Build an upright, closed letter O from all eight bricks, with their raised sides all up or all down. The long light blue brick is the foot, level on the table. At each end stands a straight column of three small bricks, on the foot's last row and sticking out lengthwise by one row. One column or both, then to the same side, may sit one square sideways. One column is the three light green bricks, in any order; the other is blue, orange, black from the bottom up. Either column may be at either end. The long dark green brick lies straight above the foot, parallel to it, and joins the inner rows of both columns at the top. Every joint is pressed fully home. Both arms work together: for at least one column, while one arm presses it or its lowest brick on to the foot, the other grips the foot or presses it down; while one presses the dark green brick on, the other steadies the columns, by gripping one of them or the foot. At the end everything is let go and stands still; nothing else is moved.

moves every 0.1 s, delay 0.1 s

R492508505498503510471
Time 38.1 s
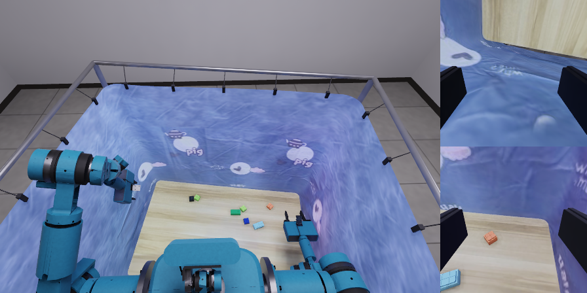C551 R599790368500537593600497501073e602772224 L395752381498595532501532405073e422618325

R483517508495506520472 L503500499
R480520512493509528484e493512522 L503501499
R479523515491511534495e493513527
R481522517490511534500
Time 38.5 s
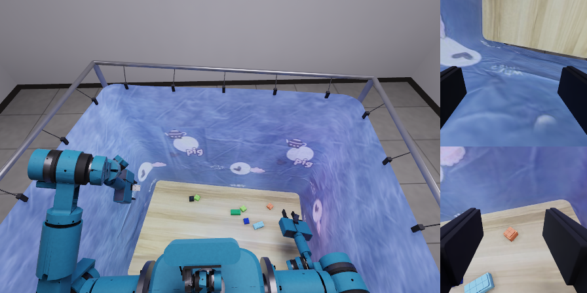C551 R592799373495546589592537486046e598776231 L395752381498595532501532405073e422618325

R483521517489513535500
R486519517489515534500
R488518517489515533500
R491516517488516532500
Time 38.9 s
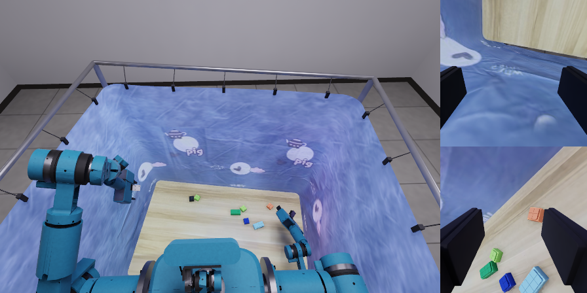C551 R587808380486557581555573458045e591781246 L395752381498595532501532405073e422618325

R494515517486517532500
R495514518486518531500e499506539
R497514518486518530500e504505537
R498515517484518529500
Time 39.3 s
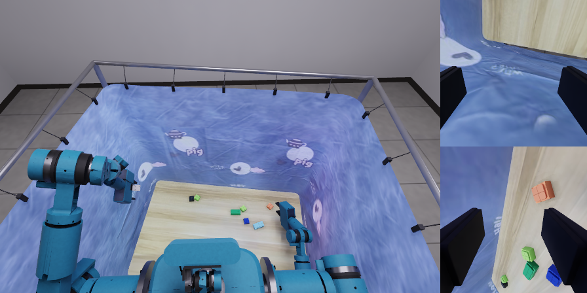C551 R586814387479565573507575435045e586784260 L395752381498595532501532405073e422618325

R498514517483519529500
R497514518483520528500
R496514517482521527500e502498538
R498514517482520525500e508496537
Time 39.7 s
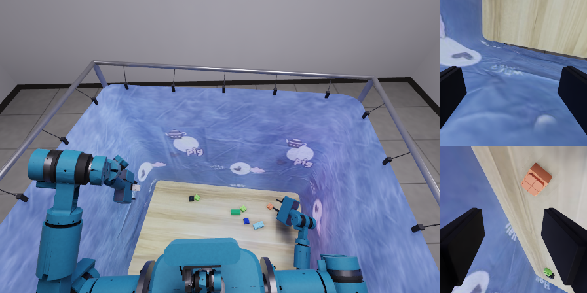C551 R585822395468573561449541424045e583784280 L395752381498595532501532405073e422618325

R501514516482519523500
R498516513484517519500
R497519511487513515500
R496520505492507509500e509498508
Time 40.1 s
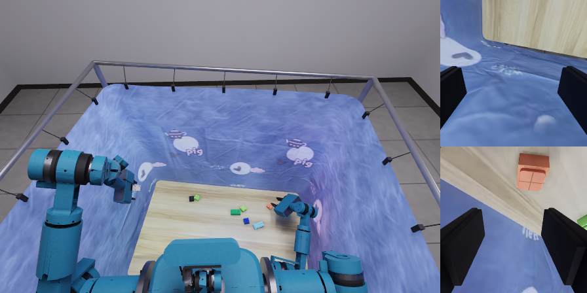C551 R586828401462576552425507434045e584782293 L395752381498595532501532405073e422618325

R496518500498501502500e510501496
R498512497
R497504497
R496501498
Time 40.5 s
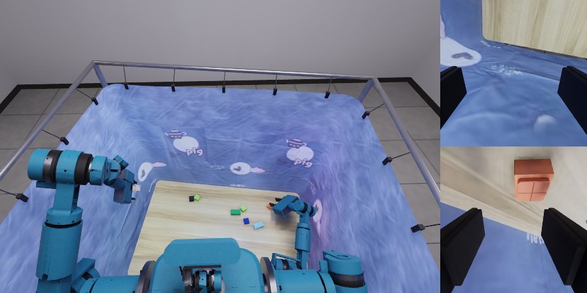C551 R585833403460576551422501438045e587782295 L395752381498595532501532405073e422618325

R496501498
R497502497
R497502497
R497501498
R498500499
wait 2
R491509497500498500500
R481518494500497500500
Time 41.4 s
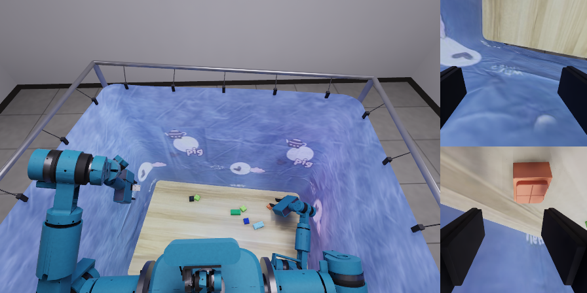C551 R585834402460576551422501437045e586782294 L395752381498595532501532405073e422618325

R489521495
R500520498
R501514500e511501497
R500509500e511501496
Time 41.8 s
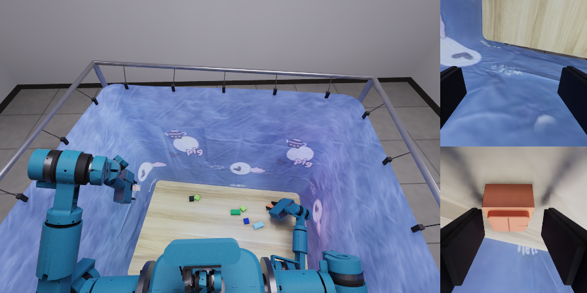C551 R581842401458576550424501435045e585782293 L395752381498595532501532405073e422618325

R501505499499500499460
R500501499500500500460
R499499500500500500468
R500500500500500500470
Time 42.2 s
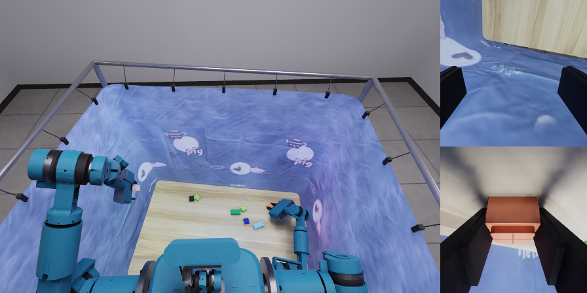C551 R581844400458576550424501435031e588782292 L395752381498595532501532405073e422618325

R500500500500500500470
R500500500500500500470
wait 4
R499484500
R497467499500499500490
R482471492498487497490
R468479484497477494490
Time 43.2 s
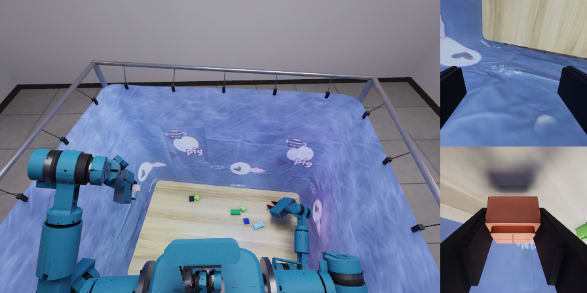C551 R579837398457578546427500432031e588782292 L395752381498595532501532405073e422618325

R464489480497473495490
R461497479497471497490e513495514
R461498479498471499490e512494515
R461498478499471500490
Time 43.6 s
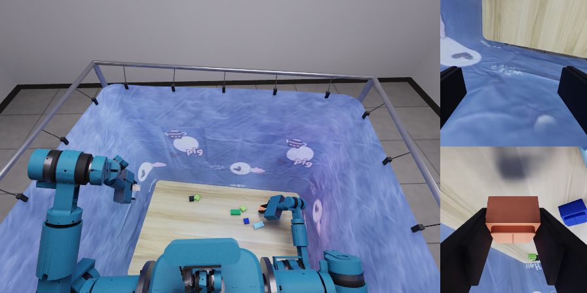C551 R562832389447582522462500408030e591780298 L395752381498595532501532405073e422618325

R460497479500472503490
R460497480501473505490
R467500483501478505490
R474503486500483505490
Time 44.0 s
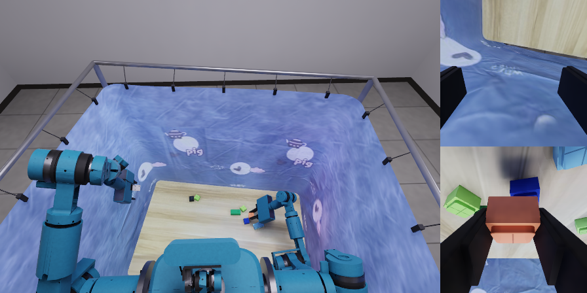C551 R544832378438579496507500400030e591777306 L395752381498595532501532405073e422618325

R487510493500490503490
R497515500500497501490
R499509500
hold
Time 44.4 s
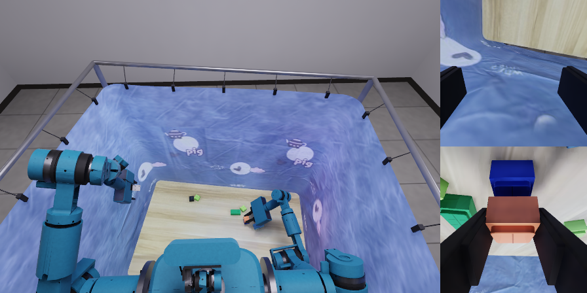C551 R541836376437577489516500401030e590776309 L395752381498595532501532405073e422618325

Re505500500
Re505500500
hold
hold
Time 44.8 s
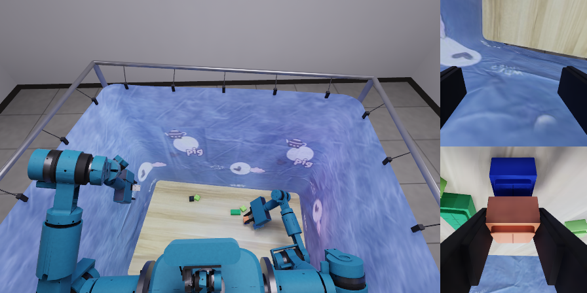C551 R540836376437577489517500401030e591776309 L395752381498595532501532405073e422618325

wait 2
R502503500
R504505500
R503505500
R501504500
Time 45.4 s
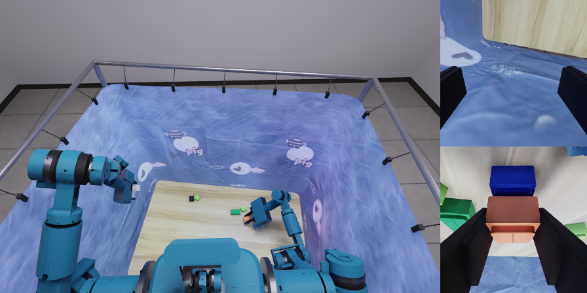C551 R541838376437577489516500401030e591776309 L395752381498595532501532405073e422618325

R500504500
R500504500
R500504500
R500504500
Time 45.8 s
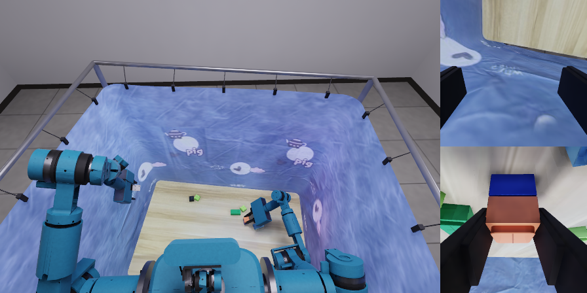C551 R541839376437576489517500401030e591776309 L395752381498595532501532405073e422618325

R500502499
hold
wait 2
R501488500
R502475499
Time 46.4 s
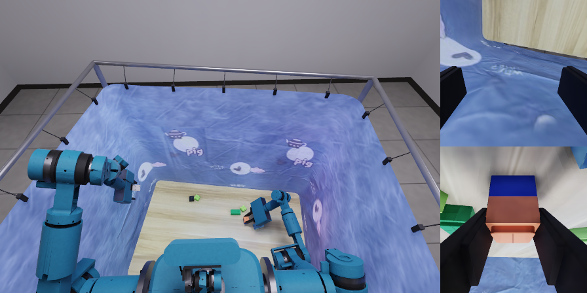C551 R541838376436576490516500401030e591775310 L395752381498595532501532405073e422618325

R502477501
R502482503
R501491502
hold
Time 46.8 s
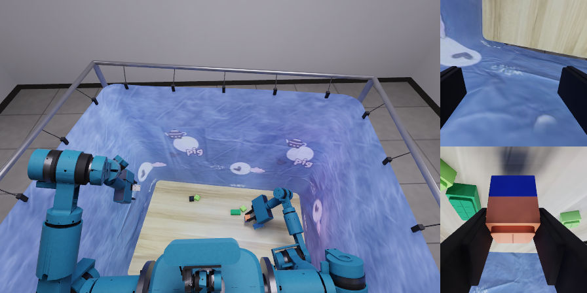C551 R542830376437577489517500401030e592775310 L395752381498595532501532405073e422618325

hold
hold
R508498500500498499490e500499503
R527496499501495499490e499498507
R544493497502493499490e499497509
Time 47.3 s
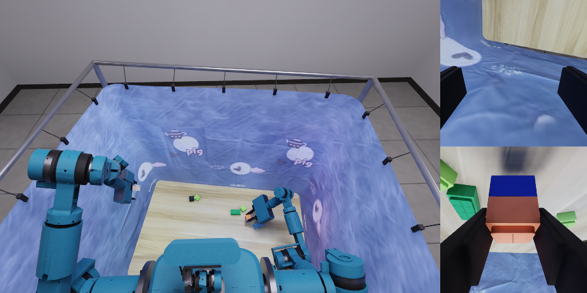C551 R547829375438577487521500402030e592775311 L395752381498595532501532405073e422618325

R548490491500492500490e498496511
R539490488499493502490e498496511
R523492492499496502490e498497507
R508497497e499499503
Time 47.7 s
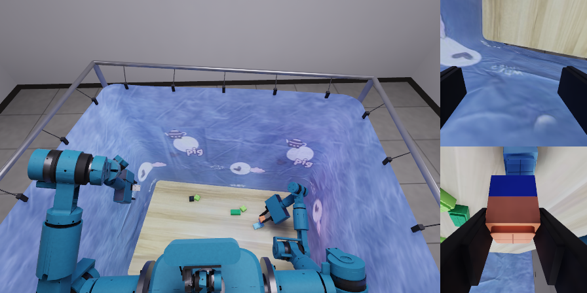C551 R564826372439577481530500405030e591774314 L395752381498595532501532405073e422618325

hold
hold
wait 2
R503508499
R507517498500499500490
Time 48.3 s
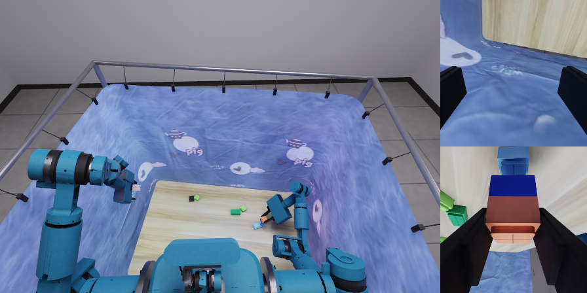C551 R565826371439577480531500405030e591773315 L395752381498595532501532405073e422618325

R504511498
R501502499
hold
hold
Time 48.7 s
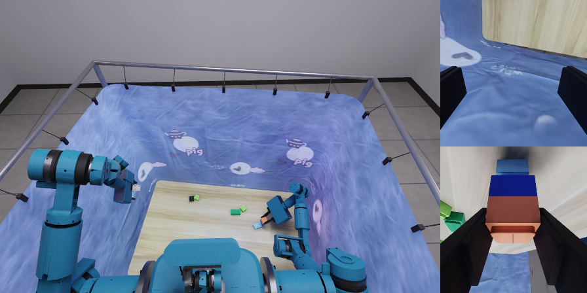C551 R566830371439577479532500405031e593773315 L395752381498595532501532405073e422618325

R502505502
R503509503
R502508500
R501507498
R500506499
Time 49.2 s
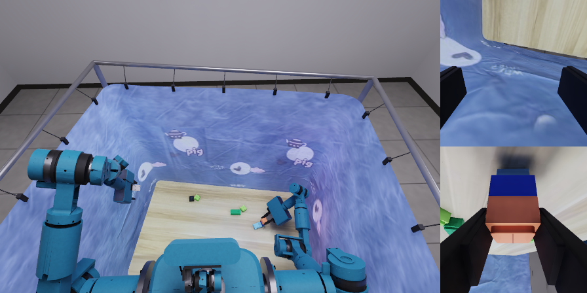C551 R566833372439577479532500405031e593773315 L395752381498595532501532405073e422618325

R500504500
R500504500
R500504499
R501502499
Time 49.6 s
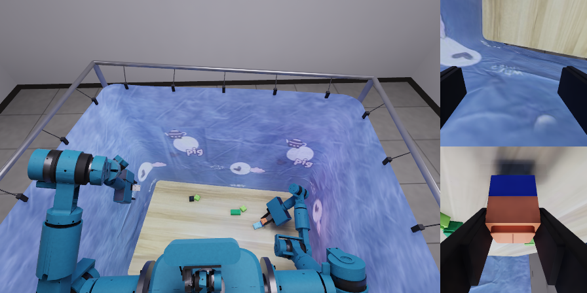C551 R566835372439577480532500405031e593773315 L395752381498595532501532405073e422618325

hold
R498495500
R497489500
R498481501
R499475502
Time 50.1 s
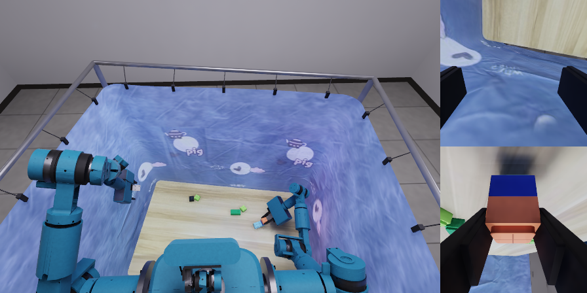C551 R567831372439577480532500405031e593773315 L395752381498595532501532405073e422618325

R500479502
R500485501
R500493500
hold
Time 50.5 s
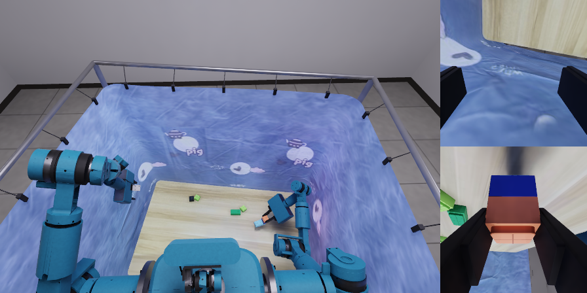C551 R567824371440577479532500405031e592773316 L395752381498595532501532405073e422618325

hold
hold
R500482500
R500464500
R481463504514491501490
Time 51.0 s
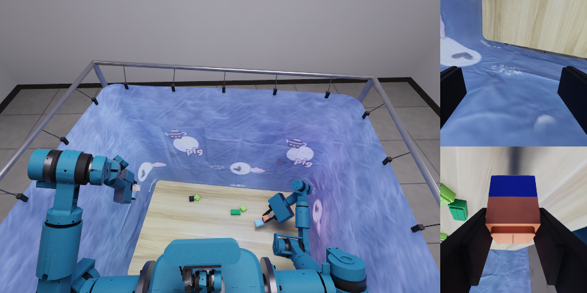C551 R567819371440577479532499405031e591773316 L395752381498595532501532405073e422618325

R462468506527482502490
R452483506533477501490
R448497506536475500490e490513467
R446502503536474497490e496513465
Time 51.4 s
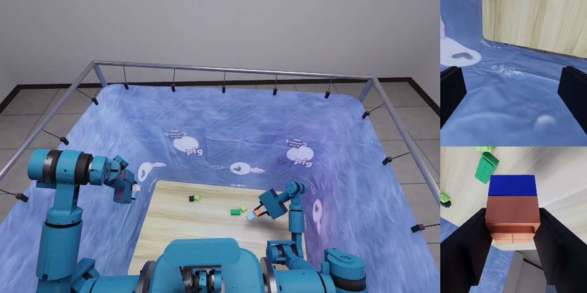C551 R547807375441581499559543432031e583775309 L395752381498595532501532405073e422618325

R447504503536473495490
R448507504535473493490
R447510504535473490490
R448513503534474488490e512505479
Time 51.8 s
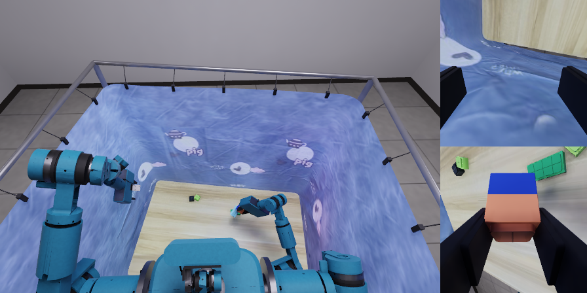C551 R524809378445581522582557493031e582779297 L395752381498595532501532405073e422618325

R446515503534474487490e520503487
R450518502532474484490
R453518502530476484490
R458513503525481486490e506497509
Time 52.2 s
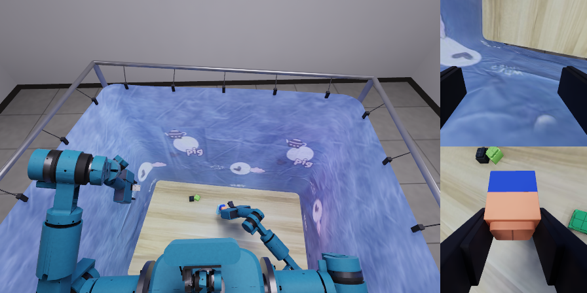C551 R502815381449575543582527550030e585780292 L395752381498595532501532405073e422618325

R466511504520485487490e508495518
R477508503515489489490
R483504501510493493490
R492502500505496497490e506497511
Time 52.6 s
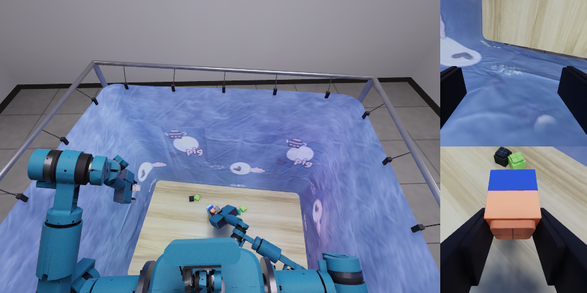C551 R491819381452571551575503566030e586779295 L395752381498595532501532405073e422618325

Re509497510
hold
hold
hold
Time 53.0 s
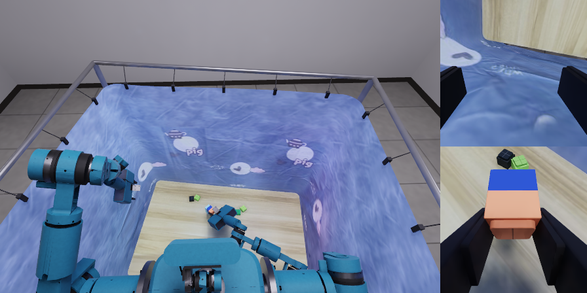C551 R490820381452571552574500568030e585778299 L395752381498595532501532405073e422618325

hold
R489502514
R478504529501501501490
R468504542503501502490
R462505550503501502490e471473548
R461504552502501502490e467467550
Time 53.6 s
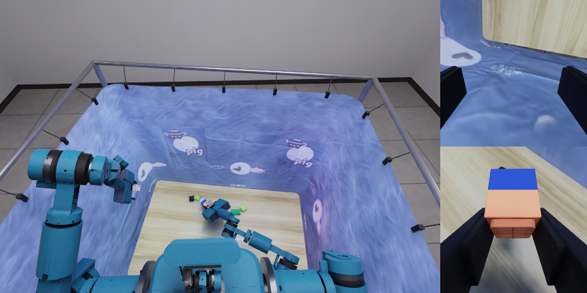C551 R479822394451568554575501567030e576773307 L395752381498595532501532405073e422618325

R463503554504500501490
R467503542503500501490
R473503534502500501490
R485510519
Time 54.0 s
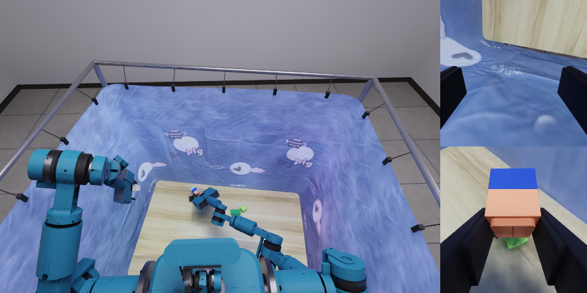C551 R464824414449565557575500566030e559760321 L395752381498595532501532405073e422618325

R494516506e484483509
R501514499
R507510496
R510506490
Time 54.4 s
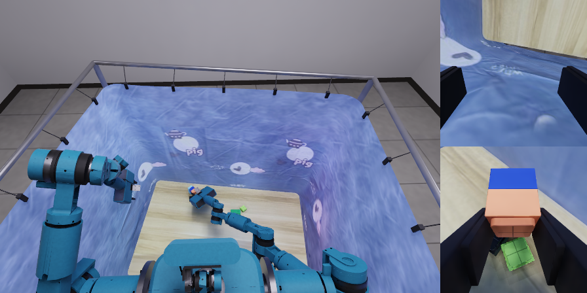C551 R461829417449563558575500567030e553755324 L395752381498595532501532405073e422618325

R512503486
R514501485
R514501485e531511502
R519501482498497499490e539507508
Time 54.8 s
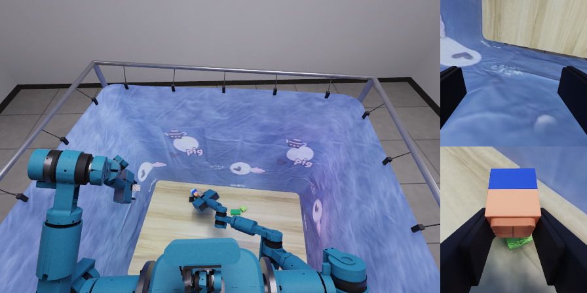C551 R466829411449564558575501566030e566760324 L395752381498595532501532405073e422618325

R524501478498494498490
R530500476498493498490
R532501473497492497490
R534501473498496498490
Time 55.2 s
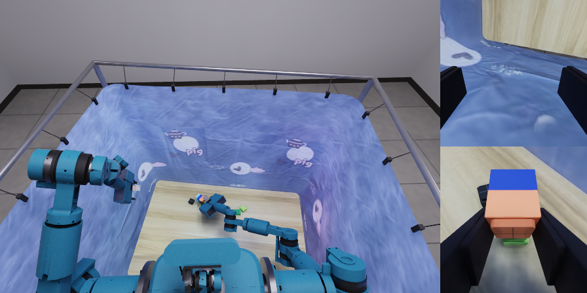C551 R477830399445568549567501574030e584763326 L395752381498595532501532405073e422618325

R533501473
R525502479499500499490
R518502484e520502495
R509501493
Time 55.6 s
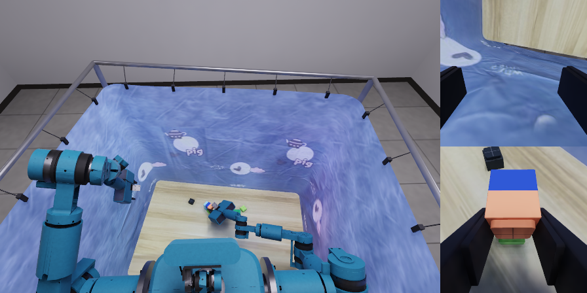C551 R488829390446569548567500575030e597766323 L395752381498595532501532405073e422618325

R502501499
hold
hold
hold
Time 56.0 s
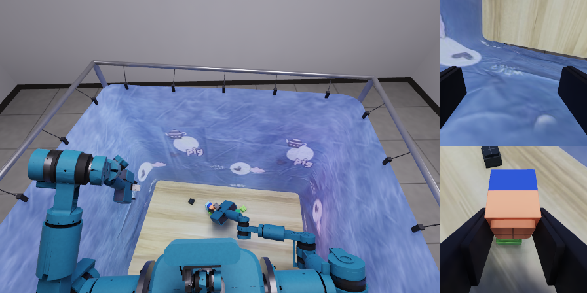C551 R490830390446569548567500575030e598765324 L395752381498595532501532405073e422618325

R494485504
R489470508
R467480519501501502490
R448496527502503502490
R441499527503503502490
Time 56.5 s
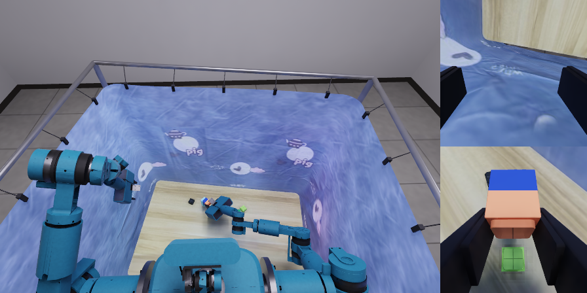C551 R477824398447568550569500573030e586761328 L395752381498595532501532405073e422618325

R441499526503502503490
R452501522502502502490
R459500518
R476508509501501501490
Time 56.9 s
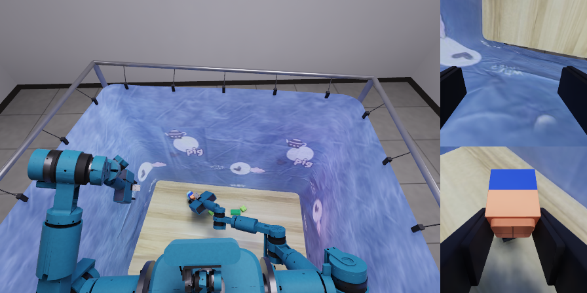C551 R456825407446565554571500570030e562757327 L395752381498595532501532405073e422618325

R490514503
R500516498
R505512496
R508506491e518506505
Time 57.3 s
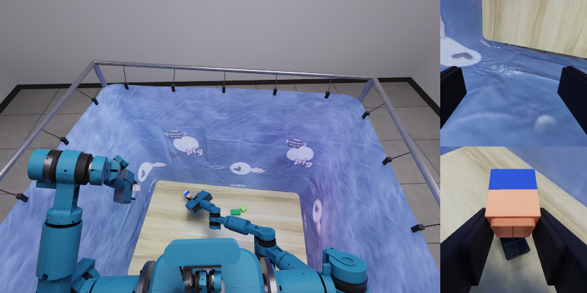C551 R454828408446564555571500570030e554755324 L395752381498595532501532405073e422618325

R512502487e528508508
R517502485500500499490
R517501482499502500490
R516501480498508499490
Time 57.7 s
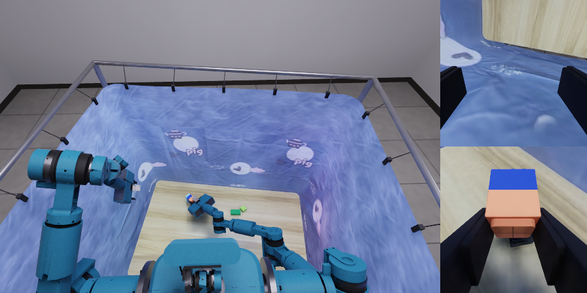C551 R459829402446564555572500570030e562759325 L395752381498595532501532405073e422618325

R515501478497513498490
R515500471497512498490
R517499465497510499490
R517500463498505500490e521514486
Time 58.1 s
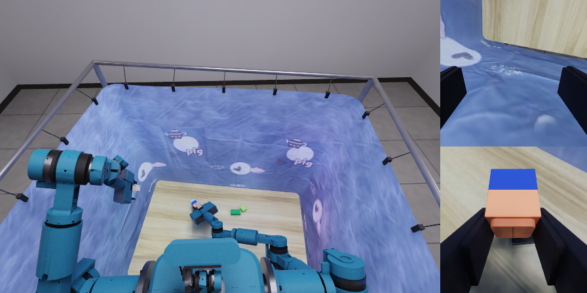C551 R467829389460568561584500555030e569766318 L395752381498595532501532405073e422618325

R519502463e527512489
R517502474
R512501482499500499490
R506500491
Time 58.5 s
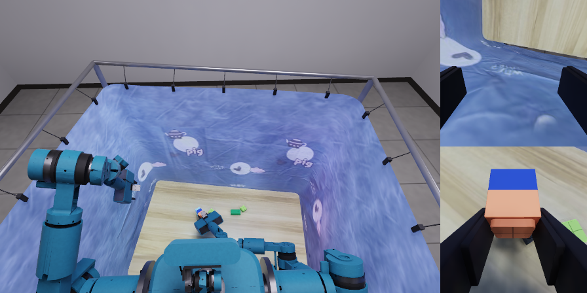C551 R474829379461569561584500554030e576770314 L395752381498595532501532405073e422618325

R501501498
hold
hold
R499483503498502503490
R498466506497504506490
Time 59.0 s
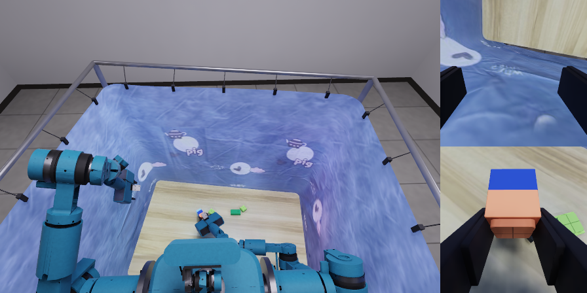C551 R475827377461570560585502553030e578771312 L395752381498595532501532405073e422618325

R496471502489513518490
R496481498482522529490
R498485497479524531490 Le492497500
R497486496478523531490 Le491496500
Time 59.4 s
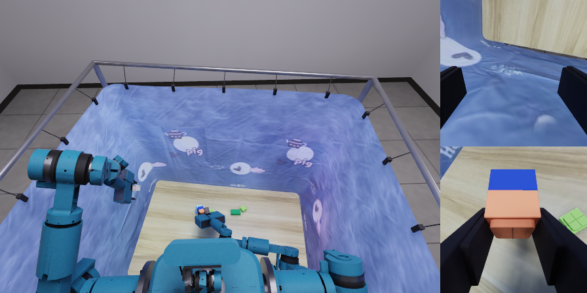C551 R474816378452567556587543522030e579774307 L395753381498595532501532405073e422617325

R498483498477523530490
R499484498475523530490
R498484498474523529490
R499484498473523529490e495505484
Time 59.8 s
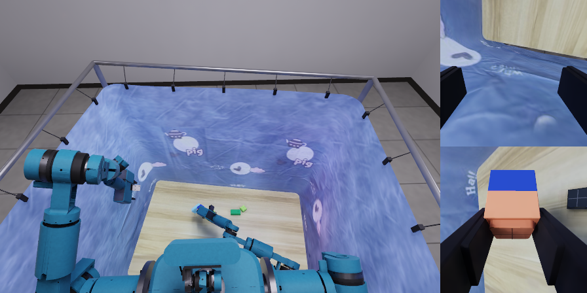C551 R473810378442564551563575477030e578778298 L395753381498595532501532405073e420617325

R499483499473522528490e497503488
R499484498472520527490
R499484499470520527490 L518505497499496496500e498500501
R499484499469520527490 L537511494497493491500e502502503
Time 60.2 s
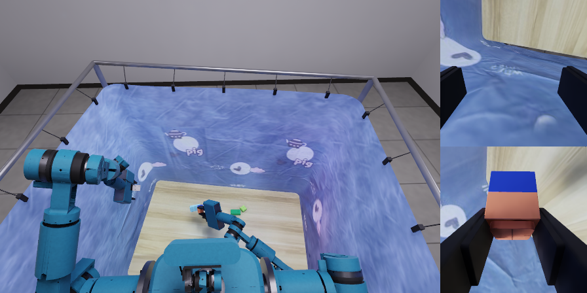C551 R472802377431557543507565425030e574779290 L398753381499595532505532405073e421617325

R498482499469520526490e494500494 L547514492496492489500
R498482499468519526490e497500498 L549514491495491489500
R499484500467517524490 L550514490495491488500
R499483500466516524490 L549514490495491488500e500507508
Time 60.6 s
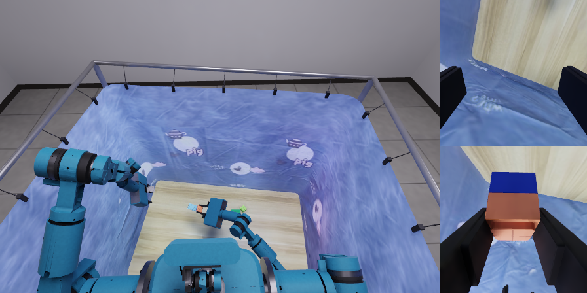C551 R472796376423551538469522408030e570780286 L416758378511596527521524405073e424619327

R497480500466515524490e490498500 L550515490494491489500
R499481500464515523490e494498502 L551515490493491489500
R500484499464514521490 L547514491493491489500e499511512
R499483500463513521490 L543512492494492490500e494510514
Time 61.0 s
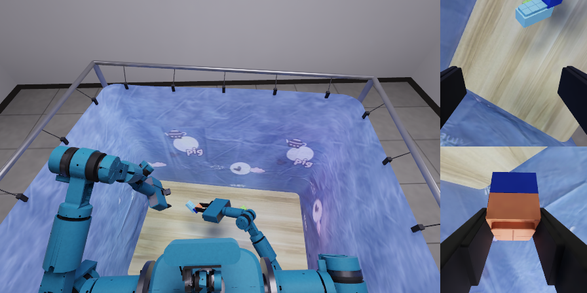C551 R471787375414541531451450429030e564778285 L441765374526594520540509409073e426624331

R496483499464511521490e492497503 L533510493495494493500
R497484499465510520490e502500506 L521507496497496495500
R495477497473507514490 L510503498499499497500e493503506
R492468496481504510490 L502501499
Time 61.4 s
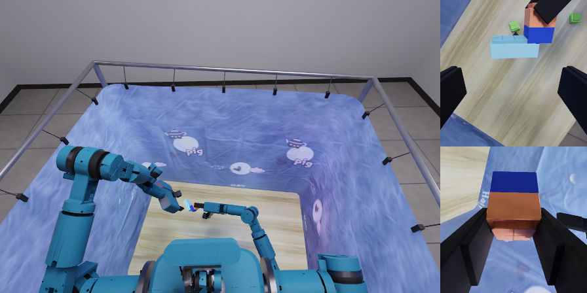C551 R470780374409532526461413470030e561777285 L451768372532593518546501411073e425627334

R492473496490502505490e507500510
R495481498e511501511
R498492499
hold
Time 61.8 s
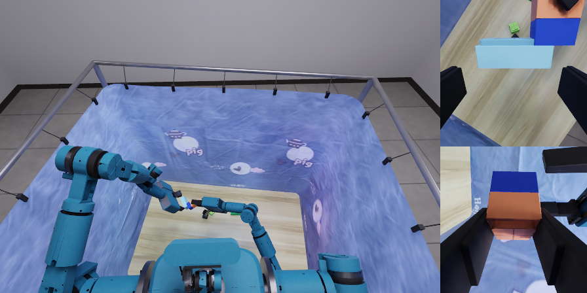C551 R467770373407529524467407483030e561777289 L451769372533593518546501411073e424627335

hold
hold
L507504502499500500500
L513509504498500499500
L510514504
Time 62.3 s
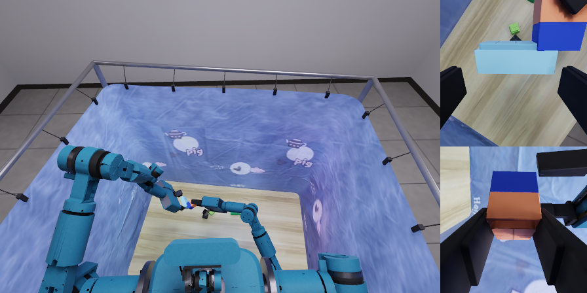C551 R467770373407529524467407483030e561777289 L453770373533593517546500411073e425628335

L506517504
L504513502e492511512
L503509500e491507509
L502504500500500500460
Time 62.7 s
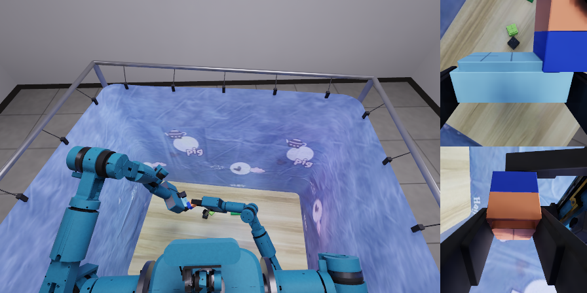C551 R467770373407529524467407483030e561777289 L455775374534593516546499411073e425633339

L500501500500500500460
L500500500500500500460
L500500500500500500460
L500500500500500500460
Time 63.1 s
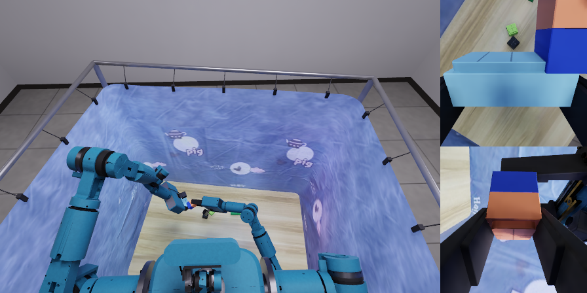C551 R467770373407529524467407483030e562777289 L456776374534593516546499411062e425634340

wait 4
R500500500500500501515
R500500500500500501515
R500500500500500500510
hold
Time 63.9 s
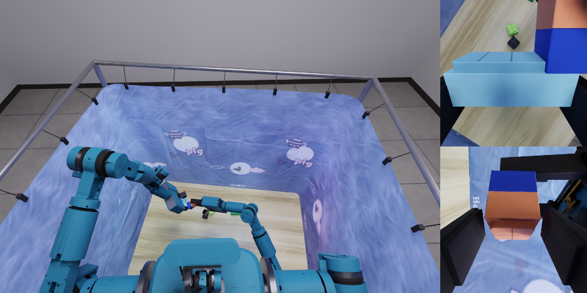C551 R467769373407528525467407483044e562777290 L456776375534593516546499411062e425634340

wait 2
R516495507499500499500
R531491515499501498500
R541510518493506488500
R546532516485510478500e530497531
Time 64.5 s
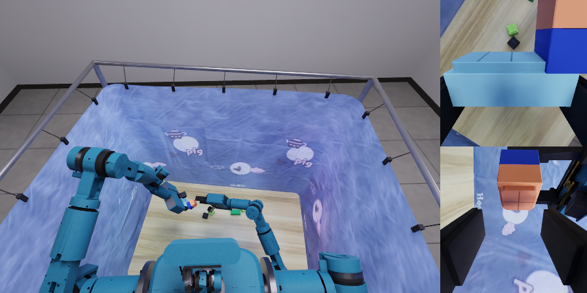C551 R476770377410534525462409487044e566777294 L456776375534593516546499411062e425634340

R545539515484513475500e529495532
R546545515486515473500
R543542513487517474500
R542541512488518474500e503489524
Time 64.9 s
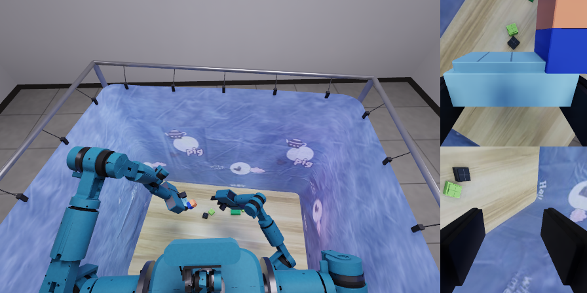C551 R499791384442576530428435524044e573774306 L456776375534593516546499411062e425634340

R540540512491519474500e504489523
R542541513493520473500
R541542512495521474500
R541541512497521474500
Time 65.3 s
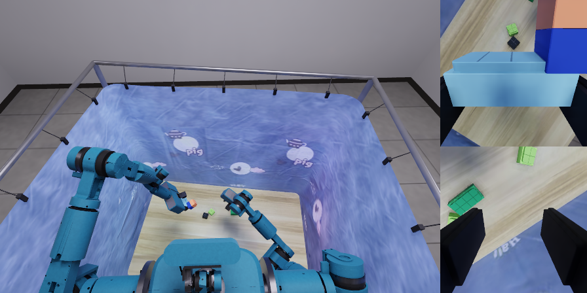C551 R516807389482593531421467551044e571770313 L456776375534593516546499411062e425634340

R541540511499521475500e491487517
R539539512502521475500e489484518
R533536511503515479500
R524532507503511485500
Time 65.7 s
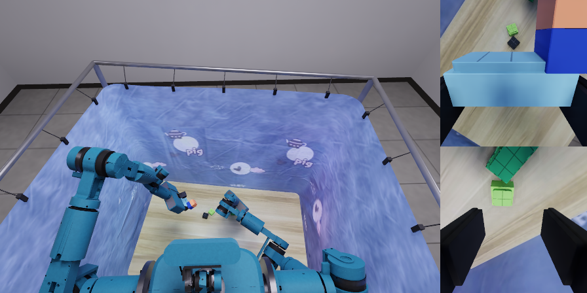C551 R534825395528591530435495575044e566765319 L456776375534593516546499411062e425634340

R514526503501506492500
R505519500500501497500
R502510500e502497505
R500502499e504497506
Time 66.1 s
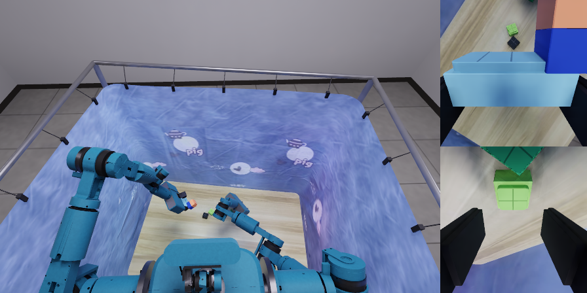C551 R538835396540587530440500580044e561762320 L456776375534593516546499411062e425634340

R501499502
hold
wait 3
R500514499
R500528498
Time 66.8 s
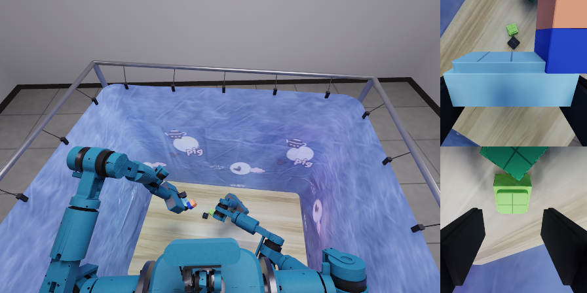C551 R539838397540586530440499580044e561762321 L456776375534593516546499411062e425634340

R501521499
R501511502
R501505501500500500460e502497505
R501501500500500500460e504498505
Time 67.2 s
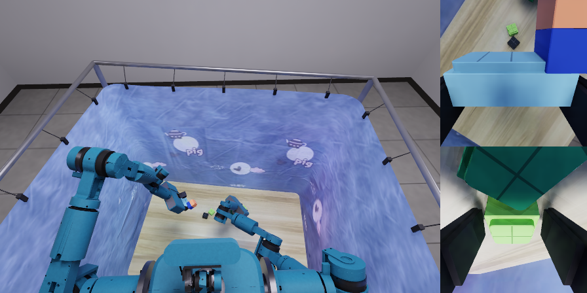C551 R539844396540587530440500580038e559761321 L456776375534593516546499411062e425634340

R501499502500500500469
R500500500500500500471
R500500500500500500471
R500500500500500500471
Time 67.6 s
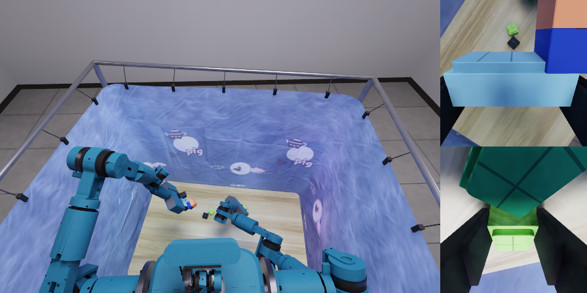C551 R539844397540587530440500580030e561761321 L456776375534593516546499411062e425634340

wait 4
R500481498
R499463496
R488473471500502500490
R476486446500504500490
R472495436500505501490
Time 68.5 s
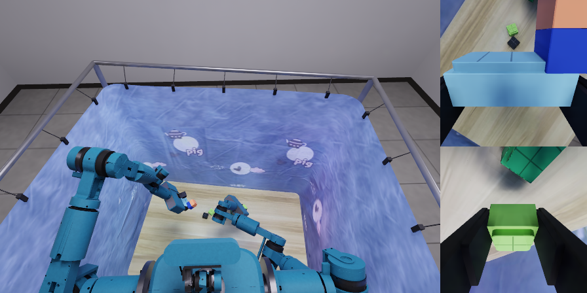C551 R536832389542586529443500582028e563764319 L456776375534593516546499411062e425634340

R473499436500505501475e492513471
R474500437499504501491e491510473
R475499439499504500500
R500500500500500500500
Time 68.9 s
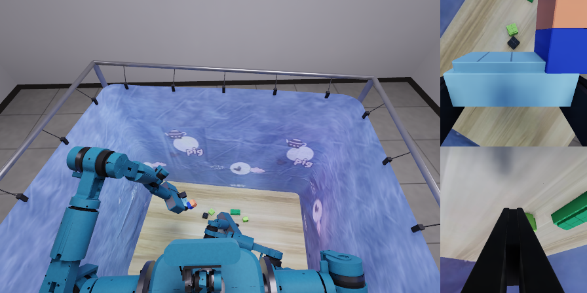C551 R525831357544586525451500587000e559769306 L456776375534593516546499411062e425634340

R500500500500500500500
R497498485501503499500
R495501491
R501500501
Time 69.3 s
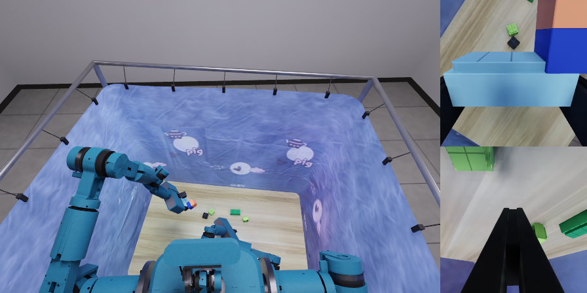C551 R524832356543587525450500587000e557770303 L456776375534593516546499411062e425634340

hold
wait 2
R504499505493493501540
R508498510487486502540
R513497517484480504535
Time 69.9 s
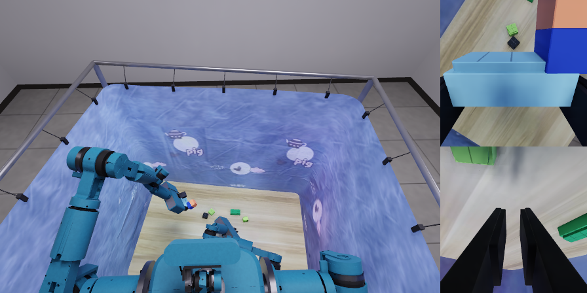C551 R525831357541589522443506582018e560770306 L456776375534593516546499411062e425634340

R515497519480475506520e533492535
R517496521481474507500e536489537
R518495523482473508500
R518496521483473509500
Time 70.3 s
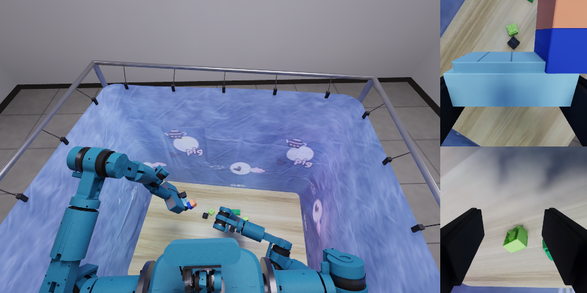C551 R531830366525597504412520543046e574766320 L456776375534593516546499411062e425634340

R518496521484473510500
R518496520486473511500
R517495520488474512500
R514501517490479510500
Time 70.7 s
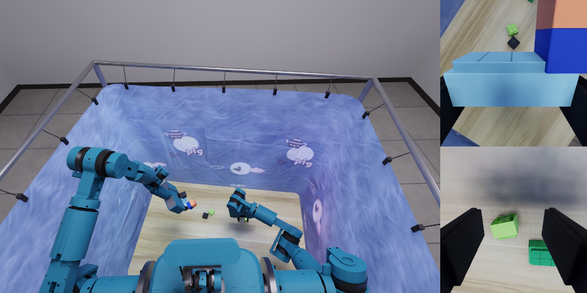C551 R537829373511599491401511502046e584761330 L456776375534593516546499411062e425634340

R511507514493484508500
R506513507497491505500
R501517500
R500510498
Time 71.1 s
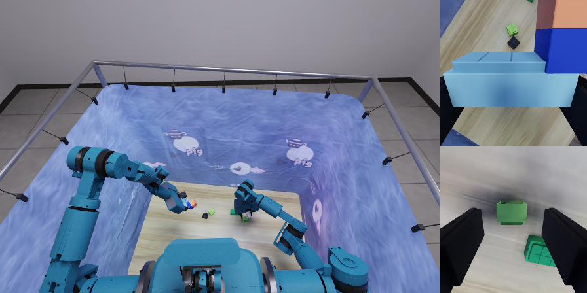C551 R540833378503599484402500482046e588757335 L456776375534593516546499411062e425634340

R500502499
hold
hold
R500510500
R501521499499499500500
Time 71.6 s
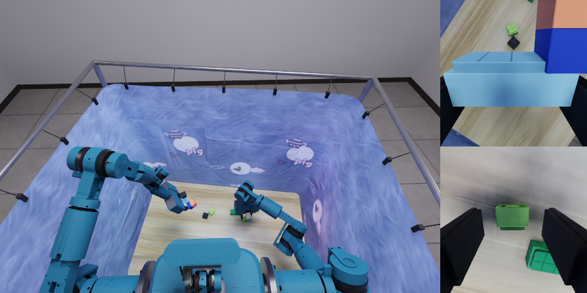C551 R540835378503599484402500482046e587757334 L456776375534593516546499411062e425634340

R501521499
R500519499
R500514499
R500509499
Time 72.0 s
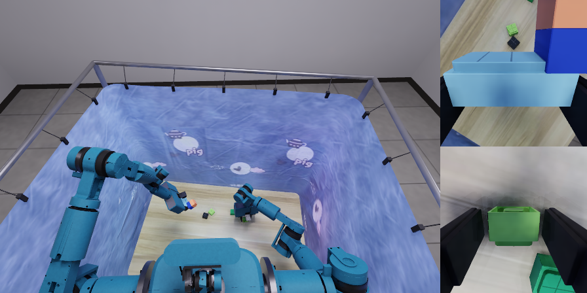C551 R541844378503599483402500481046e585758333 L456776375534593516546499411062e425634340

R500504499500500500460
R500501499500500500460
R500500500500500500467
R500500500500500500470
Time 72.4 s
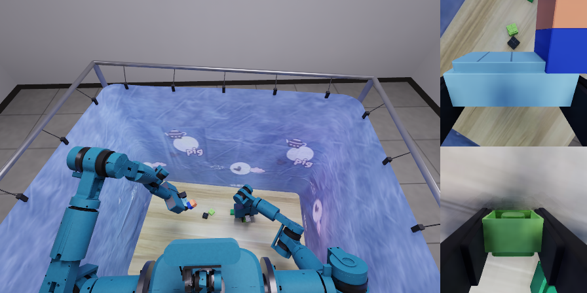C551 R541845378503598483402500481031e585758333 L456776375534593516546499411062e425634340

R500500500500500500470
R500500500500500500470
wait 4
R501482501
R502463502500499500490
R503470510502484502490
R506482517503470504490
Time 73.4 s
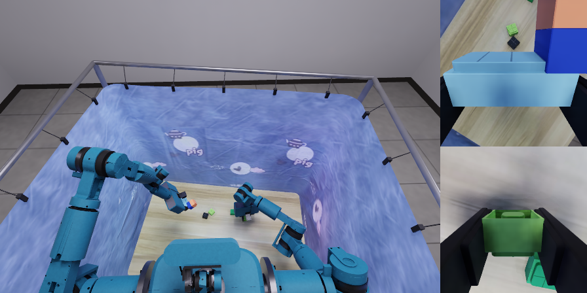C551 R541836377504598483403500475030e587757334 L456776375534593516546499411062e425634340

R509492518503466504490
R510499519504465504490
R510501518504465503490
R510501518503465502490e505497503
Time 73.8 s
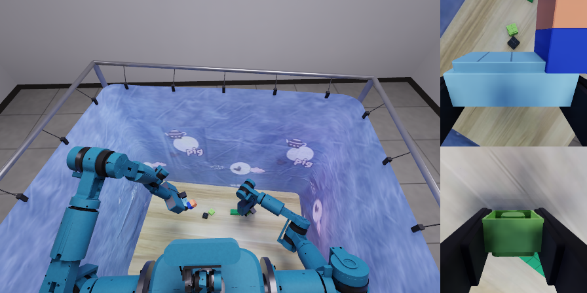C551 R544833385505599490430496429030e592753338 L456776375534593516546499411062e425634340

R510501517503465501490e504497503
R509502517503465501490
R510501518503465500490
R511501518503465499490
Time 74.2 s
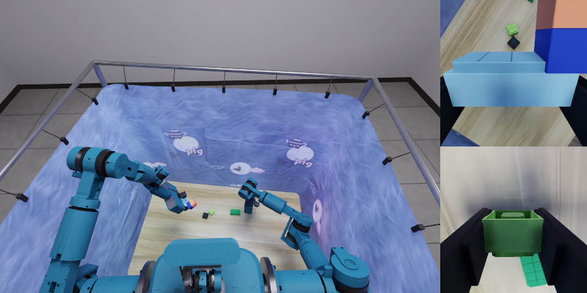C551 R548834394506600499487500401030e595751340 L456776375534593516546499411062e425634340

R510501518503465498490
R509501518503465498490
R509501518502465497490e503498501
R511501517502465496490e502499501
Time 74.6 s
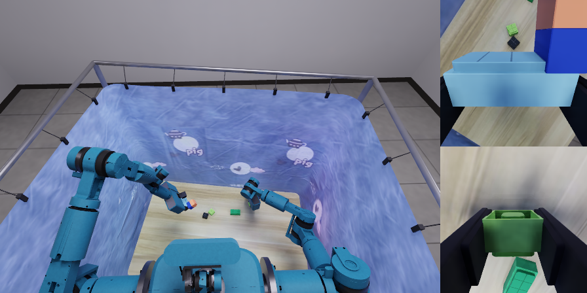C551 R552835401507600506536503407030e597748342 L456776375534593516546499411062e425634340

R509501516502466497490
R507501516502467496490
R507505514502472495490
R504510511501477496490
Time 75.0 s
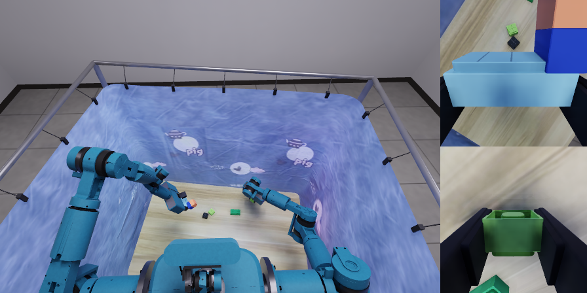C551 R554836408508599513578503438030e598747343 L456776375534593516546499411062e425634340

R502515506500487498490
R501517501501497499490e491510493
R500510499e494509493
R499504498
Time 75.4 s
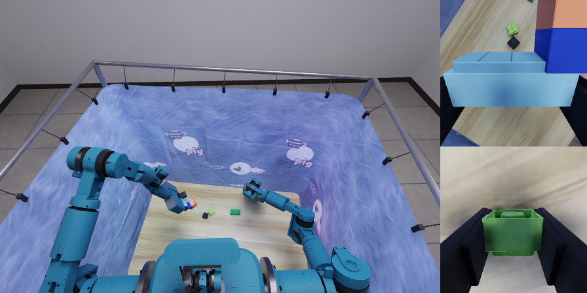C551 R556841411509598516587500451030e597747343 L456776375534593516546499411062e425634340

hold
hold
hold
R500504500
R500508500
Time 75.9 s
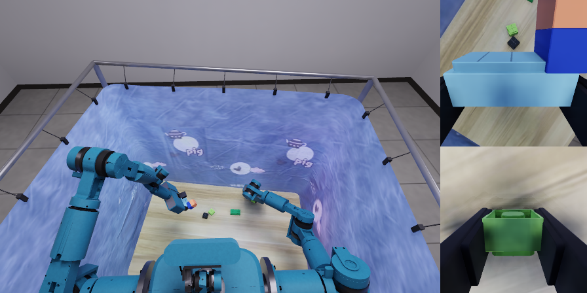C551 R556842411509598516587500451030e596748342 L456776375534593516546499411062e425634340

R499508499
R499506499
R500502500
hold
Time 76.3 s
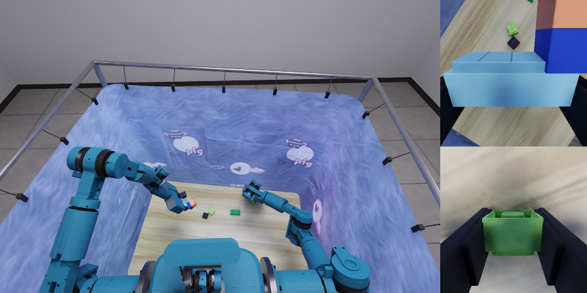C551 R556844411509598517587501451030e594749342 L456776375534593516546499411062e425634340

hold
hold
R500500500500500500517
R500500500500500500517
R500500500500500500512
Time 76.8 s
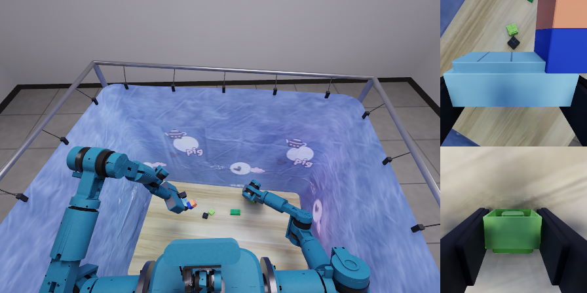C551 R556844411509598517587501451040e595749342 L456776375534593516546499411062e425634340

hold
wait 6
R500488499
R500475499
R499473499
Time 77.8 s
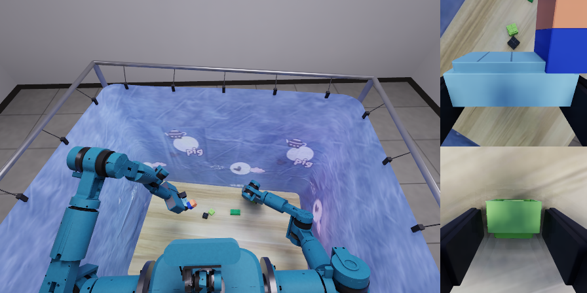C551 R555841409508598516588500452046e596749342 L456776375534593516546499411062e425634340

R499475498502500500500
R500483499513500493500
R501491499522500487500
R499494497525499485500e495526477
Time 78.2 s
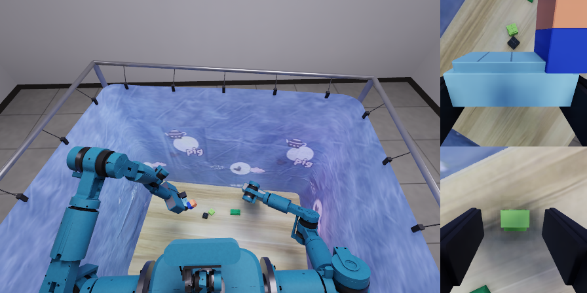C551 R556831411516594531587502451046e601749341 L456776375534593516546499411062e425634340

R496492498528499483500e485527476
R497499496524499486500
R498504497519498488500
R500511499511500493500
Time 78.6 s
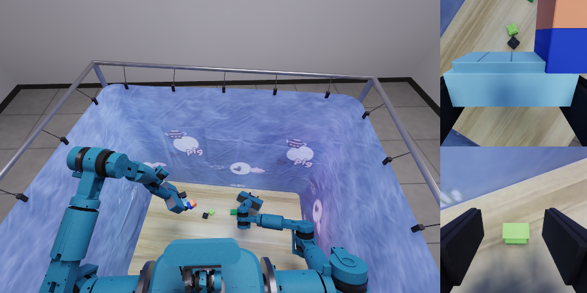C551 R556828411534569563588501452046e597758333 L456776375534593516546499411062e425634340

R498518498503500498500
R499510499
R500502499
hold
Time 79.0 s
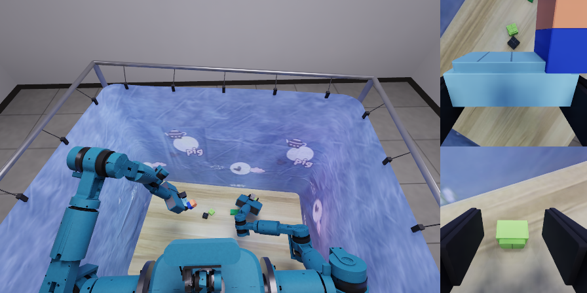C551 R556833410537563568588500452046e592761330 L456776375534593516546499411062e425634340

hold
R500510501
R500520502
R500519500
R501517499
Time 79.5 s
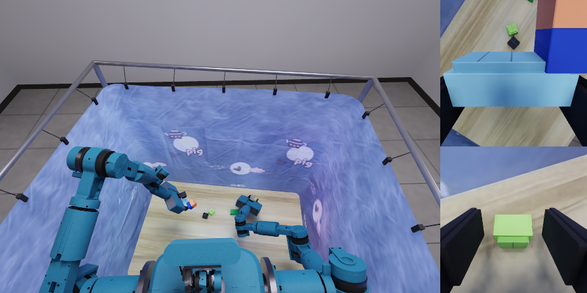C551 R556838411537564568588501452046e591762329 L456776375534593516546499411062e425634340

R500512500
R500508500
R500504500500501500460
R500501499500501500460
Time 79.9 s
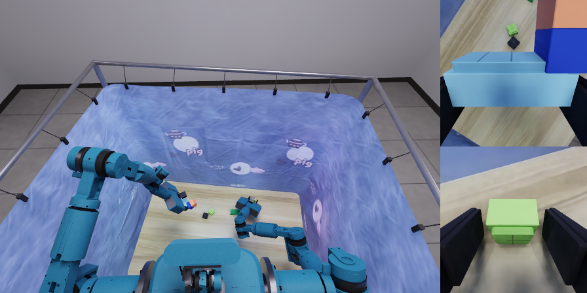C551 R556843411537563568588500452040e588763327 L456776375534593516546499411062e425634340

R499500499500500500467
R500500500500500500471
R500500500500500500471
R500500500500500500471
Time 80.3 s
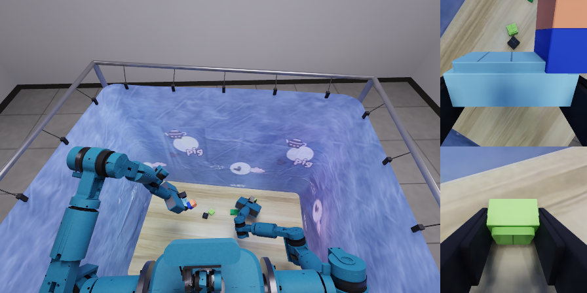C551 R556843411537563568587501451030e588763327 L456776375534593516546499411062e425634340

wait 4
R501486501
R503473502
R501472501
R501472501
R500479500
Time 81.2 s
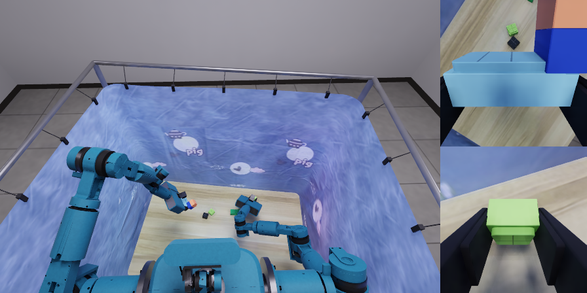C551 R555832410537564568588500452030e592761330 L456776375534593516546499411062e425634340

R500486501
R500493501
R500498501
hold
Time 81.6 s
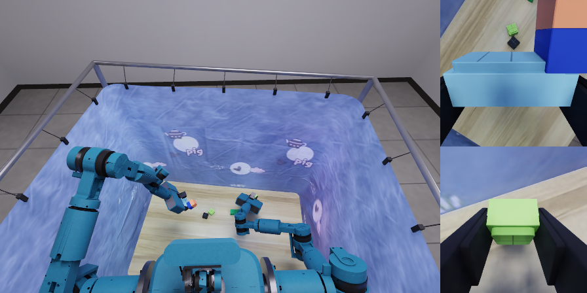C551 R556828410537564568588500452030e595760331 L456776375534593516546499411062e425634340

hold
R498482499500500501490
R496463499501501503490
R475477494503509520490
R455497489505516535490
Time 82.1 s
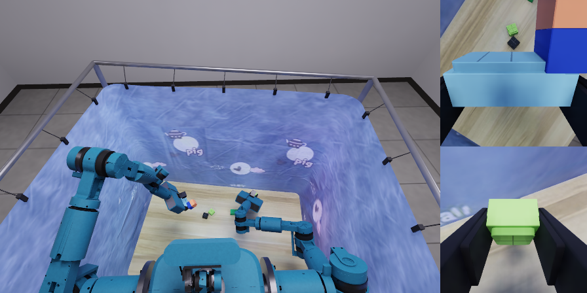C551 R552818410533567567583514446030e595760331 L456776375534593516546499411062e425634340

R451505487504519538490
R453510486501519537490
R455511487499520537490e484520473
R456511487497521537490e483521470
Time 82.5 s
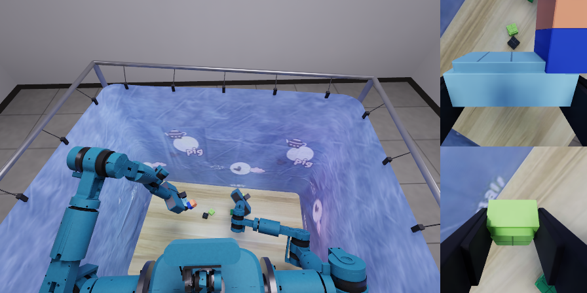C551 R533821405512577563549551429030e592765325 L456776375534593516546499411062e425634340

R455511485495522536490
R454510486494522536490
R453510486491522535490
R454510486489522535490
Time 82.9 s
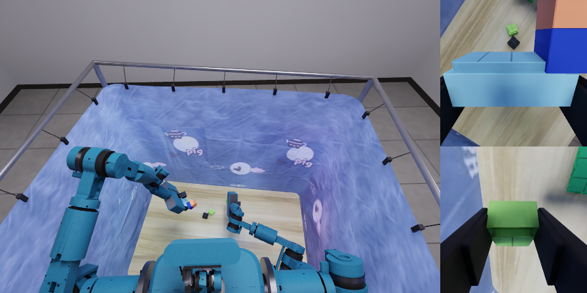C551 R510825399483582555483553417030e583772312 L456776375534593516546499411062e425634340

R454509486487522534490
R455510486485522532490
R461510489487518527490
R467511489487514523490e491501492
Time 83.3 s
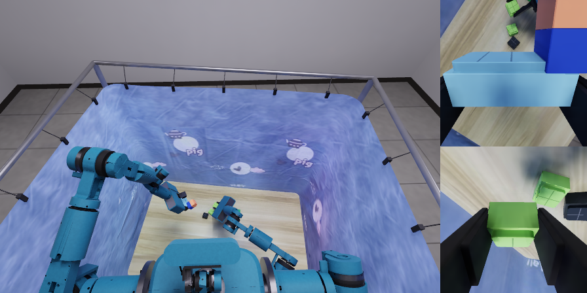C551 R491829393460578547439516422030e575775303 L456776375534593516546499411062e425634340

R482514495492508513490e500499501
R495516501498503504490
R499510500
R500503499
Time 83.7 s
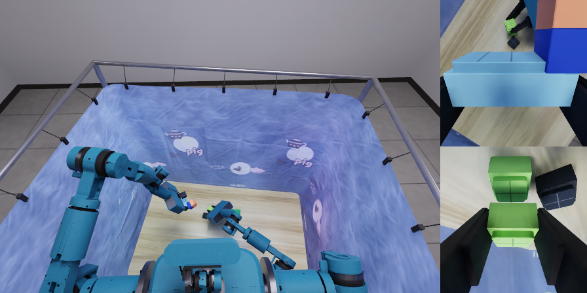C551 R487835391454577544432501427030e573776302 L456776375534593516546499411062e425634340

hold
Re503499504
R503505498
R505511496
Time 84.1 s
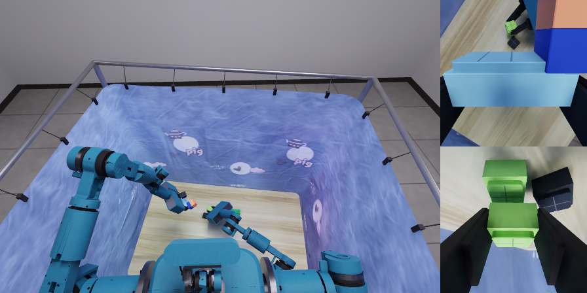C551 R486836391453577544432501427030e573776302 L456776375534593516546499411062e425634340

R503509498
R501504500
hold
Re505498506
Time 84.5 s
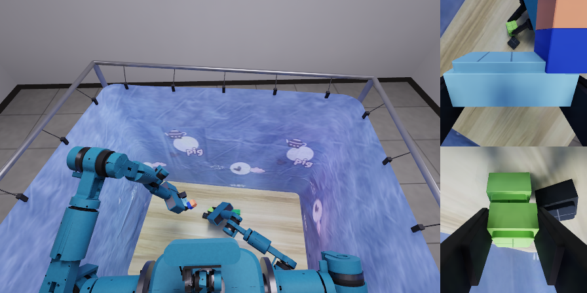C551 R487838390453576544432501427030e574776301 L456776375534593516546499411062e425634340

Re505498506
hold
hold
hold
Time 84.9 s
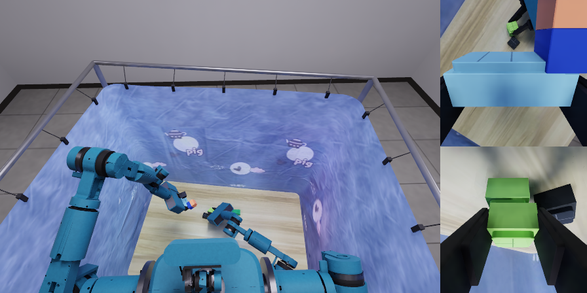C551 R487839390453577544432501427030e576776302 L456776375534593516546499411062e425634340

R499499501500499500490
R500498501500498500490
R501499501500497500490
R500499502500497500490e511496513
R501500502500498500490e512496514
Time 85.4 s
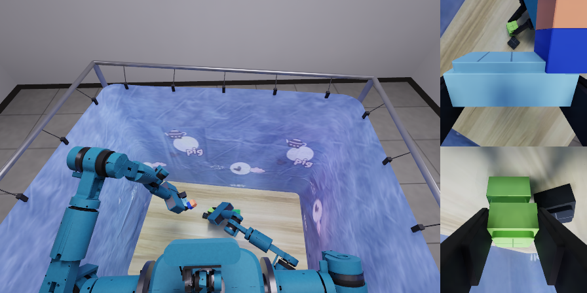C551 R487838390452577542434500425030e577775304 L456776375534593516546499411062e425634340

R503502502500498500490
R502504501
R502505501
R501505500
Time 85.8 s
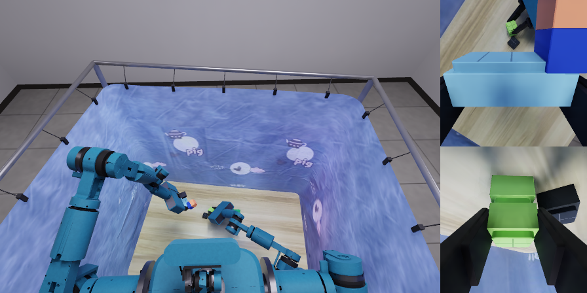C551 R487839391450576541436500423030e580774307 L456776375534593516546499411062e425634340

R500506499
R500503499e503498505
Re505498506
R502501500
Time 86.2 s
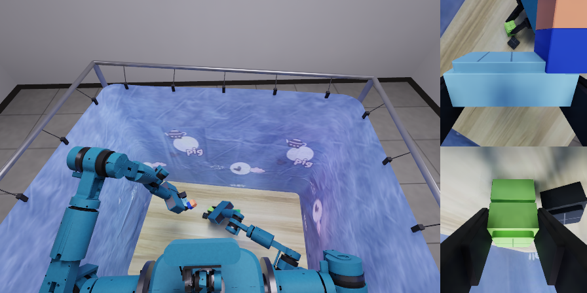C551 R487839392450576542436500423030e580774309 L456776375534593516546499411062e425634340

R500501500
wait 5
R499500501
R498500501
R499502501
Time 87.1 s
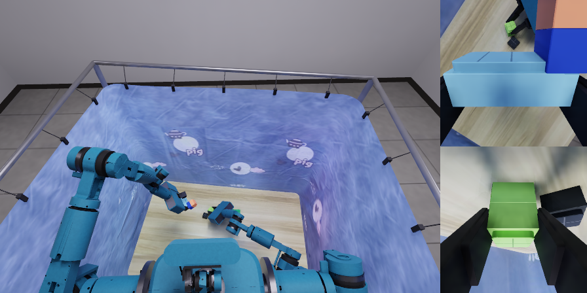C551 R487840392450576542436500423030e581773309 L456776375534593516546499411062e425634340

R500504500
R500502500
Re503498504
Re503498504
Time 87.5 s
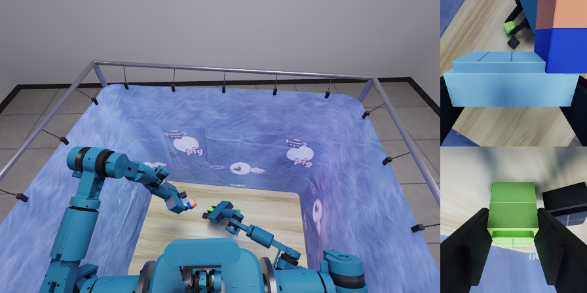C551 R486840392450576542436500423030e580773310 L456776375534593516546499411062e425634340

hold
hold
hold
R500481500
R500462500499501499490
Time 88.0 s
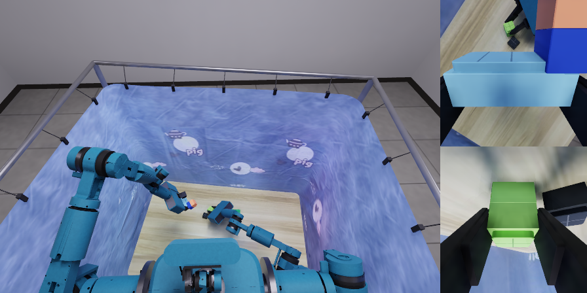C551 R487839392451576542436501423030e581773310 L456776375534593516546499411062e425634340

R506469488492514498490
R512482476486526497490
R512491470487529496490
R512496471489530496490
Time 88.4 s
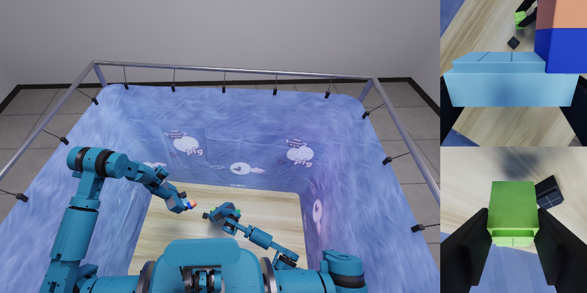C551 R494829384470586541414495450030e575774306 L456776375534593516546499411062e425634340

R513498470490531496490
R514499470492532495490e475498488
R514498470495532495490e479496491
R515497473498531494490
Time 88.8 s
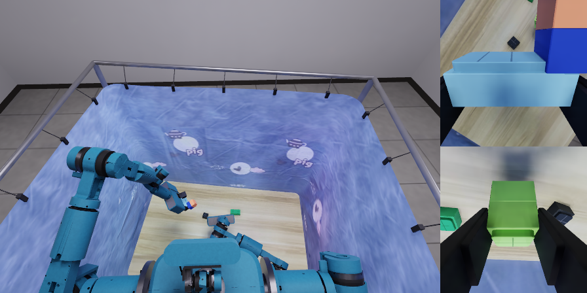C551 R502829371498592539400498500030e562774297 L456776375534593516546499411062e425634340

R514497472500532494490
R513496472502532494490
R514497471504531494490e492493511
R516496474507531493490
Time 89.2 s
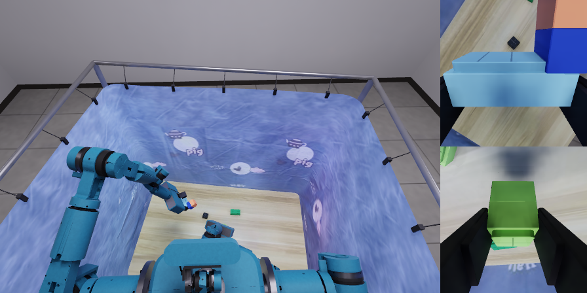C551 R508828359522591535410505544030e554772294 L456776375534593516546499411062e425634340

R517497475509529492490
R515497475511528492490
R513499479511524493490
R512500485510518493490
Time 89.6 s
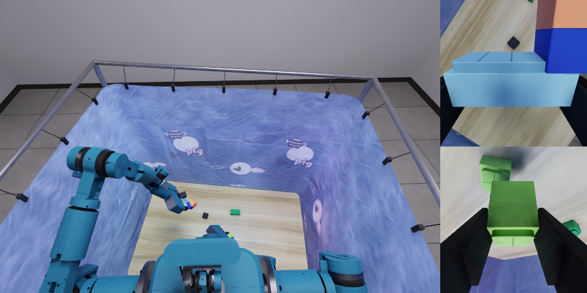C551 R517828346550581530444503583030e551767302 L456776375534593516546499411062e425634340

R507508492506510496490
R502515500503503498490
R500510500
R500501501
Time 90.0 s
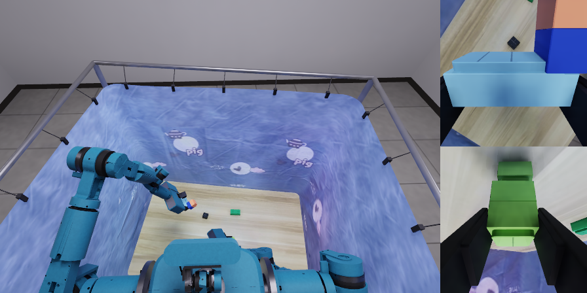C551 R519832344557577530453501588030e549764307 L456776375534593516546499411062e425634340

hold
hold
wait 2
R503501500500497500490
R506502501500495500490
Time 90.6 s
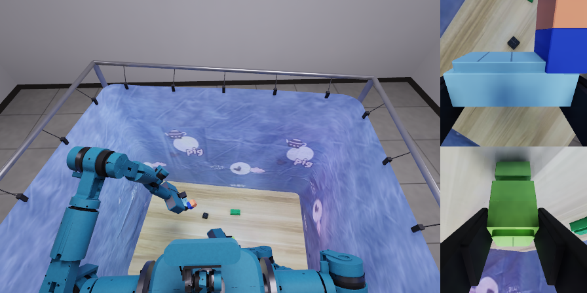C551 R519832344555577531451500587030e550764308 L456776375534593516546499411062e425634340

R504503500
R500503500
R499502500
hold
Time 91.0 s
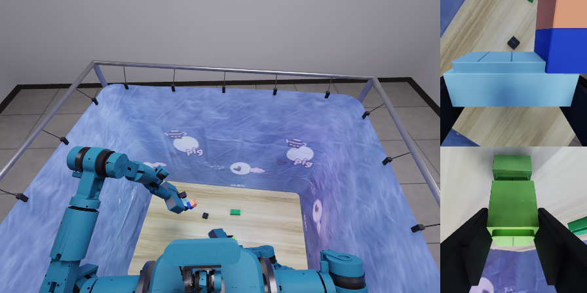C551 R521833345555577532449500586030e552765308 L456776375534593516546499411062e425634340

hold
hold
R500502499
R500504499
R500505499
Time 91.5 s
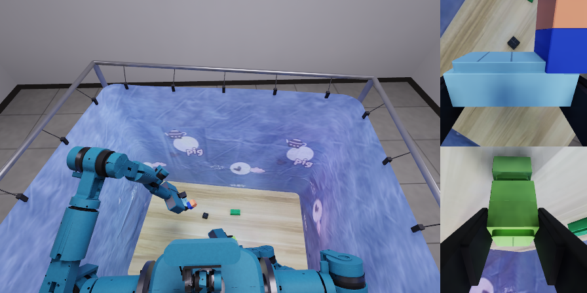C551 R520833345555577532449500586030e551765308 L456776375534593516546499411062e425634340

R500505500
R500504500
R500504500
R500502500
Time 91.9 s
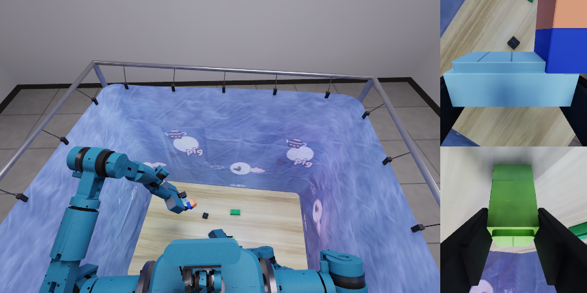C551 R520835345555577533449500586030e551765307 L456776375534593516546499411062e425634340

hold
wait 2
R500482501
R500464503
R497459516496492510490
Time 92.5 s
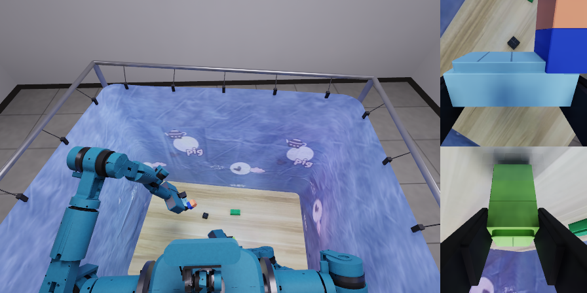C551 R520830344555577532449501586030e553765309 L456776375534593516546499411062e425634340

R496456530493485519490
R498459539494483523490
R496463544496480525490
R495465543498479525490
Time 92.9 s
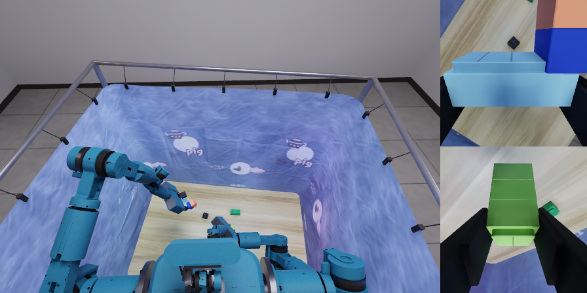C551 R516810359517593534428488568030e573763323 L456776375534593516546499411062e425634340

R493464541499479525490
R487463537502480524490
R482463535505480524490
R475464532507480525490e534501496
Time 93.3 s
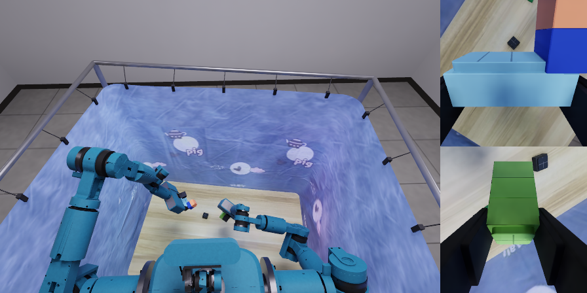C551 R509796373474591533420461545030e593761330 L456776375534593516546499411062e425634340

R471465530508482525490e525504492
R463467524510483525490
R459467520512483524490
R454467517513485524490
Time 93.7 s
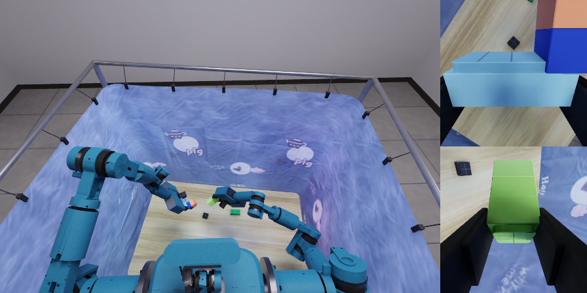C551 R492779385432567530433427513030e603761329 L456776375534593516546499411062e425634340

R452467517514487524490e485509492
R458476512511491519490e479509493
R463482507508494515490
R474495499505496508490
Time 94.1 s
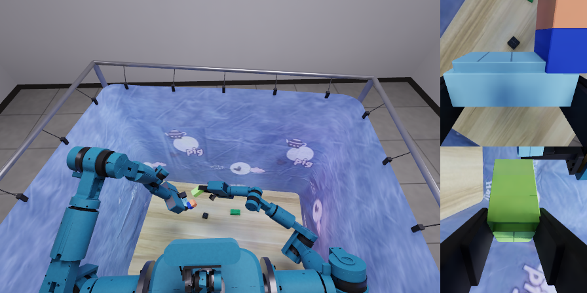C551 R474766391410535526460409487030e599763327 L456776375534593516546499411062e425634340

R483506494
R491504496
R497501499e496503496
Re497503496
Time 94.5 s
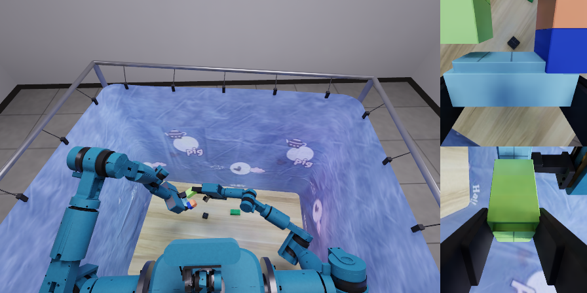C551 R467767389408531524465408484030e594764326 L456776375534593516546499411062e425634340

hold
hold
hold
R497501499
R494502499
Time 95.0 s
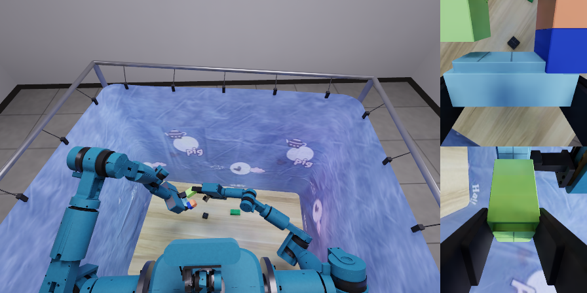C551 R467767389408531524465408484030e593764326 L456776375534593516546499411062e425634340

R494503498
R496503498
R497502498
R497502498
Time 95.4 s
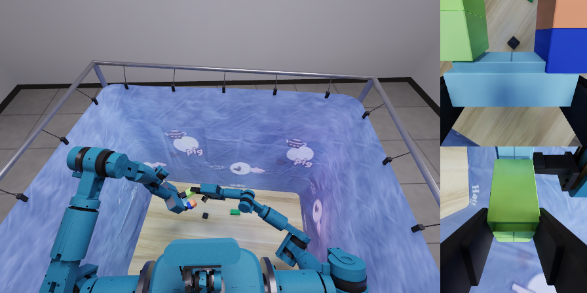C551 R465768389408531524465408484030e592765325 L456776375534593516546499411062e425634340

R496502498
R496502498
R498501498
hold
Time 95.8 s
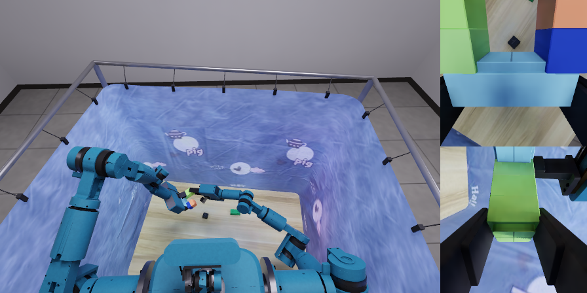C551 R463768388408531525465408484030e591765325 L455776375533593517546499411062e425634340

hold
hold
R500500500500500500515
R500500500500500500515
R500500500500500500510
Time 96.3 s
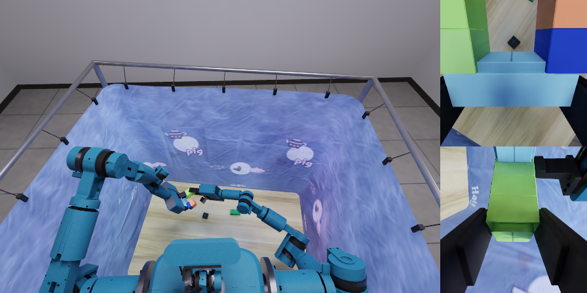C551 R463768388408531525465408484039e591765324 L455776375533593516546499411062e425634340

hold
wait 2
R515493509
R529485516
R537504518509497493500
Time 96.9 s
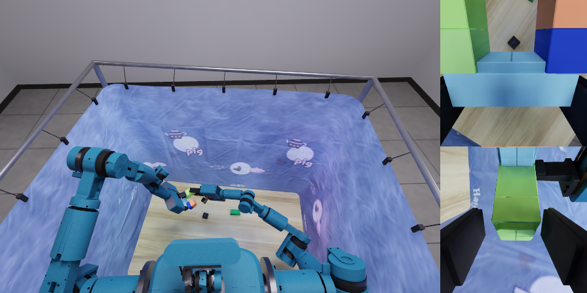C551 R467767389408531523465407485044e594764326 L455776375533593516546499411062e425634340

R539523515517493486500
R528542508520490481500e517493506
R516554502524487479500e503499501
R507556495524485479500
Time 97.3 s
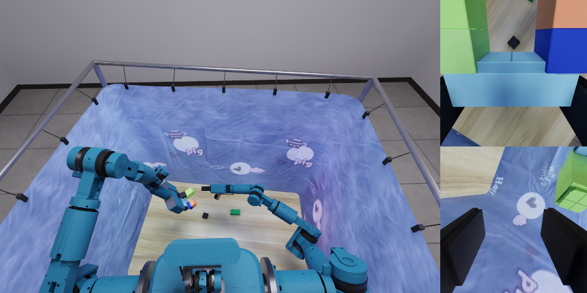C551 R480779395413544523450426455044e603760330 L455776375533593516546499411062e425634340

R504558493522484479500
R499557491521482480500
R494556487521480479500e479501502
R491555487519480480500e473502501
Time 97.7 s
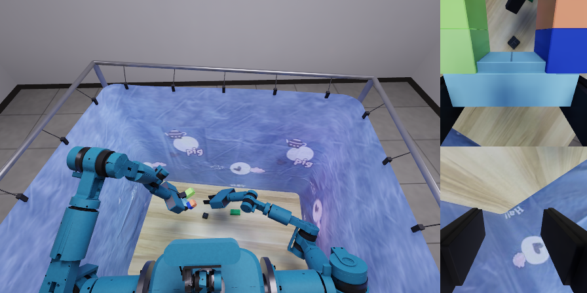C551 R481805391425563520450466421044e600759332 L455776375533593516546499411062e425634340

R488554485517480482500
R491547488513484486500
R493540491508488490500
R497530494504494495500
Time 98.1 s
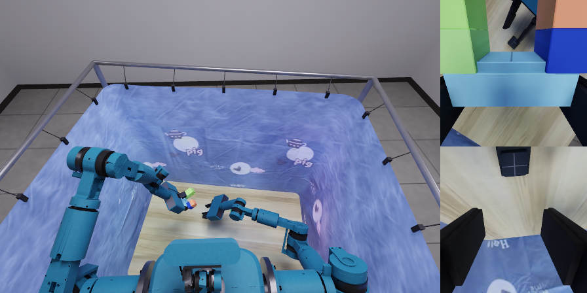C551 R478828386437575518469497405044e590759332 L455776375533593516546499411062e425634340

R499520497501498499500e490507492
R500510499e493505494
R499502499
hold
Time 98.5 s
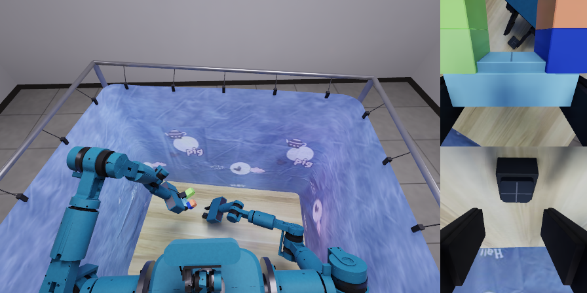C551 R477834385438577518474501404044e586760331 L455776375533593516546499411062e425634340

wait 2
R501510498
R501520497
R501520498
R500516499
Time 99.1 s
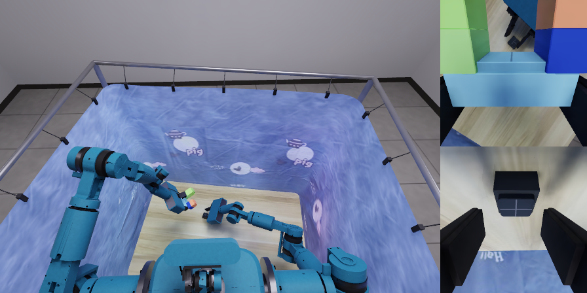C551 R478839385438576518473501404044e584761329 L455776375533593516546499411062e425634340

R500511499
R500507500
R500503500500500499460
R500501500500500499460
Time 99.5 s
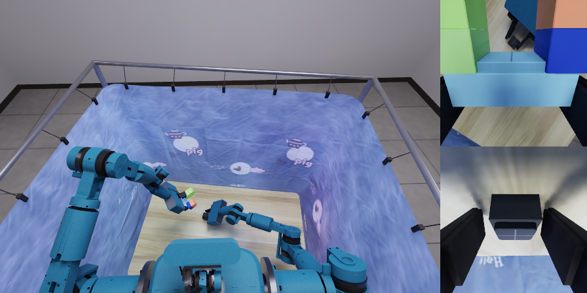C551 R478844385438577518473501404031e582761329 L455776375533593516546499411062e425634340

R500500500500500500469
R500499500500500501471
R500500500500500500471
R500500500500500500471
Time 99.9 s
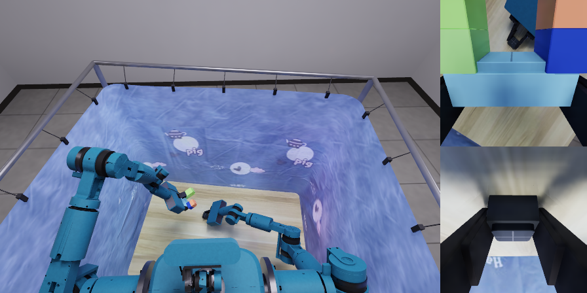C551 R477844385438577518473501404030e582761329 L455776375533593516546499411062e425634340

hold
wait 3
R501483502
R502466503
R502454499495507506490
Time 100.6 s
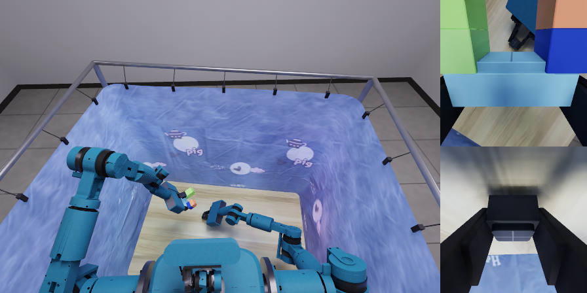C551 R477839383438577517474500404030e584762328 L455776375533593516546499411062e425634340

R501444497490515512490
R503443496486518516490e520517478
R503443495483520519490e514521471
R502444494480521520490
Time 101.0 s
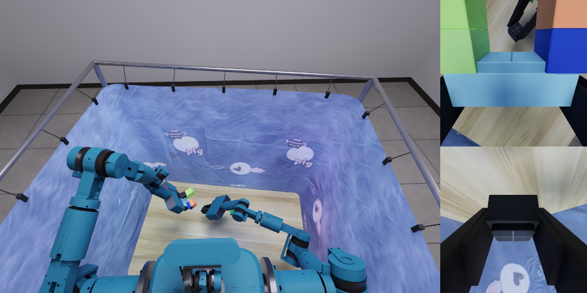C551 R477814383428567519455476414030e593765325 L455776375533593516546499411062e425634340

R501442494479519521490
R501442494479517521490
R500442493478516521490e489516473
R501444494478515520490e483515474
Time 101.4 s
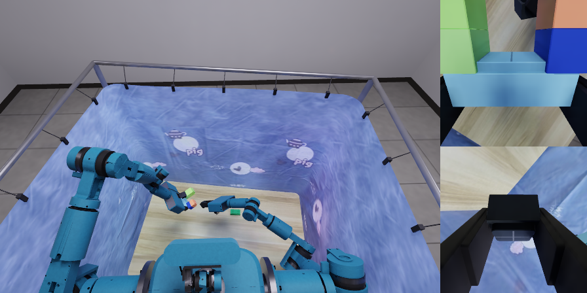C551 R479786380415548523448432449030e595772314 L455776375533593516546499411062e425634340

R500444494477513521490
R498456495481509517490
R494467494485507514490
R489485493492504508490
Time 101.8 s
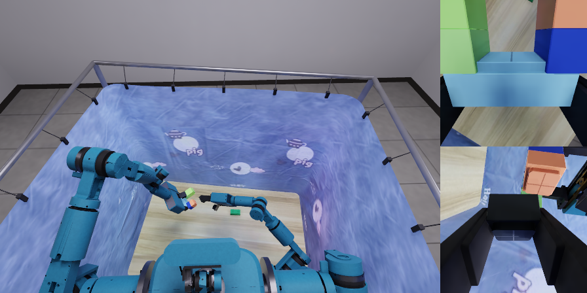C551 R478768378409533524461410478030e590776307 L455776375533593516546499411062e425634340

R484501492498501502490
R491503495
R498501498
hold
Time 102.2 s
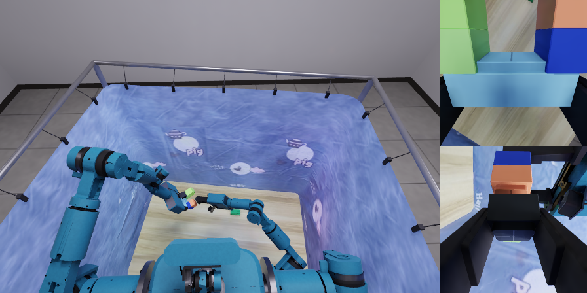C551 R474766375408530524465408483030e585777303 L455776375533593516546499411062e425634340

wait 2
R497501501
R493503501
R494503499
R496503498e506499504
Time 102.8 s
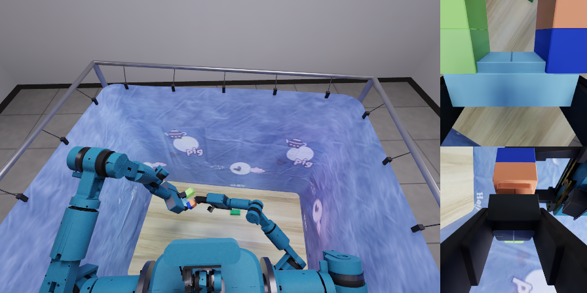C551 R473767376408530525465408484030e585777303 L455776375533593516546499411062e425634340

R497503498e508498506
R498503498
R497502499
R496502498
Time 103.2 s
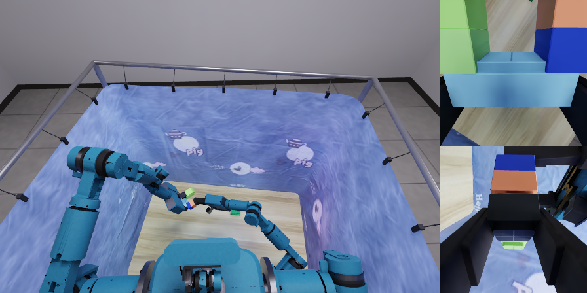C551 R471769375408530525465408484030e586777303 L455777374533593516546499411062e424634340

R498501499
Re504499504
Re505499504
hold
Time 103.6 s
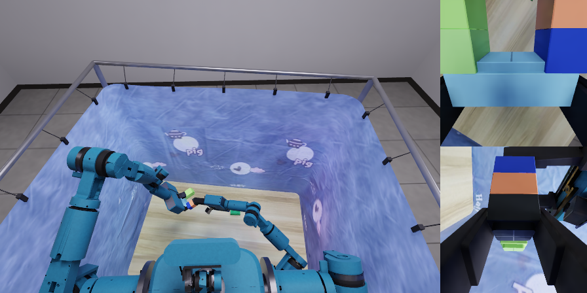C551 R470769375408530525465407484030e586777304 L455777374533593516546499411062e424634340

hold
hold
R500500500500500500515
R500500500500500500515
R500501499500500500510
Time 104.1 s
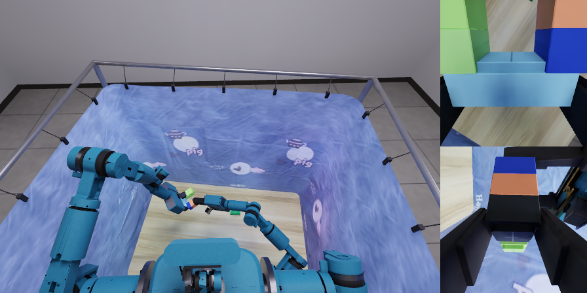C551 R470769374408530525465408484039e587777304 L455777374533593516546499411062e424634340

R500500500
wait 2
R515495507501499498500
R529490515502499497500
R534496517504498494500
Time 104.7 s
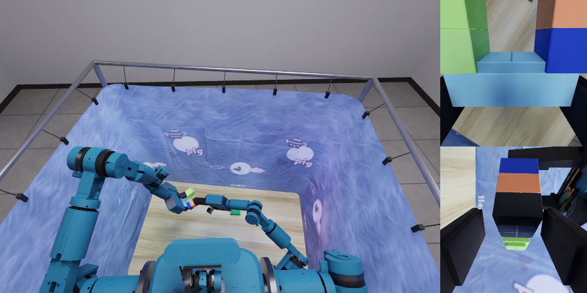C551 R476767377408532524463409483044e591775308 L455777374534593516546499411062e424634340

R535503515506497490500
R527504512506498492500
R518504508505498494500e509496506
R509502504502499496500e501499503
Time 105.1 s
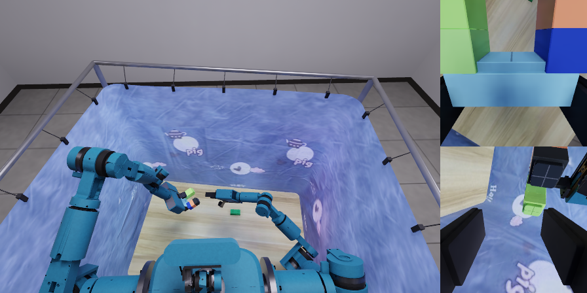C551 R487769382412540524454415474044e599772314 L455777374534593516546499411062e424634340

R501499501
hold
hold
R502505502502499498500e499500500
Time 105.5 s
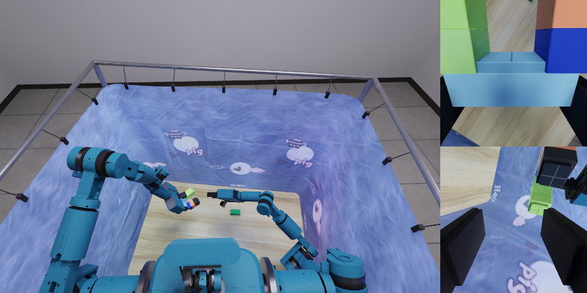C551 R488769382412542524453416473044e599772314 L455777374534593516546499411062e424634340

R508516504507495490500e494500502
R515528506512491482500e488499504
R520533507514489479500e484499505
R523533504512488478500e484498505
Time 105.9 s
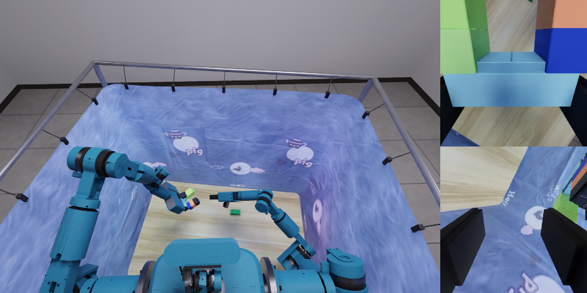C551 R493779384420556522441432457044e596771315 L455777374534593516546499411062e424634340

R520526501509488482500e485498505
R512516500505492489500e490498503
R503505501501498496500e496499502
hold
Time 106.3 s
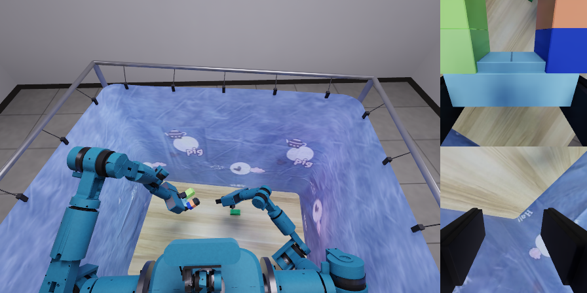C551 R500788385431570519435452441044e591771317 L455777374534593516546499411062e424634340

hold
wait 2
R509513501504494492500
R518526503507488484500
R525535505508481478500
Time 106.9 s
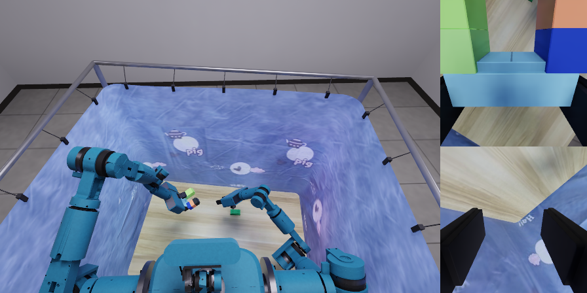C551 R502792385436575517436460434044e592769319 L455777374534593516546499411062e424634340

R530542506509476474500
R531543507507475474500
R531544506505474474500
R529542507503473475500
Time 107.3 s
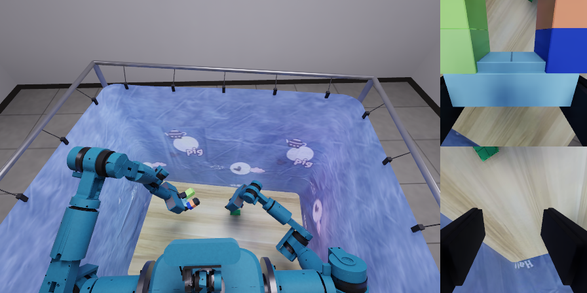C551 R517813388468594509461495408044e593760331 L455777374534593516546499411062e424634340

R527541506500472476500
R522538505498477481500
R518538504498482485500
R510530502499490491500
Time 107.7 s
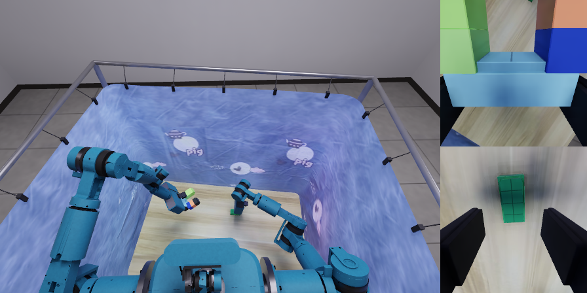C551 R528831390497600501496501400044e586754337 L455777374534593516546499411062e424634340

R504522500499497496500
R501511499
R500502499
hold
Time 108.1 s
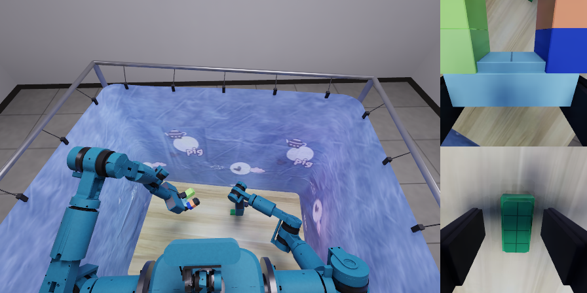C551 R529836391500600501498501400044e582753338 L455777374534593516546499411062e424634340

hold
R497510498
R493520496500502500500
R495519496
R498516498
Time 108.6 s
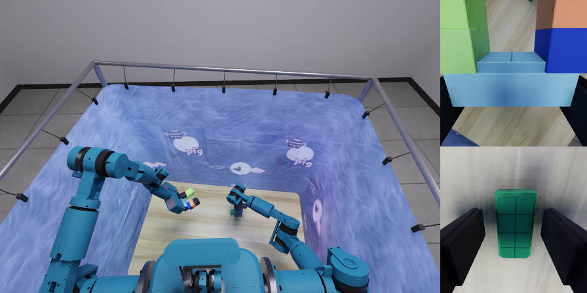C551 R528841390500600501497501400044e579754337 L455777374534593516546499411062e424634340

R500511500
R500506501
R500503501500500500460
R500500500500500500460
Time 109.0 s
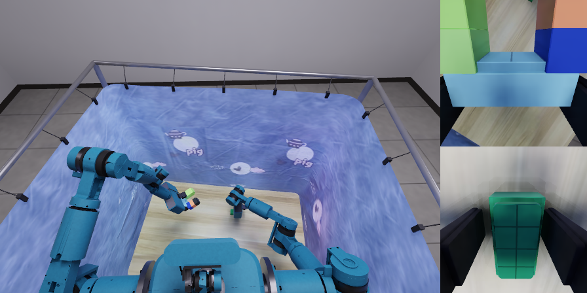C551 R528845391500600501497501400038e577754336 L455777374534593516546499411062e424634340

R500500500500500500469e503497503
R500500500500500500470
R501500501500500500470
R501500500500500500470
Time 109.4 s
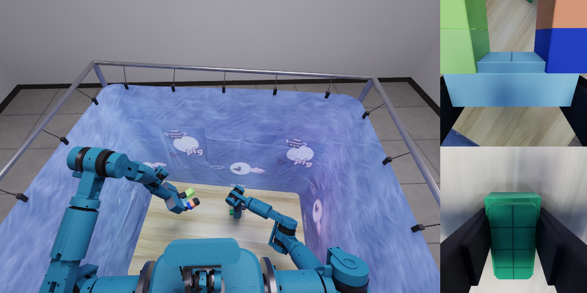C551 R527845390500600501497501400031e577753336 L455777374534593516546499411062e424634340

hold
hold
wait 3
R500482500
R501464500500501501490
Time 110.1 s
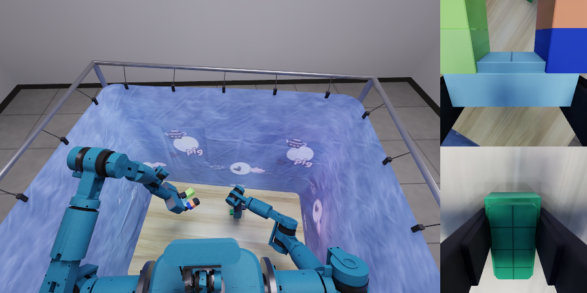C551 R527844389500600500497500400030e578753337 L455777374534593516546499411062e424634340

R487454500495509509490
R473449500490518517490
R465451499486522520490
R462455498483523522490
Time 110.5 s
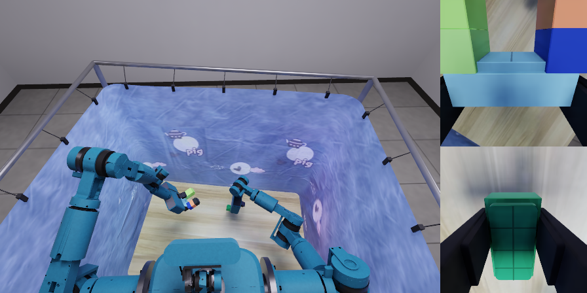C551 R519825388482598490479486403030e583750340 L455777374534593516546499411062e424634340

R462456499480523521490
R461456498478522520490
R462456498476521518490
R463455498474519517490
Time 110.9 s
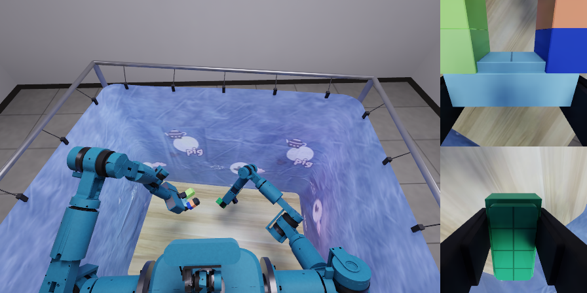C551 R503806387447581473458448426030e582746344 L455777374534593516546499411062e424634340

R463455499473517516490
R464457498471515516490
R469462498475511513490
R474467499479508510490
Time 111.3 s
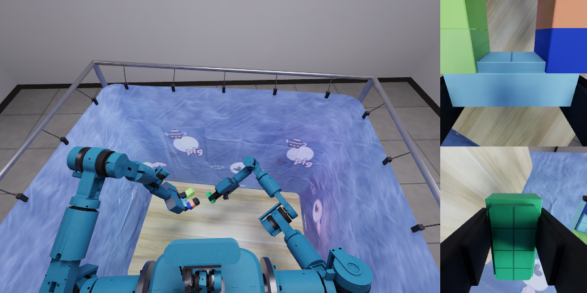C551 R487787385423551461460414468030e575741347 L455777374534593516546499411062e424634340

R483476499488504505490
R491482499496501502490
R496491499
hold
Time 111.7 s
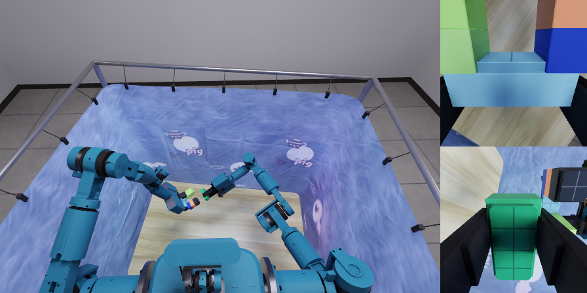C551 R481778385418538458465408484030e572737349 L455777374534593516546499411062e424634340

hold
hold
R496492497
R491484493
R489481492
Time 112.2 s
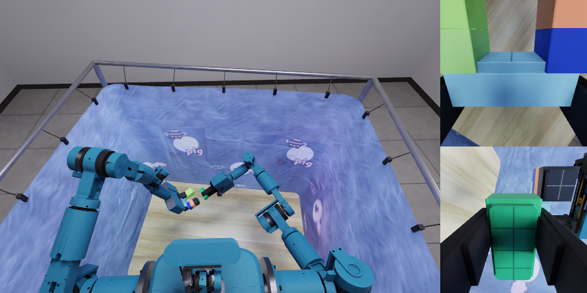C551 R479774384418538458466407484030e572738348 L455777374534593516546499411062e424634340

R489480493501499500490
R490484494
R490488495
R494495497
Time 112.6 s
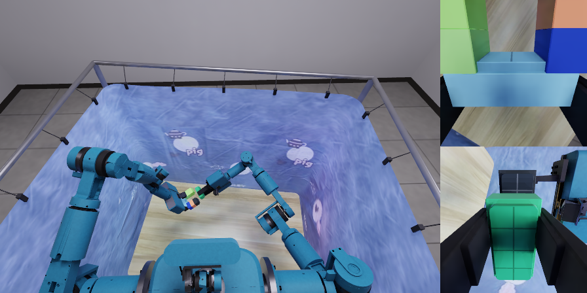C551 R475766381418538458466407483030e572739348 L455777374534593516546499411062e424634340

R498499499e504500501
Re505499501
hold
hold
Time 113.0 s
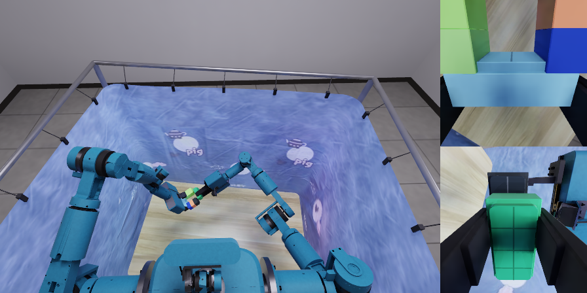C551 R473766380418538457466408484030e572739348 L455777374534593516546499411062e424634340

hold
R500503501
R499506502
R499504501
R499501500
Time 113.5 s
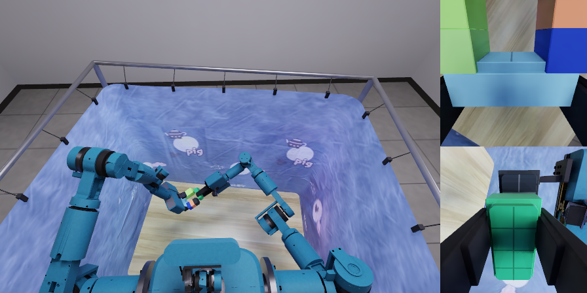C551 R473768381418538457465408484030e572739348 L455777374534593516546499411062e424634340

hold
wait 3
R499498500
R498495500
R497498499
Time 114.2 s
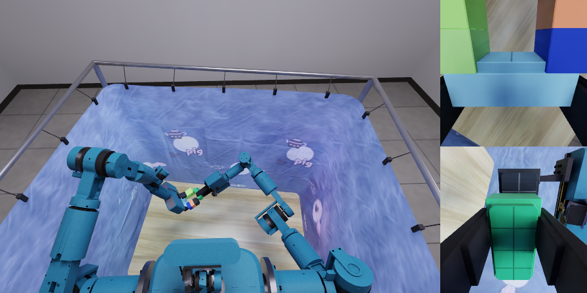C551 R473767381418538457465408484030e571739348 L455777374534593516546499411062e424634340

R496502498
R497503498
R497503498
R496502498
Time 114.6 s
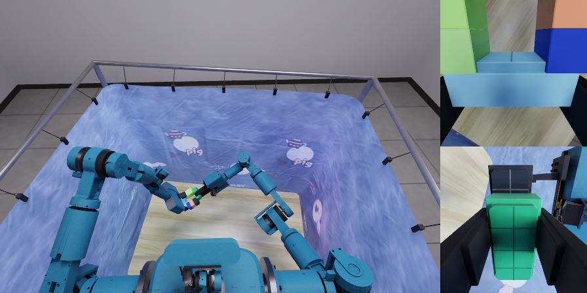C551 R471767380418538458466407483030e571738348 L455777374533593516546499411062e424634340

R496502498e502497502
R498502498e504497502
R501502500
hold
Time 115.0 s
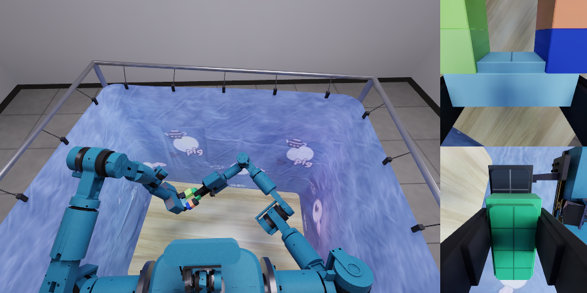C551 R470767380418538458466407483030e571738348 L454777374533593516545499411062e424634340

hold
R503499501
R508497502
R507498500
R505500499
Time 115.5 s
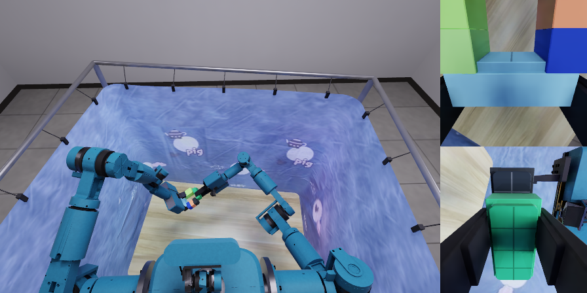C551 R472767380418538458466408483030e572738348 L455777375534593516546499411062e424634340

R502500499
hold
hold
hold
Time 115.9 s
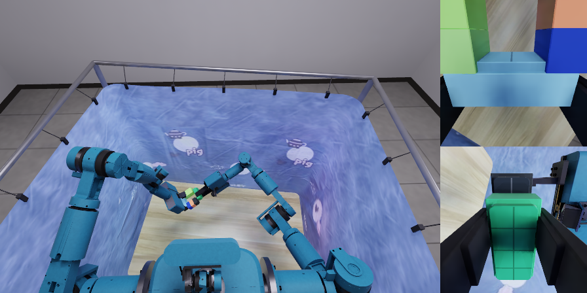C551 R472766380418538458466408483030e573739348 L455777375534593516546499411062e424634340

R498501501
R496501502
R497501501
R497502499
R497503498
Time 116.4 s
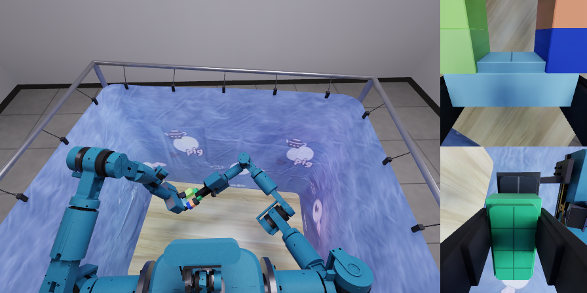C551 R472768380418538457466408484030e572738348 L455777375533593516546499411062e424634340

R497502498
R497502498
R496501499
R497500499e502497502
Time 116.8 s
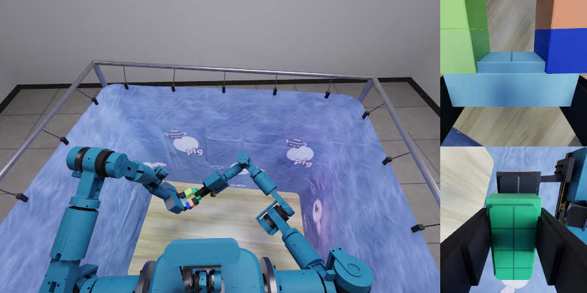C551 R471768380418538458465408483030e572738348 L454777374533593516546499411062e424634340

Re503497502
hold
hold
hold
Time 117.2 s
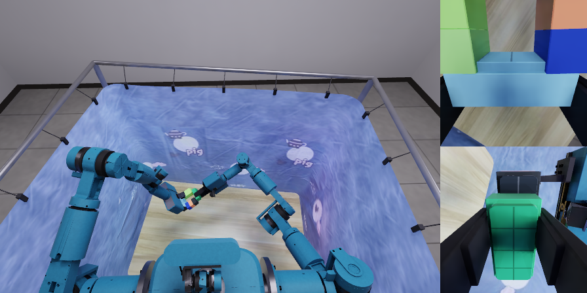C551 R471768380418538458465408483030e572737349 L454777374533593516546499411062e424634340

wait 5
L502499500
hold
R502498502
R505495505
R503496504
hold
hold
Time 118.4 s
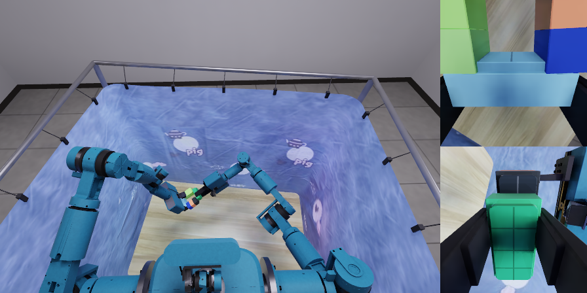C551 R472768381418538458465408484030e572737349 L455777374533593516546499411062e424634340

hold
R498499499
R496497499
R496499498
R496502497
R496503497
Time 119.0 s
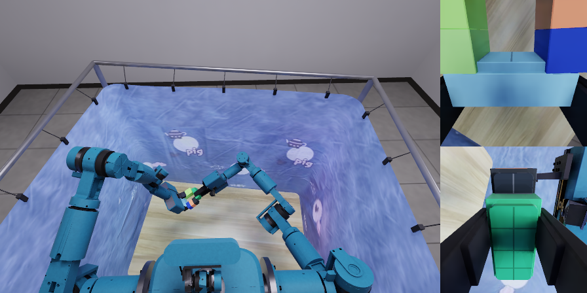C551 R471767381418538458465408484030e572736349 L455777374533593516547499412062e424634340

R496503498
R498501499
R499500499
hold
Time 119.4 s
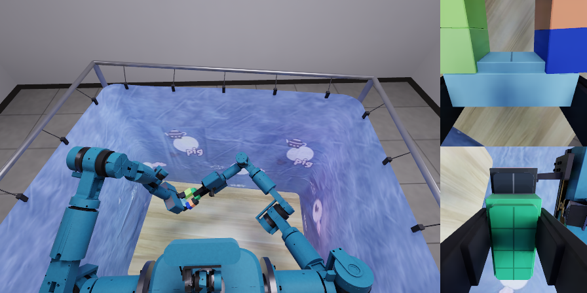C551 R470768380418538458466408483030e571736349 L454777374533593516546500411062e424634340

hold
R498501499
R497502498
R497502498
R496501499
R497501499
R498500499
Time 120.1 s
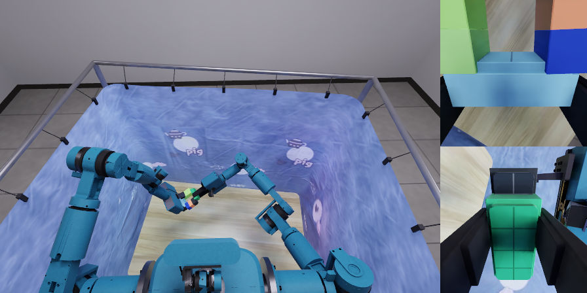C551 R469768380418538458466408483030e571736349 L453777374532593516546500411062e424635341

L502499501
L502499500
L502500500
L502500500
L502499500
L502499500
L503499500
L502499500
L502499500
L502499500
L502499500
R499500499 L503499500
R498501500 L502499501
R497501500 L502499501
R496501498 L502500500
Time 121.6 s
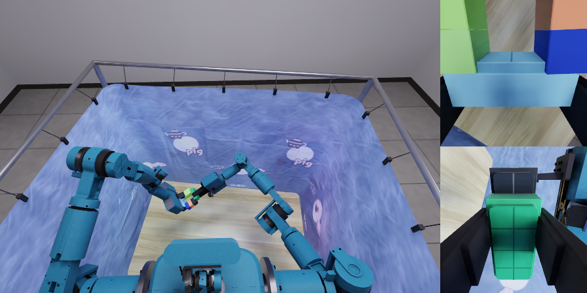C551 R468768380418538458466408483030e570736349 L453777374532593516546500411062e424635341

R496502498 L502499500
R496502498 L503499500
R496502498 L503499500
R496502498 L503499500
R496502498 L503499500
R496502498 L503499500
R496501498 L503499500
R496501498 L503499500
R496502498 L503499500
R496502498 L503499500
R496501498 L503499500
R496502498 L503499500
R496502498 L503499500
R496501498 L503499500
R495501498 L503499500
R498502499 L502499500
R500502501 L502499500
R497501500 L503499501
R495501498 L503499501
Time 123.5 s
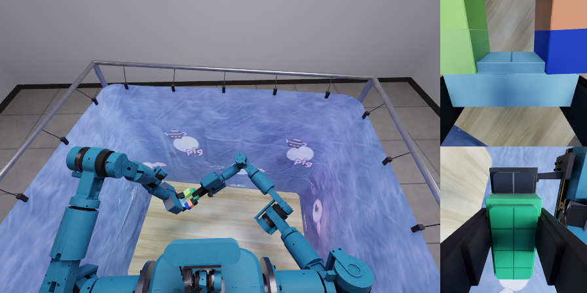C551 R468768380418538458466408483030e570736349 L453777374532593516546500411062e424635341

R494502497 L503499500
R493503496 L503499500
R493503497 L503499500
R493503497 L503499500
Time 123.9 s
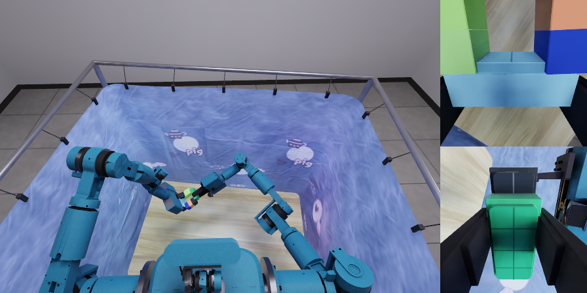C551 R468768380418538458466408483030e570736349 L453777374532593516546500411062e424635341

R493503497 L502499500
R493503497 L502499500
R493503497 L503499500
R494503498 L503499500
R494503498 L503499500
R493503497 L503499500
R493503497 L503499500
R493503497 L503499500
R493503497 L503499500
R493503497 L503499500
R493503497 L503499500
R496502499 L503499500
R498501500 L503499501
R496501499 L503499500
R494502498 L503499500
R493503497 L502499500
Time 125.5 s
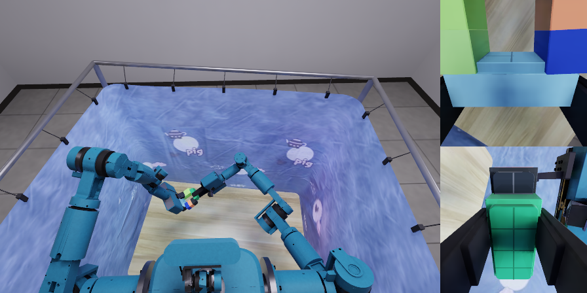C551 R468768380418538458466408483030e570736349 L453777374532593516546500411062e424635341

R492504496 L502499500
R493504497 L503499500
R492504497 L503499500
R493504497 L503499500
R492503497 L503499500
R492503497 L503499501
R492504497 L503498500
R492504497 L503499500
R492504496 L503499501
R492504497 L503499500
R492504497 L503499500
R492503497 L503499500
R492503497 L503499500
R492504497 L502499500
R495502498 L503499500
R498501498 L503499500
R502499500 L503499500
R506498501 L503499500
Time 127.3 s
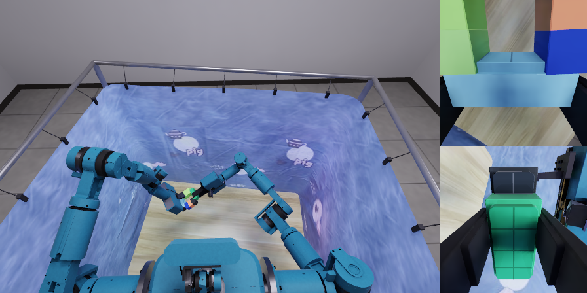C551 R468768380418538458466408483030e570736349 L453777374532593516547499411062e424635341

R507498501 L503499501
R506497502 L502499500
R503498501
hold
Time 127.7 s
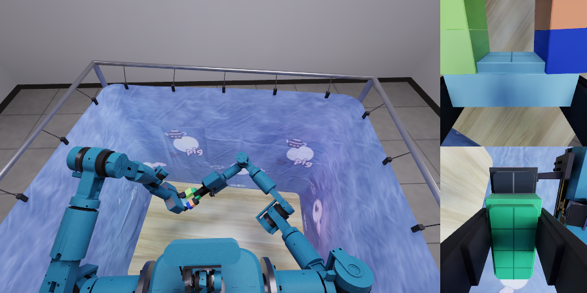C551 R470768380418538458466408483030e571736349 L455777374533593516546499411062e424634340

hold
hold
L500500500500500500514
L500500500500500500511
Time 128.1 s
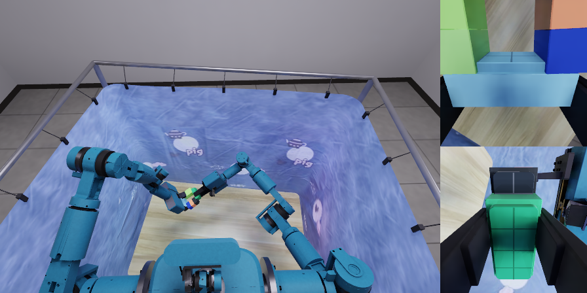C551 R470767380418538458466408483030e572736349 L455777374533593516546499411063e424634340

L500500500500500500508
hold
hold
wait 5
L500500500500500500460
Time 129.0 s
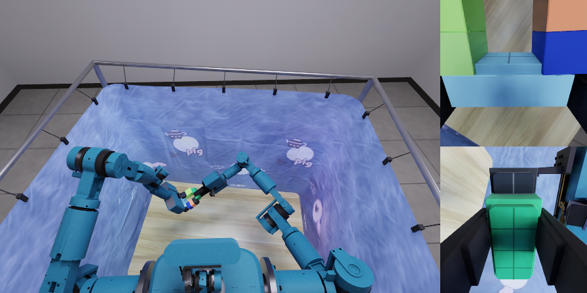C551 R470767380418538458466408483030e572736349 L455777374534593516546499411073e424634340

L500500500500500500460
L500500500500500500460
L500500500500500500460
L500500500500500500460
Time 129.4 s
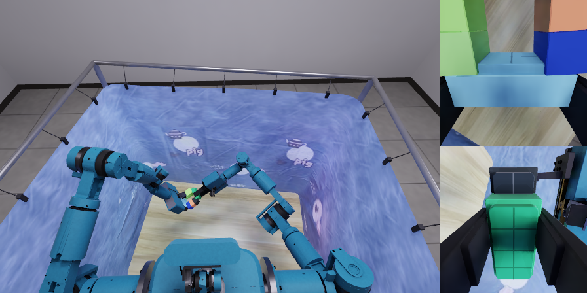C551 R470767380418538458466408483030e572737349 L455777374534593516546499411062e424634340

R501500500501502500490
R502500499501504501490
R503501499501504501490
R502500499502504501490
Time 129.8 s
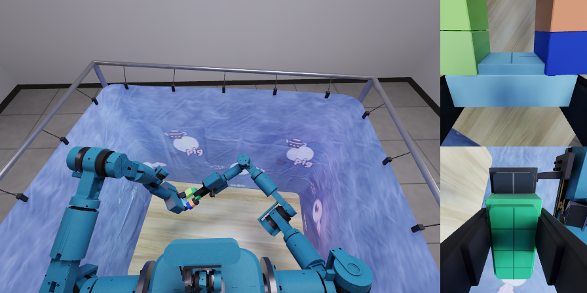C551 R470767380416538461466408483030e575741347 L455777375533593516546499411062e424634340

R501500498502504501490
R502500498502505500490
R502500499501503500490 Le494500502
Le494500502
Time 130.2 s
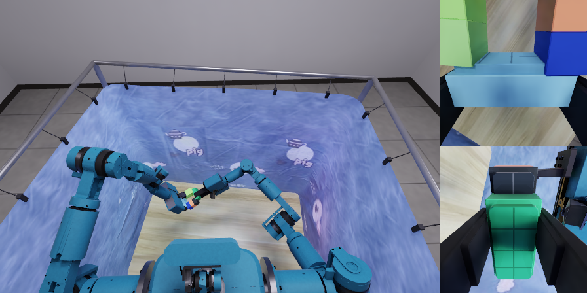C551 R471767380414538467466408483030e579745345 L455777375533593517546499411062e424634340

hold
hold
hold
hold
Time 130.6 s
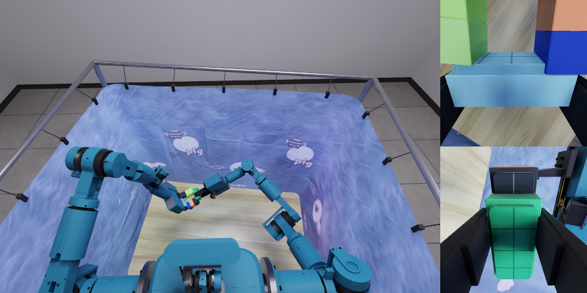C551 R471767380414538467466408483030e580746344 L455776375533593517546499411062e423634341

hold
hold
hold
R499500500500498500490
R499500501499496500490
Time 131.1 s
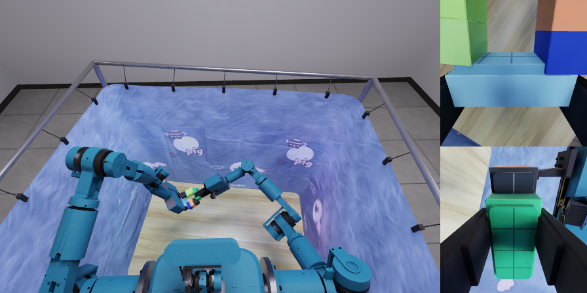C551 R471767380414538467466407483030e580745345 L455777374533593516546499411062e423634341

R498499501498496499490
R497499501498496499490
R497500502499496499490
R497500501499495499490
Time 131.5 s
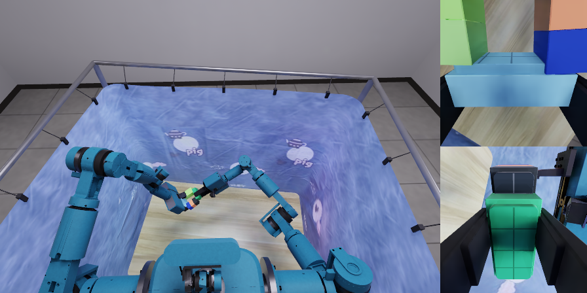C551 R471768381416539461465408483030e575740348 L455777374533593516546499411062e423634341

R496500500499496500490
R496501499
R498500498
hold
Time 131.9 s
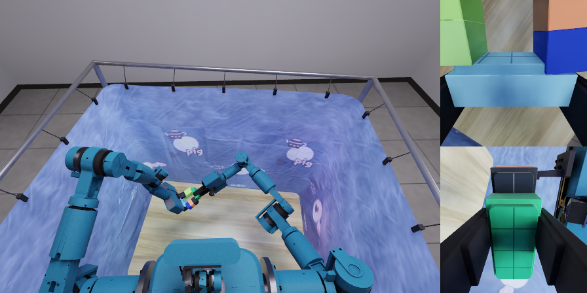C551 R470768381418539458465408483030e571736349 L454777374533593516547499412062e423635341

hold
hold
R501499499
R502498500
R502499499
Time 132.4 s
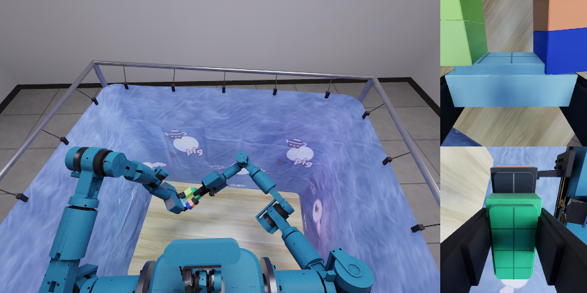C551 R470768381418539458465408483030e571736349 L454777374533593516547499412062e423634341

R501499498
hold
hold
hold
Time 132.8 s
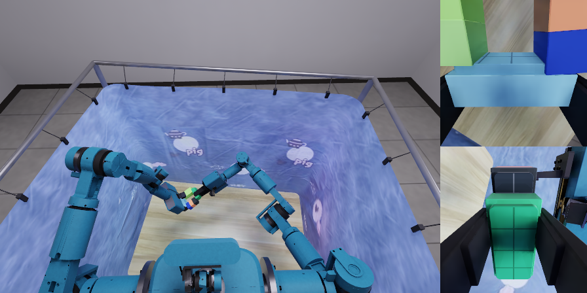C551 R470768381418539458465408483030e572736349 L455777374533593516546499411062e423634341

hold
R500499498
R501498498
R499500497
R498501498
hold
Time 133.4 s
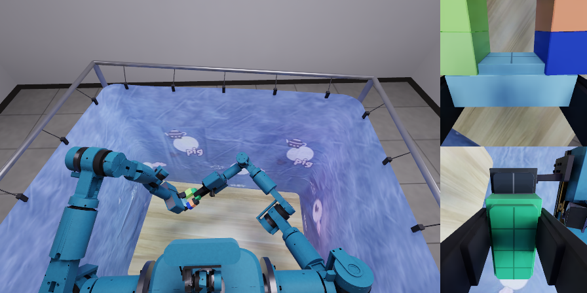C551 R470767380418539458466408483031e572737349 L455777374533593516546499411062e423634341

hold
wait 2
L500500500500500500514
L500500500500500500509
L500500500500500500506
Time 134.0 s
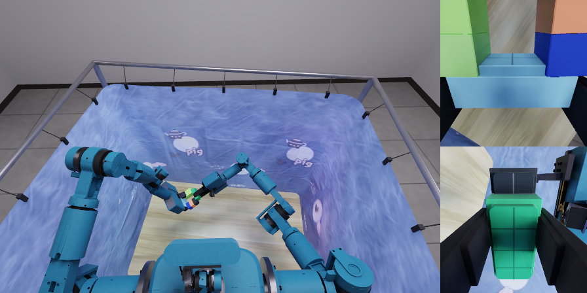C551 R470767380418538458466408483031e572737349 L455777374533593516546499411069e423634341

hold
hold
hold
L495489498
L490478496
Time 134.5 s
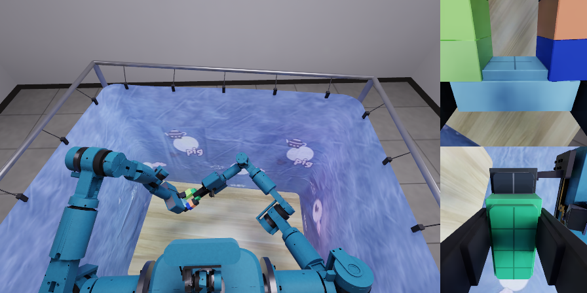C551 R470767379418538457466408483031e572737349 L455775374534593516546499411072e423633340

L499477507501500500473
L508479518501500500473
L513485523500501500485
L518488525
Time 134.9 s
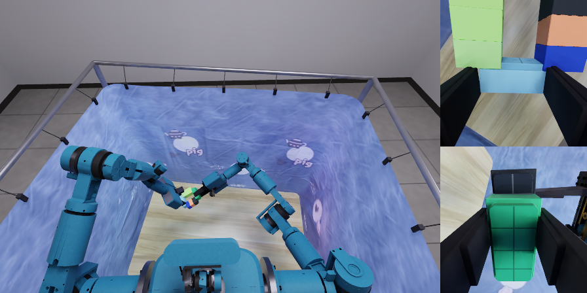C551 R471767380418539458466408483031e572737349 L453768378533593516548498412049e427629335

L517491520
L511494515e502501501
L504497508e495499502
hold
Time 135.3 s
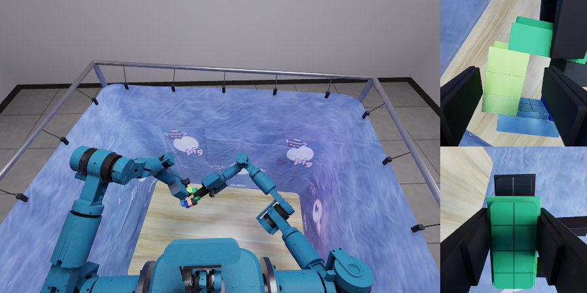C551 R470767379418538457466408483031e572737349 L461763386534593517546499411047e432630333

hold
hold
L497491497500500501526
L493483496500500501526
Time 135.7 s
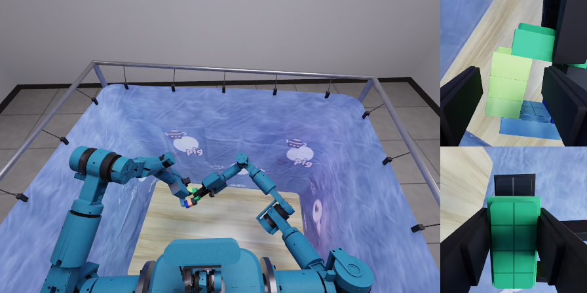C551 R470767379418538457466408483031e572737349 L461762386534593516546499411052e432629333

L489493492501504504514
L485506486502507507500e500495495
L484511483502507509500e501497497
L485512482501507509500
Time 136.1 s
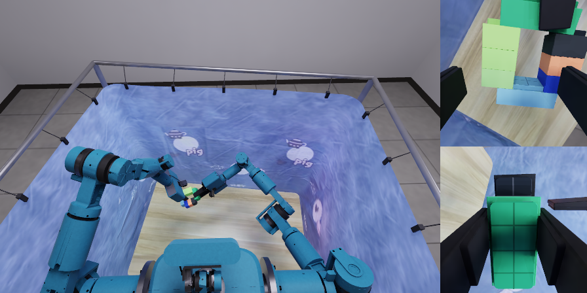C551 R470767379418538457466408483031e572737349 L454762380526595516539505408072e433626330

L487510486501507507500
L489508490501505505500
L494504495500502503500
L499501498
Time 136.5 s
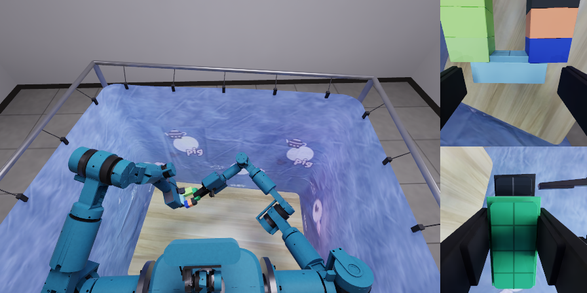C551 R470767379418538457466408483031e572737349 L451765375520597514531507405072e435626329

hold
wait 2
L499503504
L498507506
L498505503
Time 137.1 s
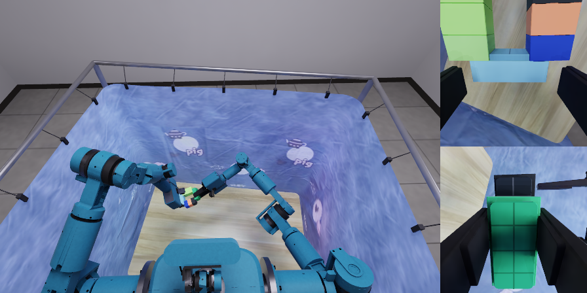C551 R470767379418538457466408483031e572737349 L451766376520597514531508405072e436627329

hold
hold
hold
L500505502
L500510503
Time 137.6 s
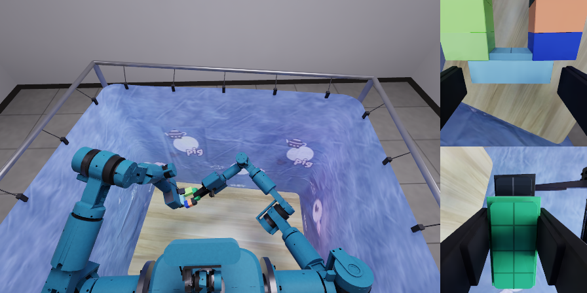C551 R470767379418538457466408483031e572737349 L451768376520597514530507405072e436628330

L501512501
L503513501
L503511501
L502508500
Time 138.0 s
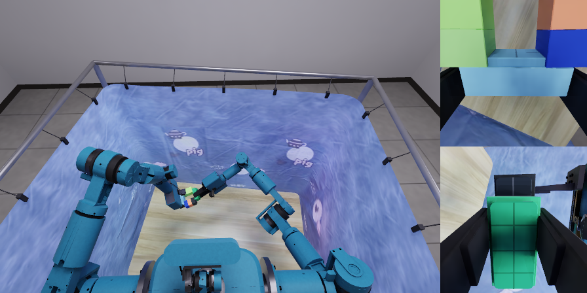C551 R470767379418538457466408483031e572737349 L451772378520597514531508405072e435632333

L501504500500500500460
L500501500500500500460
L500500500500500500460
L500500500500500500460
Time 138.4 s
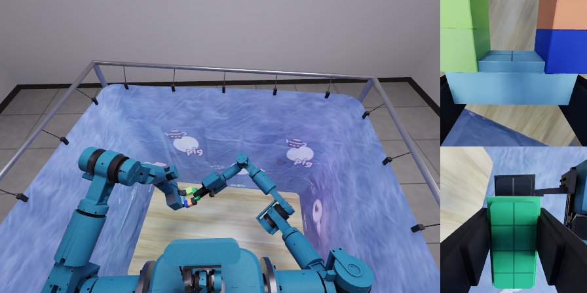C551 R470767379418538457466408483031e572737349 L452774378520597514531507405062e435633334

L500500500500500500460
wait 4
R500500500501500497490
R501500500501500494490
R501499500502500494490
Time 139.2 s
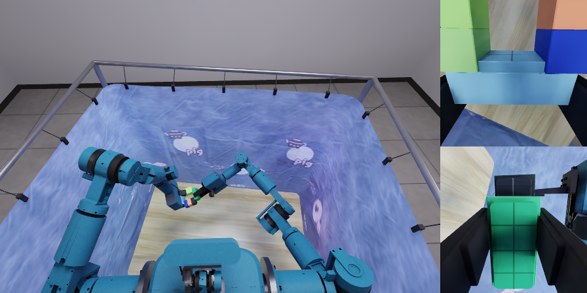C551 R470768379420542457462409483031e572736349 L451774378519597514531507405062e435633334

R501499500502500494490
R501499500502500494490
R500499500503501493490
R500499500502501496490
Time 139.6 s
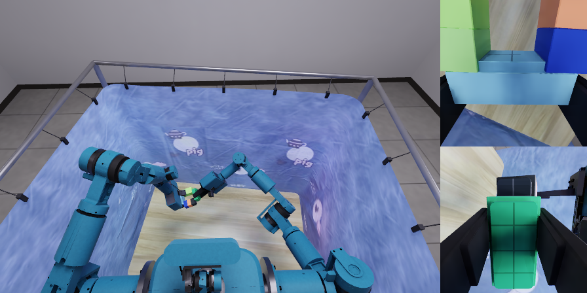C551 R470768379424550459454413480031e572735350 L451774377519597514531507405062e435633334

hold
hold
hold
R500501500499500502490
R499501500499500503490
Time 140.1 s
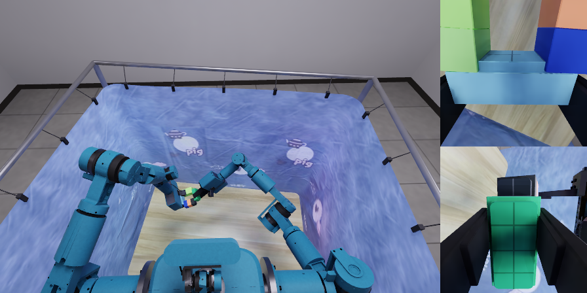C551 R470767379424552460453414479031e573735350 L451774378519597514531507405062e435633334

R499502499499500503490
R499501499499499504490
R499501500499499504490
R499500500499500504490
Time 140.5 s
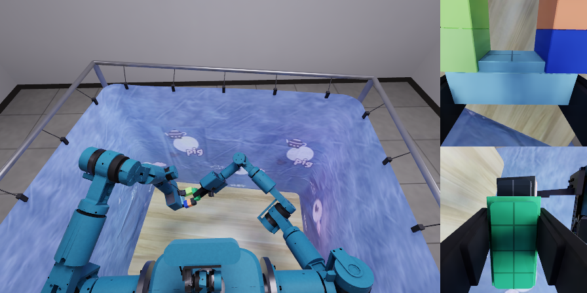C551 R470768379422547459457412480031e572736350 L451774378519597514531507405062e435633334

R499500500499500504490
R499501500498500504490
R499500500498500504490
R499500499499500504490
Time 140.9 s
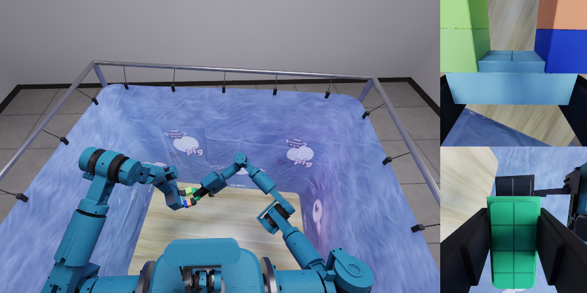C551 R470768379420542458462409481031e572736349 L451774378519597514531508405062e435633334

R499501499499500504490
R499501500499500504490e501498501
Re502497502
hold
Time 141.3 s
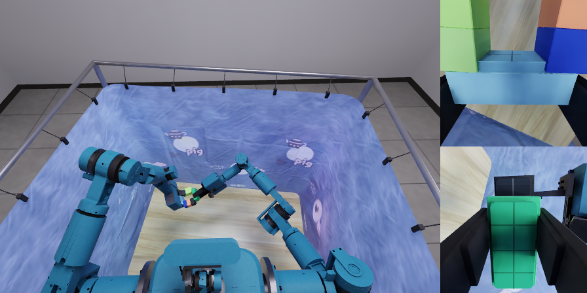C551 R469768379418537457467407483031e572737349 L450774378519597514531508405062e435633334

hold
hold
R500500501499499503490
R499500502498499505490
R498501501498500505490
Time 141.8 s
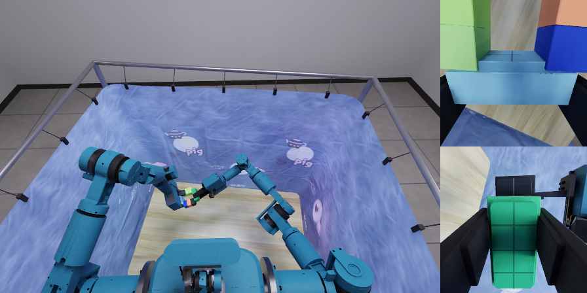C551 R469769379417534456470406484031e571736349 L450774378519597514531508405062e435633334

R499501501499500506490
R498501501498500506490
R497500501498500505490
R498499500499500503490
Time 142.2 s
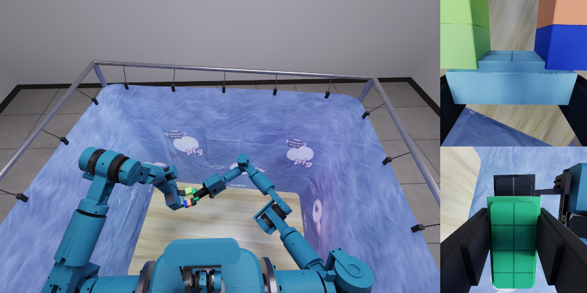C551 R468769380414525455479403486031e568735349 L450774378519597514531508405062e435633334

hold
hold
hold
L500500500500500500514
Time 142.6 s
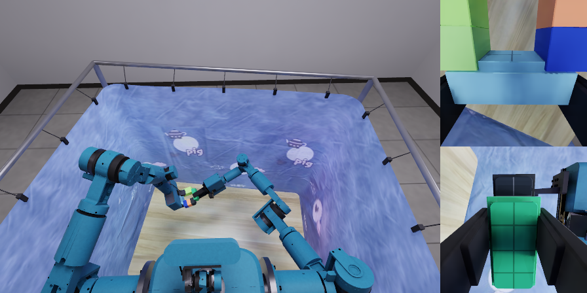C551 R468769380414525455479403486031e567735349 L450774378519597514531508405062e435633334

L500500500500500500511
L500500500500500500508
hold
hold
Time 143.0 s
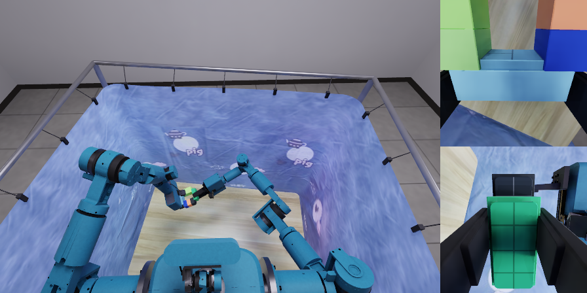C551 R468769379414525455479403486031e567735349 L450774378519597514531508405073e435633334

hold
L497490498
L495479497
L496478498
L496481499
R509510497501500492490 L498490500
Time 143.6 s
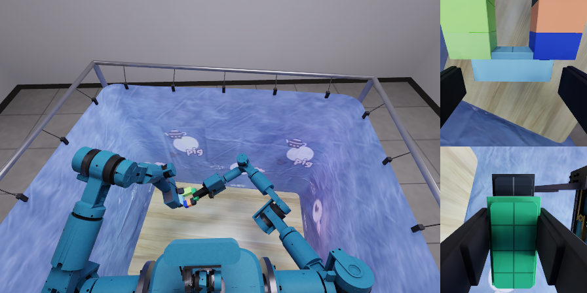C551 R468769379414525455479403486031e569736349 L449766377519597514530508405073e435628330

R519520495501500485490 L500498501
R528526492502501479490
R534533490503501473490
R537535489504501471490
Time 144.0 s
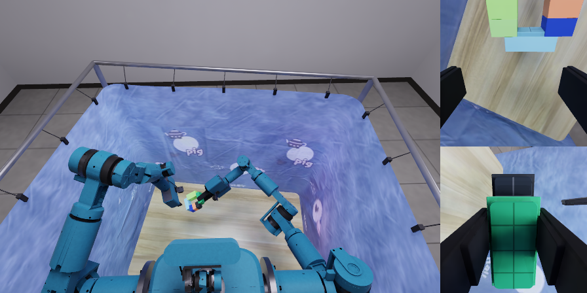C551 R479779376426552457450415484031e578739348 L449765377519597515531509405073e435626329

R537534489504503471490 Le495499502
R537534490504503471490 Le495499502
R536533491505503471490
R536533490506504471490
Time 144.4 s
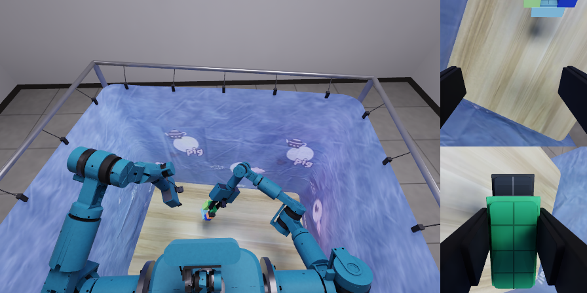C551 R493793372451579463420442484031e584739349 L449765377519597515531508405073e434626329

R535533488506505472490
R533534488507505473490
R532534488507504473490e483511491
R524536492505503480490e482516487
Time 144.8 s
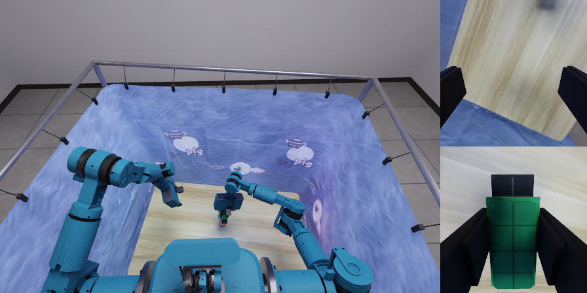C551 R511809368492597477401489488031e583740348 L449765377519597515531508405073e434626329

R511537494503502489490
R507529497502501495490
R502520499
R501510499
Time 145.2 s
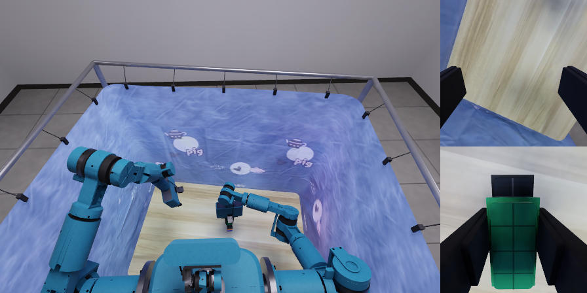C551 R514822367502598481401500490031e578744344 L449765377519597515531508405073e434626329

R501503499
hold
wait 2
R500504500
R500508500
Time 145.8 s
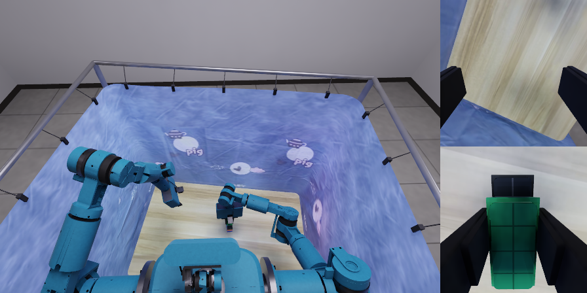C551 R515823366502598481401500490031e578745344 L449765377519597515531508405073e434626329

R500508500
R500506500
R500504500
R500504500
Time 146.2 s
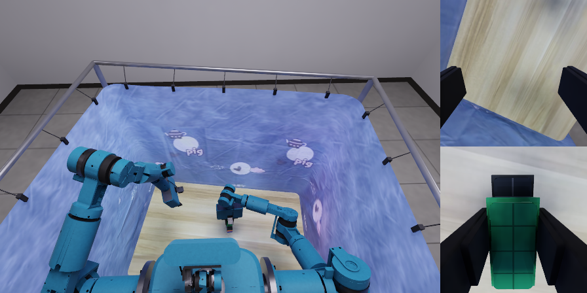C551 R515826366502598481401500490031e578746343 L449765377519597515531508405073e434626329

R500502500
hold
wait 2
R500500500500500499522
R500500500500500499522
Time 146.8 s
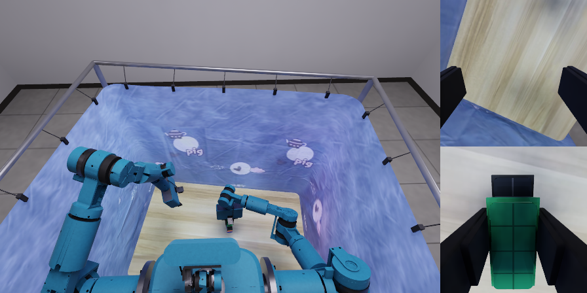C551 R515827366502598481401500490033e577746343 L449765377519597515531508405073e434626329

R500500500500500500517
hold
hold
hold
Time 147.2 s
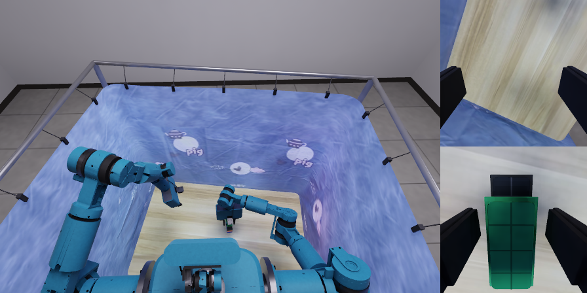C551 R514827366502598481401500490051e577746343 L449765377519597515531508405073e434626329

hold
R500485500
R501470501
R514469502
R527471502
R535477501
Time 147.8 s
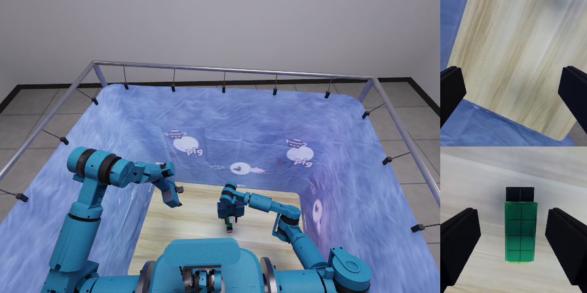C551 R520815365503598480401501489052e584744345 L449765377519597515531508405073e434626329

R538482500e535507496
R529488501e525508494
R517492500
R509496500
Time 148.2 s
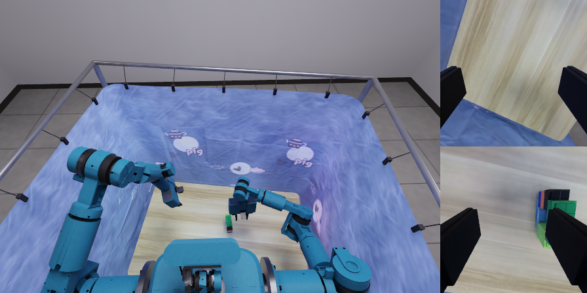C551 R532808367503598481401500489052e594744345 L449765377519597515531508405073e434626329

R502499500
hold
hold
hold
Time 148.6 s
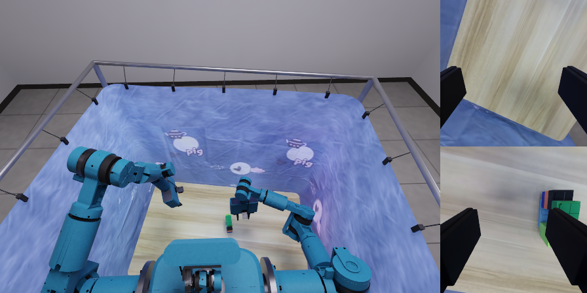C551 R533808367503598481401501489052e596744345 L449765377519597515531508405073e434626329

hold
hold
hold
hold
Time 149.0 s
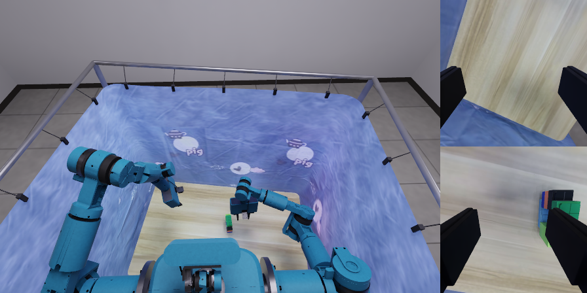C551 R533808367503598481401501489052e596744345 L449765377519597515531508405073e434626329

hold
hold
hold
hold
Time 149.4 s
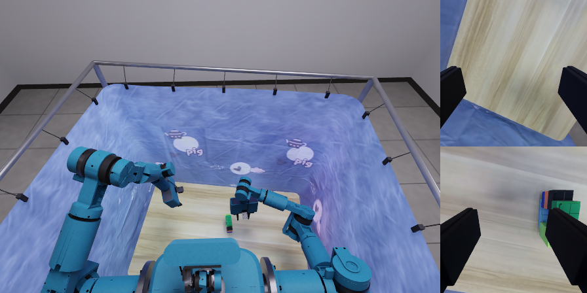C551 R533808367503598481401501489052e596744345 L449765377519597515531508405073e434626329

hold
hold
hold
hold
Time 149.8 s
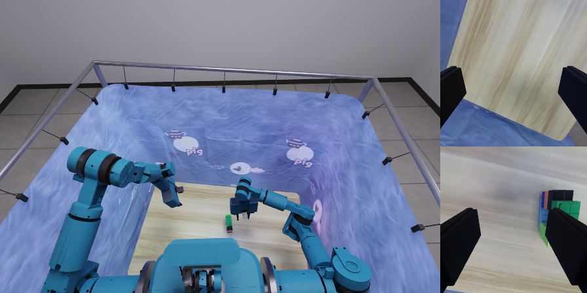C551 R533808367503598481401501489052e596744345 L449765377519597515531508405073e434626329

done
